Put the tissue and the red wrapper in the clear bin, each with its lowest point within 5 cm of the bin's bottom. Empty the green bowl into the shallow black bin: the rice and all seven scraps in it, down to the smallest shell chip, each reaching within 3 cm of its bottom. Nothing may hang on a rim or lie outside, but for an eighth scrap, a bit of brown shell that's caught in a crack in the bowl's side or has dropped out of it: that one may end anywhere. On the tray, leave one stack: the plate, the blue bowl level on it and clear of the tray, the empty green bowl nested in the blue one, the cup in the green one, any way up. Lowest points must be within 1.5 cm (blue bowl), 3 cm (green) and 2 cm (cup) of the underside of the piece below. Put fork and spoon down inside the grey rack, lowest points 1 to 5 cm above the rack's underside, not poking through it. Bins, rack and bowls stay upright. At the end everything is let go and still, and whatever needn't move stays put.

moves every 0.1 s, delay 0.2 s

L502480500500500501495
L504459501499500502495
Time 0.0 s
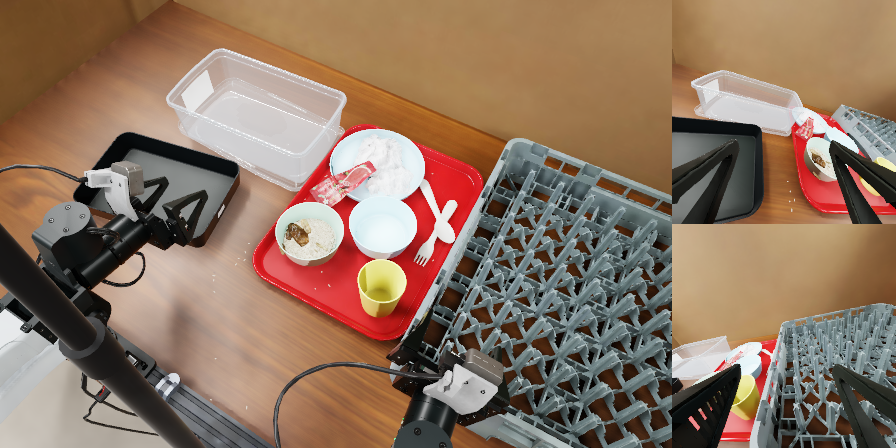C557 R546658313542504591588522458093 L446664373557511581580469448093

L510455503498501505494
L516461505499502507494
L520481506497502512494
L522488508497502514494
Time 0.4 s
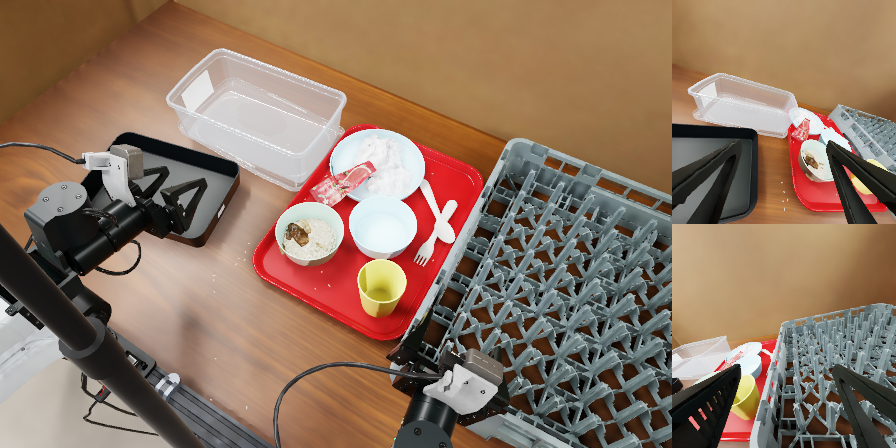C557 R546658313542504591588522458093 L449656374559518579580470448085

L523488509497502515494
L524489511497502516494
L526489511497503517494
L528490511497503517500
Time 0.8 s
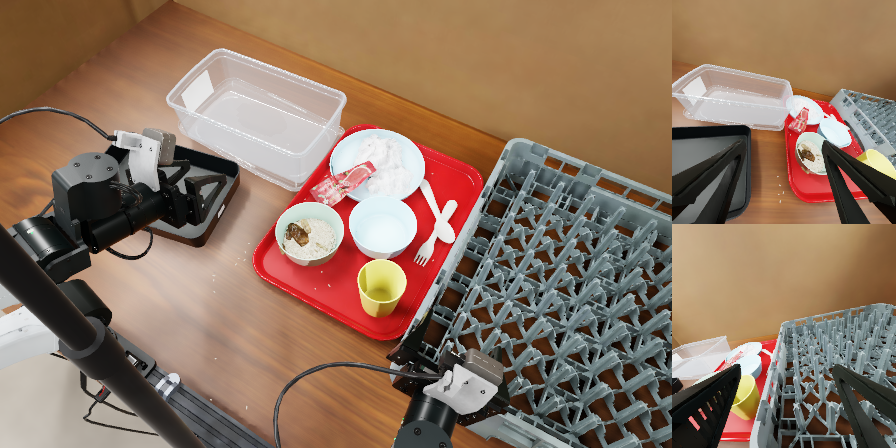C557 R546658313542504591588522458093 L458657375558535573581478446077

L530491511497504517500
L531491512497504517500
L533492513497504517500
L534492512496505517500
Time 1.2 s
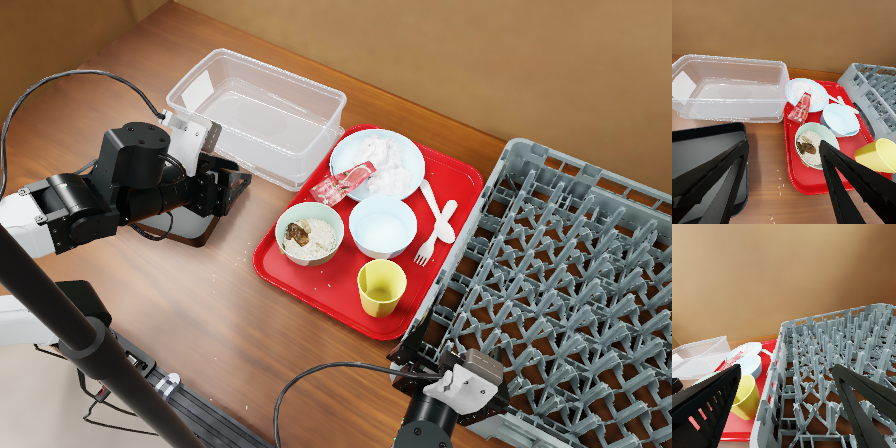C557 R546658313542504591588522458093 L467659378552555565582490443073

L535494512496505517500
L536494513496505516500
L537497513496506516500
L537499513496506516500
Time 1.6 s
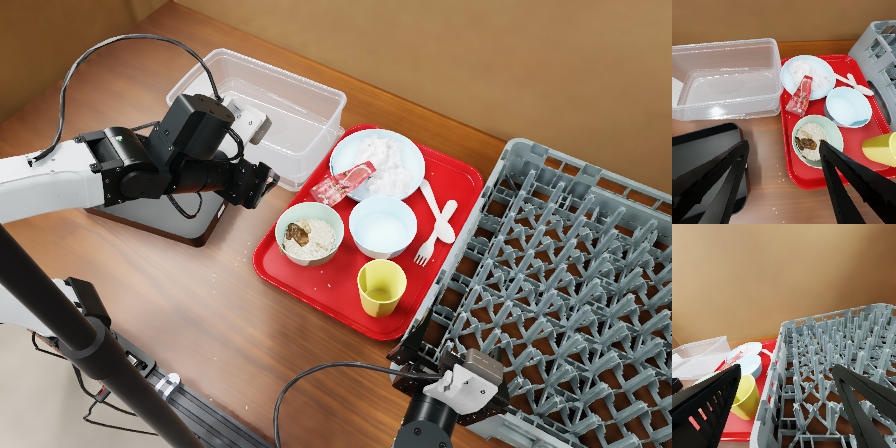C557 R546658313542504591588522458093 L478661381541572555579502439073

L537501512496506516500
L538503512496506516500
L537504512496506516500
L537506512496506515500
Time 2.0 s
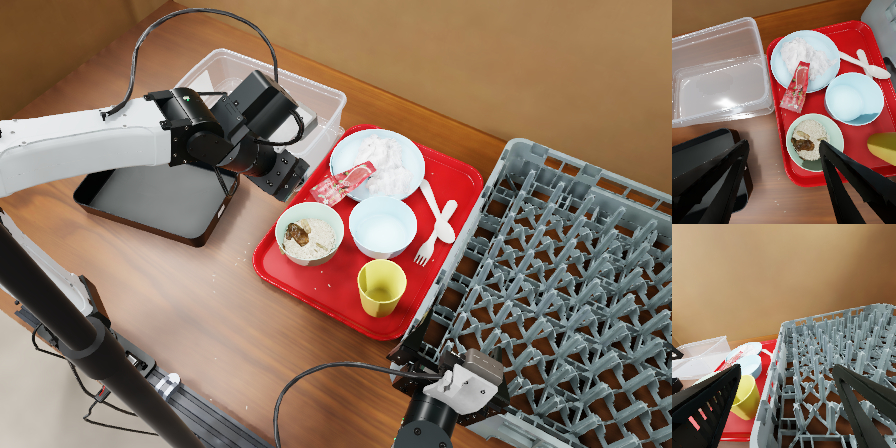C557 R546658313542504591588522458093 L489666384525586543573512433073

L536508512496506514500
L535510512496507514500
L529521517498506510500
L524532521499505507500
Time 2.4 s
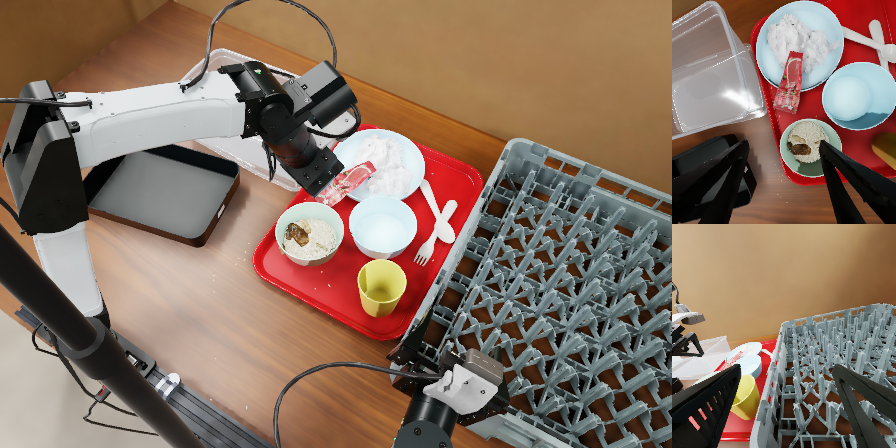C557 R546658313542504591588522458093 L498670387512593535568518429073

L514524515500503505500
L511511511502502501500
L508497509503501498500
L507493509503501498500
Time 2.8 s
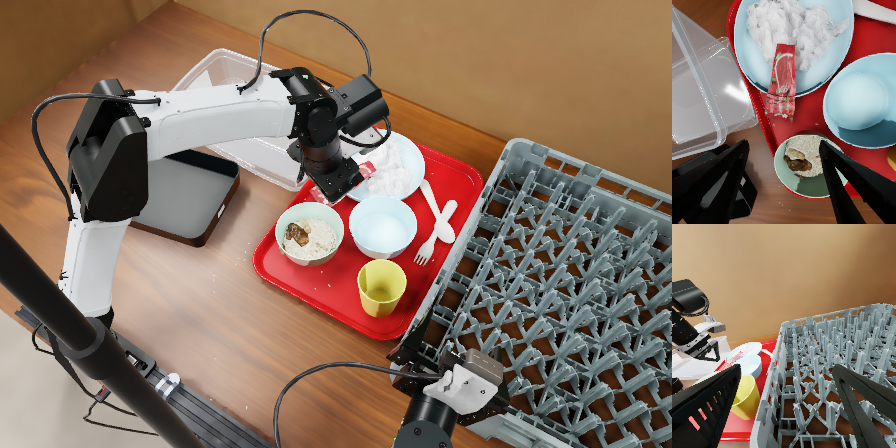C557 R546658313542504591588522458093 L502680389505595531563521425073

L506493508503501498500
L506493508503501498500
L505494508503500498500
L505494508503500498500
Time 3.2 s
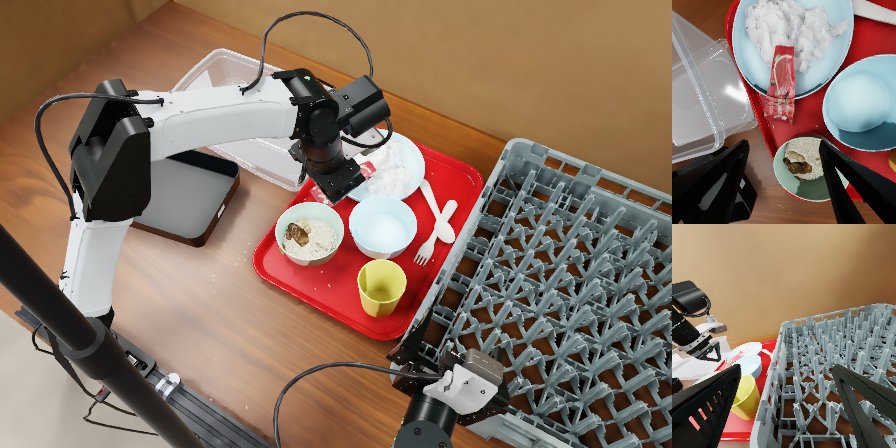C557 R546658313542504591588522458093 L503680389506595531563521425073

L505494508503500498500
L505494508503500498500
L505494508503500498500
L504495507
L503496505
L502499502
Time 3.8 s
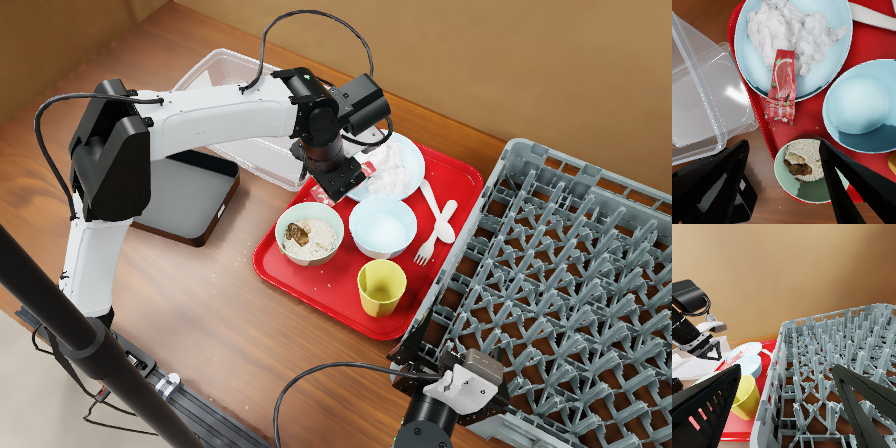C557 R546658313542504591588522458093 L503678391507594533563521425073

L501499502
L501499501
L502499501
L502499501
L502499501
L501500501
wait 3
R500495505496499499460 L500513504
R500490509493497499460 L498525508500501501500
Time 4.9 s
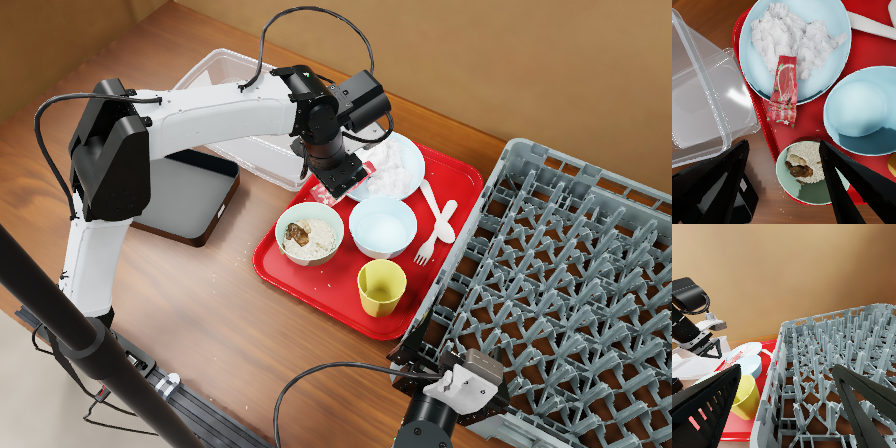C557 R546658313542504591588522458093 L504678391508594534563522426073

R500480514490496498480 L495541510498501503500
R498464516492494495500 L491555509496501506500
R498460519492493493500 L492560508496501506500
R497463521490492493500 L493559507496501505500
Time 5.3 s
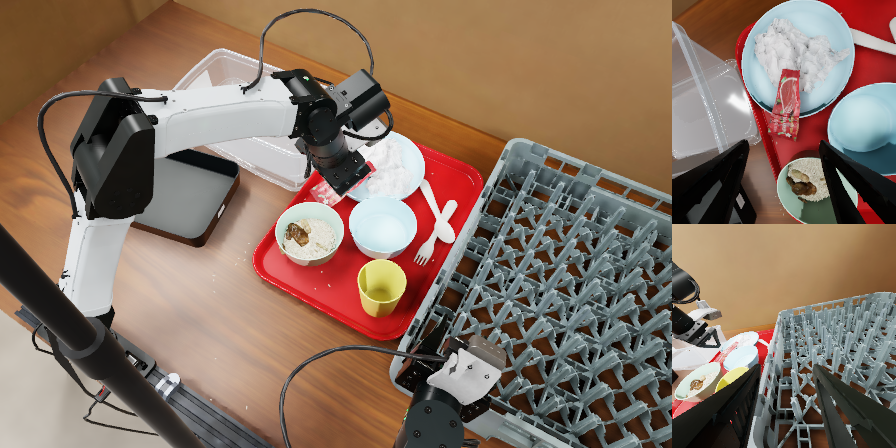C557 R547658317540517590588519457053 L506684397511592537564522427073

R497466524488491493500 L492548502496502504500
R497464526488491493500 L491539499496502504500
R498465528489491493500 L492532496496502504500
R499465529489490493500 L493533495495501504500
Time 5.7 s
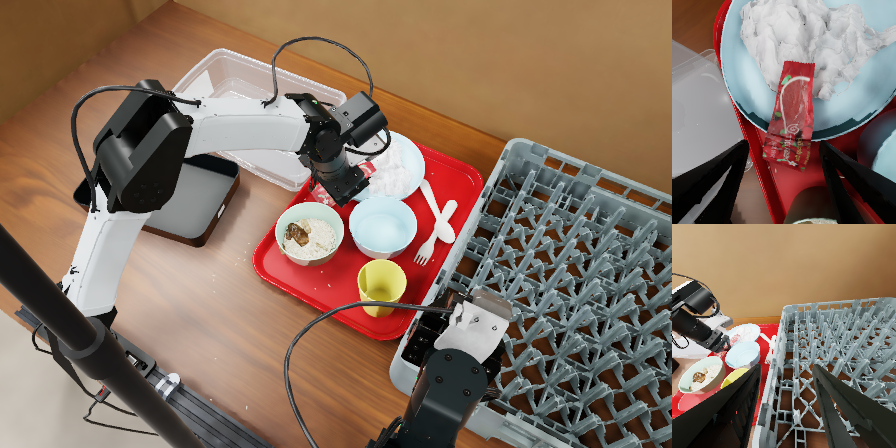C557 R546652324533534588592508462053 L506697401510592538564523426073

R501468530489490493500 L491533494495500504495
R501470532490490493500 L489533492494500505495
R500474534490489493500 L487532490493500506494
R500478535490489493500 L486531490493500507494
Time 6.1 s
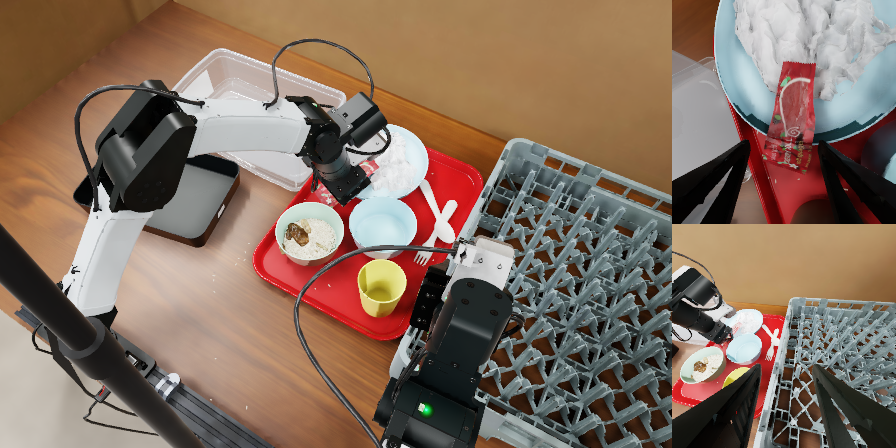C557 R547648332528548583595501468053 L508697402513591539564522426069

R500479537491488493500 L485531490494500507494
R500483538491488493500 L485530491494500507494
R500488539491488494500 L485529491494500507494
R500491540491487494500 L485528492495500507494
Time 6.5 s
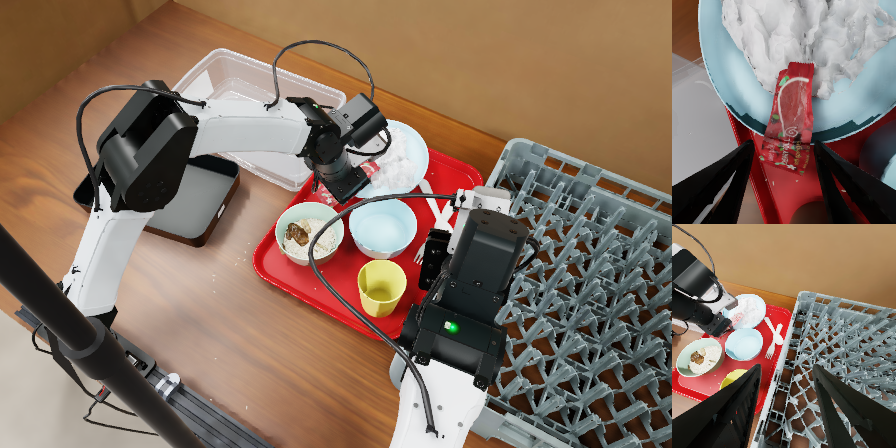C557 R548647344520562576598493480053 L508698402513592538564521426059

R499495540490487495500 L485528492495500507494
R498497541490486495500 L484528492495500507494
R497500541491486495500 L484528492495500507494
R497504541492485495500 L484528492495500507494
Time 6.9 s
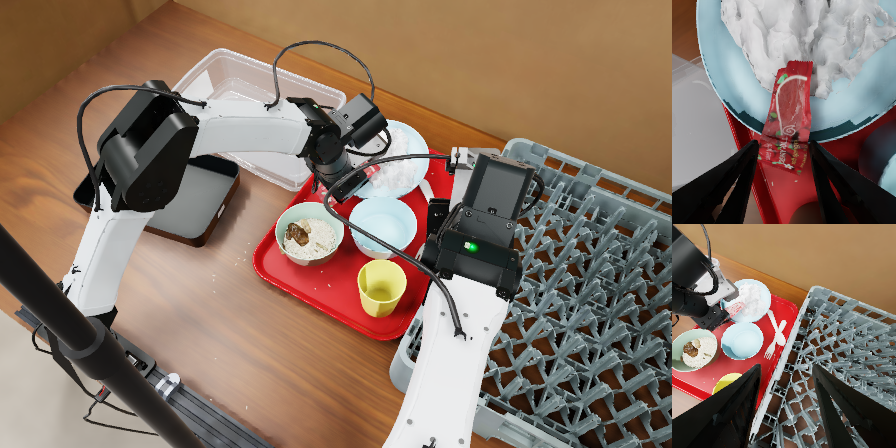C557 R549651355513574566599488493053 L508698402514592537563521426051

R496509540491485496500 L486511492495500507494
R495512539490485497500 L487494492495499507494
R493515539491484497500 L496470490500499501494
R493517538492484497500 L513443493507499490494
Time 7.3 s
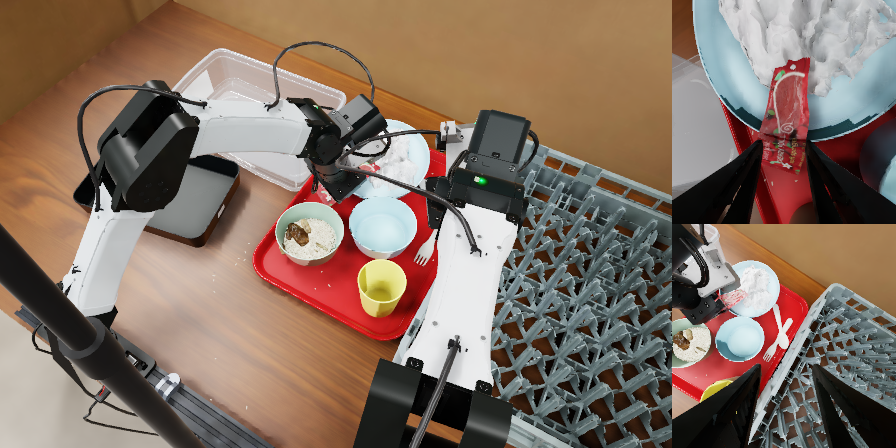C557 R549658366507583555599487508053 L504699399507594533562522425042

R492520536492484497500 L516420495513501484494
R492522534491484498500 L515402495517504480494
R492523533492485498500 L497407508517511485494
R492523533493485498500 L477425521516516493494
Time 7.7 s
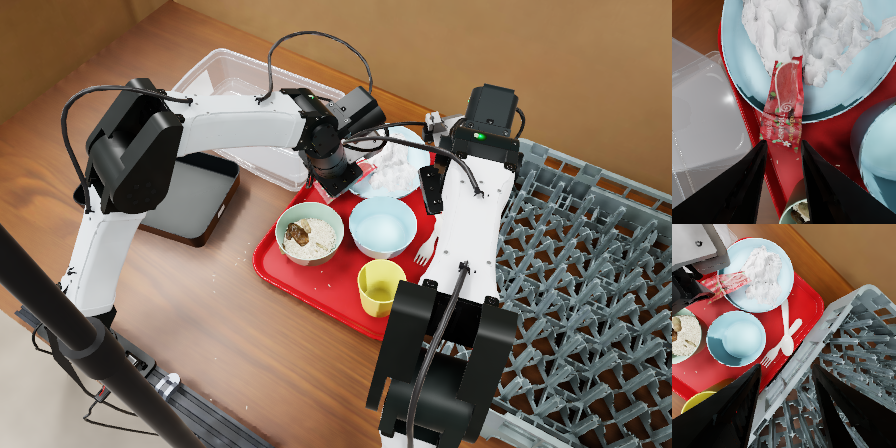C557 R547668374501591542597488523053 L507680400520588543563522426033

R493526532495487499500 L460448534514522503494
R495528532496489499500 L451462541512525508494
R497526527498492499500 L451468541512530510494
R497523524500494500500 L455469538512534510494
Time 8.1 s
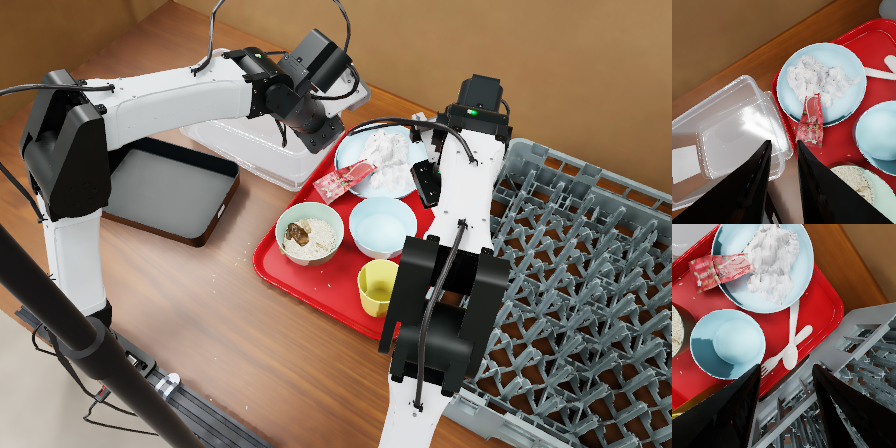C557 R547678382498594534594490534053 L496665412525582552554532423026

R497511517502495500500 L456472538512536510494
R497501514503497500500 L458473539512537510494
R496495512504497500500 L461474541513538509494
R496494512504498500500 L463479542512538509494
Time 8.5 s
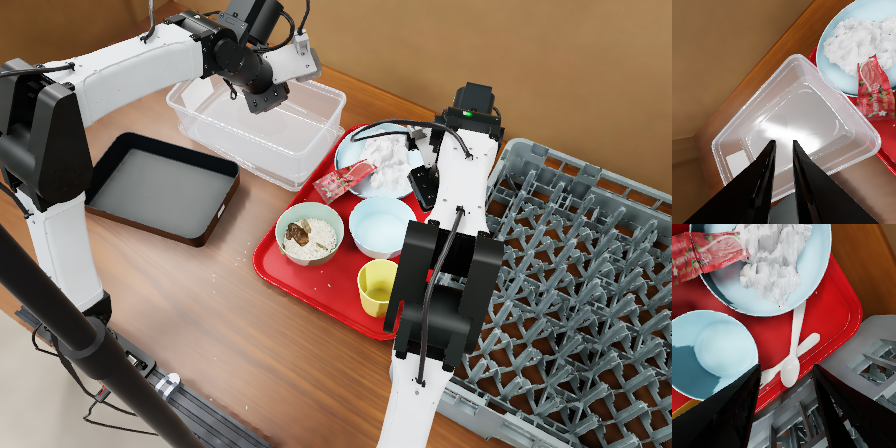C557 R547685384497595530592492537053 L475662429527581552529545415017

R496495511504498500500 L463496541510539510495
R496495511504498500500 L464503541509539510495
R496495511503498500500 L471509536506536508495
R495496510503498500500 L478512531503533507495
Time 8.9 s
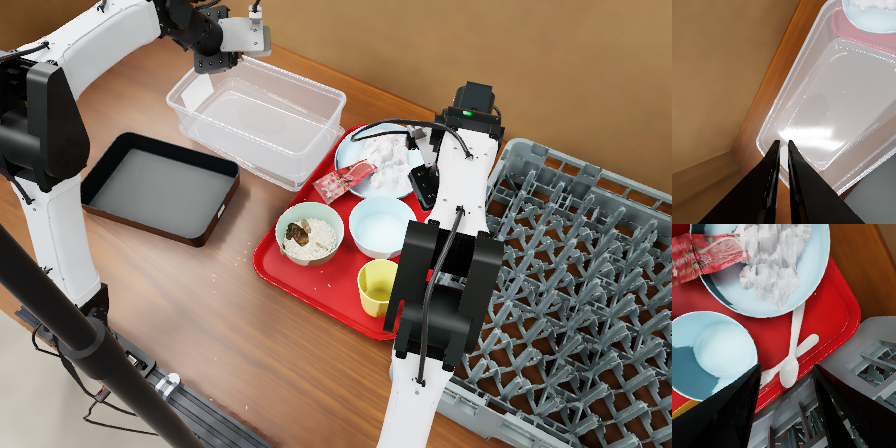C557 R547685385497595531592491537053 L456660446533580550497553415007

R496496510503498500500 L494524516495526504500
R495497509503498500500 L505535505488518503500
R495497509503498500500 L512523499491512500500
R496497509502498500500 L514506500497508497500
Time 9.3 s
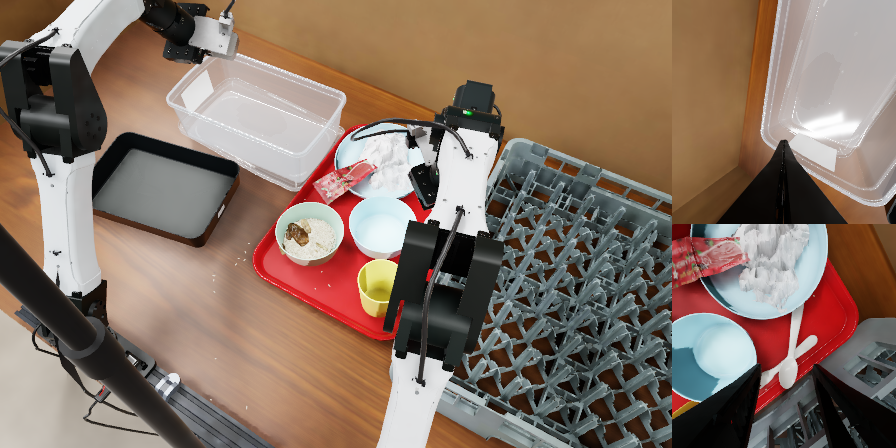C557 R547684385497595531592491537053 L446673454534589532472542414000

R495497508502498500500 L513490499501505496500
R496497508502498500500 L513484498502504495500
R496498508502498500500 L512488496501503495500
R496498508502498500500 L512490495500503495500
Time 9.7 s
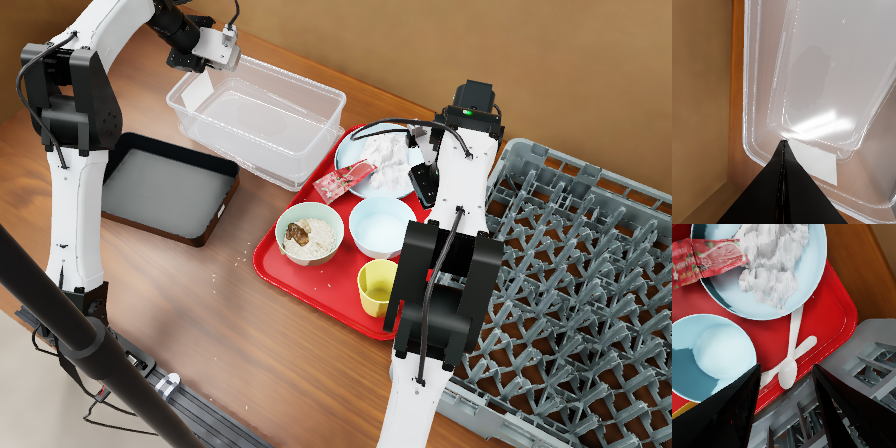C557 R547684385497595532592490537053 L446675455534589530469541414000

R496498508502498500500 L512490495500503495500
R496498508502498500500 L512490495500503496500
R496498508502498500500 L511490495500503496500
R496498507 L511490495500502496500
R497499505 L511490495500502496500
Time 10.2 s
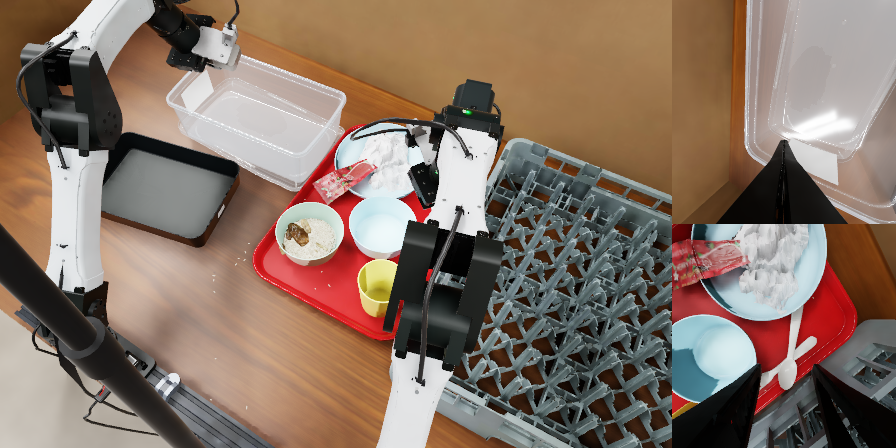C557 R547684386497595532592490538053 L447675454534589530469541414000

R498499503 L511490495500502496500
R499499502 L511490495500502496500
R499499502 L511491495500502496500
R499499502 L511491496500502496500
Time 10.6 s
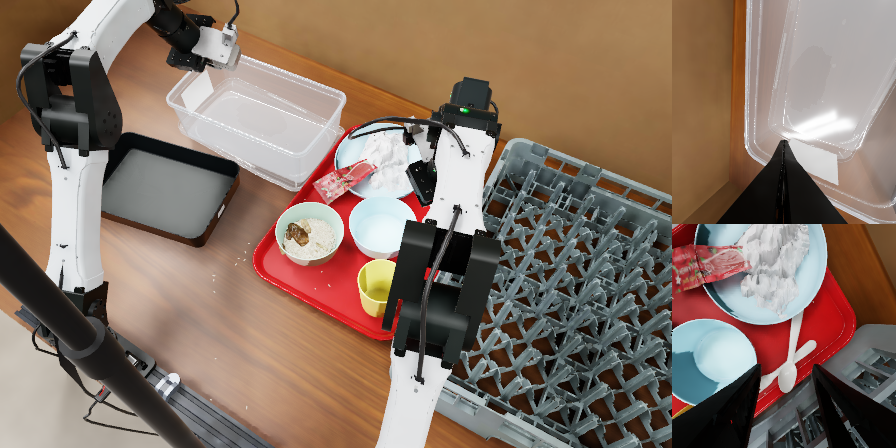C557 R546684387497594533592489539053 L447675454535589530469541414000

R499499502 L509491496500502497500
R499499502 L507491497500501497500
L507491498501501497500
L506491499
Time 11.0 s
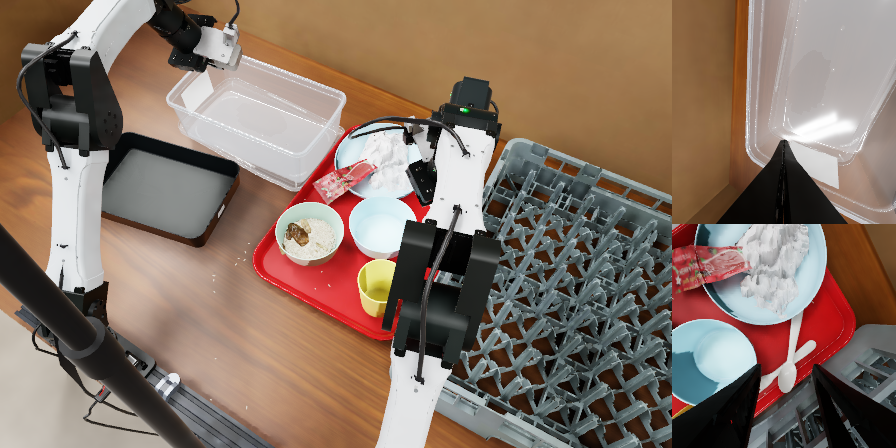C557 R546684387497594533592489539053 L448675454536589529468541414000

L506492498
L506492498
L505492498
L505492498
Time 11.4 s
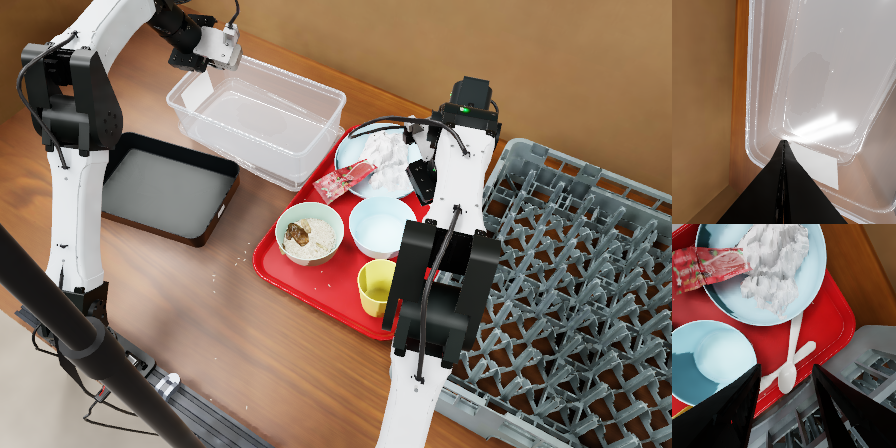C557 R546684387497594533592490539053 L448675454536588529468541414000

L505492498
L505492498
L505492498
L505492498
L505492498
R502510505502503501500 L505492498
R504519509503506502500 L505492498
R504533510501506503500 L504492498
R503547505497506504500 L504492498
R503552505495505503500 L504492498
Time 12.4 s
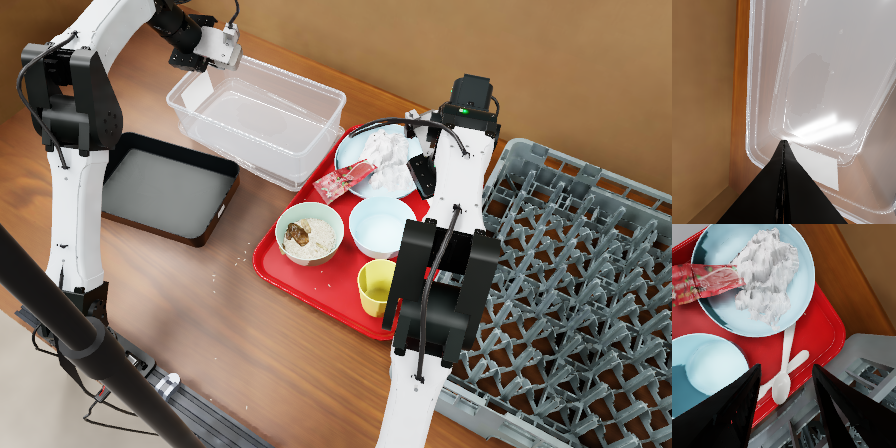C557 R547685393498592540592486536053 L448675454537588529469541414000

R504549504495504503500 L504493498
R504537503496503502500 L504492498
R504523505499503501500 L504493498
R505512507501503500500 L503493498
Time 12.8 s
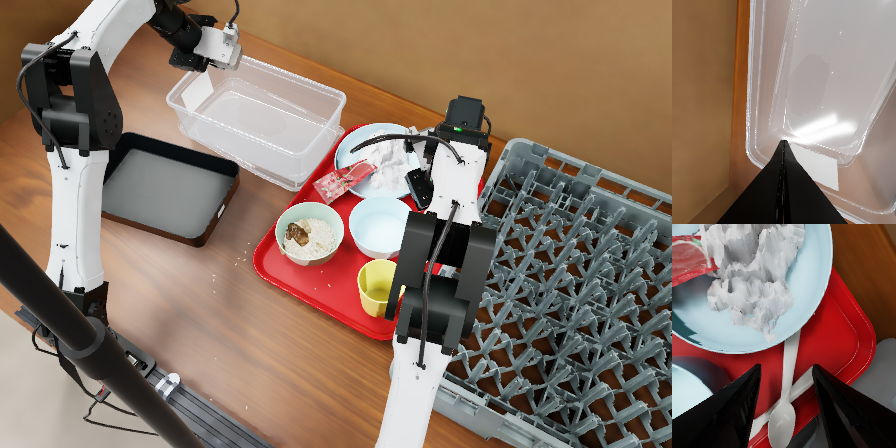C557 R548701394496594535593491535053 L448675454537588529468541415000

R506508509502503500500 L503493498
R505506505 L503493498
R504506501 L503493499
R503506499 L503493498
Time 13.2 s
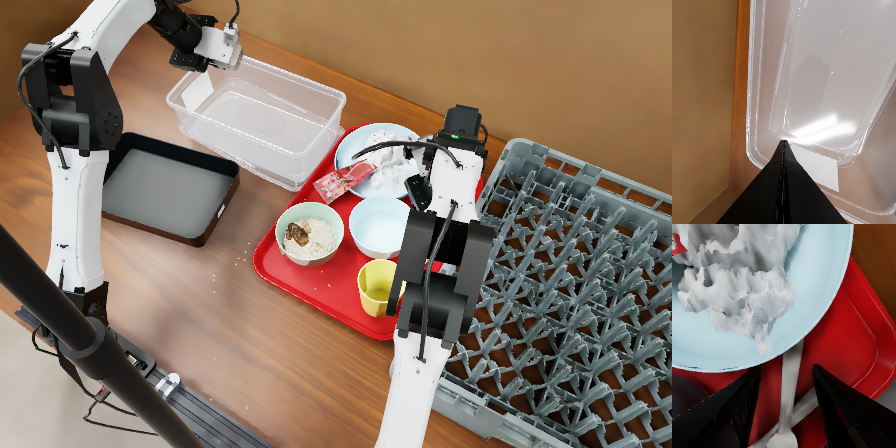C557 R548704397497593537593490535053 L449674454537588529468541415000

R503506499 L502493499
R503506499499502501460 L501493499
R503506498499502501460 L501493499
R503506498499502501469 L501493499
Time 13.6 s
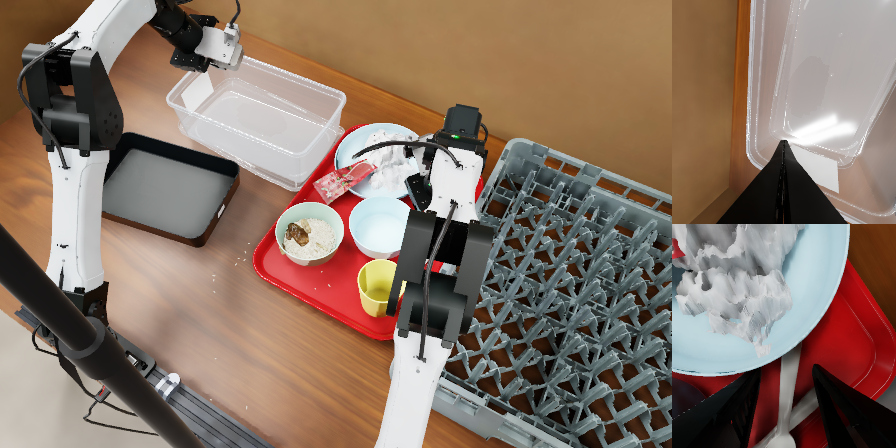C557 R548704397497593537593490535032 L449674454538588529468541415000

R504506497499502500484 L501493499
R504506497499502500486 L501493499
R504506497499502500486 L501493499
R504506497499502500486 L501493499
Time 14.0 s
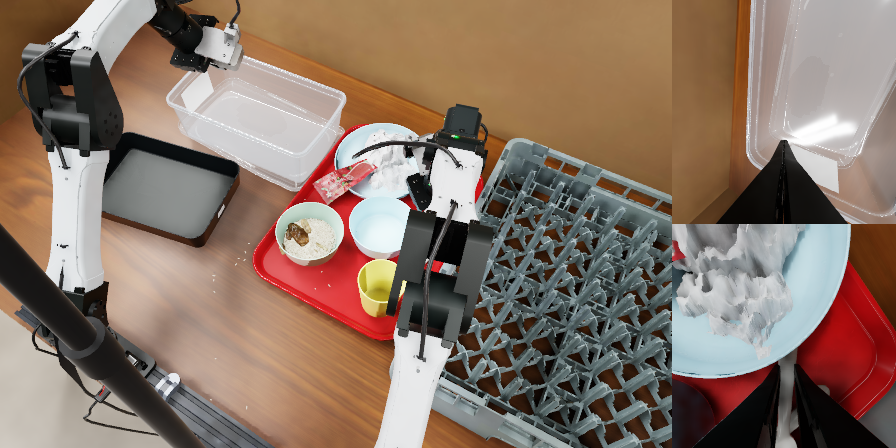C557 R548704398496593538593490535016 L449674454538588529468541415000

R504506497 L501493499
R503506496 L501493499
R503502494494509501490 L507473500510499497540
R503497491490516502490 L512454502518497494540
R506491494492523501490 L530457484510490493540
R508487499496528499490 L545473465498483494522
R511484500501531498490 L556497455488477495512
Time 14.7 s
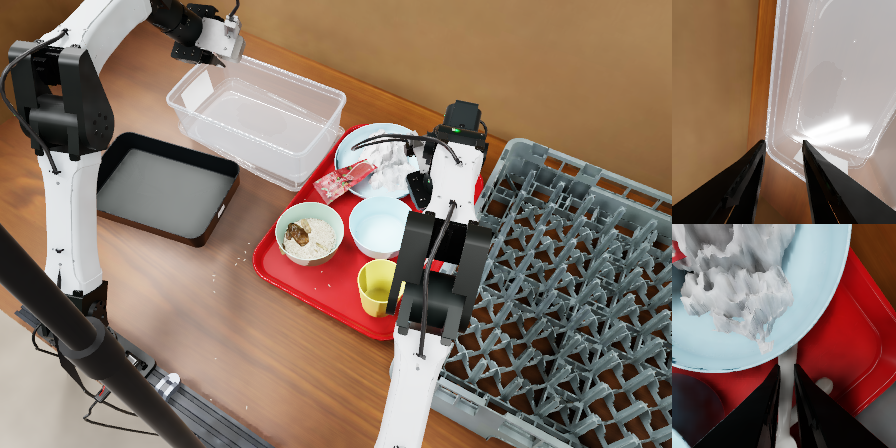C557 R548703396497595531596494527016 L453662453542580543473556422049

R513483501504532497490 L557512455484472496500
R515480500506533497490 L550518459483468498500
R514475498507533496490 L546517462484466498500
R512449494511525496490 L543520462484466499500
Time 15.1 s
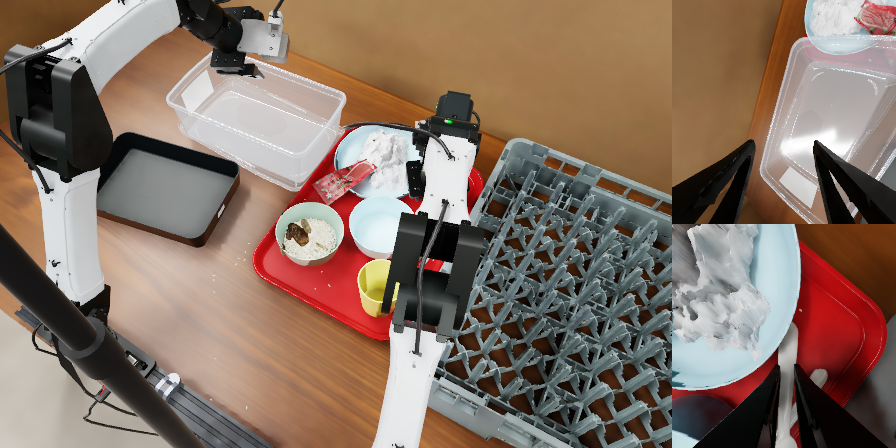C557 R549702398506595531600493500016 L477659436540583539489546412061

R509423491515517495490 L544523462485466499500
R510405487518511494490 L544529465486466499500
R511400484519508494490 L547535468486466500500
R518419468514508495490 L547545470486467501500
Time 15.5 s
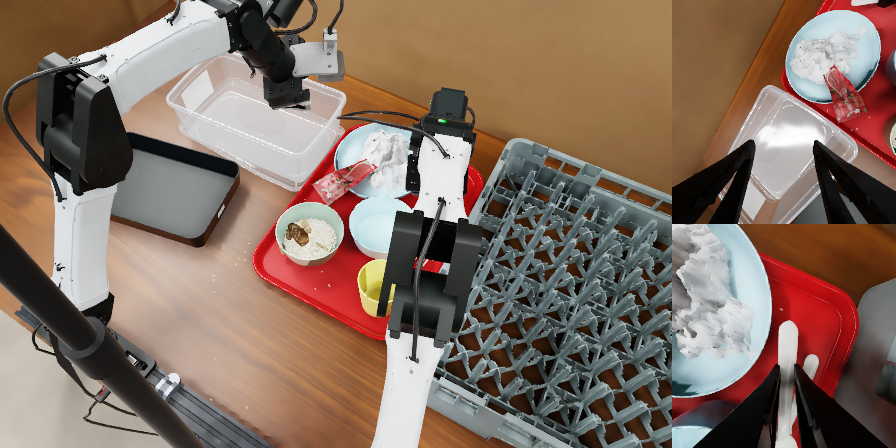C557 R551685397515590541598492481016 L499663417533588533517529406061

R526440454510510497490 L547551471486468502500
R534460440506511499490 L532558485487474507500
R542469433505513500490 L518563499489480511500
R543476429505513501490 L505549509494486510500
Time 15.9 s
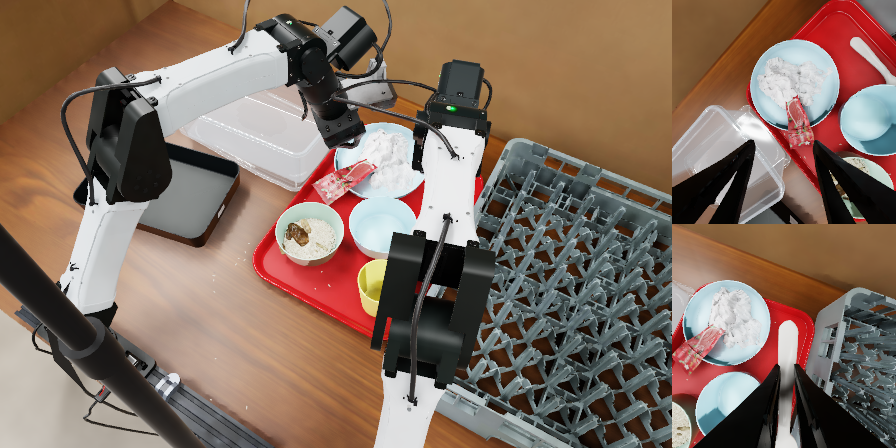C557 R556668384520585549596492475016 L515675404524594524538514408061

R539480430505512501490 L497533513498490507500
R536489430505510501490 L496516512501494504500
R535496430505510501490 L496510512503496503500
R533504430504509502490 L495513510502497504500
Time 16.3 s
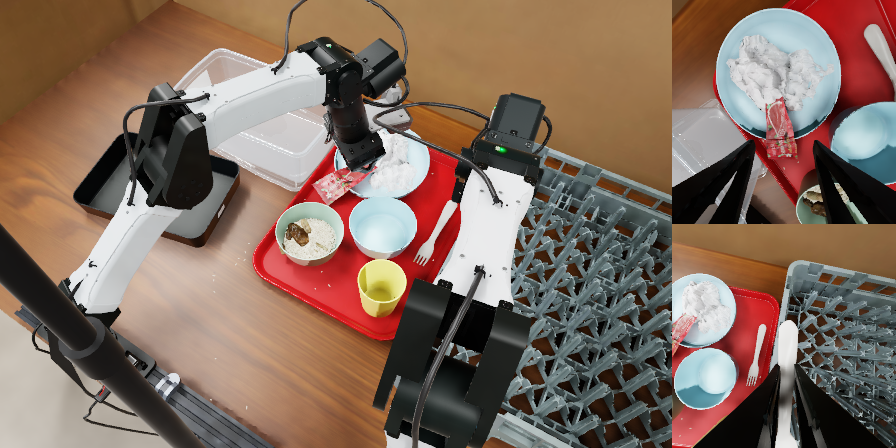C557 R568664366525583550593494463016 L516682405519596521545511411061

R531508431504508502490 L494514510502498505500
R524514448498506505490 L494514510502498505500
R517518465492504509490 L495514510502498505500
R507513482493501507490 L495514509502498505500
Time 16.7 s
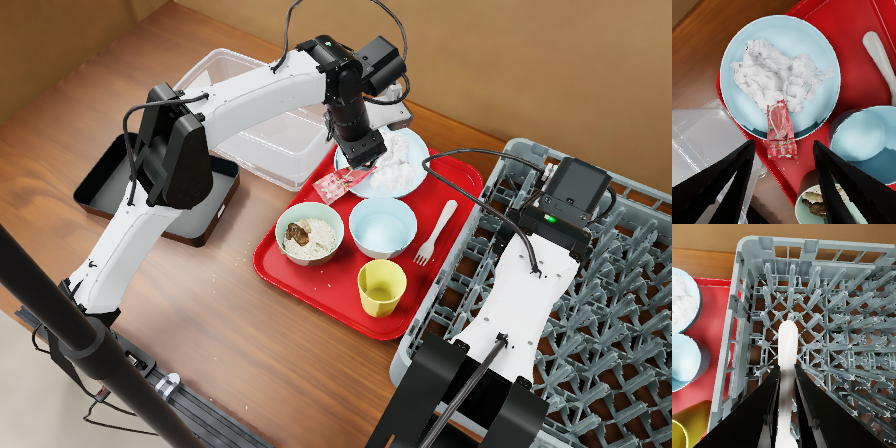C557 R580669344526585546588499452016 L516682405519596521545511411061

R507505493497500503490 L495514510502498505500
R505497495 L494515510502498505500
R506494496 L494515510502498505500
R506495495 L494516509501498505500
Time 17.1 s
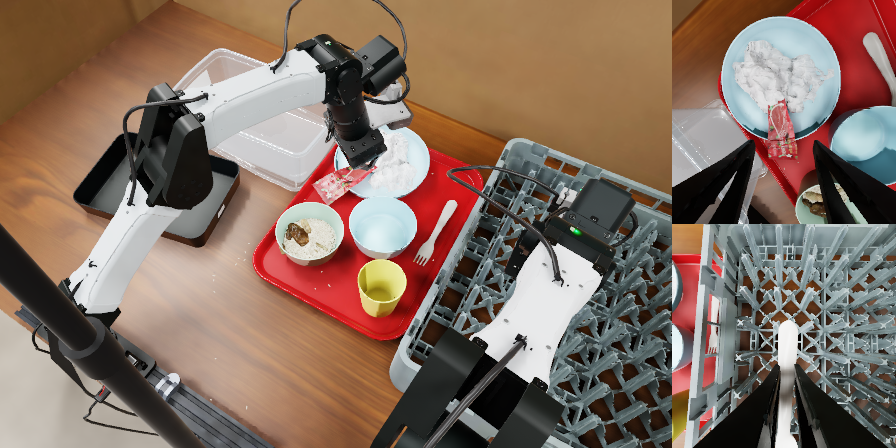C557 R580672343521588542588501453016 L516681405519596522545511412061

R506496494 L494516509501498505500
R506497494 L494516509501498505500
R506497494 L494516509501498505500
R506497494 L494516509501498505500
R506497494 L495515508501499504500
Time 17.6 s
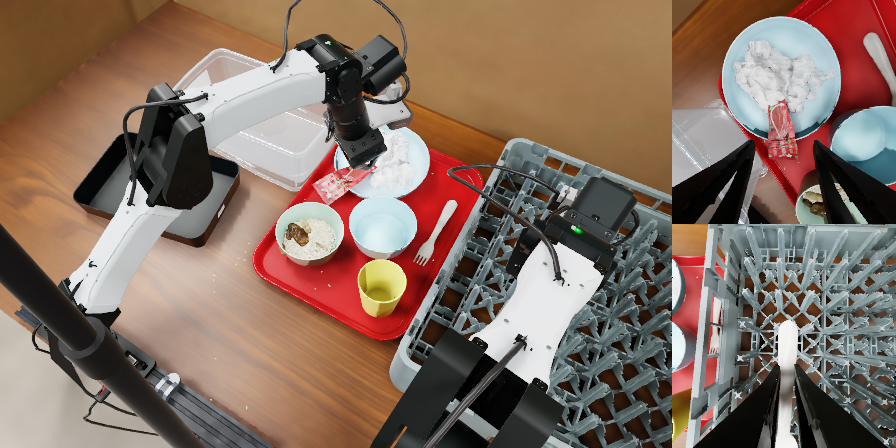C557 R580672343521588543589501454016 L516682405518596522546512412061

R506497494 L496511506501499503500
R506497494 L497505505
R504497495 L498503504
R502497497 L498503504
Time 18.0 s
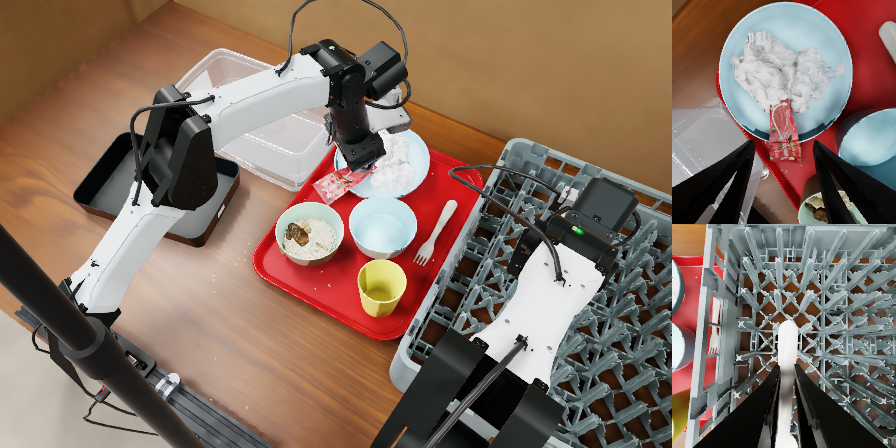C557 R581672342521588542588501453016 L516684406515596522546513412061

R501497498 L498503503
R501497498 L498503503
R501497498 L498503503
R501497499 L498503503
R500497499 L498503503
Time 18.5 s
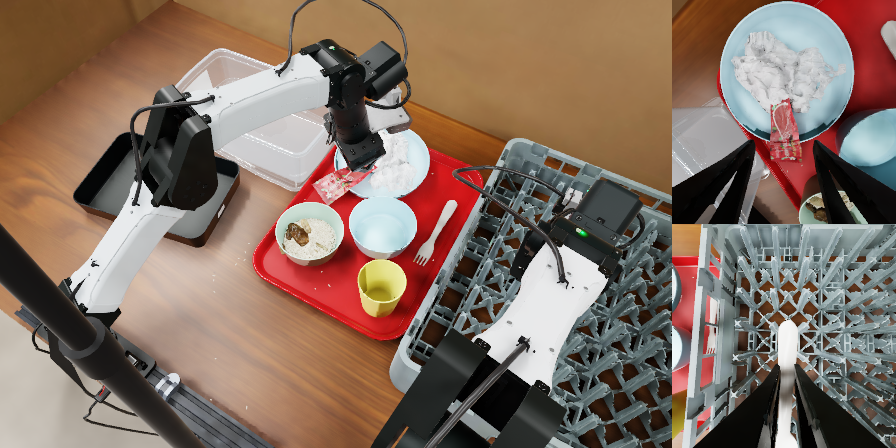C557 R582672341521588542588501452016 L515685406515596523546514412061

R500497500 L499503503
R500497500 L499503503
R500497500 L499503502
R500497500 L499503502
R500497499 L499503502
R500497499 L498515503498499501500
R500497499 L497527504497499501500
R500497499 L497536504496498502500
R500497500 L495542501494498503500
R500497500 L496537499495499503500
R500497500 L498531499496500502500
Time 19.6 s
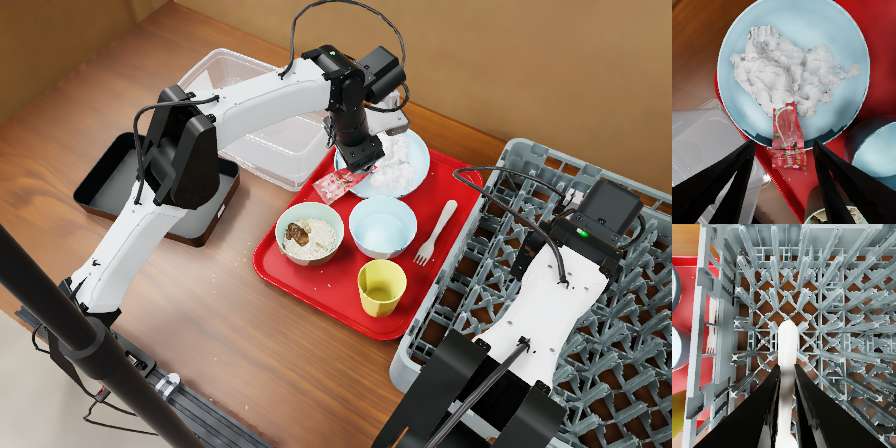C557 R582672341521588542588501452016 L515691409513597522547513413061

R500497500 L499525499497500500500
R500497500 L500524499
R500497500 L498520497497500501500
R500497500 L497515497497500501500
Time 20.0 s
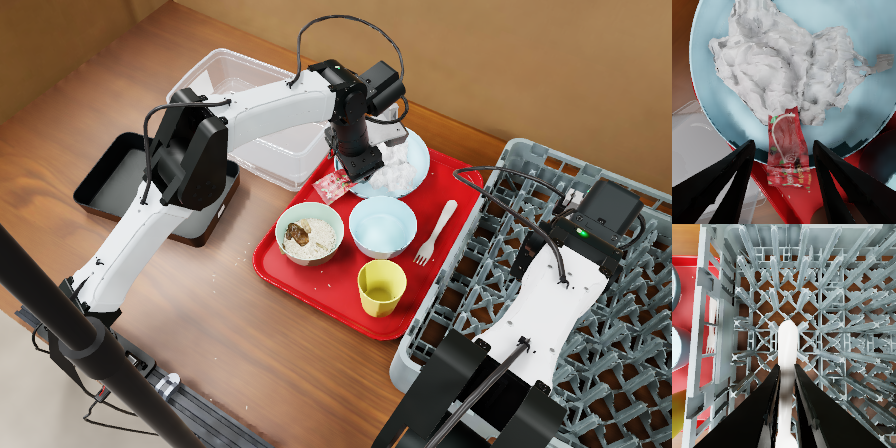C557 R582672341521588542588501452016 L515698409513597522548513413061

R500497500 L498511497497500501500
L498510497
L498510497
L498509497
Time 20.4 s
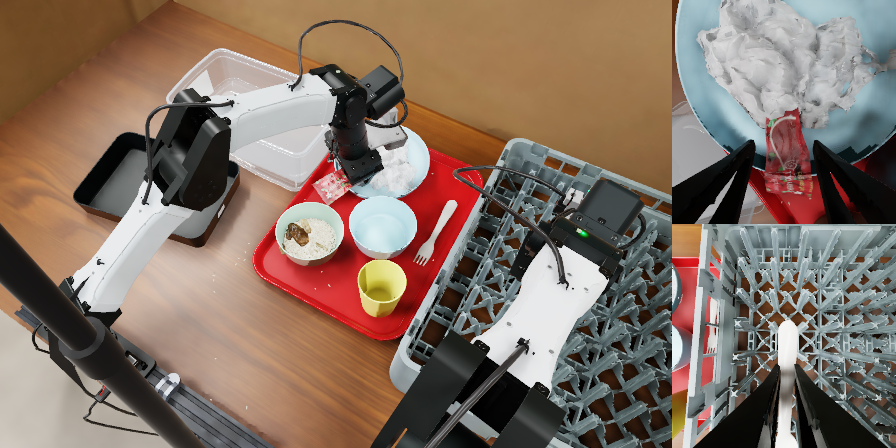C557 R582671341522588542588501452016 L515699409512597521548513413061

L499508497
L498508497
L499508498
L499508497
L499508498
L499507497
L499507498
L499507498
L499507498
L499507498
L499507497
L499507498
L499506498
L499506498
L499505498
L499505498
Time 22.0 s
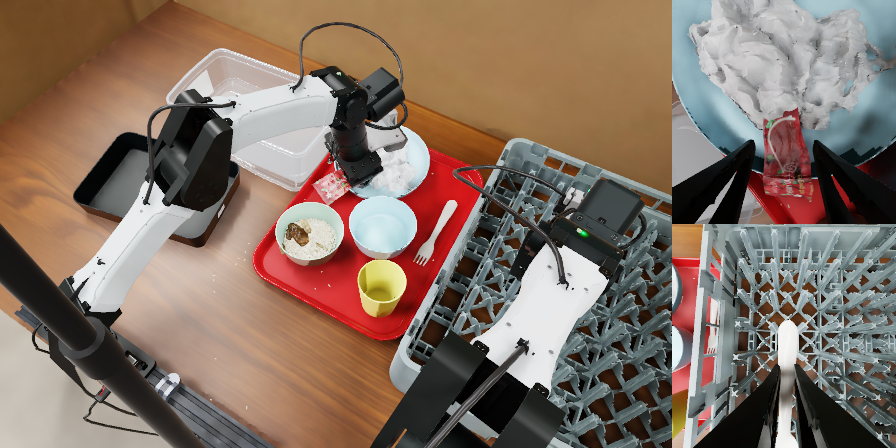C557 R582671341522588542588501452015 L515700409512597520548513413061

L499505498
L499505498
L499505498
L499505498
L499505498
L499505498
L499505498
L499504498
L499502499
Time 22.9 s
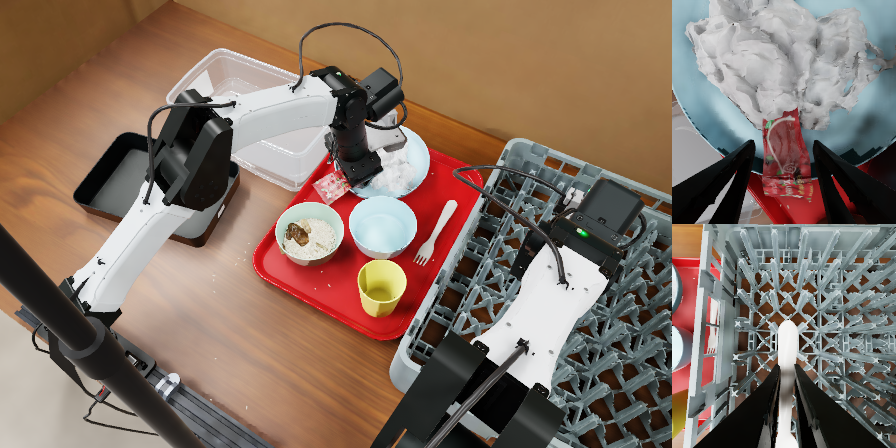C557 R582671341522588542588501452015 L515701409512597519548512413061

hold
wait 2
R503513506 L500500500500500500495
R507526512 L500500500500500500495
R510540516 L500500500500500500494
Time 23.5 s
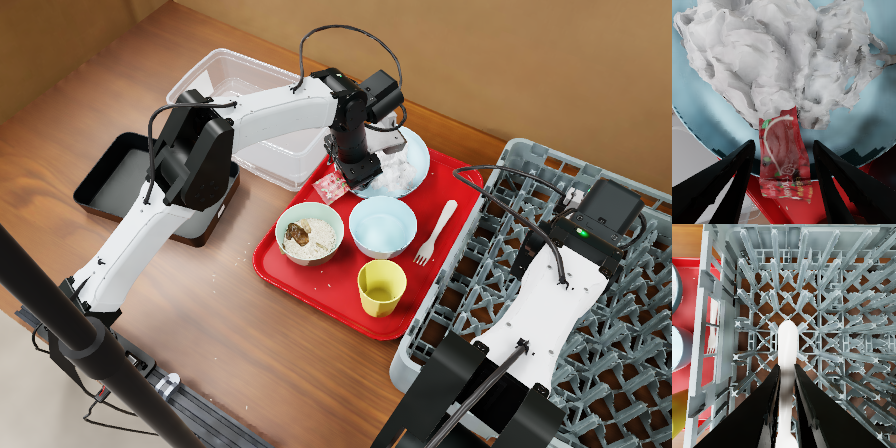C557 R582671342522588543588501452015 L515701409511598519548511413059

R508557513496501503490 L500500500500500500494
R503560508494501505490 L500500501500500500494
R499556504493501505490 L500500501500500500494
R497550503494501505490 L500500501500500499494
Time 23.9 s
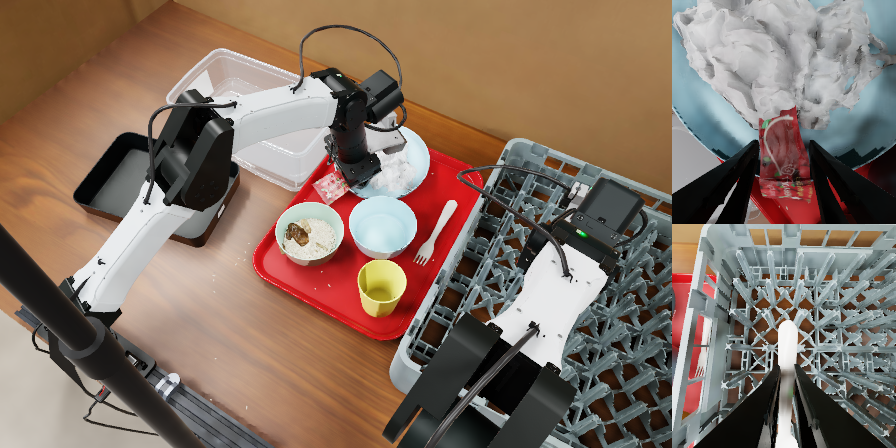C557 R588678349526584547588500452015 L515701409511598519548511413049

R496548504495500505490 L500499500501500499494
R493542500495500505490 L500498500501500500494
R491536497494500505490 L500497500500500500494
R490530495495500505514 L500497500500500500494
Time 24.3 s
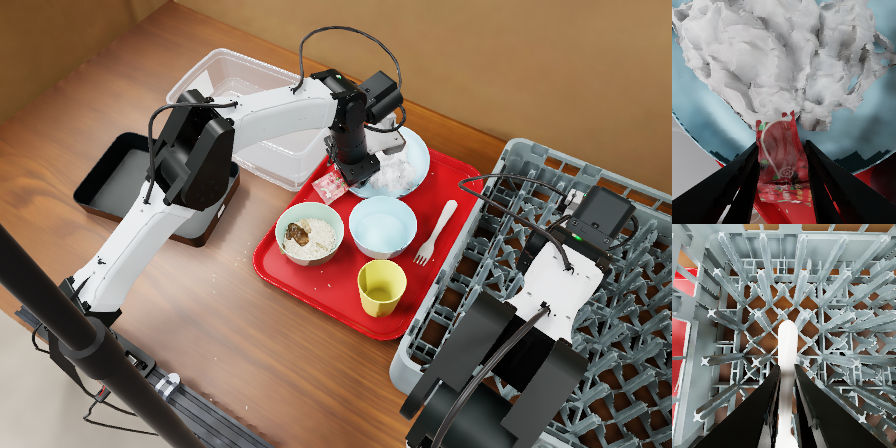C557 R590684351526584547588500452015 L515702409512598519548511413043

R491528495495501505510 L500496500501500500494
R491528495495501505507 L500496500501500500494
R492528495495501505500 L500497500500500500495
R492528495495500504500 L500497500500500500507
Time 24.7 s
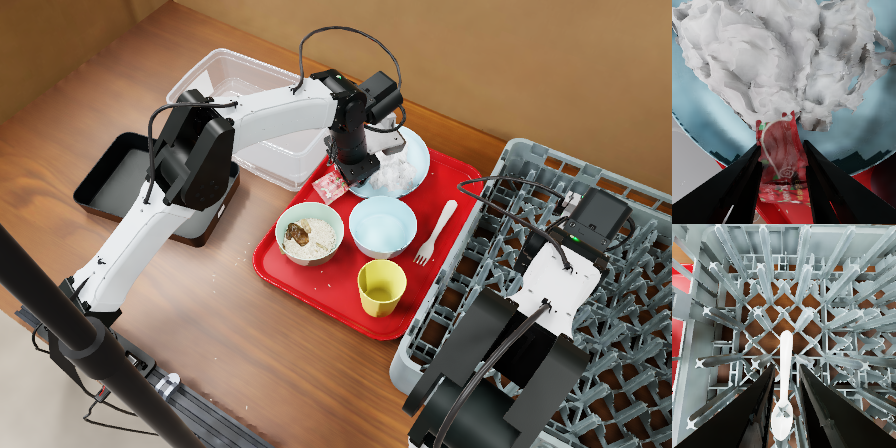C557 R589684351526585547588500452025 L515702409512598519548511413040

R492528495495500504500 L500496500
R492528495495500504500 L500496500
R492528494495500504500 L500496500
R491528494495500504500 L500496500
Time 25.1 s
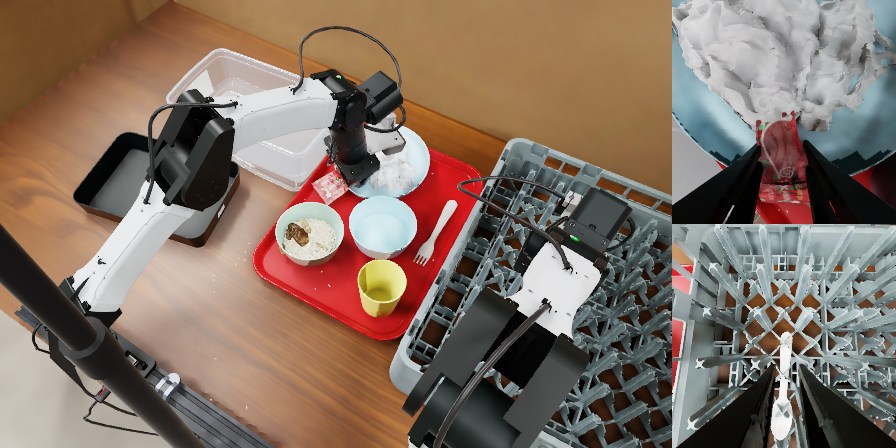C557 R589684351526585547588500452025 L515702409512598519548511413040

R487513487494500505500 L498495497
R483498479494500505500 L495493494
R481481475496500503500 L492487492
R484462477 L491481490
R485459476 L490465489
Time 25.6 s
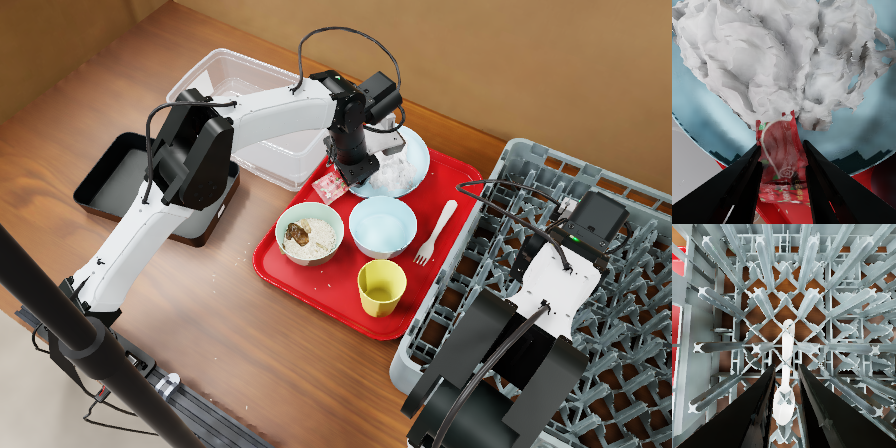C557 R585683347522588542588501452025 L514702408512598518548511413040

R485464476 L489450488
R492479485 L500432481505501495500
R500489494 L516418476510501489500
R503500498 L511412480512498487500
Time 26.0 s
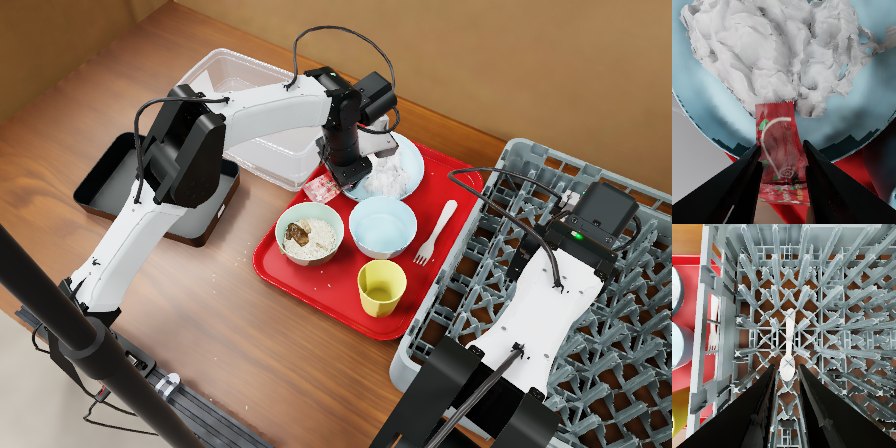C557 R580668340522588543588501452025 L510697404509598515548509413040

R501505498 L500415483511496488500
R501505498 L474430505509491492500
R501505498 L454444524509488495500
R501505498 L442454536508485496500
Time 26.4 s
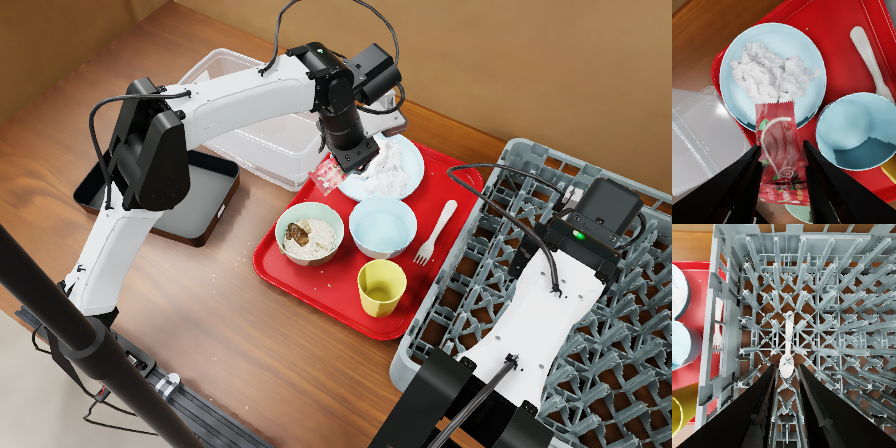C557 R580667340523587543588500452025 L510673399521595524552510415040

R501505498 L438457541508485497500
R501505498 L442457542509486497500
R501505498 L445458541509487497500
R500505498 L445463542509488497500
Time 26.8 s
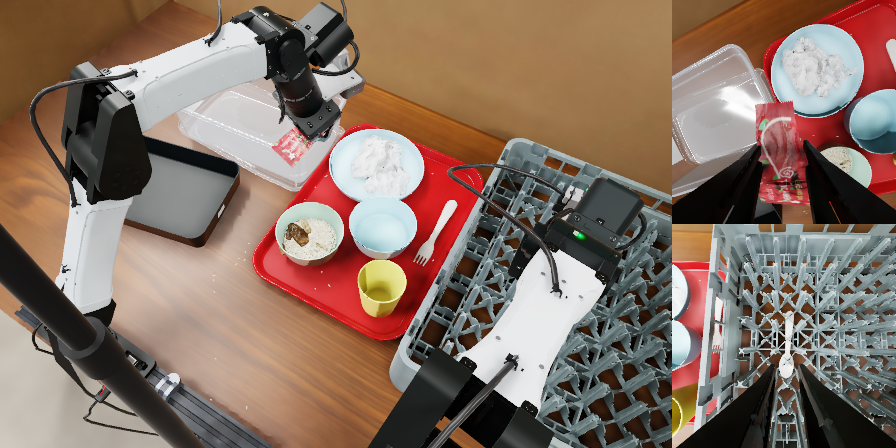C557 R580667339523587543588500452025 L491666414518593531567512427040

R500505499 L445467544509489498500
R499505499 L448469547510489497500
R499505499 L452469550511489497500
R499505499 L457471555511489496500
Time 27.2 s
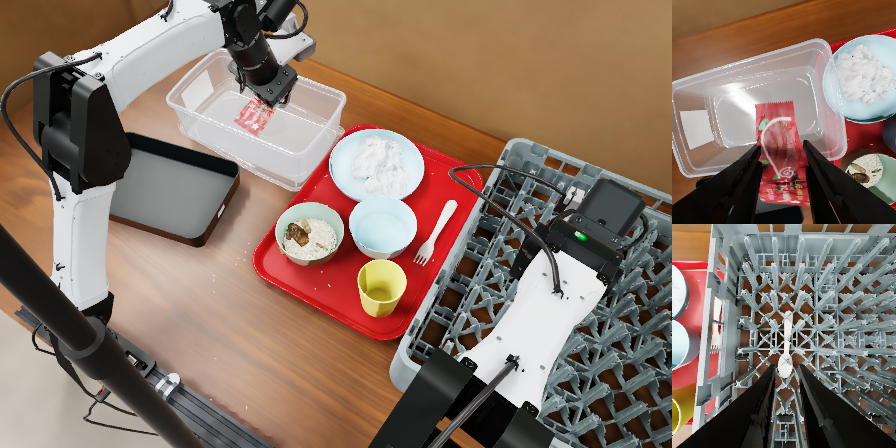C557 R580667339524587543588500452025 L472663428512592536579513440040

R499505499 L460479558510490496500
R499505499 L464498554507491498500
R499505499 L467510548504492499500
R499505499 L482521530501496500500
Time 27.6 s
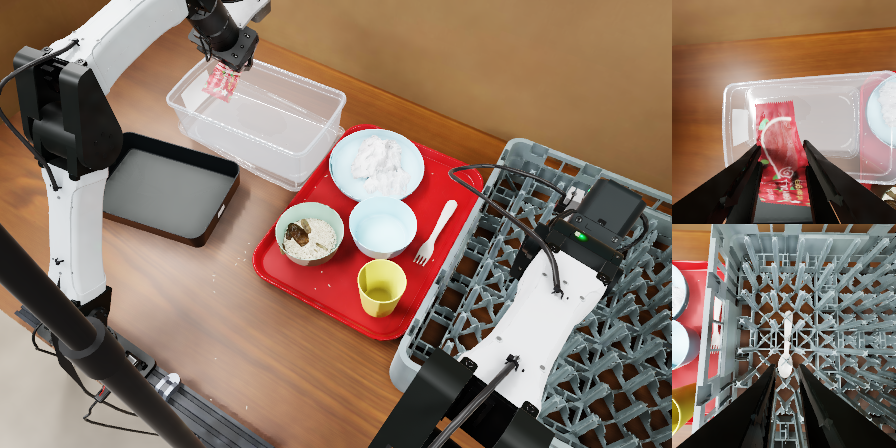C557 R580667339524587543588500452025 L458660445509589545587515453040

R499504500 L495529517500499501500
R499504500 L502517506
R499504500 L504509499499503501500
R499504500 L504500499
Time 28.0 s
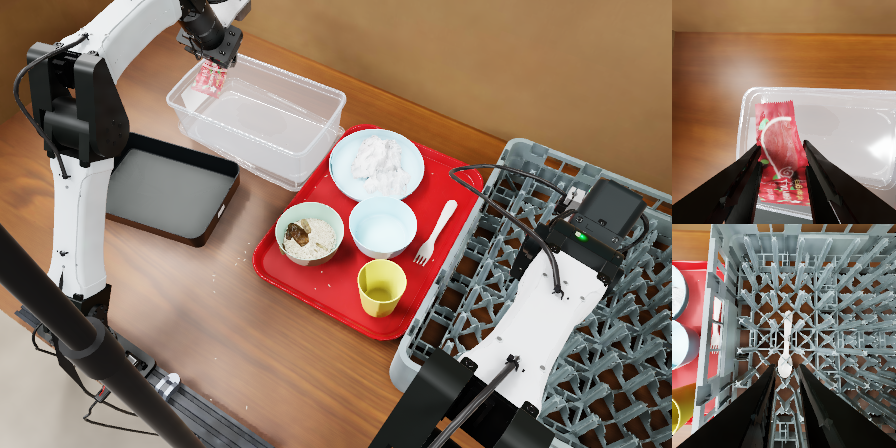C557 R581667339524587543588500452025 L452671453506590544590514458040

R499504500 L504496500
R499504500 L504495500
R499504500 L504496500
R499504500 L504496500
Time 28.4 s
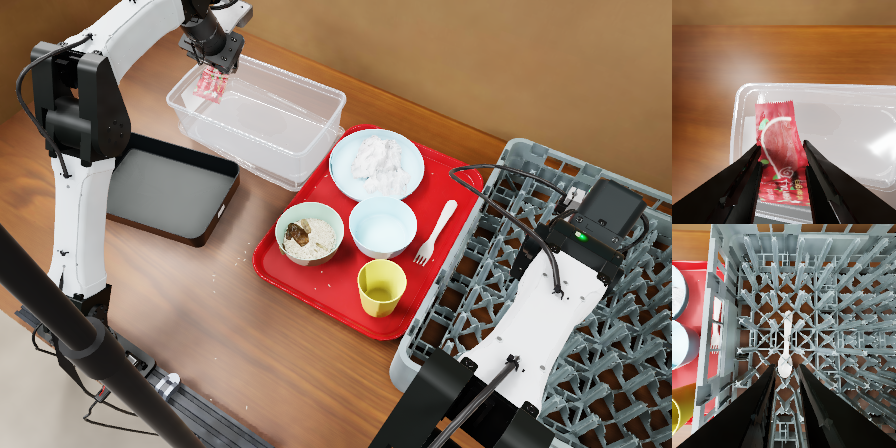C557 R581667339524587543588500452025 L452671453507590543589514458040

R499504500 L504495500
R499504500 L504496500
R499504500 L503496500
R499504500 L503496500
R499503500 L504496500
R499502499 L504496500
L504495500
L503496500
L504496500
L504496500
L504496500
L503496500
L503496500
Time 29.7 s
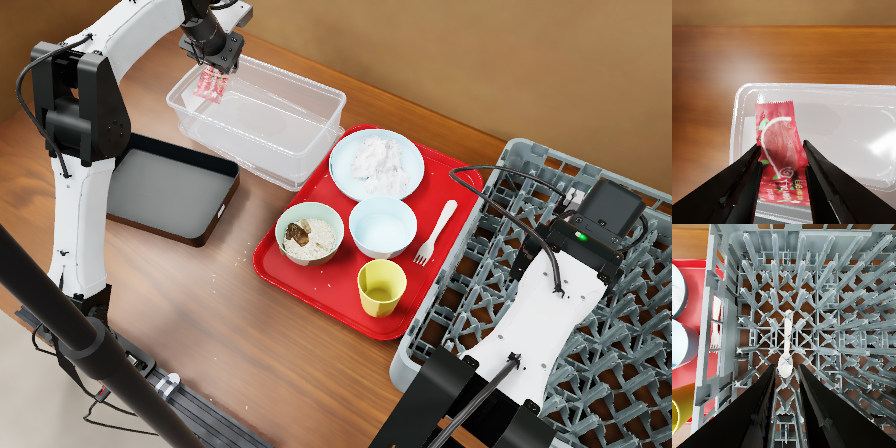C557 R580668339523587543588501452025 L452671452507590543589514457040

L503496500
L503496500
L503513500
L503531500
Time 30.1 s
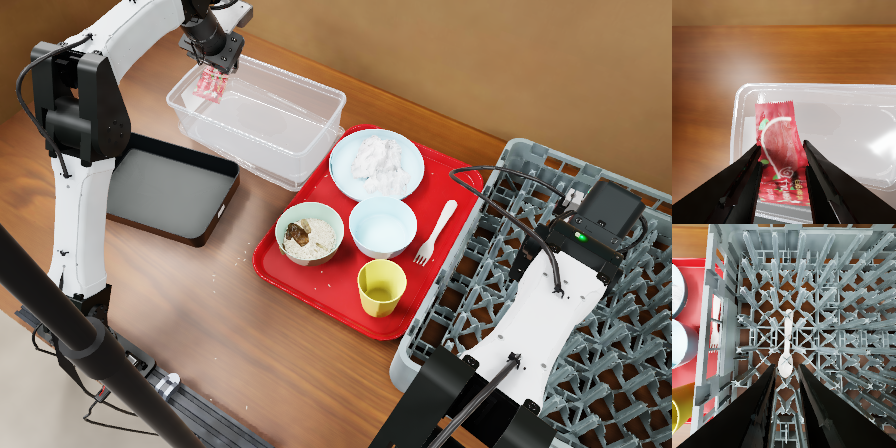C557 R580668339523588543588501452025 L452671453507590543589514457040

L502545495
L501544494
L502533496
L502527496
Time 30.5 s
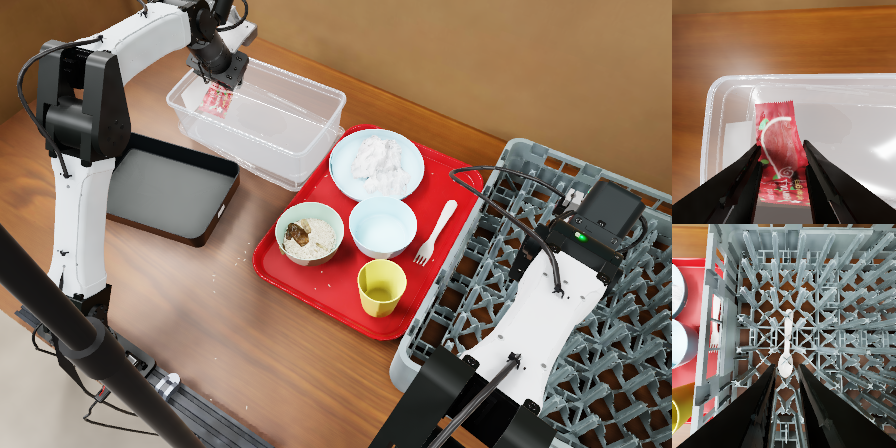C557 R580668339523588543588501452025 L452686453507589544589515456040

L502515497500500501532
L502509497499500501532
L502504498499500501517
L503502499
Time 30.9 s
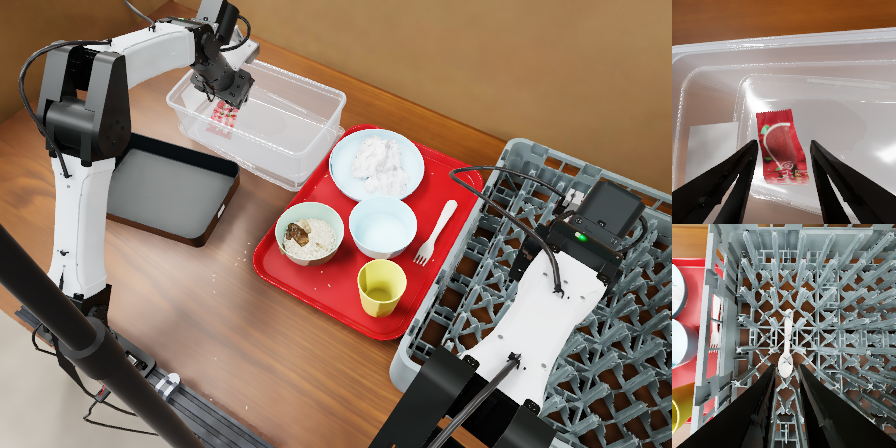C557 R580668339523588543588501452025 L452692452507589544589515456071

L503502499
L503502499
L503501499
L502501499
L503475499
L503450498
L509426501503500499500
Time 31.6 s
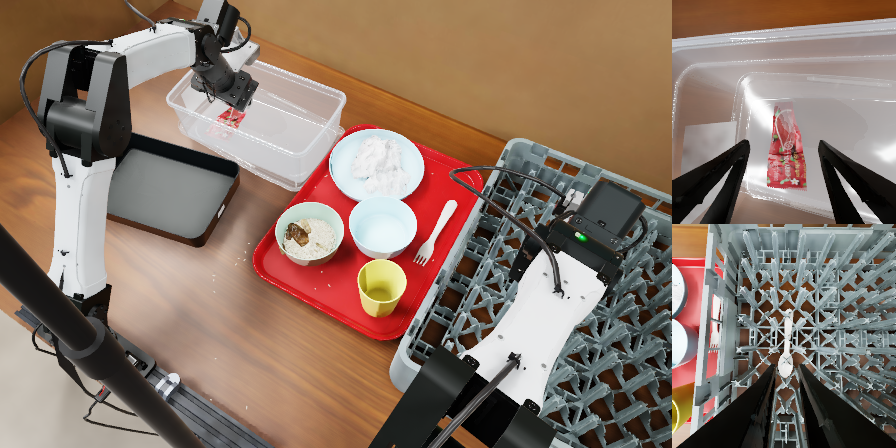C557 R580668339523588543588501452025 L452691450506591540588514456072

L514413505507501498500
L529423491507503497520
L544436480507504497520
L556459465505505498510
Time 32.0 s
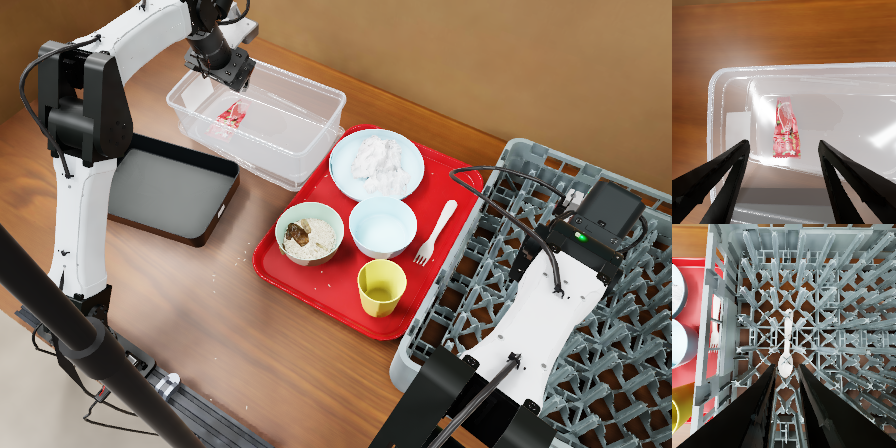C557 R580668339523588543588501452025 L455673450507591541588514454082

L562465459506505497500
L559471457506504497500
L554477456505503497500
L552486457505502497500
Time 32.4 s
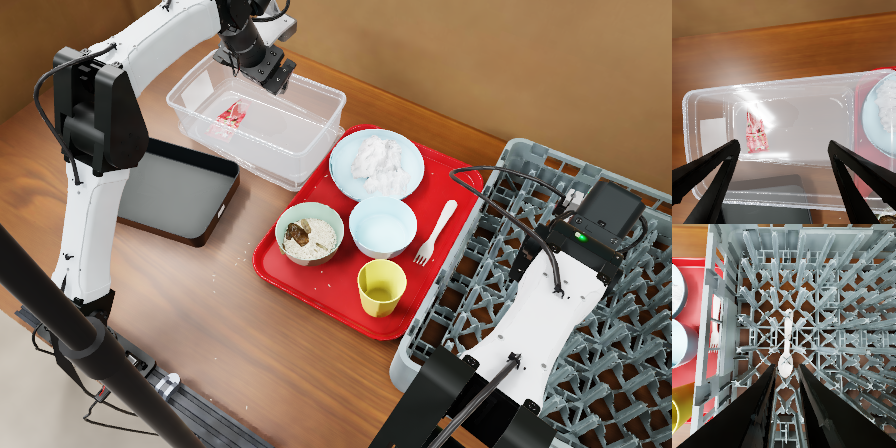C557 R580668339523588543588501452025 L477668436513591539582513444091

L552490457505502497500
L552494457504501497500
L551495457504501497500
L550501459504501497500
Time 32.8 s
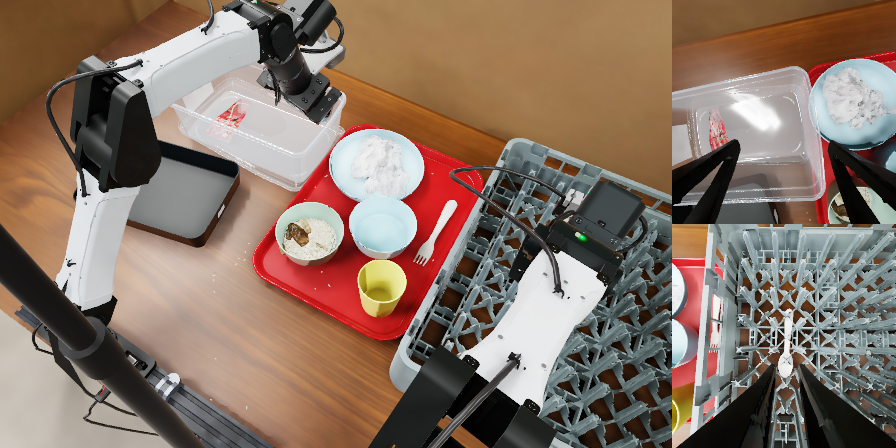C557 R580668339523588543588501452025 L500670419518591538576512436091

L550510460503502498500
L538526480
L527541501
L511532510501496502500
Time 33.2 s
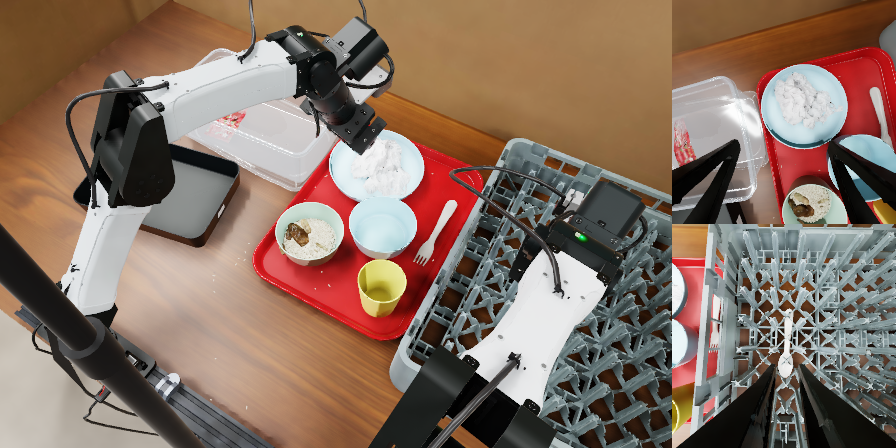C557 R580668339523588543588501452025 L516672407524589539572510431091

L500514511502496501500
L499493509503496499500
L497489508504496499500
L496489507503496499500
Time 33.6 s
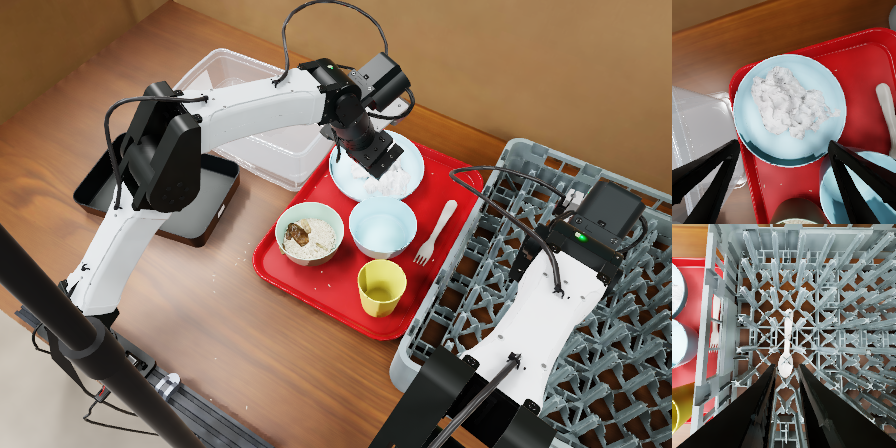C557 R580668339523588543588501452025 L520683408522590537572511431091

L496490507503497499500
L496489507503497499500
L496490507503497499500
L496490507503497499500
L496490507503497499500
L496490506503497500500
L496490506503497500500
L497490506502497499500
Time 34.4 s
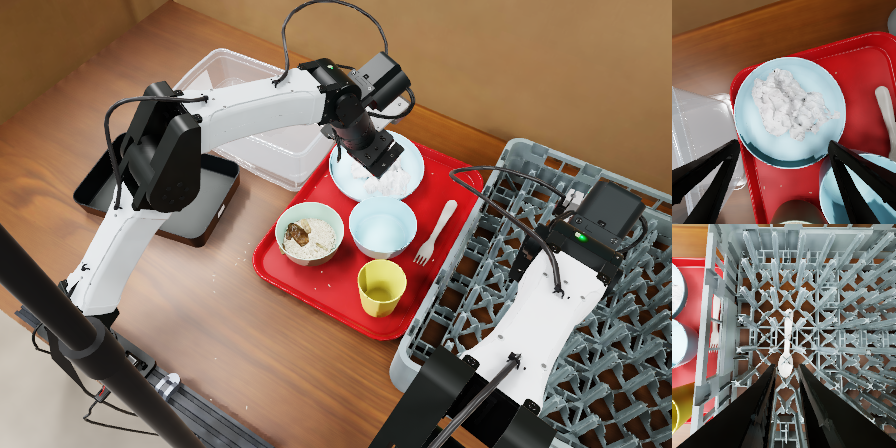C557 R580668339523588543588501452025 L520683408522590538572511432091

L497490505502497499500
L497490505502498499500
L498490505502498499500
L498490505502498499500
L498490504502498499500
L498490504502498499500
L498490504502498499500
L498490504
L498490504502498499500
L498490504
L498491504
L502502512
L506514519502499499500
L510525526502500499500
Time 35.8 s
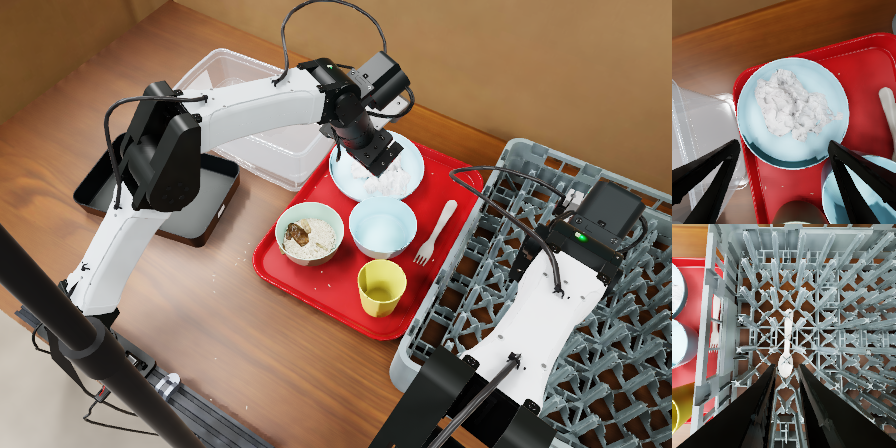C557 R580668339523588543588501452025 L519683409521590539573512433091

L511535527500502501500
L510533523
L512525520500503500500
L512515516501503498500
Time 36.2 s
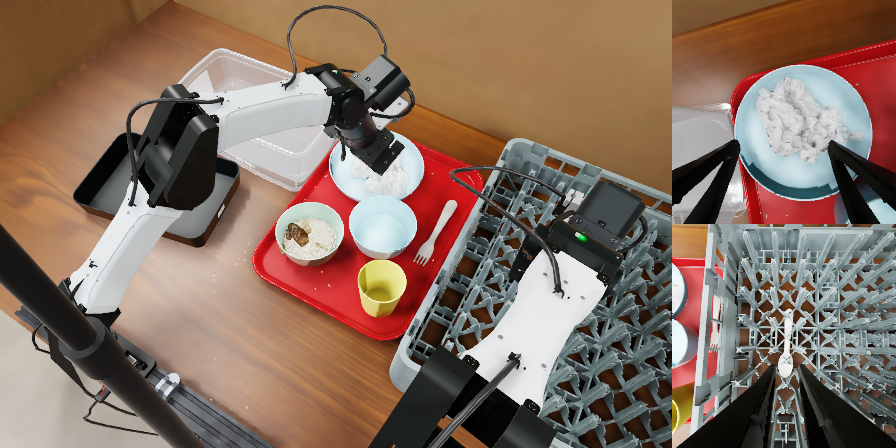C557 R580668339523588543588501452025 L521693417520590540574513434091

L512510514501502498500
L508507509501502498495
L506505505500502499495
L504505501500502500495
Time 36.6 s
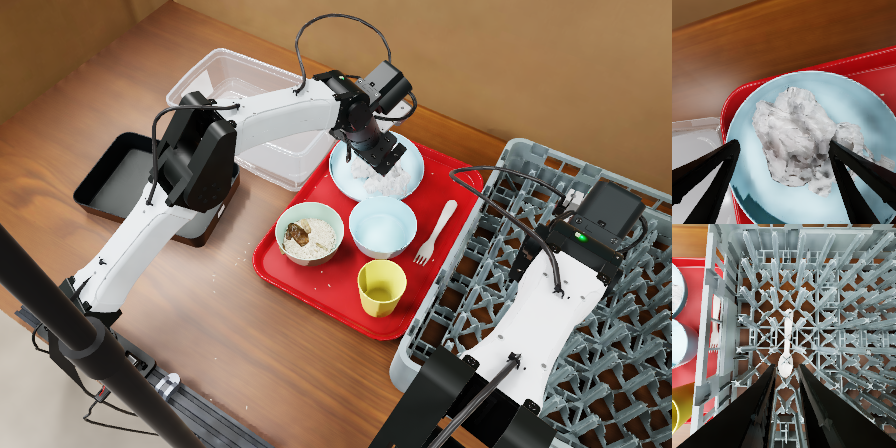C557 R580668339523588543588501452025 L523698421521589541574513434088

L504506499499502500495
L504508498499501500495
L504510497499501500495
L504510497499501500495
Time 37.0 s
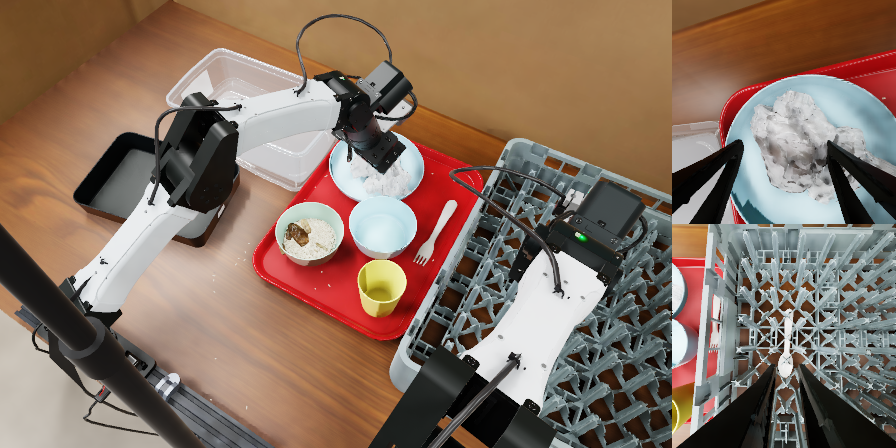C557 R580668339523588543588501452025 L524698422521589541574513434082

L503510496499501500495
L501511496499501501495
L500511495498501501495
L501509496498501501495
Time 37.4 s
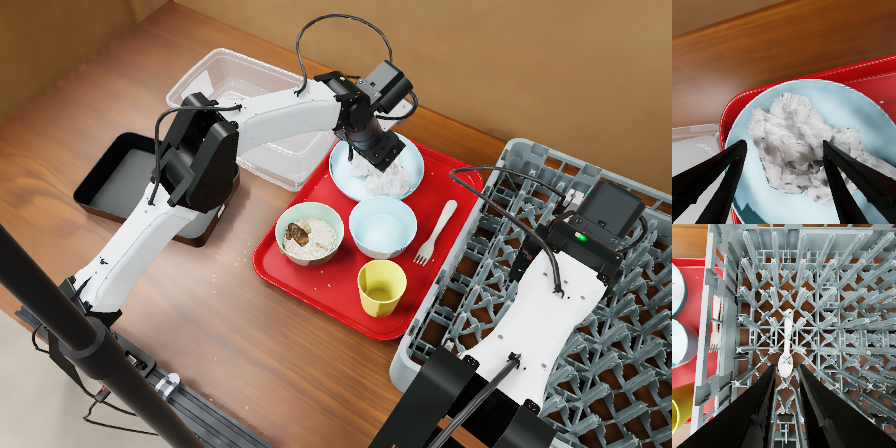C557 R580668339523588543588501452025 L524698422522588542574513434075

L501507496498501500495
L502507496498501500495
L502507496498501500495
L502507496499501501495
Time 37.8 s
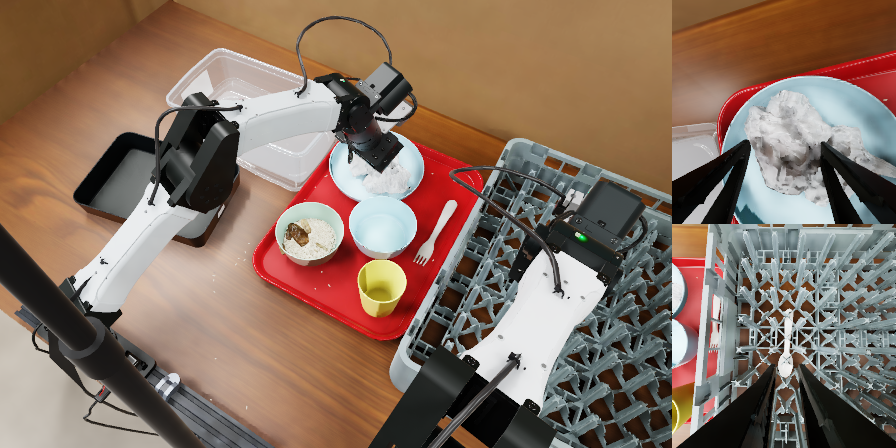C557 R580668339523588543588501452025 L524698422522588541574513434068

L502507496499501501495
L502506497499501500495
L501507497498501500495
L501507496498501500495
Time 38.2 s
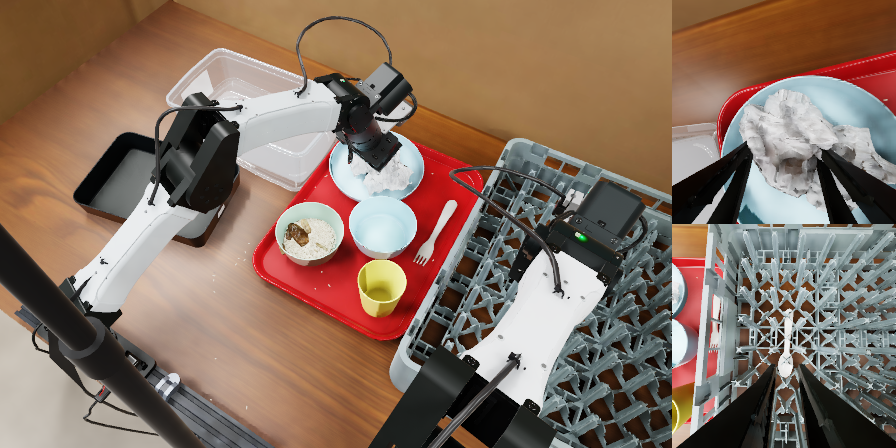C557 R580668339523588543588501452025 L524698422522588542574513434061

L501507495498501501495
L501507495498501501495
L501507496498501501495
L501507496498501501495
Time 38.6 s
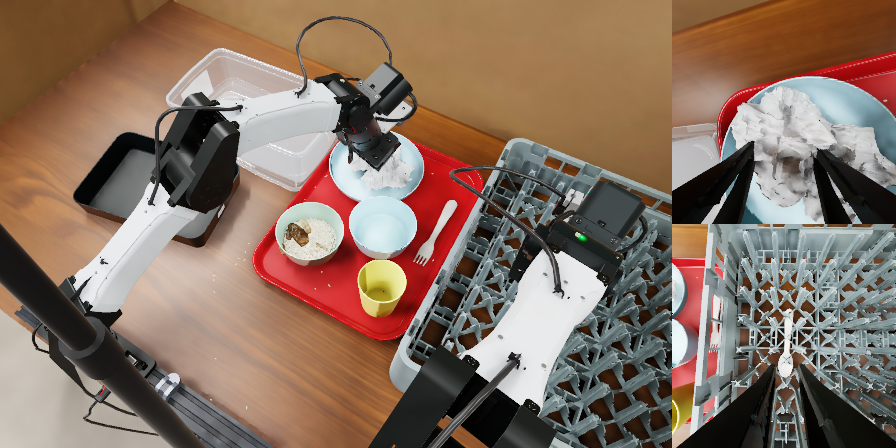C557 R580668339523588543588501452025 L524698422522588542574513434054

L502507496498501501495
L502506496499501501495
L501506496499501501495
L501507497498501501495
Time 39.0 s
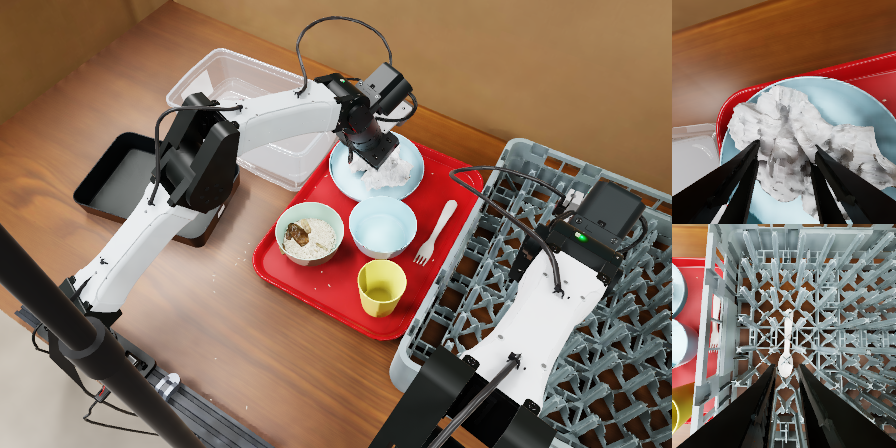C557 R580668339523588543588501452025 L524698422522588541574513434048

L501507497498501501495
L501507497498501501495
L501506496499501501495
L501506496499501501495
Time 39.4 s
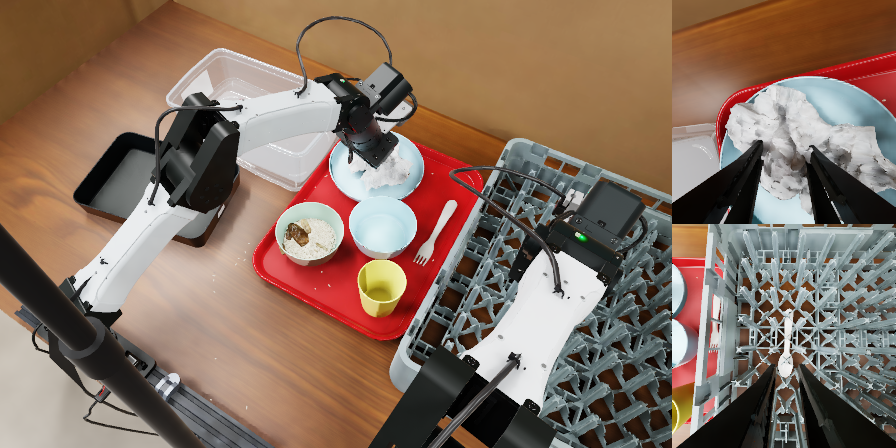C557 R580668339523588543588501452025 L524698422523588541574512433041

L500507497499501501495
L500507497499501501495
L500507496498501501495
L500507496498501501495
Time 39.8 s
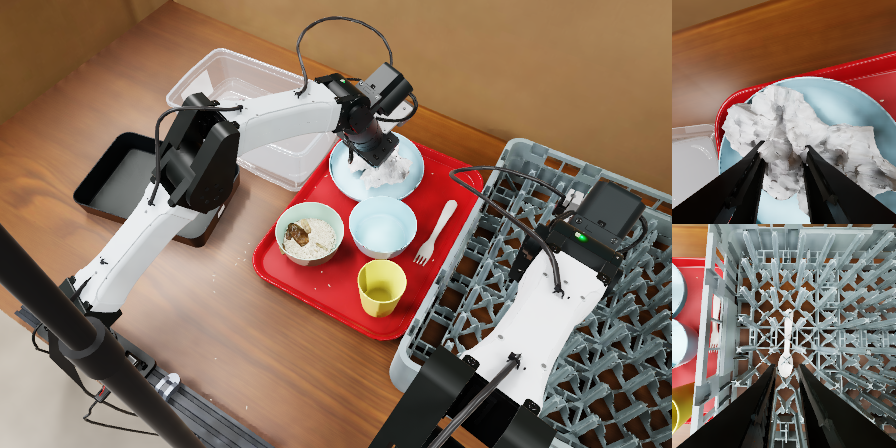C557 R580668339523588543588501452025 L525698422523588541573512433036

L500507496498501501495
L500507496498501501509
L500507496
L500507496
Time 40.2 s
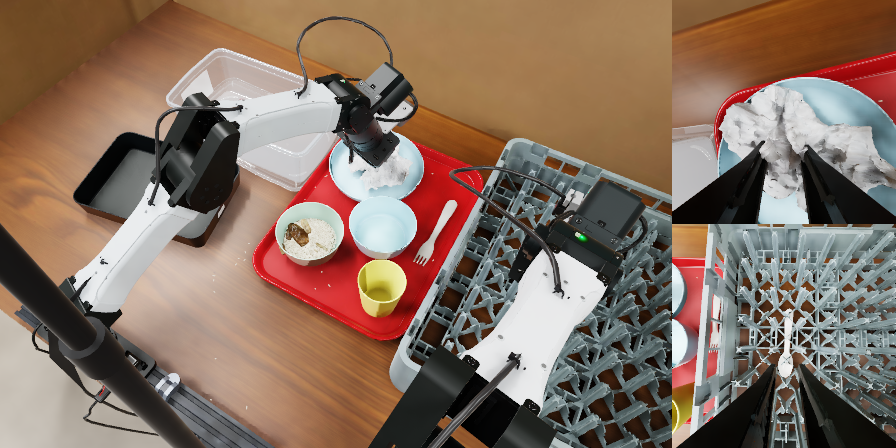C557 R580668339523588543588501452025 L525698422523588541573512433034

L500507496
R487495516500490502509 L496481492500501501500
R475491532501479504509 L493456489501501500500
R468486547503470505505 L489432487502500498500
R462487557505463505500 L491411487504500495500
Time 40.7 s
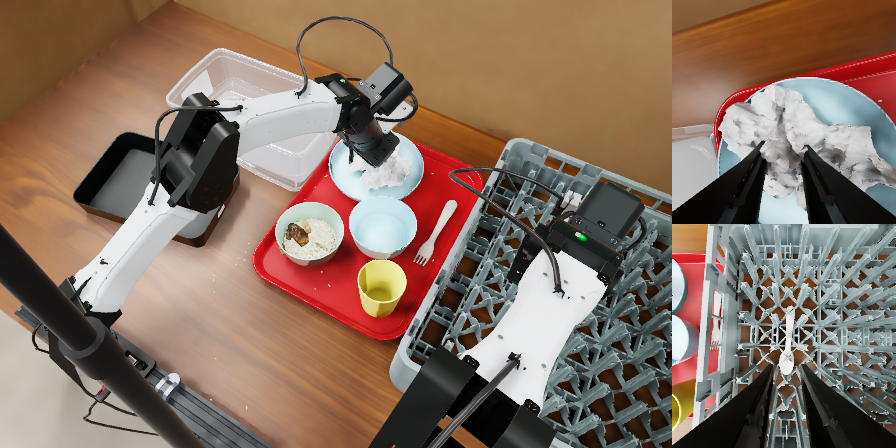C557 R578668339518589542590502456033 L523698420521590539573512433034

R457494556504461506500 L484400492506498492500
R456498555504460506500 L476398497507496491500
R455503555505459506500 L460410504506494492500
R455506555506459506500 L446424510504491495500
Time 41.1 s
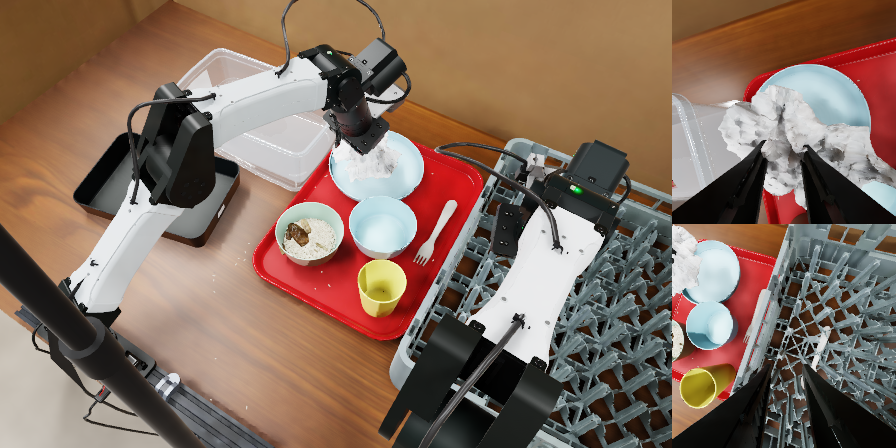C557 R566665354495589546599510491033 L516678415520590538573513433034

R455511552506460506500 L432446520502489498500
R455514550506461506500 L428463525500489499500
R458518546506464506500 L431482531499490500500
R460520543506467506500 L435493535499491501500
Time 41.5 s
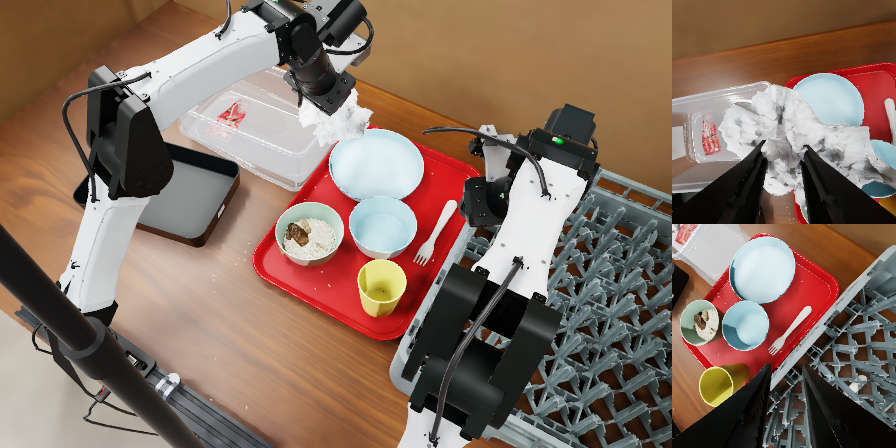C557 R553668369471587540594518529033 L497661421516589542581512443034

R465530536503476505500 L442504539500493501500
R468538530501484504500 L448510542500494501500
R477530519500491503500 L465524532499497501500
R486517513501495502500 L480541522498499501500
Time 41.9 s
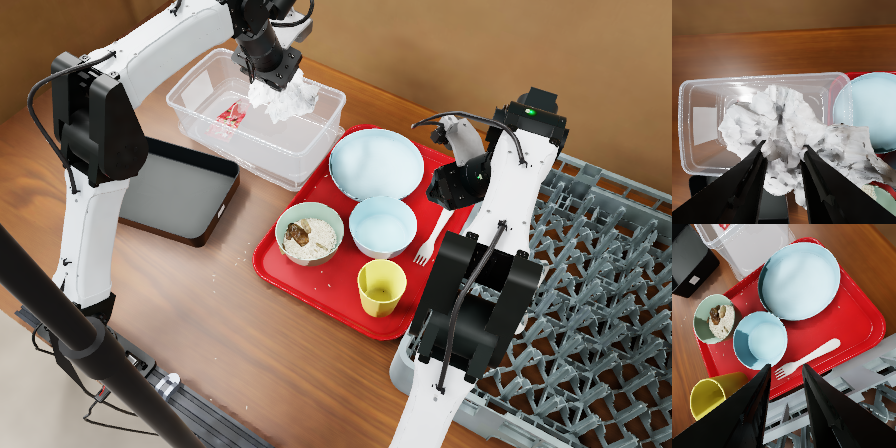C557 R543676379457584532582523552033 L475663435509591542588513453034

R493506509502497501500 L493536508497501501500
R494504508502498501500 L500522498496502501500
R494504508502498501500 L503505499
R494504507 L503498501
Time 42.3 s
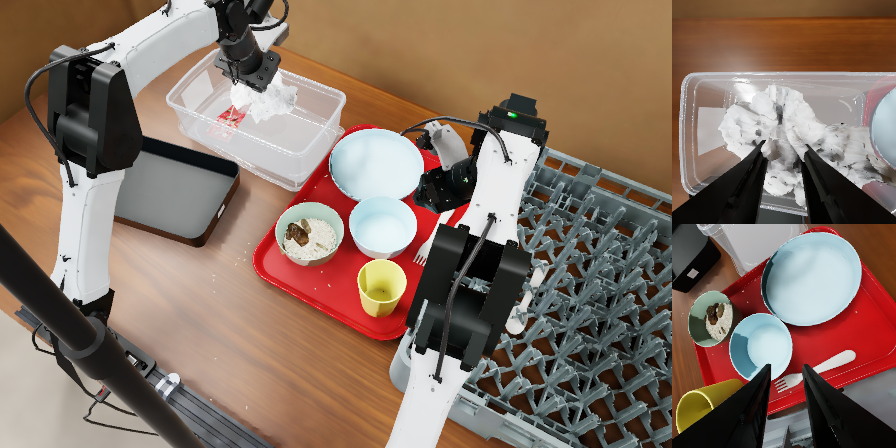C557 R541680380455584530581524554033 L469673440506592539589513456034

R494504506 L503497501
R494504506 L502497501
R494504506 L502497502
R494504506 L502497501
R494504506 L503497501
R495505505 L503497501
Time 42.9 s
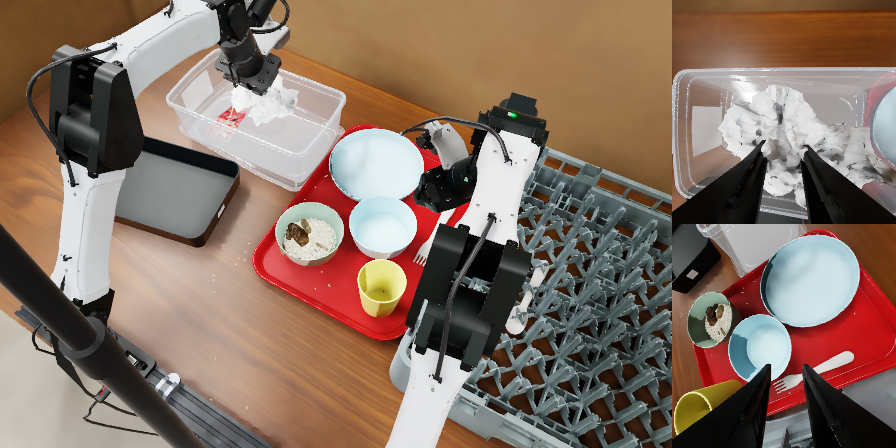C557 R541679381455584531580523555033 L469673440507592539589512455034

R497504504 L502497501
R499502503 L502497502
R499501503 L502497502
R499502503 L502497501
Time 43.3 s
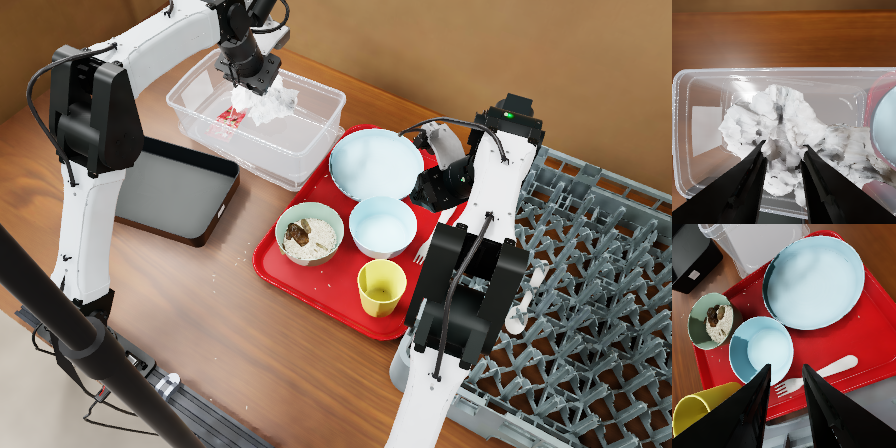C557 R540680381454583530580524555033 L469673440507592539589512455034

R499501503 L503497501
R499501502 L503498501
R499502502 L502497501
R499502502 L502497502
R499502502 L502497502
R499502502 L502497501
R499501502 L503497501
R499502502 L503497501
R493516506 L503516502
R488531509 L502535502
R481547506497500502500 L501552498
R478554502494501503500 L500555496
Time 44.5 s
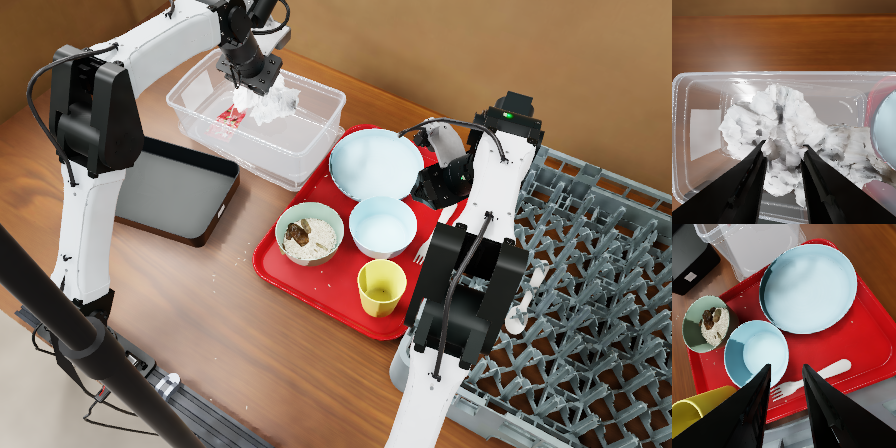C557 R539684385455582535579518558033 L470680441508591541589512456034

R483546499493502503500 L500546497
R487537496493502503500 L500539496
R491529496494502502500 L501522497499501501538
R493527497495502501500 L501509499500501500538
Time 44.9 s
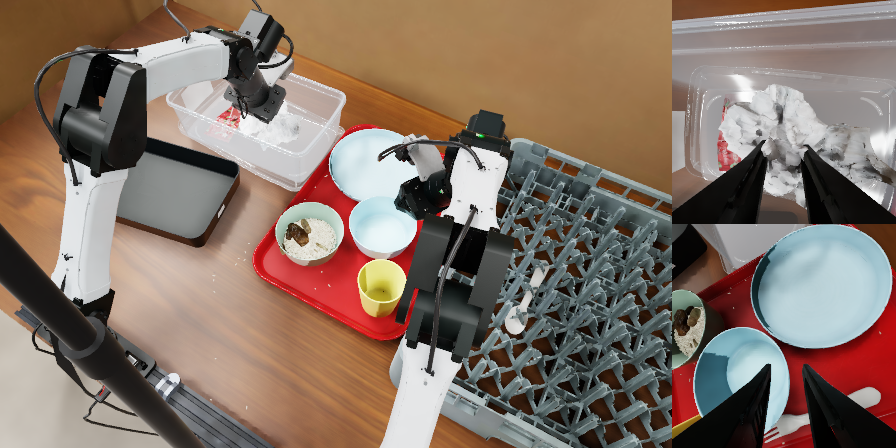C557 R534695387454582533579520558033 L469694440507591540589512455034

R494523495495502501500 L501502500501501500519
R495519494494502501500
R497515493495502501500
R498513494495502501500
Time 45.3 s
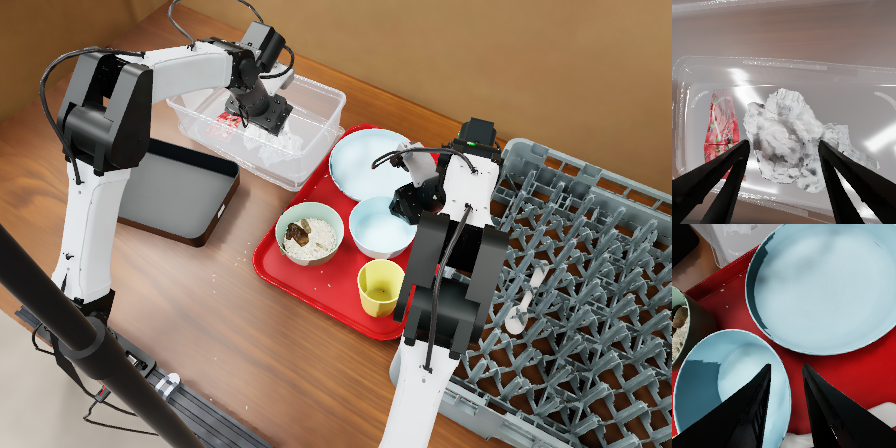C557 R532698387454582533579521558033 L469697440507592539589512455072

R498512494495502501467
R498512494495502501467
R498512494495502501489
R499512494496501500494 L501498501
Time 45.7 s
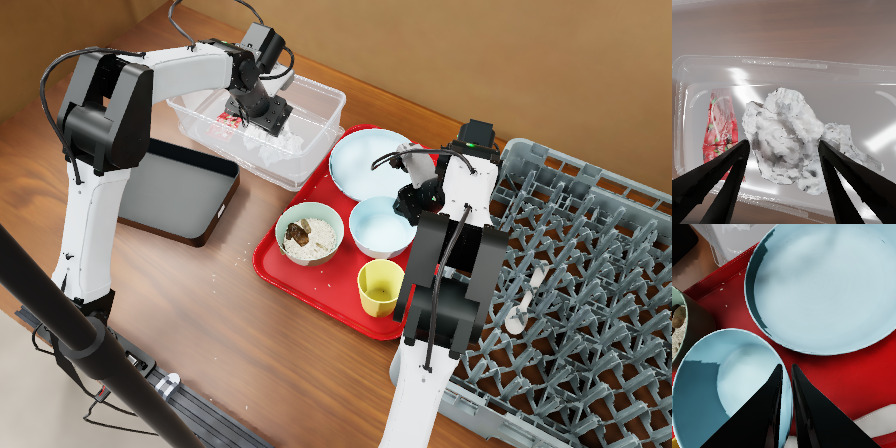C557 R532698387453582533579521558007 L469697440507592539588512455072

R499511494496501500494 L501498501
R499511494496501500494 L501498501
R499512494496501500494 L501473500
R499511494496501500494 L501449500
R499511494496501500494 L506426499504501498500
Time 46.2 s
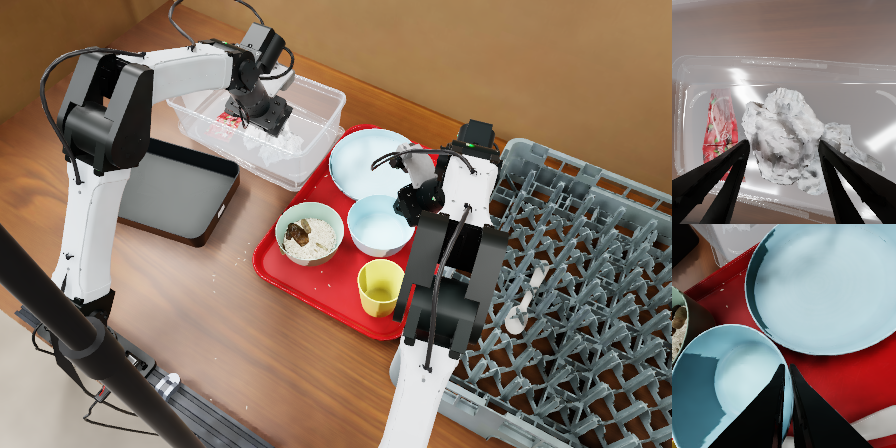C557 R532699387453582533579521558007 L468697438505593536588513454072

R499511495496501500494 L512409500509503495500
R500487498496505500494 L518418479510507494500
R502462501497508500494 L524431462511511494500
R506453515499520500494 L526454443509514495500
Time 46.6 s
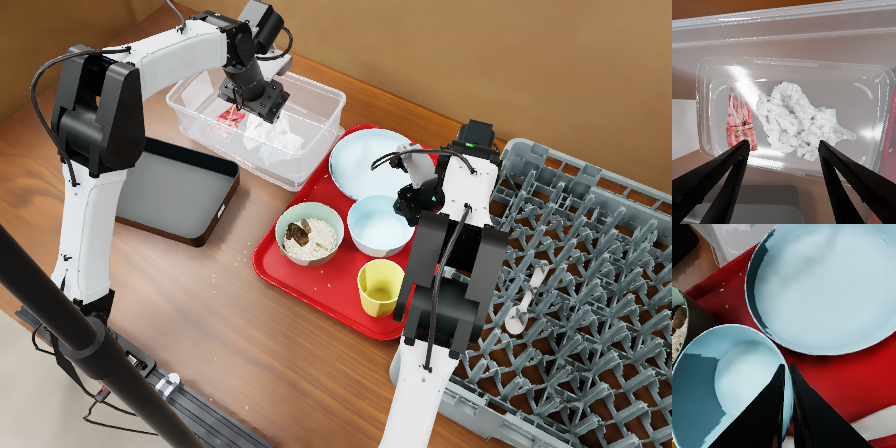C557 R532698386453583531579524556007 L470677434508592539586513451072

R510449532503531499494 L525472436507515497500
R511453536503539500494 L522483432505515498495
R511455535502543501494 L521486431506515498495
R512460533501545502494 L520487431507515497495
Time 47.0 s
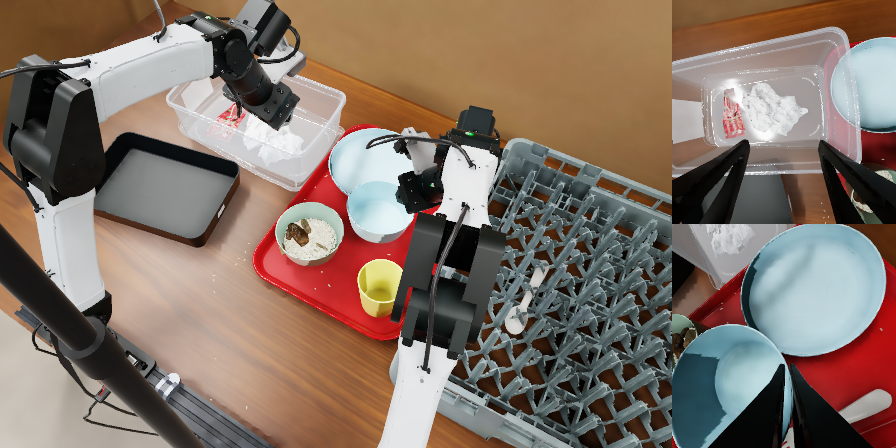C557 R533692393461583540589524539007 L479670415517589541578513439070

R513464532501547502494 L519490432508515497495
R512469533502548501494 L516495434508514498495
R512474533503548501494 L514499434507513498495
R512489530503545501494 L513504435507512498495
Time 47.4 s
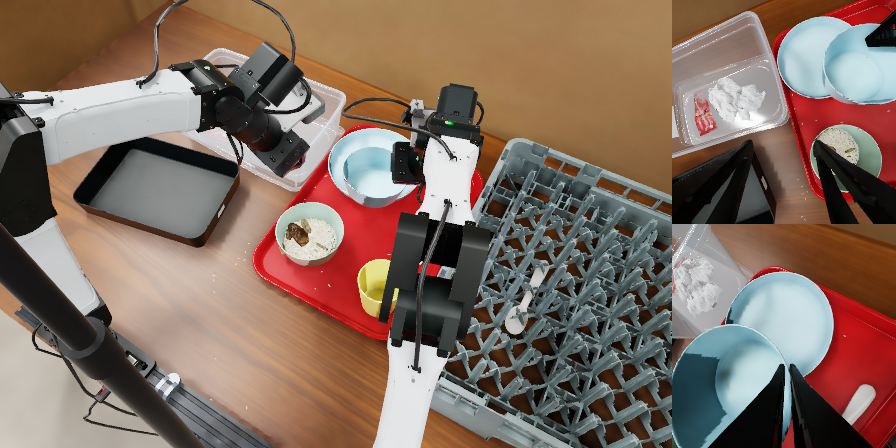C557 R534684405482582554597524496007 L487670388530586542562516423062

R513508527501543501494 L512506436507510497495
R514518515498532501494 L511510437507510497495
R514516506498522500494 L511512439507509497495
R513503502500514499494 L512521465505505497495
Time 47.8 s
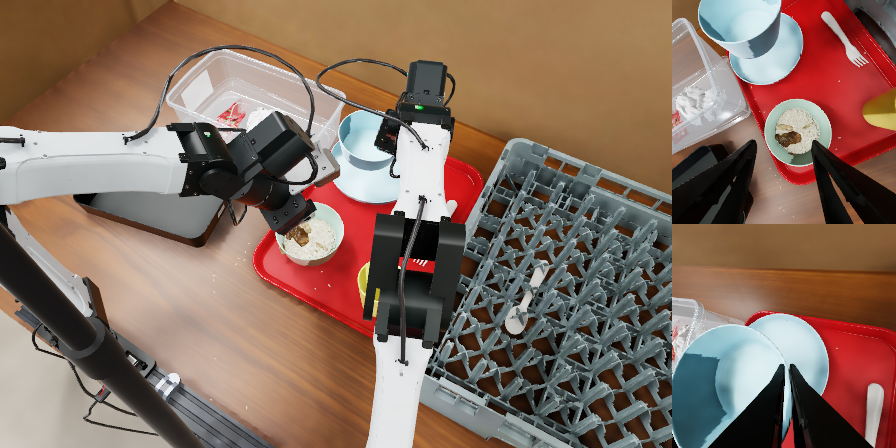C557 R533684413498581558591526468007 L493675367538583540548519415056

R511494502502509498494 L513530490504500497495
R509493503502507498494 L506523505503497499495
R508494502501505498494 L497517504501497503495
R507494502501505498494 L497504503501497502495
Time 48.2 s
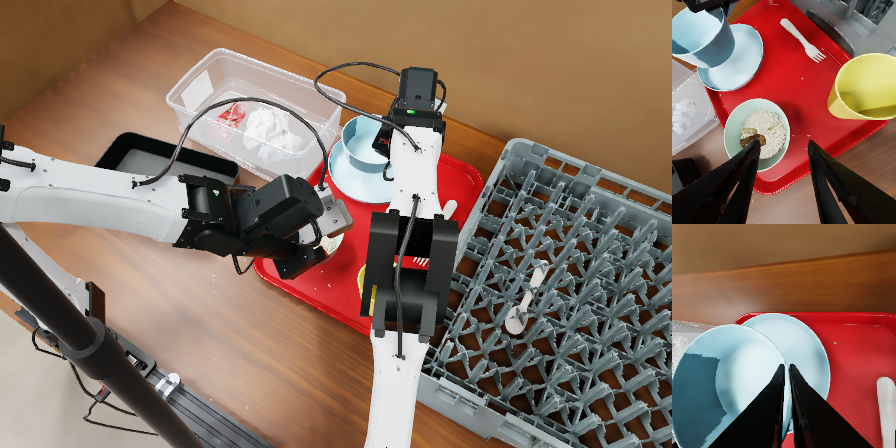C557 R535687413502582557588525460007 L498683357544580541543521412049

R507494502501504498494 L499498504501497500495
R507494502501504498494 L500498504501497500495
R507495501501504498494 L500498503501497500495
R507495501501504498494 L500498503501497500495
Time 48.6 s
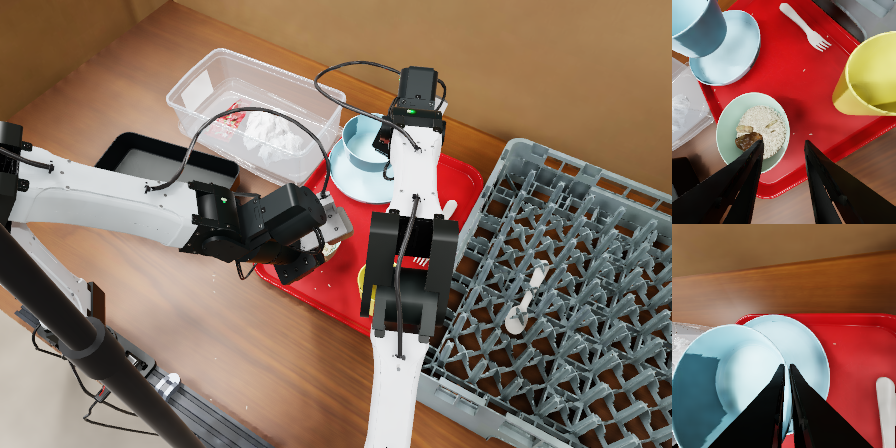C557 R535686413502582557588526460007 L498685357543581541542522412041

R507496501501504498494 L500498503
R507496501501504498494 L500498503
R507496501501504498494 L500498503
R507496501501504498494 L500498503
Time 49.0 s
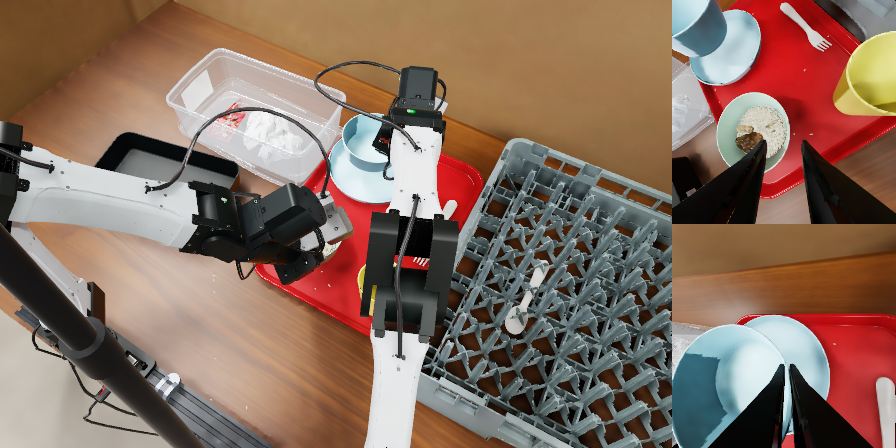C557 R535686413502582557588526460007 L497685357542581541543522412037

R507496501501504498494 L501497502
R506496501501504498494 L501497501
R505496501501503499494 L501497501
R503496501 L502497501
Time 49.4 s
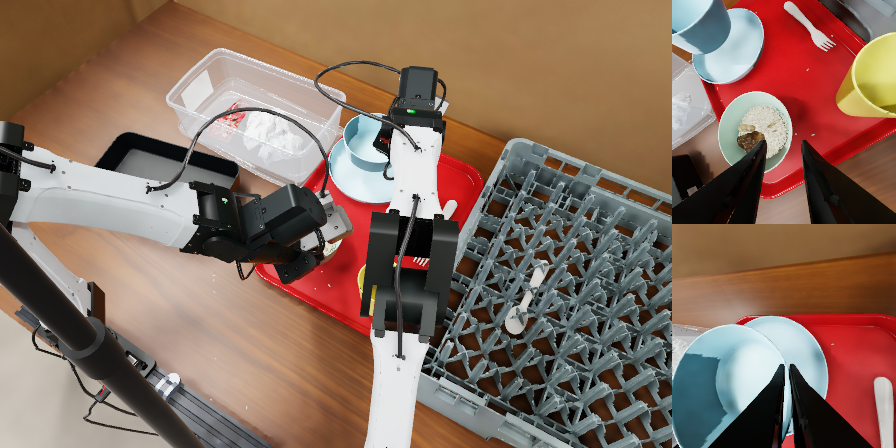C557 R536686413504582557588525458007 L497685358542581542544522413037

R502496501 L502497500
R502496501 L502497500
R501496501 L502497500
R501496501 L502497500
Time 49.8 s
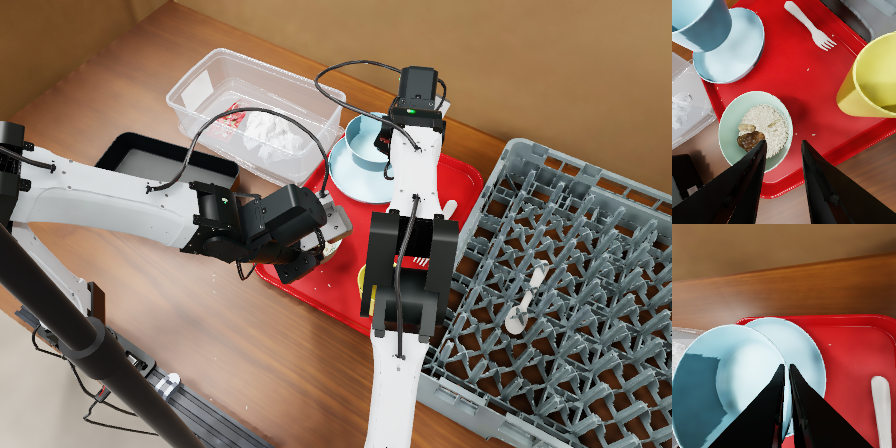C557 R536686413505582557587524457007 L497685358541581542545523413037

R501496501 L502497500
R501496501 L502497500
R501496501 L503497500
R501496501 L502497500
R501496501 L502497500
R501496501 L509508504
R501496501 L517518508
R501496501 L518524511
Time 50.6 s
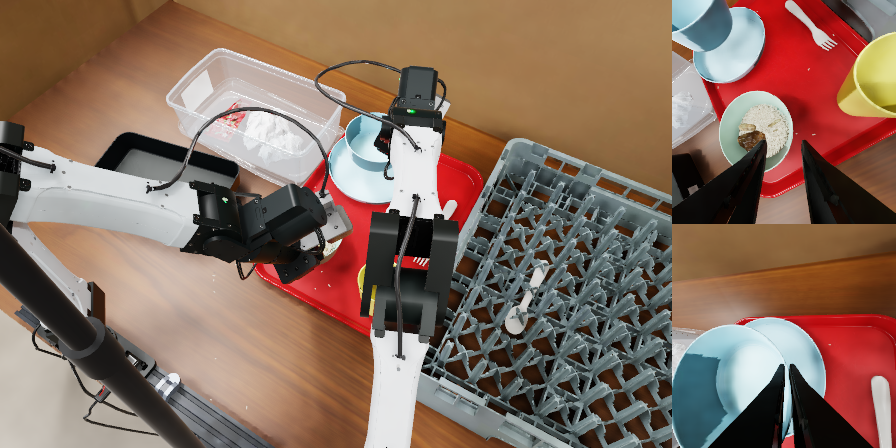C557 R536686413505582557587524457007 L498686358541581542545523413037

R501496501 L515523512
R501496501 L512516512
R501496501 L510513511
R501496501 L508507507
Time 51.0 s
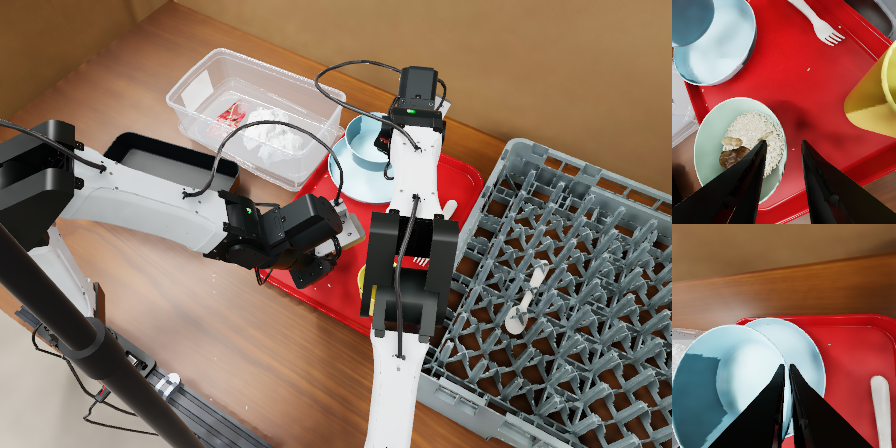C557 R537686413506582557587524457007 L502694361540581543545523414037

R500497501 L506501504500502498500
L505498503500502498500
L505497502500502498500
L504497502500502498463
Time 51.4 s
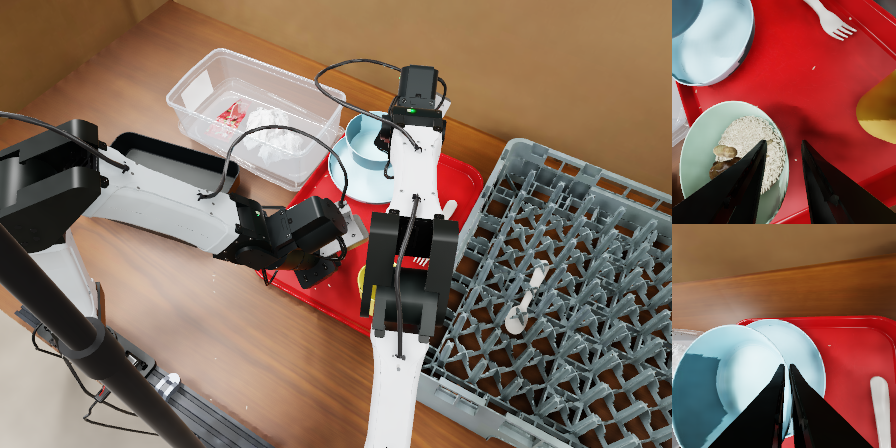C557 R537686414506581558587525457007 L503697362540581543545524414037

L504497502499502498463
L504497502499502498487
L504497503500502498495
L504497503500502498495
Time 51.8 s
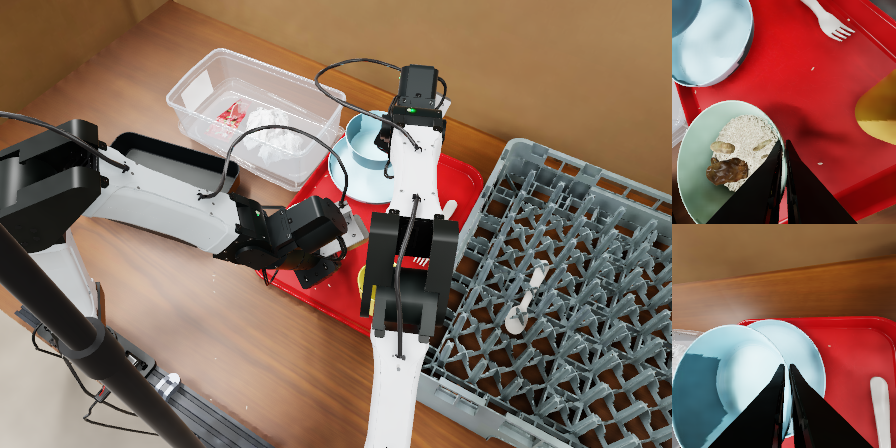C557 R537685414506581558587525457007 L503697362540581543545523414006

L504497503500502498495
L504497503
L504497503
L515476507
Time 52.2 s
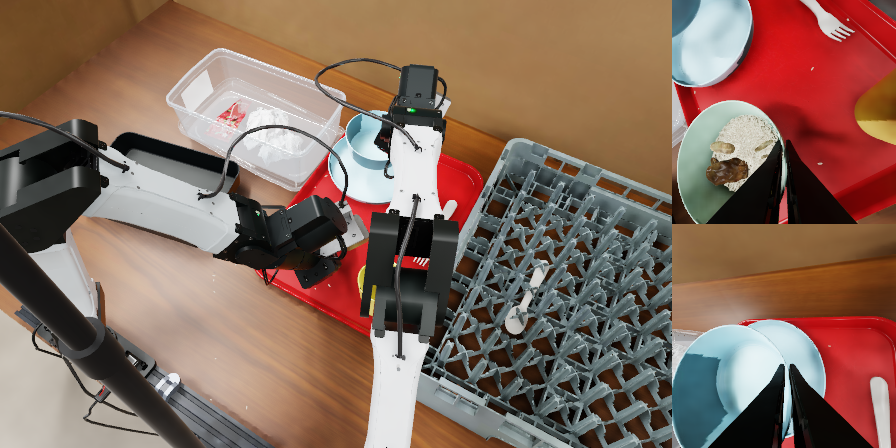C557 R537685414506581558587525457007 L503697362540581543545523414006

L526456510500500498495
L508445517494496494495
L483447523489492489495
L454456526484489489495
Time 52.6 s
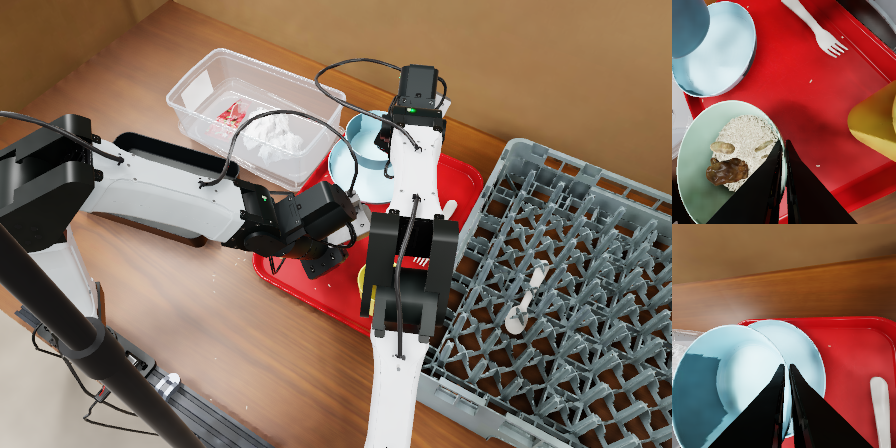C557 R537685414506581558587525457007 L509687365541582541545521413006

L448454524483488486495
R499517500501500499494 L446461518481490486495
R498535501502500498494 L446469513480491487495
R497547495 L451473511480493487495
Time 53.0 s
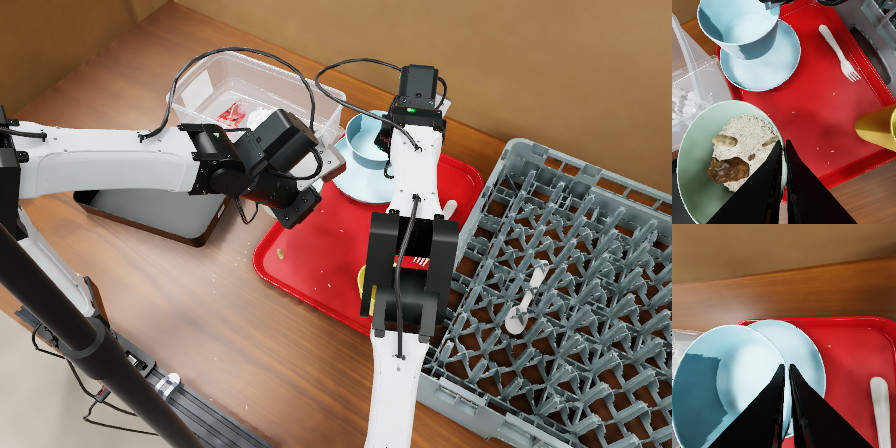C557 R537686416507578562587526458007 L488672379542584534562500422006

R495547489495499500494 L455471510482494487495
R495539491497499500494 L462468511483495485495
R494540490496499500494 L467463514485495483495
R494535489494499500494 L470468515483493481495
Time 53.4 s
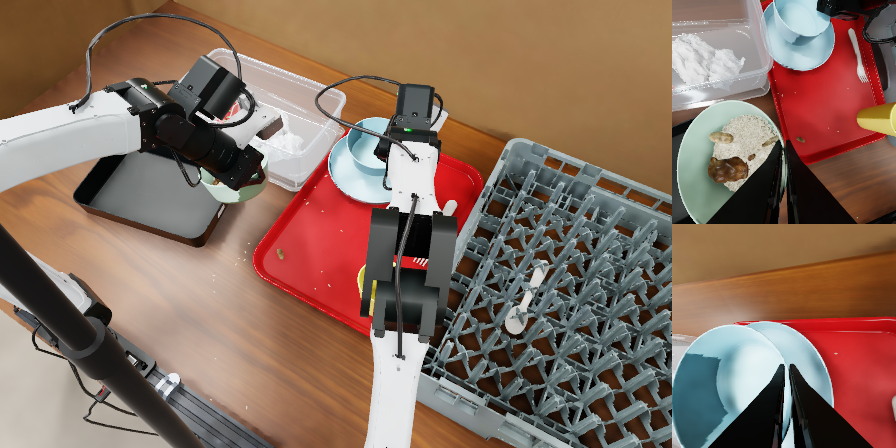C557 R537694416508577564587526458007 L470668384543587522572481433006

R495527490495499500494 L472476514481491480495
R495523492495499500494 L477488514477489479495
R495524491495499500494 L480497513475488478495
R495523491495499500536 L482500513474487477495
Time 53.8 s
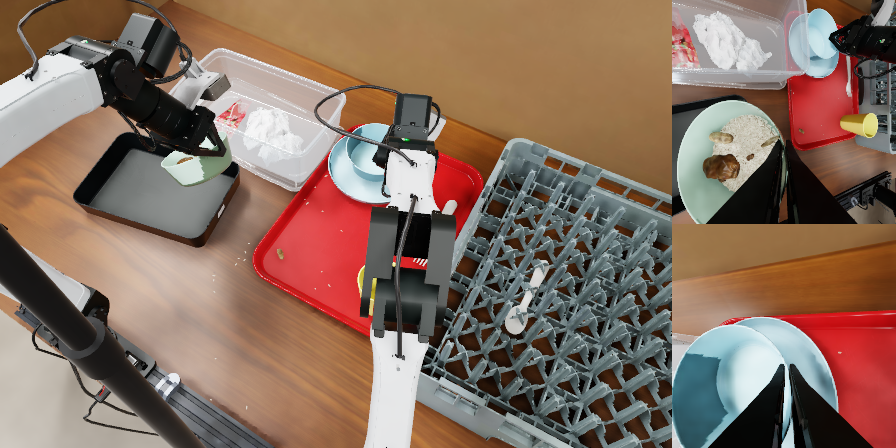C557 R537697416508577564587526458007 L456662392553584513578458453006

R495523491495499501536 L482499514475486477495
R495524491494499501523 L482499515475485477495
R495524491494499501500 L482499517475484477495
R494500482495499500500 L486497517476484478495
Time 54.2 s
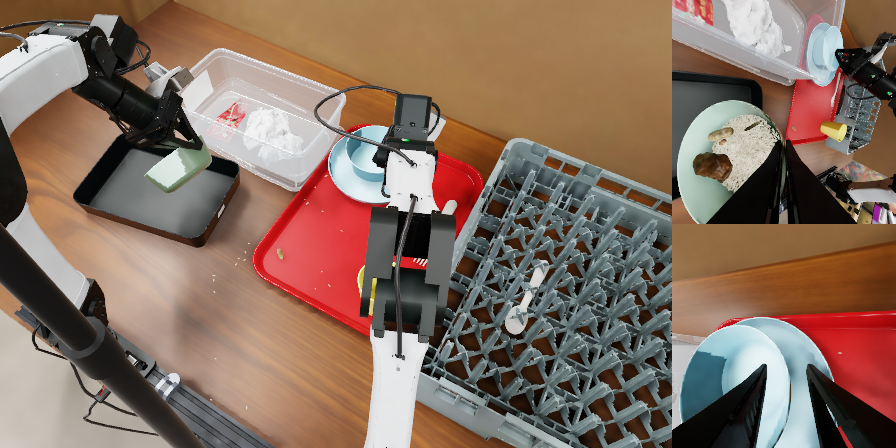C557 R537697416508577564587526458042 L444667398567574500574433489006

R492477472496499500500 L490495517477484478495
R494461456494499499500 L496492515478483479495
R498442451495500498500 L499490514477482480495
R504443443493500496511 L501488512476481480495
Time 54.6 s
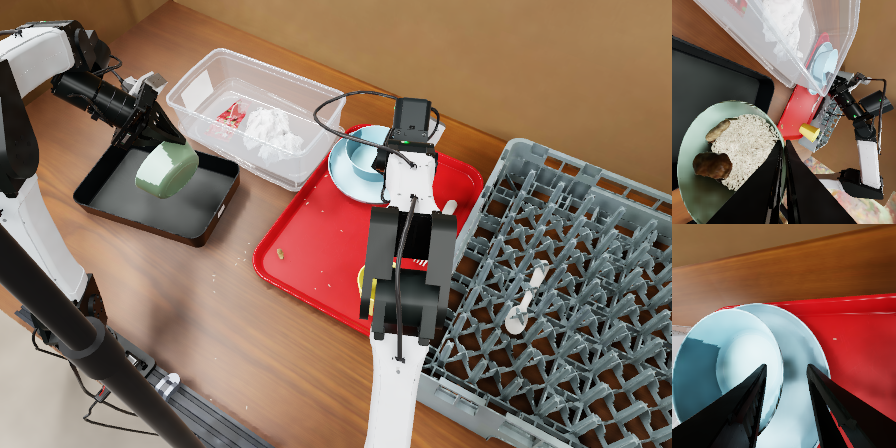C557 R536695408507581558587523457042 L438670403578563496563424516006

R509456437490500495511 L501487513475481480495
R512472431486500494505 L500486512475481481495
R514479429484500494500 L500485512475481481495
R519479427485501494500 L500484511475481481495
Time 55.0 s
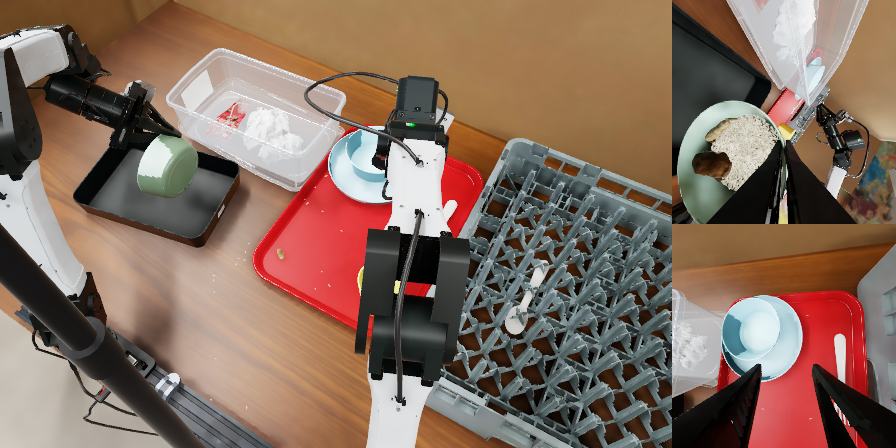C557 R536674387510587549588516454052 L436670407587549497544424547006

R520477427486501493500 L500484511475481481495
R518498450489500494500 L499486510474480481495
R516521473491500495500 L498486510473480481495
R511532485491499497500 L498489507472480481495
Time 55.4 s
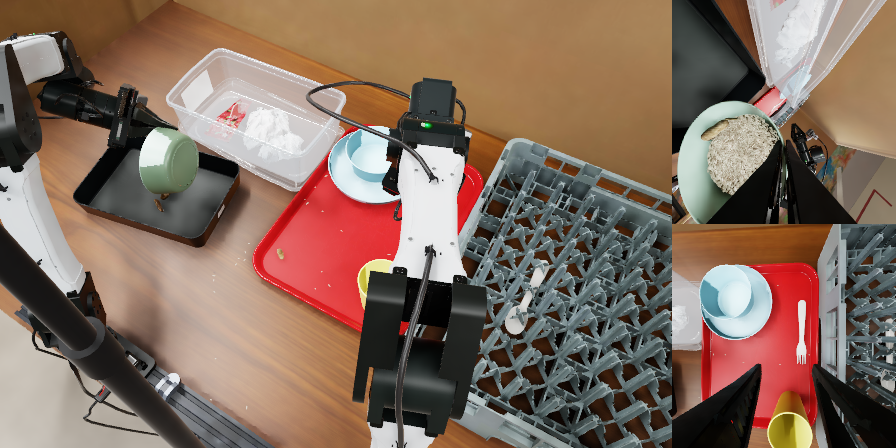C557 R540665370515590540587507452052 L434669409592538502527431567006

R507529487492499498500 L498493505471481481495
R505522491493499499500 L500495502477486484495
R505521490493499500500 L501495501484491488495
R504520491494500500500 L502496500490494491495
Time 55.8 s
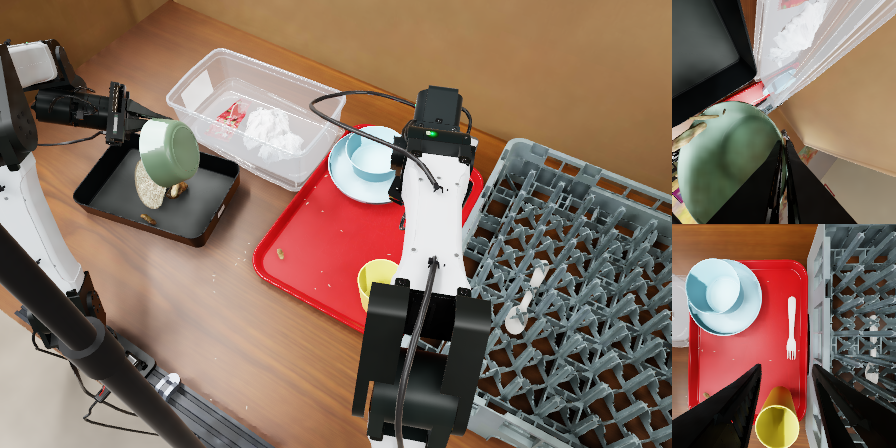C557 R542668369517591538588504452052 L433667412596527511506446584006

R504520491494500500500 L502498499493496493495
R504520491494500500500 L502499498494496494495
R504520491494500500500 L502499498495497494495
R504520491494500500500 L502498497494497494495
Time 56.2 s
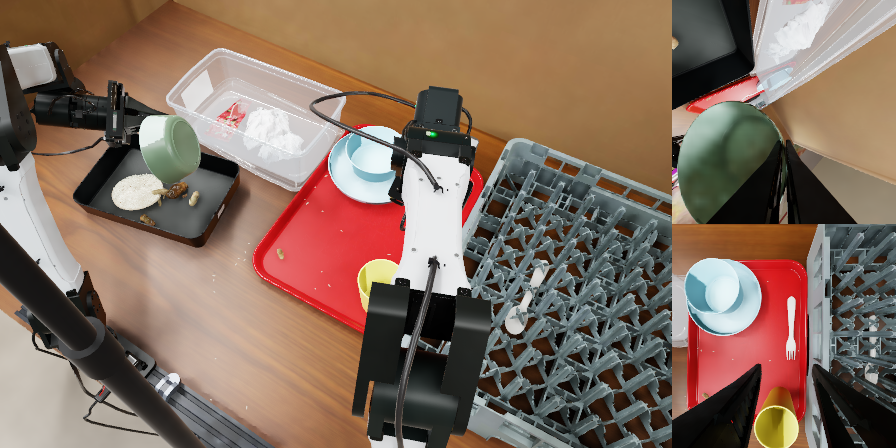C557 R542668369517591538588504452052 L433667412596525512503449586006

R504520491494500500500 L502497498495497495495
R503517492495499500500 L502497498495497495495
R502512495496499500500 L502497498495497495495
R501508498 L502497497496498495495
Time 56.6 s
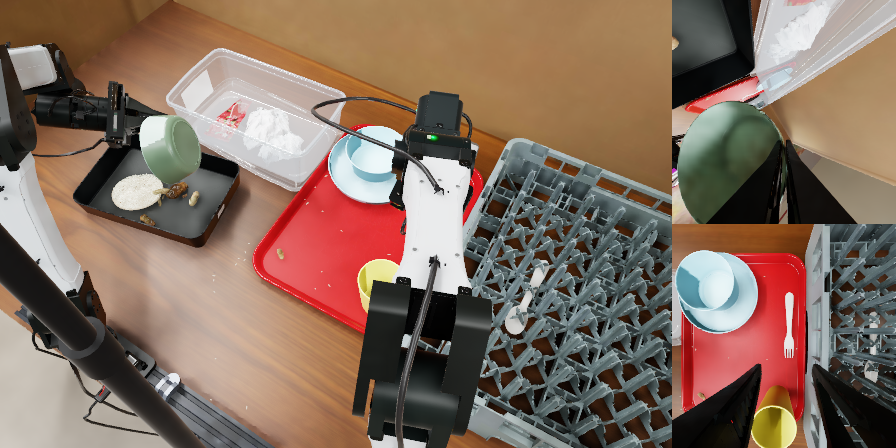C557 R542671367517592535587502451052 L433667412596525512502449586006

R500505499 L502497497496498495495
R500504499 L502497497496498495495
R500504499 L502497497496498495495
R501504499 L502497497496498495495
R500504499 L502497497496498495495
R500504499 L502497497496498495495
R500504499 L502498498497498495495
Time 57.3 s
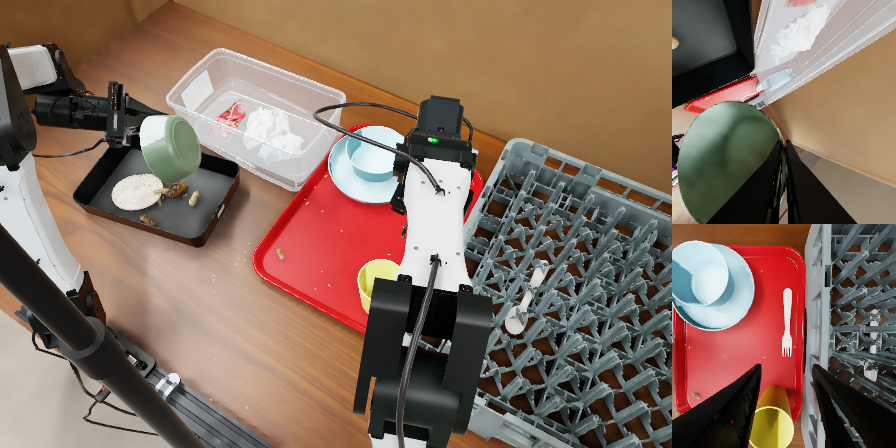C557 R543672366517592534588501452052 L433667412596525512502450587006

R500504499 L501498498498498497495
R500504499
R500504500
R501503499
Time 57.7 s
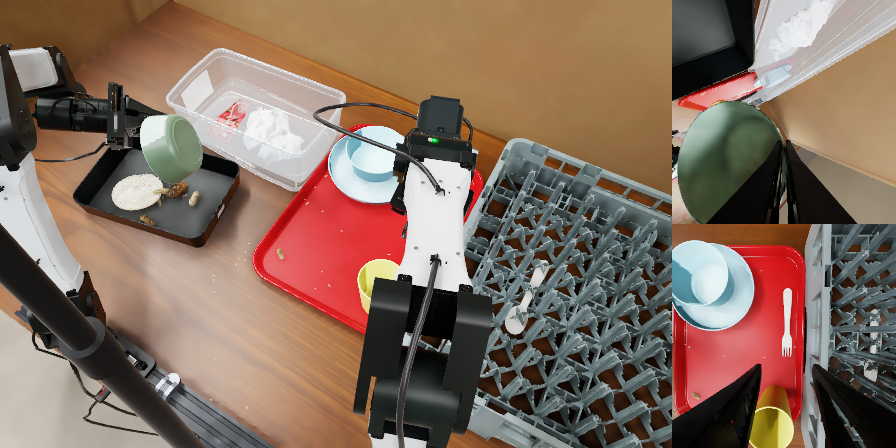C557 R543672366517593534588501452052 L433667411597522513499453588006

hold
L500498501
L500498500
L500498500
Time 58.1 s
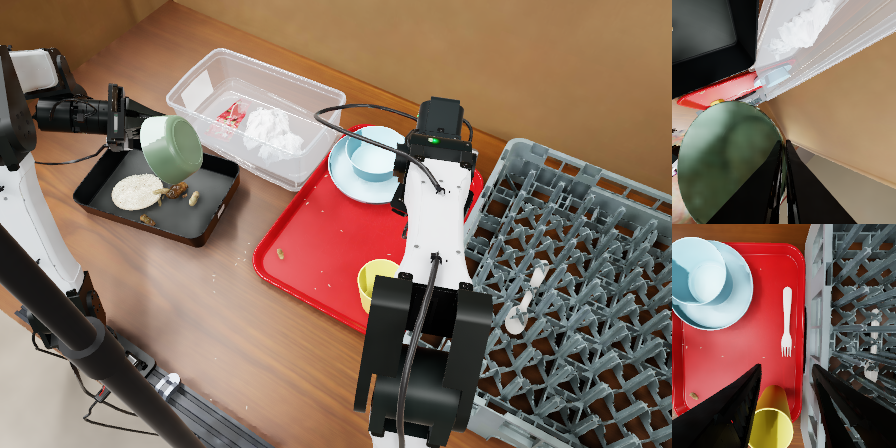C557 R543673366517593533588501452052 L433667411597522513498453588006

L500498500
L500497500
L500497500
R503510506 L500498500
R507519512500502500500 L500497500
R508530517 L500497500
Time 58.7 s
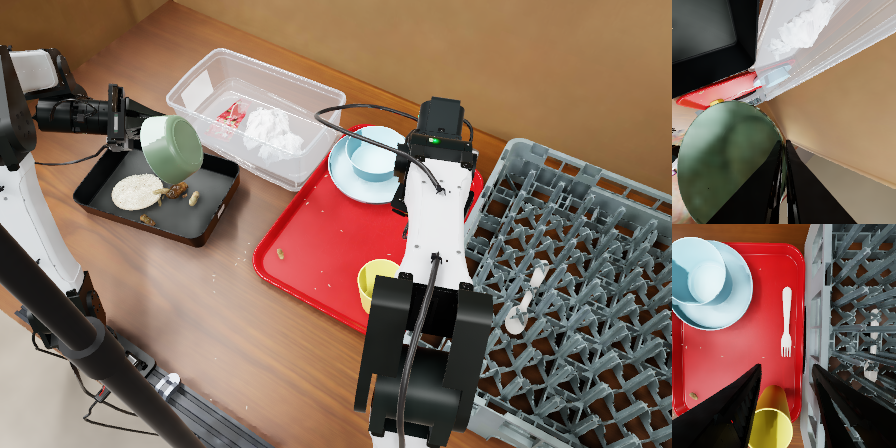C557 R543673366517593533588501452052 L433667411597522513498453588006

R507536519 L500497500
R505537519 L500497500
R504538519 L500497500
R504538519 L500498500
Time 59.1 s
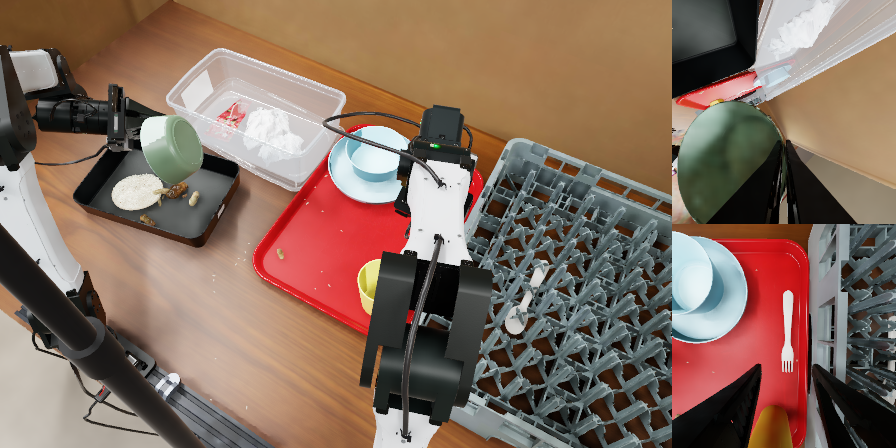C557 R546686374518593533587501451052 L433667411597522513498454589006

R504538520 L500498500
R504530519 L500498500
R504521519 L500497500
R504508521504501499500 L500497500
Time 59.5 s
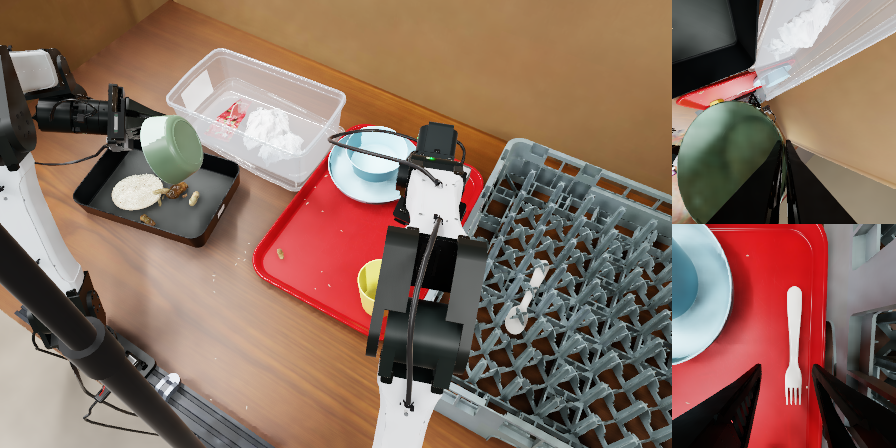C557 R546700377517594530587500451052 L433667411597522513498453588006

R505501523505501499500 L500498500
R504496519505500499500 L514491499510507505495
R503493515504500499500 L528485497518515510495
R502493511504501499500 L540478495526520515495
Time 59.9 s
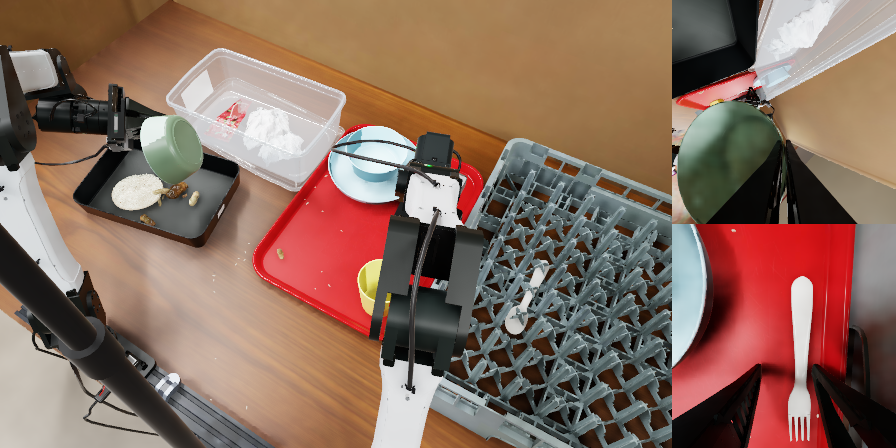C557 R547705380517594530587500451052 L433667412597522514498453588006

R502493511504501499500 L545474494531523518495
R502493510503501499460 L544474492532523519495
R502493509503500499460 L543477492532523519495
R501493509503500500469 L544481490532522519495
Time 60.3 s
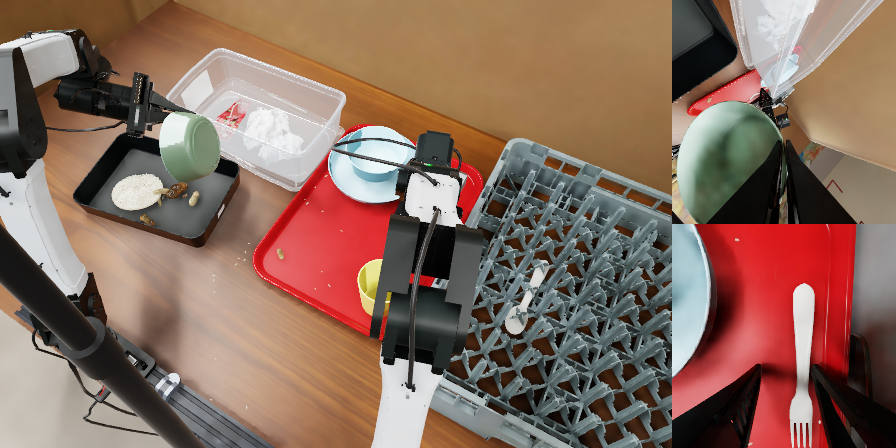C557 R547705381517594531587500451023 L450659409594535497527432568006

R501493509503500500487 L545482489533522519495
R501493509503500500490 L546482488533522519495
R501493510503500500490 L546482489534522518495
R499469517503500500490 L546483490535521517495
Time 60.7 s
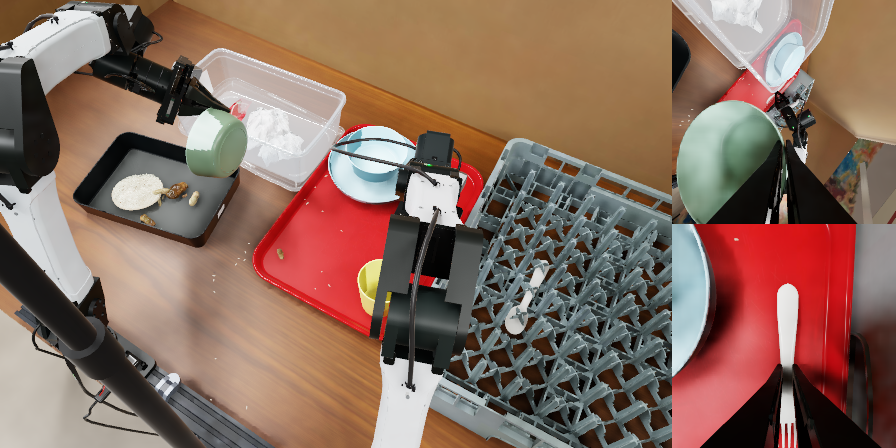C557 R547705381517594530587500451012 L464654405586550488550423541006

R497446524504500500490 L547484491536521516495
R496430531506501499490 L548485491537520515495
R495427533508501498490 L549485493538520514495
R502433516508501498490 L550488494538520513495
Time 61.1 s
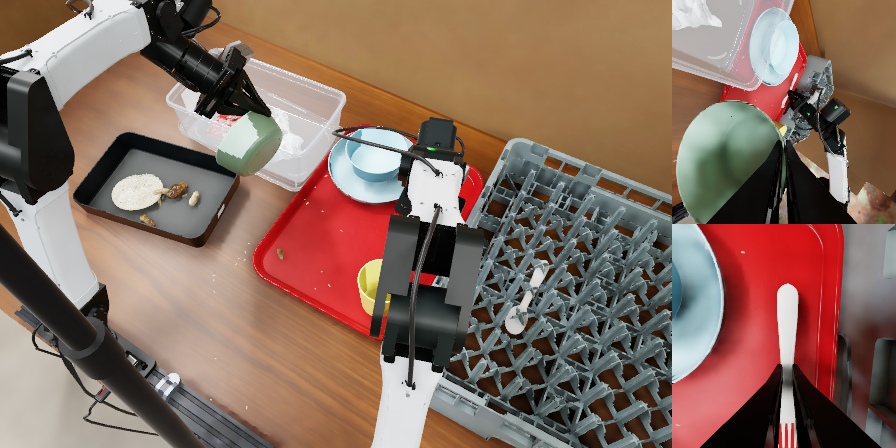C557 R548693383517594528587499451012 L482650399575565486566425502006

R507439501508500498490 L552491497539520512495
R514452483508500497490 L554501501538519513495
R520449475512499496490 L555511504537518514495
R527450464514499495490 L553520511538517515495
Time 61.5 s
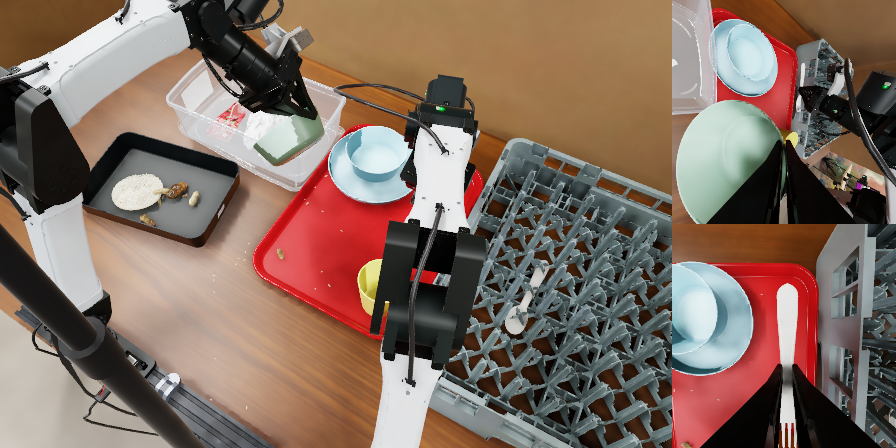C557 R549682384518594529587499451012 L501645393566575494567437461006

R528459458512498495490 L550523517539517516495
R525472453510497496490 L545529526540517517495
R523479452509496496490 L542534532540517518495
R523483449509496496490 L537541538540516519495
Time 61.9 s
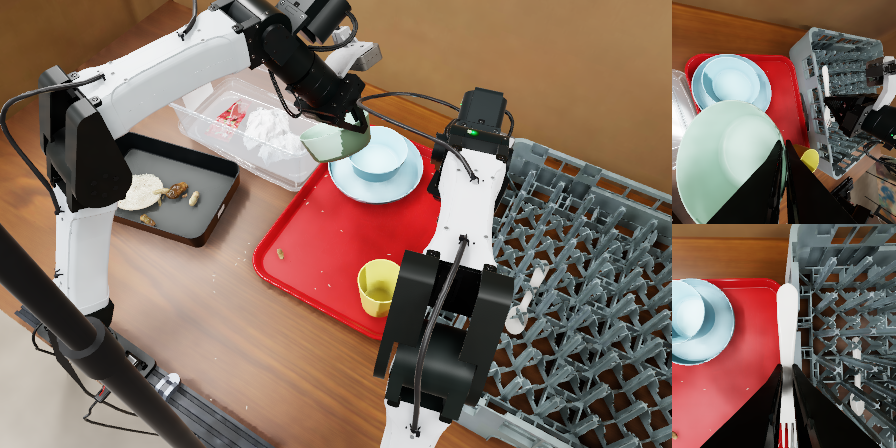C557 R562673368524589539586499448012 L521654394556583509561467428006

R523484447510495495490 L534545541541516520495
R519491458504495499490 L525549537535513518495
R515498470497495503490 L517551531529510517495
R505497489498494503490 L506534521520506513495
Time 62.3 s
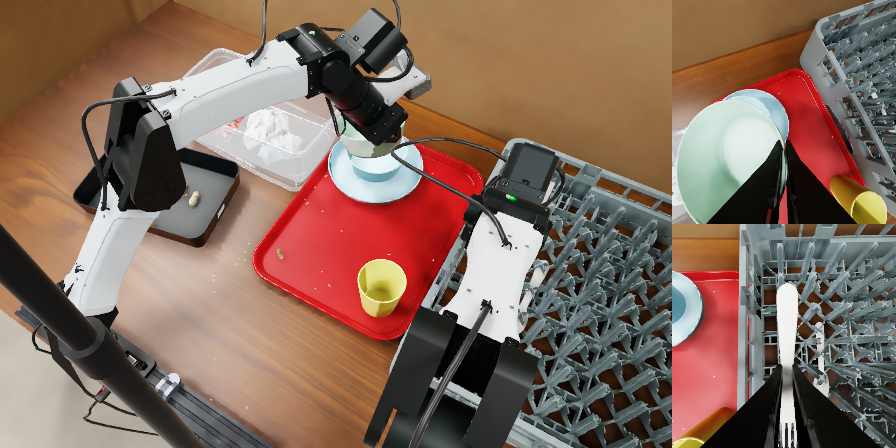C557 R572673351528586543585499447012 L533668402548584526551497414006

R499493500501495502490 L499523512513503511495
R497490507503495501490 L498513506509502508495
R497490507504497501490 L500508505507501505495
R498490508504498500490 L500509503505500505495
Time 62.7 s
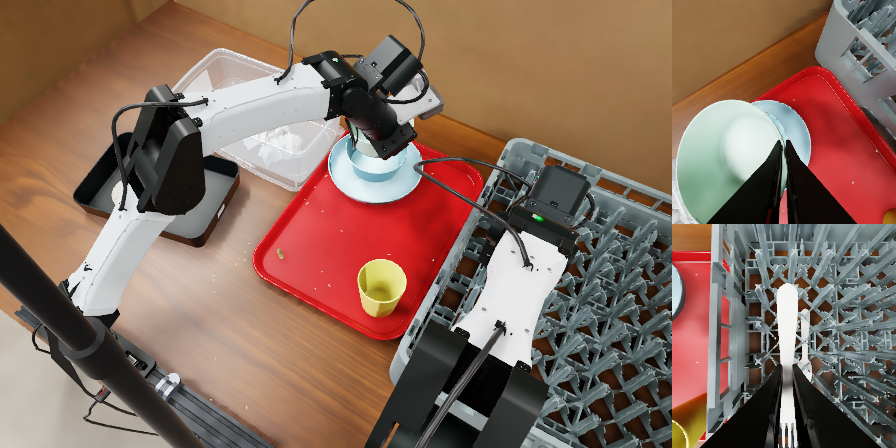C557 R573674347524589539587499450012 L534674406544583534546512412006

R499490507504498500490 L500508502505500505495
R499490507504498500490 L500507502505500505495
R499490507504498500490 L500507502505500505495
R499490507504499500490 L501507502505500504495
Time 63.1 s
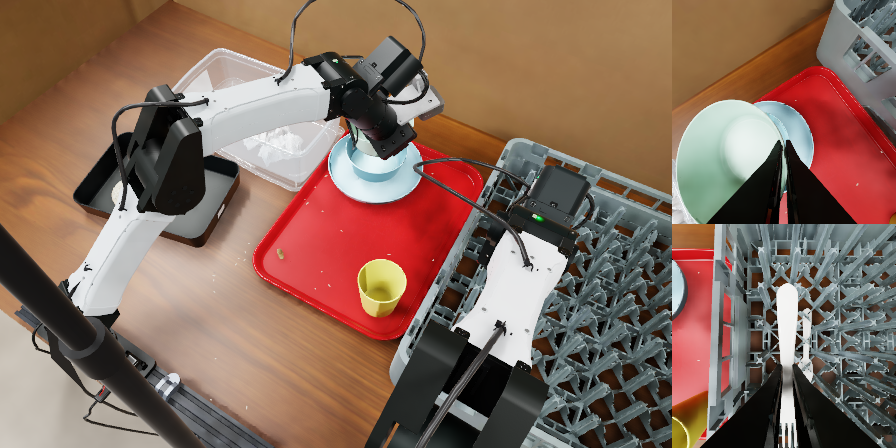C557 R573675347523589539587499451012 L534675406544583535546513412006

R499490507504499500490 L501507502504500504495
R499490507504499500490 L500507502504500504495
R499490507504499500490 L500507502504500504495
R499490507504499500490 L501507501504500504495
R499490507504499500490 L501507501504500504495
R499490506503499500490 L500507502504500504495
R500490506503499500490 L501507502504500504495
R501490505 L501507502504500504495
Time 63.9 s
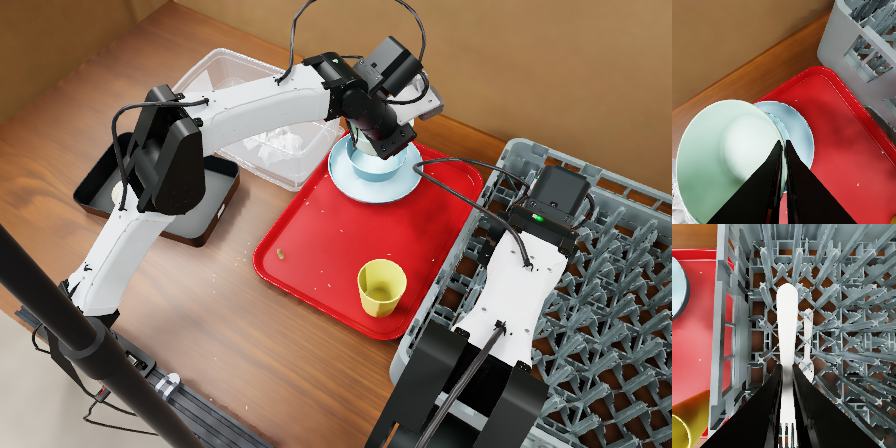C557 R572674347522589540587500452012 L534675406544583535546513412006

R501491504 L501507502504500504495
R501492503 L501507502504500504495
R501492503 L501507502504500504495
R501492503 L501507501504500504495
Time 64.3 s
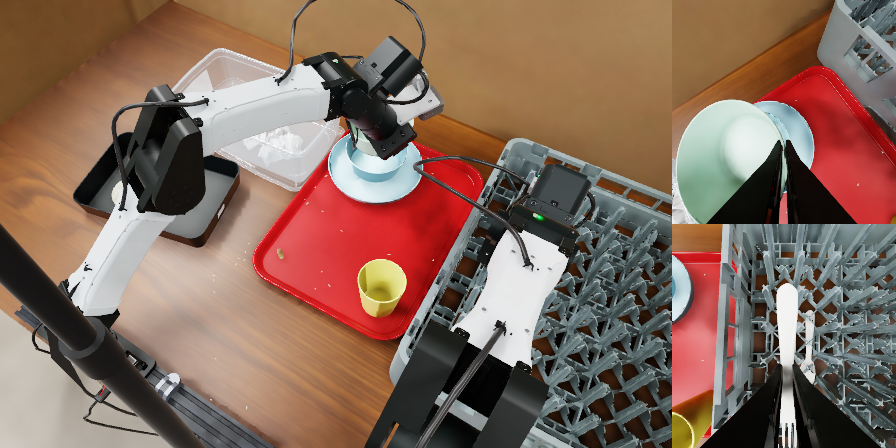C557 R572674348522589541588501452012 L534675407543583535546514412006

R501494503 L501505501503500503495
R501496501
R500497500 L500498503
R500498500 L500498502
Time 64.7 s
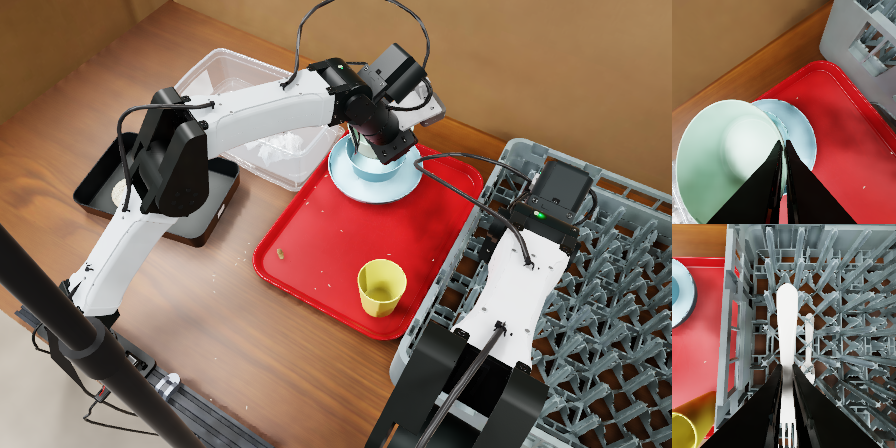C557 R573673348522588542588501452012 L534677406541584537545517412006

R500498500 L500498502
L500498502
L501498502
L501498502
L501498502
L501498502
L501498502
R501511505 L498508504502500500495
R502524511 L496519507
R503535514 L493526505
R500551511496501502490 L491523503
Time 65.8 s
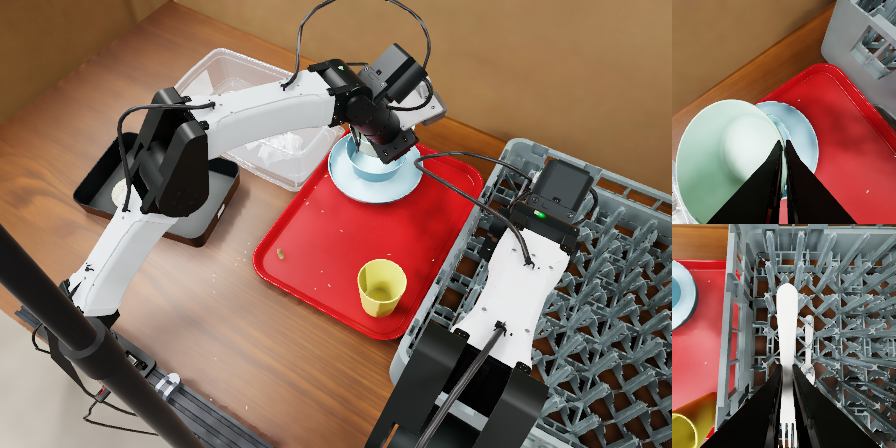C557 R575672352525585546588501452012 L535680407542582539545518412006

R497553505494501503490 L493517503
R495548502494501504490 L494516504
R494542502495500503490 L493516504
R495540502495500503490 L494516504
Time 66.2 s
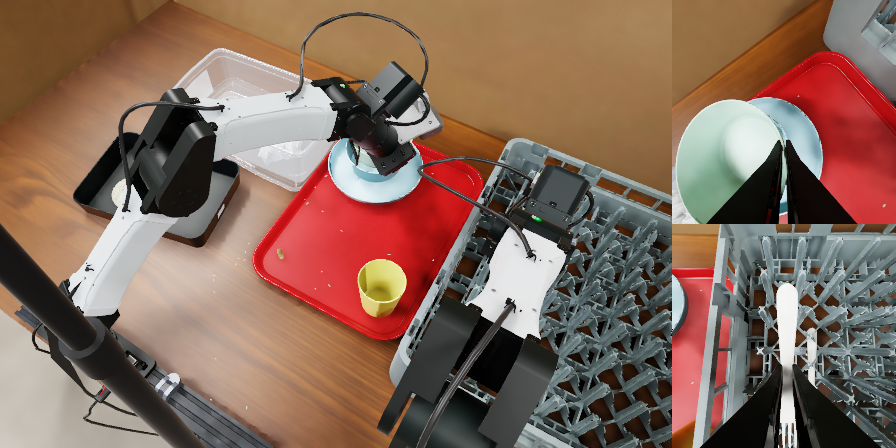C557 R577681355524585546588501452012 L534686407541583538544519412006

R493535499495500503490 L493514504
R491529496495500503490 L493510503
R491523495495500502514 L494508504
R491521495495500502512 L494507504
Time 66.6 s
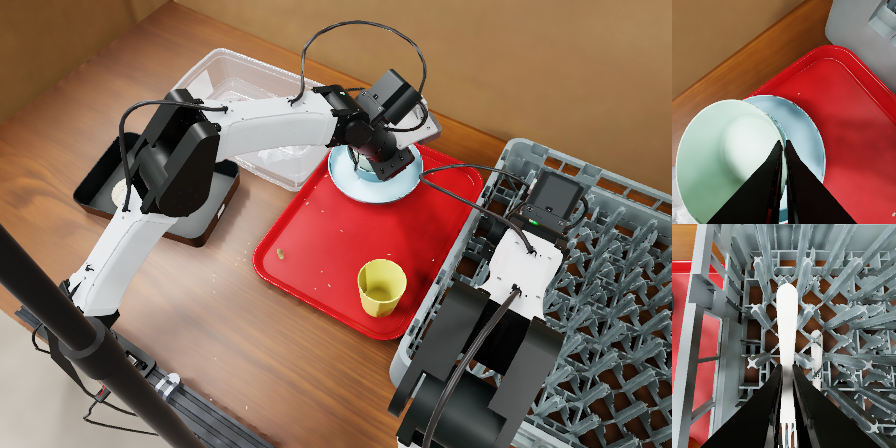C557 R578685357524585546588501452012 L534688407542582539544519412006

R491521495495500502509 L494506504
R491521495496501502500 L494506504
R491521495496501502500 L494506504
R491521495495501502500 L494506504
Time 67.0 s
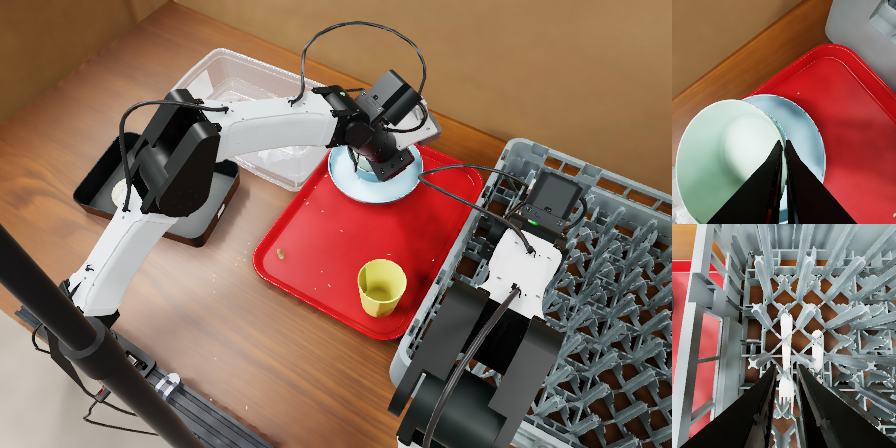C557 R578685357524585546588501452023 L534688407542582539544519412006

R491521494495500502500 L494506504500499501519
R492521494495500502500 L495505503500499501519
R492521494495501502500 L497503502500500500514
R492521494495501502500 L498502501
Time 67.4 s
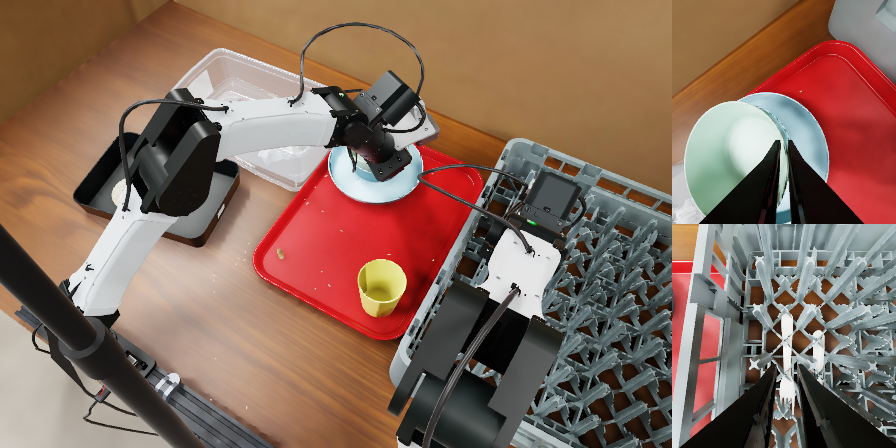C557 R577685358524585546588501452023 L533689408541583539544519412023

R492521494495500502500 L498502500
R492521494495500502500
R495495490500501499500
R497469487505501496500
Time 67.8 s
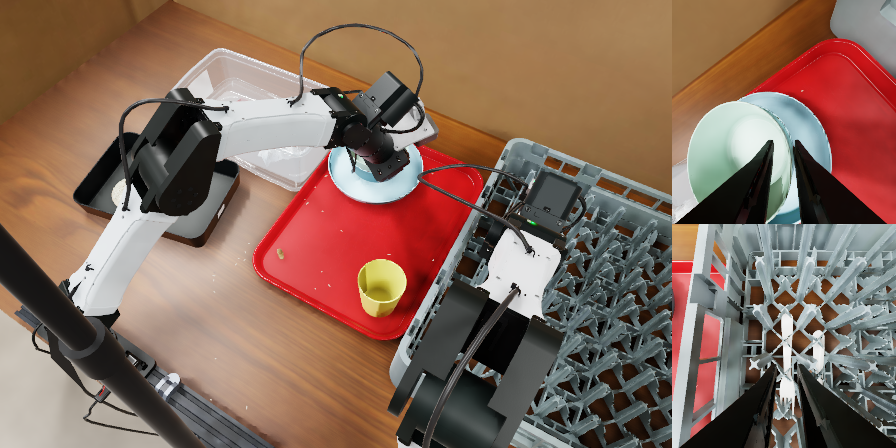C557 R577685358524585546588501452023 L533690408541582539544520412024

R481454484510504494500 L496477491
R464447486513506493500 L494454482501500499500
R444472486510511497540 L483436481501501496500
R429498489506515501540 L476417486503501490500
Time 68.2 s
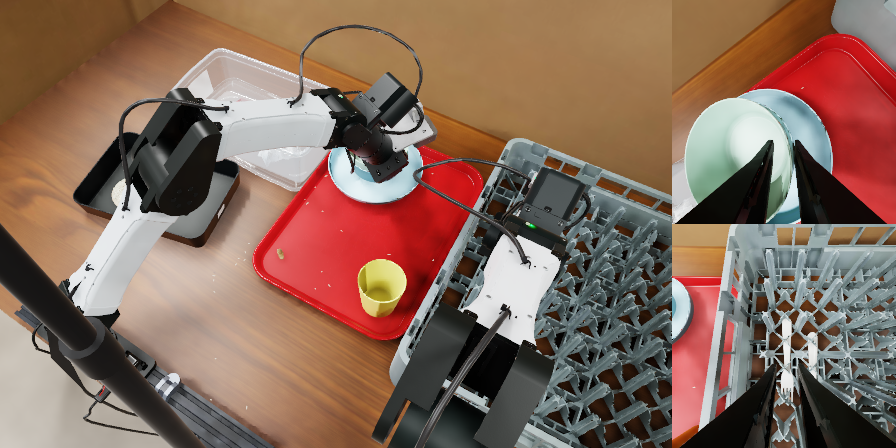C557 R571669355531577556587501451033 L530689406537585537543519412024

R428516484503519504540 L462420493502503488500
R434517479503522504532 L450435499500506488500
R442511474504524502520 L440453506498508489500
R446507471504525501505 L440460507498510488500
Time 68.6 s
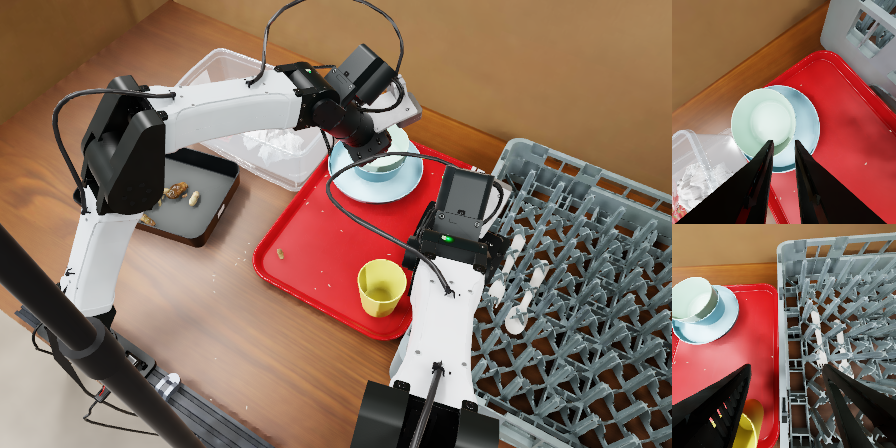C557 R544669353533576556583506444090 L516668405545580538545517412024

R451506468505525501500 L442463503498512487500
R454506467506525500500 L443463500499514485500
R456504465507525500500 L443467499499515484500
R456502466508525500500 L443471498499516484500
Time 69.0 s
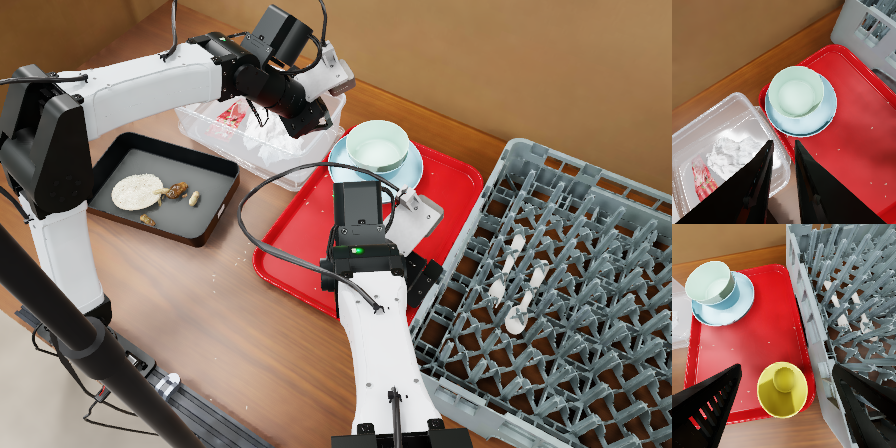C557 R525670345539577552575507434093 L495662410553578534543510410024

R480513484502522498500 L450484496498516486500
R501524504496518497500 L456495493498516487500
R511524507495513496500 L478496489499514490500
R510514502497508496500 L495491487500511492500
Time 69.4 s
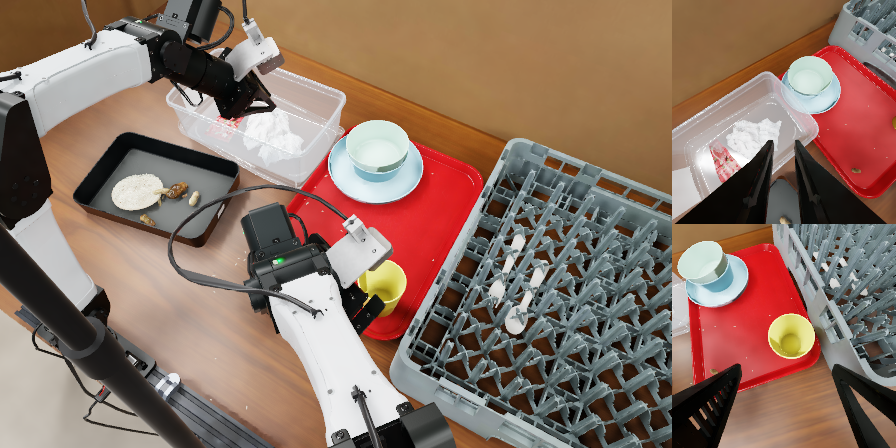C557 R513676338547579540562503422093 L471660414565571527537502407024

R506503500501504497500 L507485487502509494500
R506501501501503497500 L508487488501506496500
R506502499500503496500 L506488489500505497500
R506502500500503496500 L505489490500504497500
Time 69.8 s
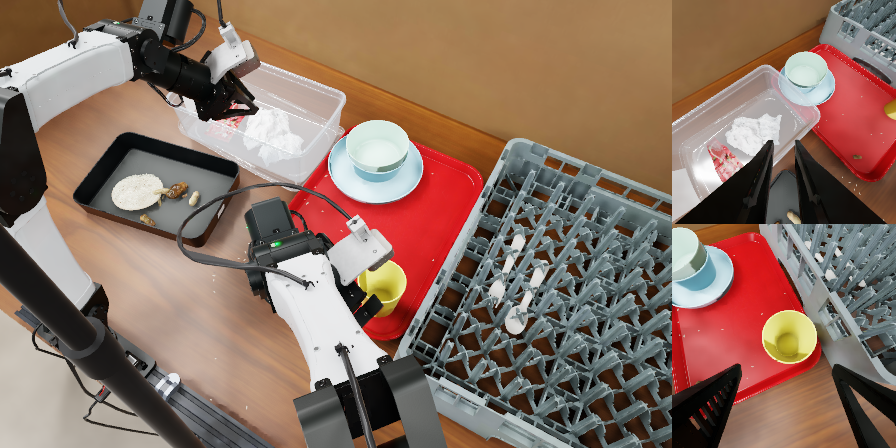C557 R514678339548579538560502420093 L470660414568569524532501405024

R506502500500503496500 L505488491501503497500
R506502500500502496500 L505487492501503497500
R506503499500502496500 L505488492501503497500
R506503499499502496500 L505488493501503497500
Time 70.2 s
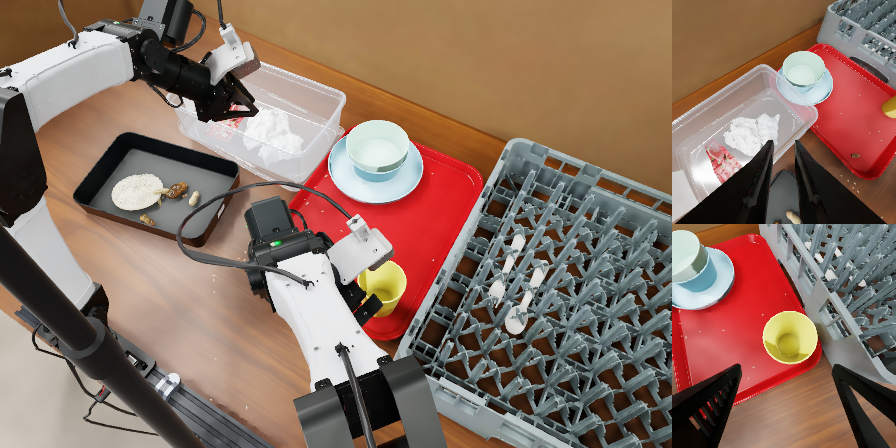C557 R514677339548579538559502420093 L470660413568569523531501405024

R506503499499502496500 L505488492501503497500
R506503499500502496500 L505488493501503497500
R506503499500502496500 L505488492501503497500
R507503498499502496500 L505487492501503496500
R507503498499502496500 L505488492500503497500
R506503499499502496500 L505488492500502497500
R506503499500502496500 L505488493501502497500
R513516503500502496500 L505488493501502497500
R520528507499502496500 L505488493500502497500
R526541505496502495500 L505488493500502497500
R527550499492500493500 L505488493501502497500
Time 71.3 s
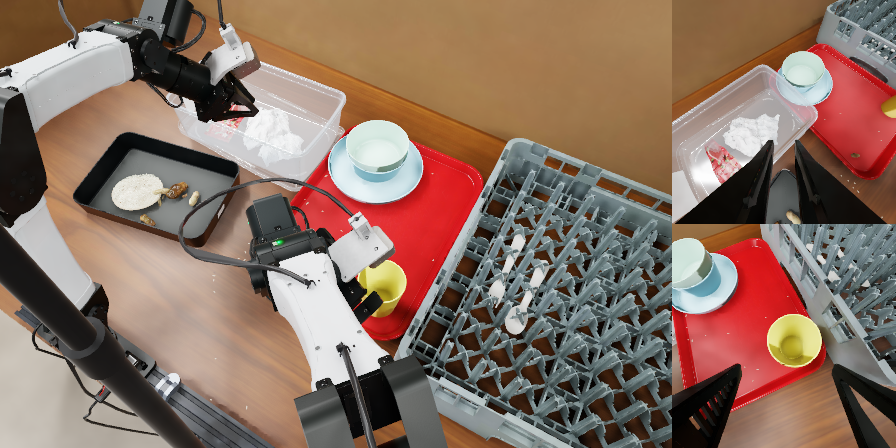C557 R516679344548577542557509418093 L470660413568569523531501405024

R521543495492499494500 L505488493501502497500
R516536492492498495500 L505488493500502497500
R514530491492498496500 L505488493500502497500
R514528492493499496500 L505488493501502497500
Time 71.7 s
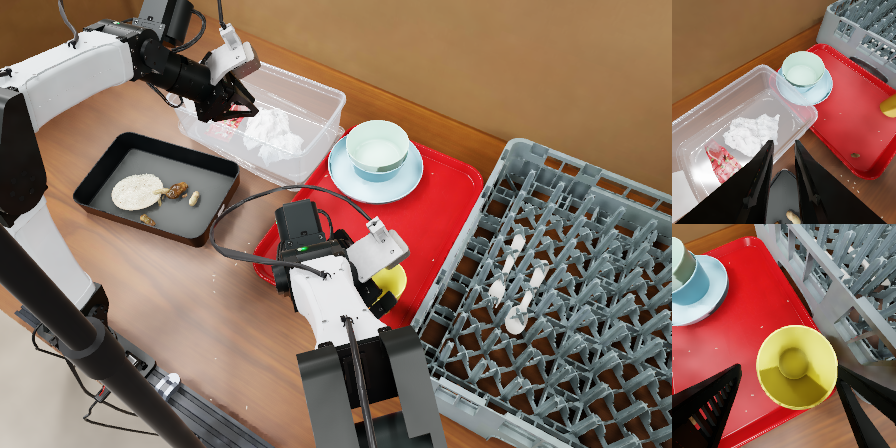C557 R521688346549577541557507418093 L470660413568569523531501405024

R511525490493500496500 L505488493501502497500
R508521488493500496500 L505488493501502497500
R506517488494500496500 L505488493501502497500
R506515489495500497500 L505488493500502497500
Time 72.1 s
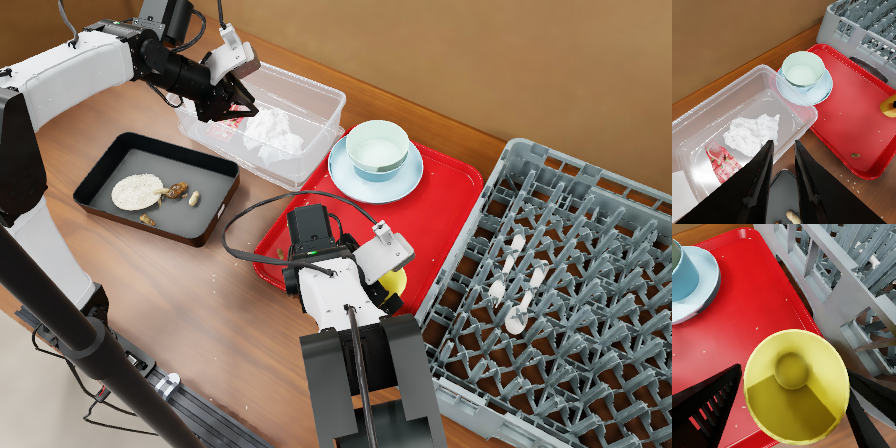C557 R523691347549577540558505418093 L470660413568569523531501405024

R506515489495500497460 L505488493500502497500
R506515488495500497460 L505488493501502497500
R506515488495500496460 L505488493501502497500
R506515488495500496460 L505488493500502497500
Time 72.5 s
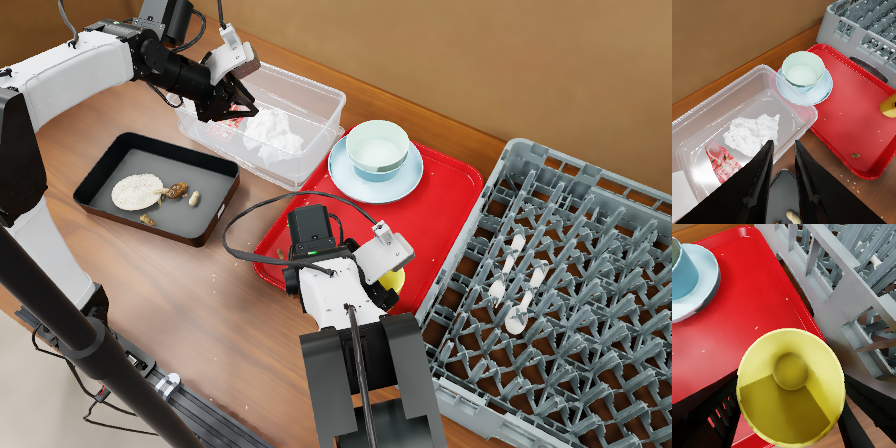C557 R523691347549577540558505419075 L470660413568569523531501405024

R506515488495501497460 L505488493500502497500
R506515488495501497490 L505488493501502497500
R506515488495501497490 L505488493501502497500
R507491493495499496490 L505488493500502497500
R507466498496497496490 L505488493500502497500
R506454525500490496490 L505488493501502497500
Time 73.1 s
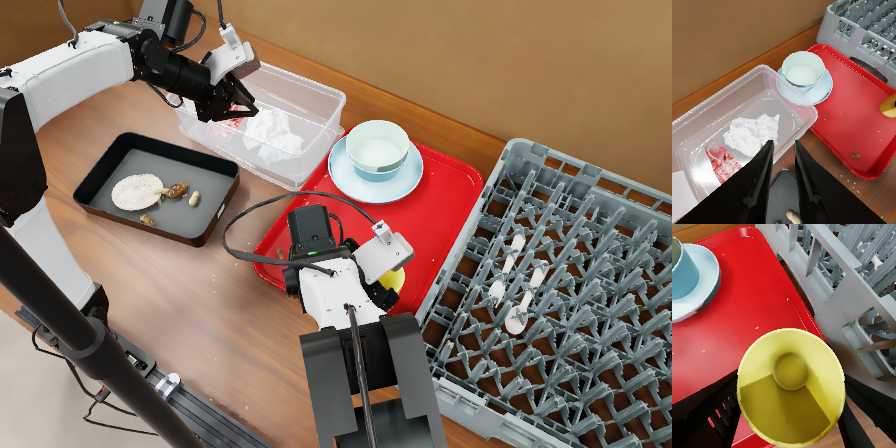C557 R523691347549578539558504419075 L470660413568569523531501405024

R503447554506482497490 L505488493501502497500
R502455565505476496490 L505488493500502497500
R500468566501473494490 L505488493501502497500
R498482566498471492490 L505488493501502497500
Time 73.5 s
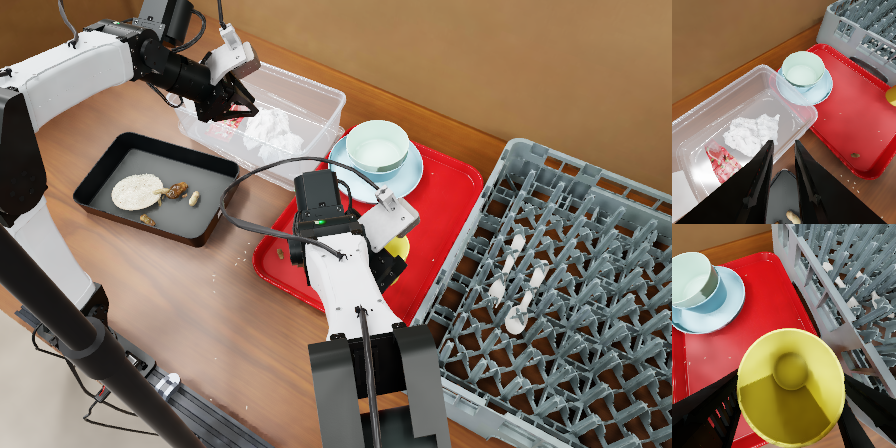C557 R524672363543574551570508429075 L470660413568569523531501405024

R497489568497469492490 L505488493500502497500
R497492570498468493490 L505488493500502497500
R496493572499468493490 L505488493501502497500
R495499569500469494490 L505488493501502497500
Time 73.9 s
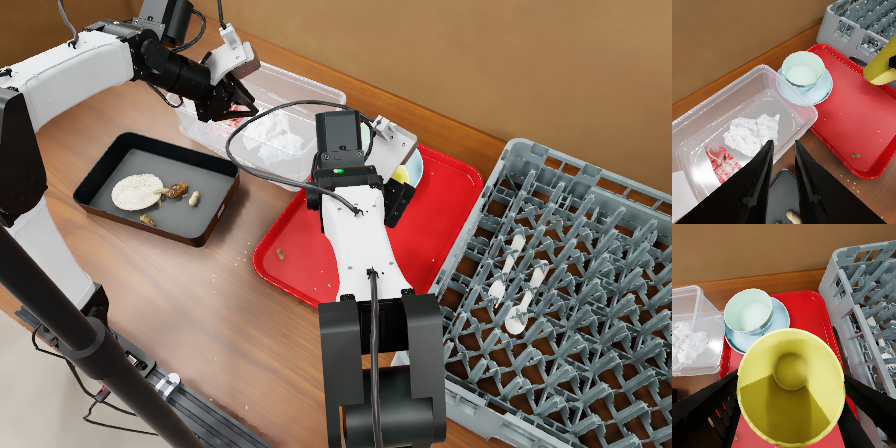C557 R524665383532572562586506449075 L470660413568569523531501405024

R493503565500470494490 L505488493500502497500
R494507558500472495490 L505488493500502497500
R494509553500474495490 L505488493501502497500
R494517543497479496490 L505488493501502497500
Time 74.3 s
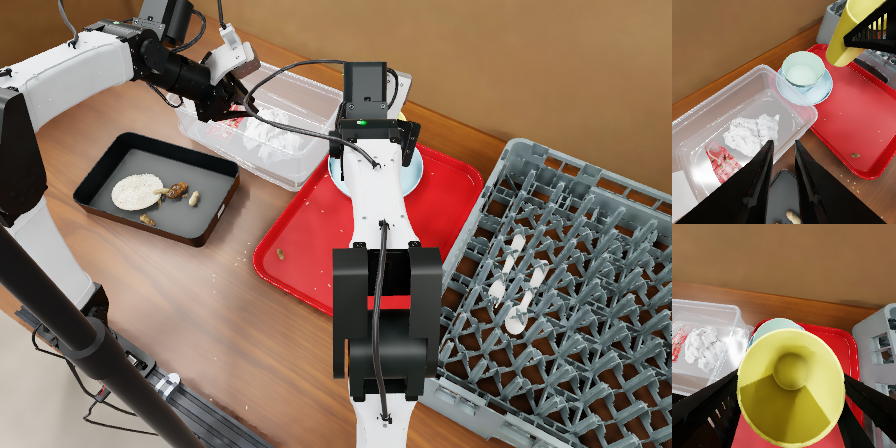C557 R523661406516568571597504475075 L470660413568569523531501405024

R494525535495483497490 L505488493500502497500
R495524521495488498490 L505488493500502497500
R497519511497493499490 L505488493501502497500
R499513504498496500490 L505488493501502497500
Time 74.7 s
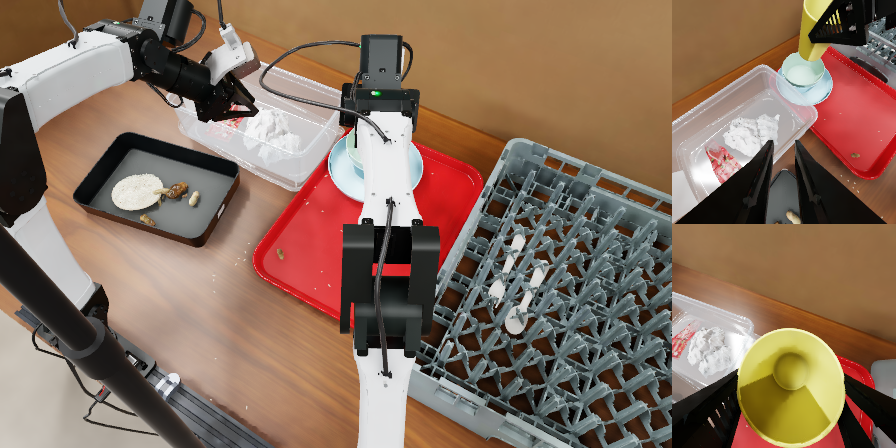C557 R522665418504570571600501493075 L470660413568569523531501405024

R500509503 L505488493500502497500
R501511502 L505488493500502497500
R501513502 L505488493501502497500
R501514501 L505488493501502497500
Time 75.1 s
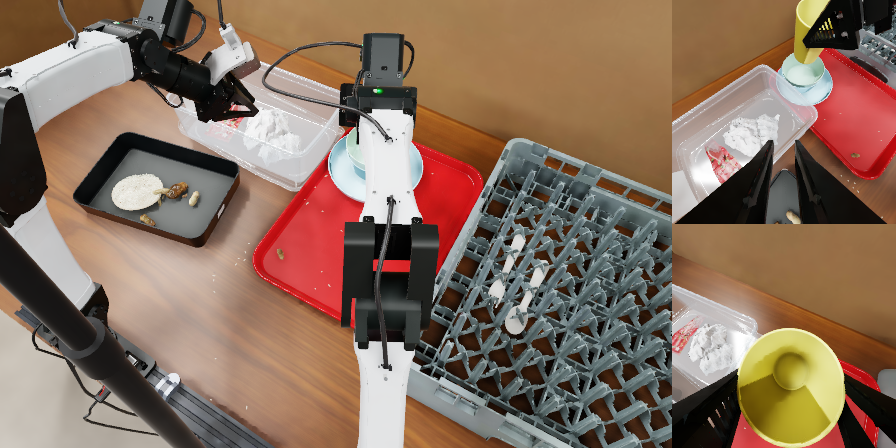C557 R522664418502570572600501496075 L470660413568569523531501405024

R502514502 L505488493500502497500
R502514501 L505488493500502497500
R502514501 L505488493501502497500
R502514501 L505488493501502497500
R502514501 L505488493501502497500
R502514501 L505488493500502497500
R502514501 L505488493500502497500
R502514501 L505488493501502497500
R502514501 L505488493501502497500
R501511501 L505488493500502497500
R500506501 L505488493500502497500
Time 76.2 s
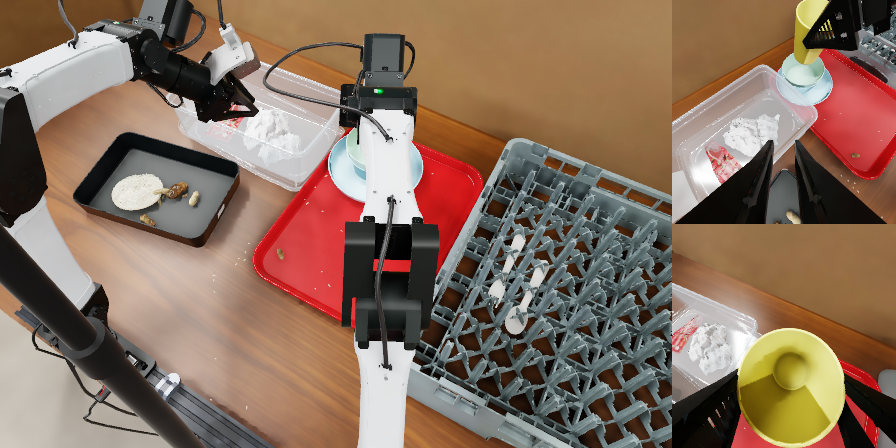C557 R522666418502571571600501496075 L470660413568569523531501405024

R500502501 L505488493501502497500
L505488493501502497500
L505488493501502497500
R517500502502501499490 L505488493500502497500
R534498503504501498490 L505488493500502497500
R540505504504501498490 L504489493501502497500
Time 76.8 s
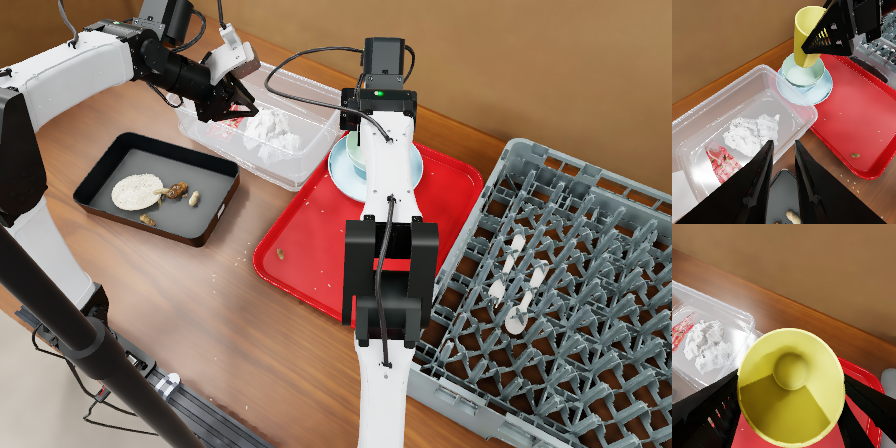C557 R522667418502571571600501496075 L470660413569569523531501405024

R537516501 L504489494501502497500
R517525499497498499490 L504489493500502497500
R501530498494497500490 L504490494500502497500
R494531499494497501490 L504490494500502498500
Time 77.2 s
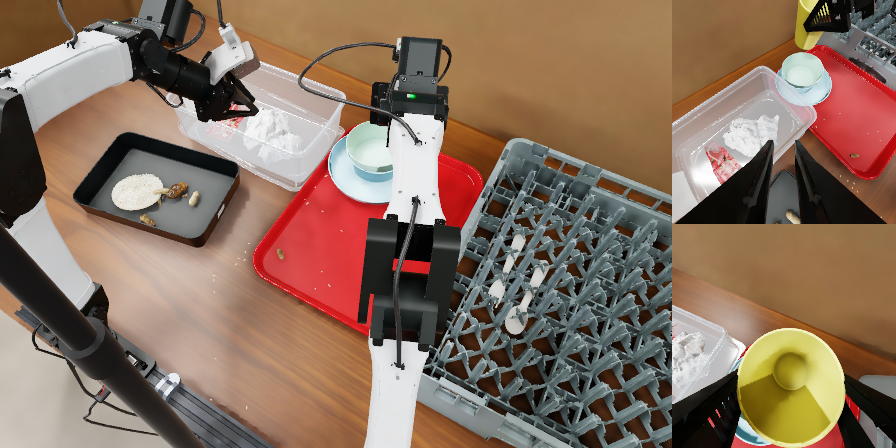C557 R537666421506566575600499493075 L470660413569569523531500405024

R493527499494498501490 L504490494
R493519499496498501490 L504490495
R494511499 L504490495501502498500
R494506500 L504490495501502498500
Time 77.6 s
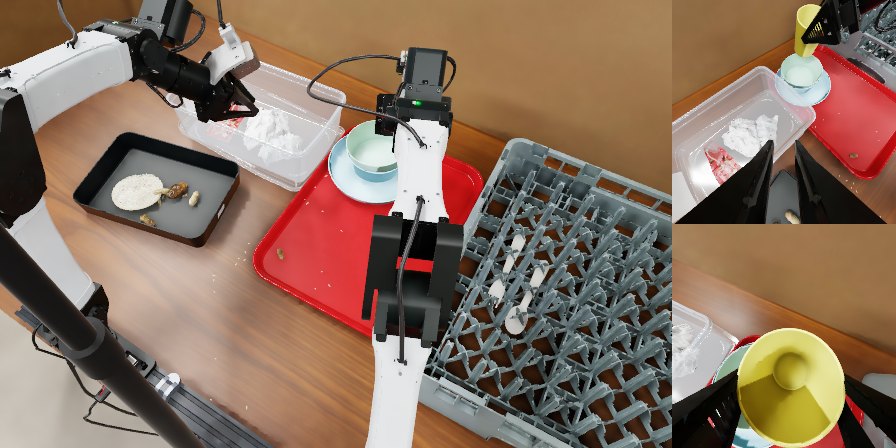C557 R537673420505570571600499494075 L470660412569569522531500405024

R494506500 L504490495
R490492498500499500490 L504490495
R485479496502499500490 L504490495
R472469492 L504490495
R458460488502500501490 L503491497
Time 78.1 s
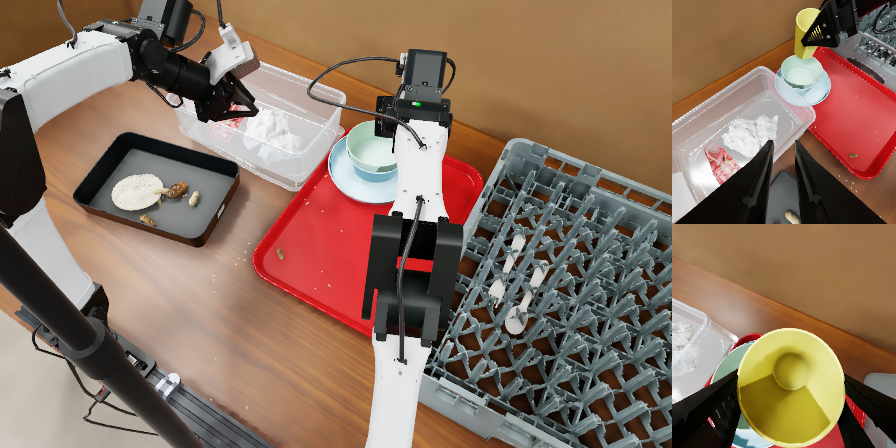C557 R537673420504570571600499494075 L470659412569569522530500405024

R453471491501500501490 L502494499
R458483496501500501490 L501496501
R477490497 L501497502
R492492496501503501490 L501497502
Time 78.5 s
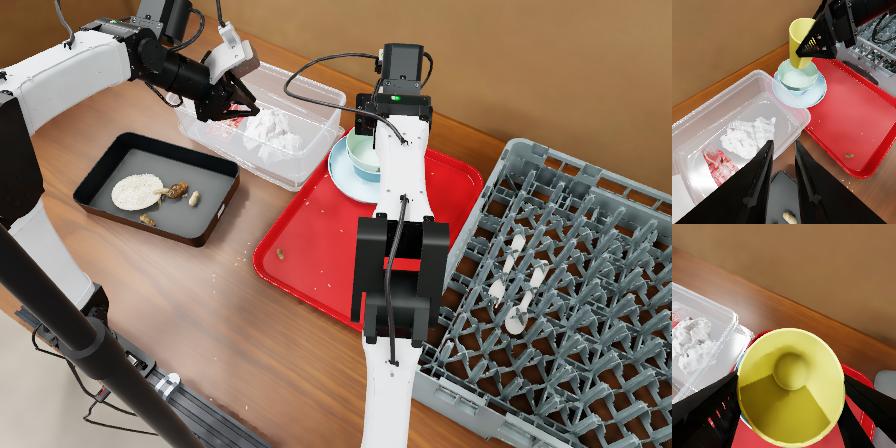C557 R524670419501572570600500498075 L471658411570568521529500404024

R498491496501504500490 L501497502
R498491496501503500490 L501497502
R498491496 L501497502
R497491496 L501497502
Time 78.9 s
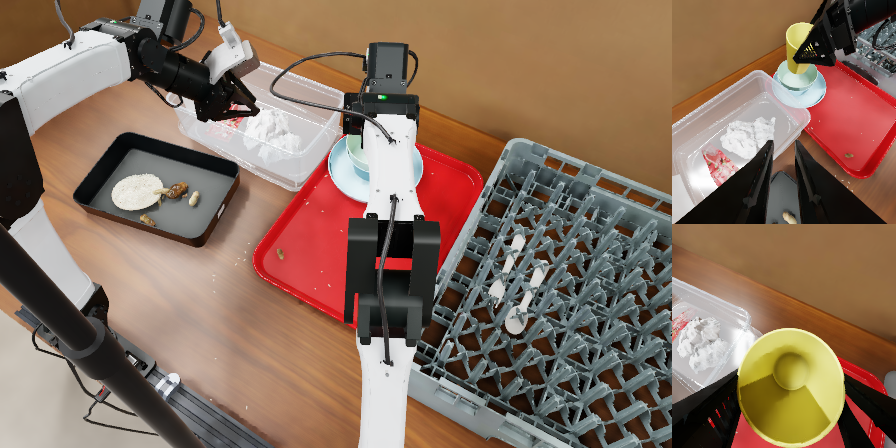C557 R523670419502572570600501497075 L471658411570568521529500404024

R497491496 L501497502
R497491496 L500498501
R497491496
R496491496
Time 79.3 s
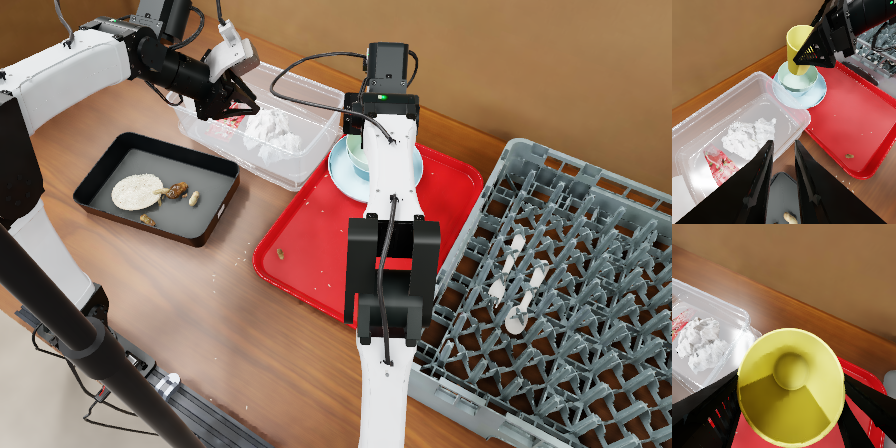C557 R523671419502572569600501496075 L471657411571567522529500404024

R496488498
R495487498
R495486499
R495486499
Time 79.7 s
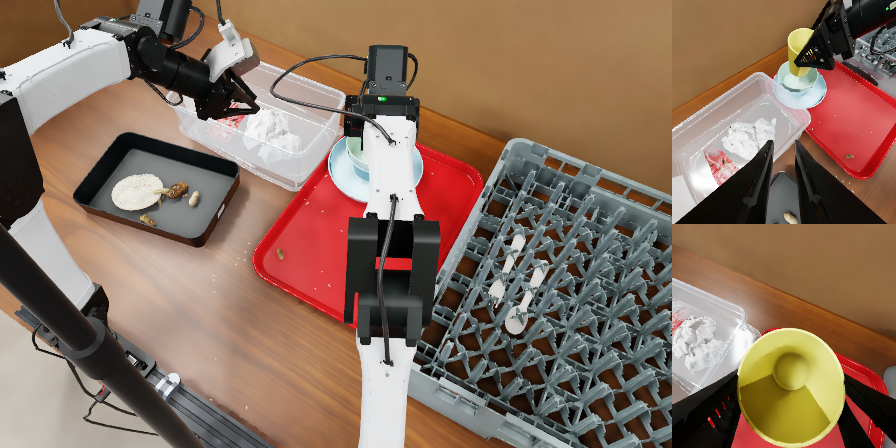C557 R524672418503573569600501495075 L471657411571567522529500404024

R495486499
R496490501499500500490
R497494503496500500490
R499496509497500500490
R499511512496500500490
R500534509494500500490
R500546508496500500490
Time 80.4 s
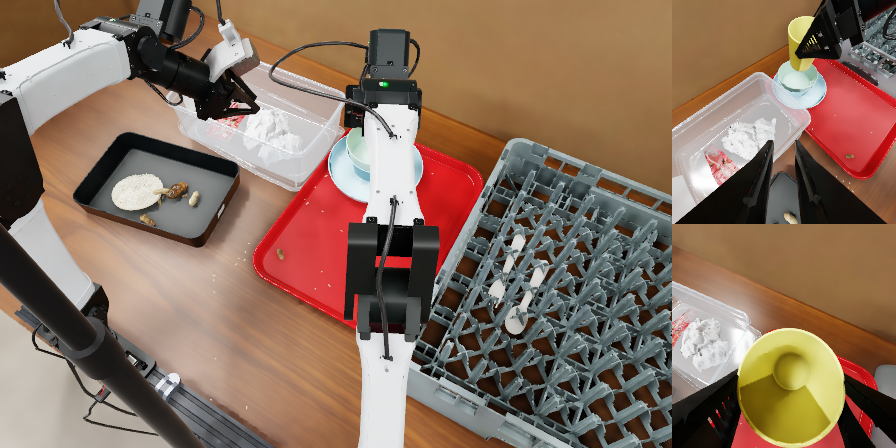C557 R524669419503576565600501495075 L471657411571567522529500404024

R500544505
R501542500496500500490
R501528497496500500490
R500513499
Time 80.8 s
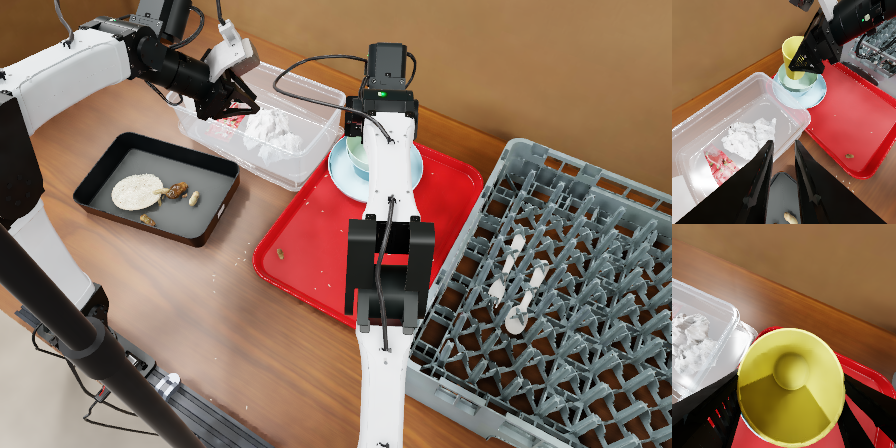C557 R524680421503577564600501495075 L471657411571567522529500404024

R500509499
R500508499
R500508499499500500520
R500508499499500500520
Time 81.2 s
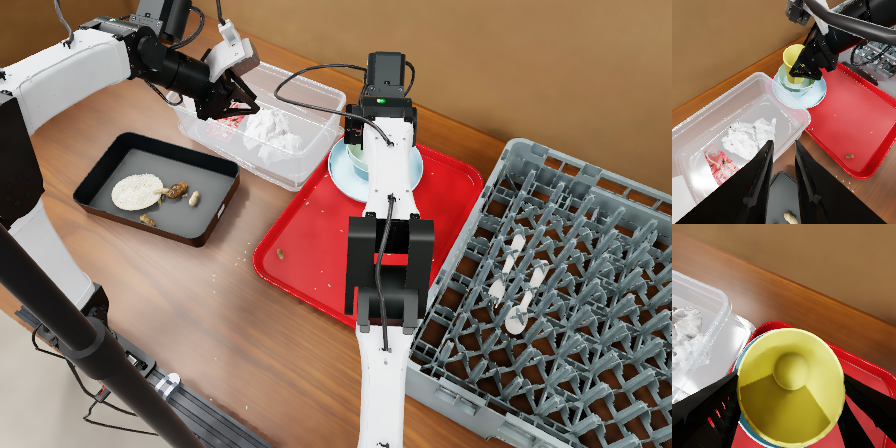C557 R524681421503577563600500495075 L471657411571567522529500404024

R500508499499499500517
R500507499
R499506499
R498506499
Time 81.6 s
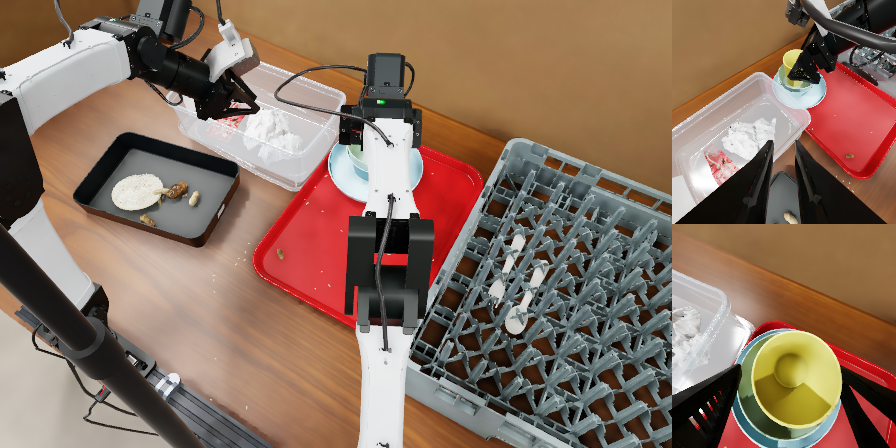C557 R524682421503577564600500495093 L471657411571567522529500404024

R499505499
R499506499
R499489497501499500500
R498473495503499500500
R498456484
R498440474503499500500
R498439462502499500500
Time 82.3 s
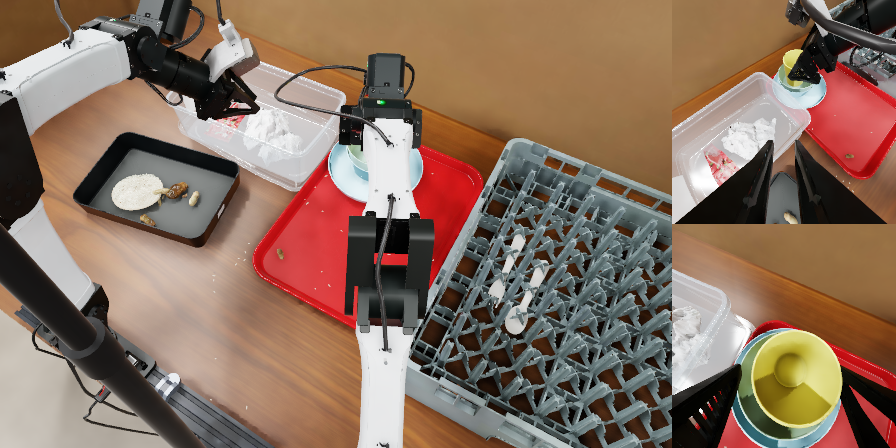C557 R524680419503578563600500495093 L471657411571567522529500404024

R498448454501499500500
R497464444497499500500
R497474439495499500500
R498476434493499501500
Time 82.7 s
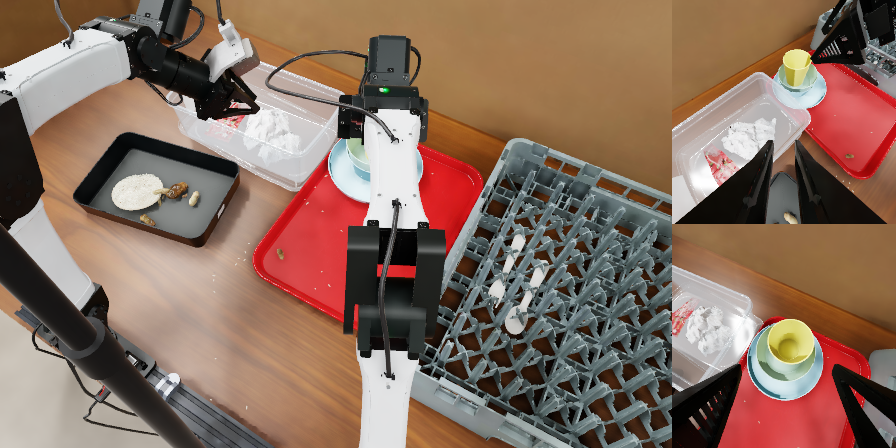C557 R523663405503577563600500495093 L471657411571567522529500404024

R499473432493499501500
R500477455497499500500
R502486479
R502499493
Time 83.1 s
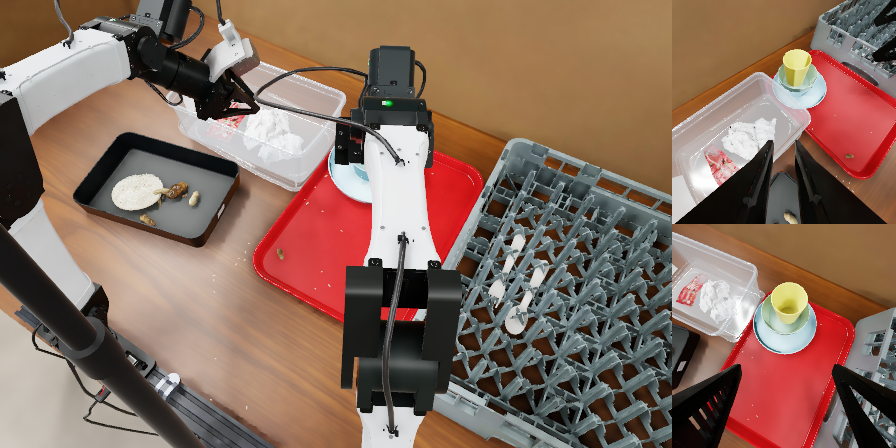C557 R522655385502582557600500495093 L471657411571567522529500404024

R502507495
R502505496
R502505496
R502504496
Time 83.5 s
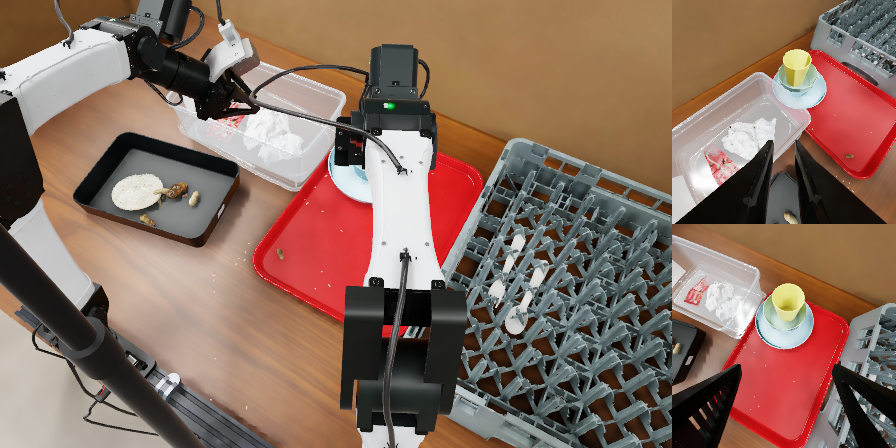C557 R523653384502582558600500495093 L471657411571567522529500404024

R502504496
R502504497
R502504497
R502504497
R502504497
R502504497
R502503497
R501502497
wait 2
R499499499
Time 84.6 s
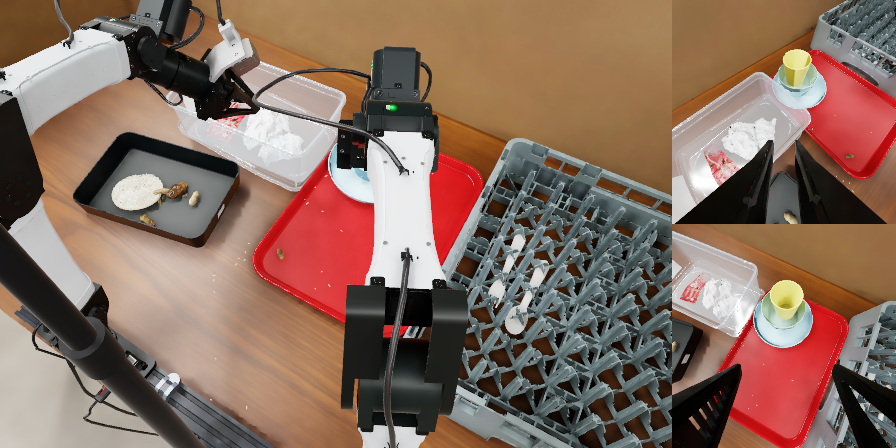C557 R523655383503582557600500495093 L471657411571567522529500404024

R499498499
R499498499
R499498499
R499498499
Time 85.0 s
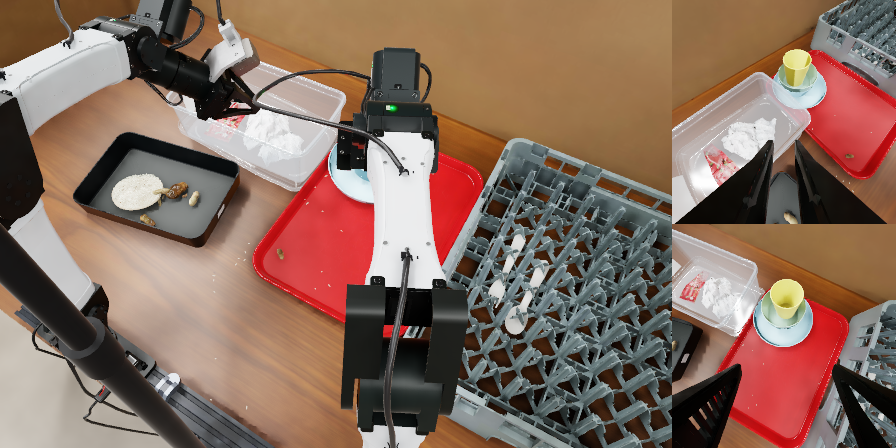C557 R523655383503582557600500496093 L471657411571567522529500404024

R499498499
R499498499
R499498499
R499498499
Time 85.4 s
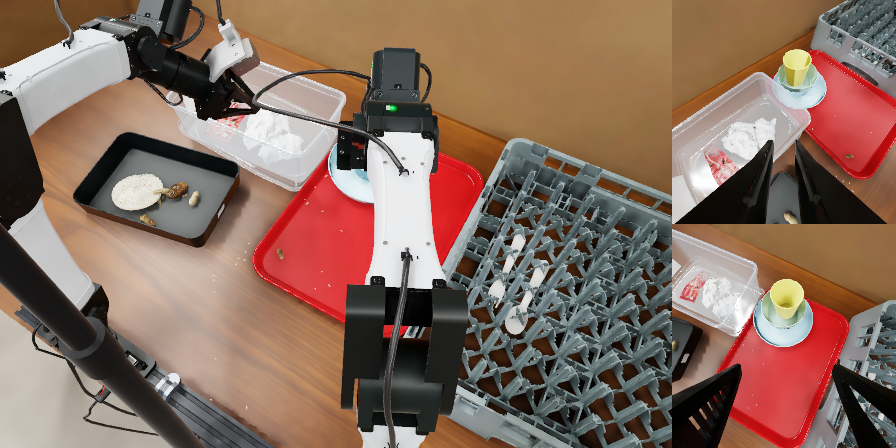C557 R523655383503582557600500496093 L471657411571567522529500404024

R499498499
hold
R500498499
hold
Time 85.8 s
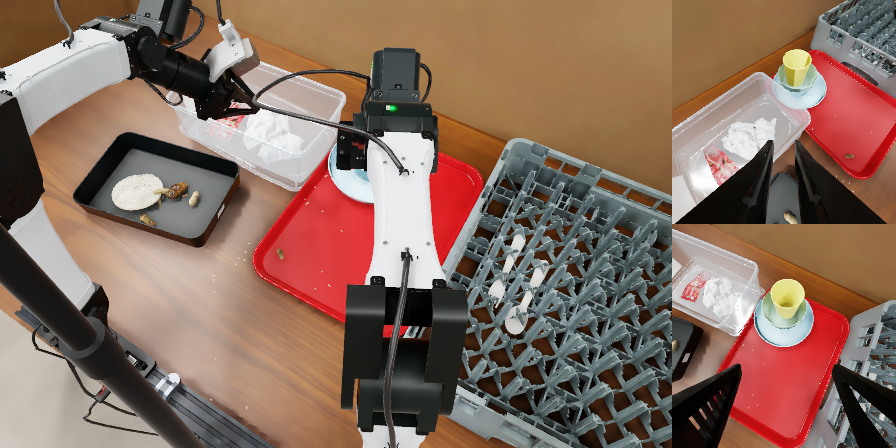C557 R523655383502582557600500496093 L471657411571567522529500404024

done
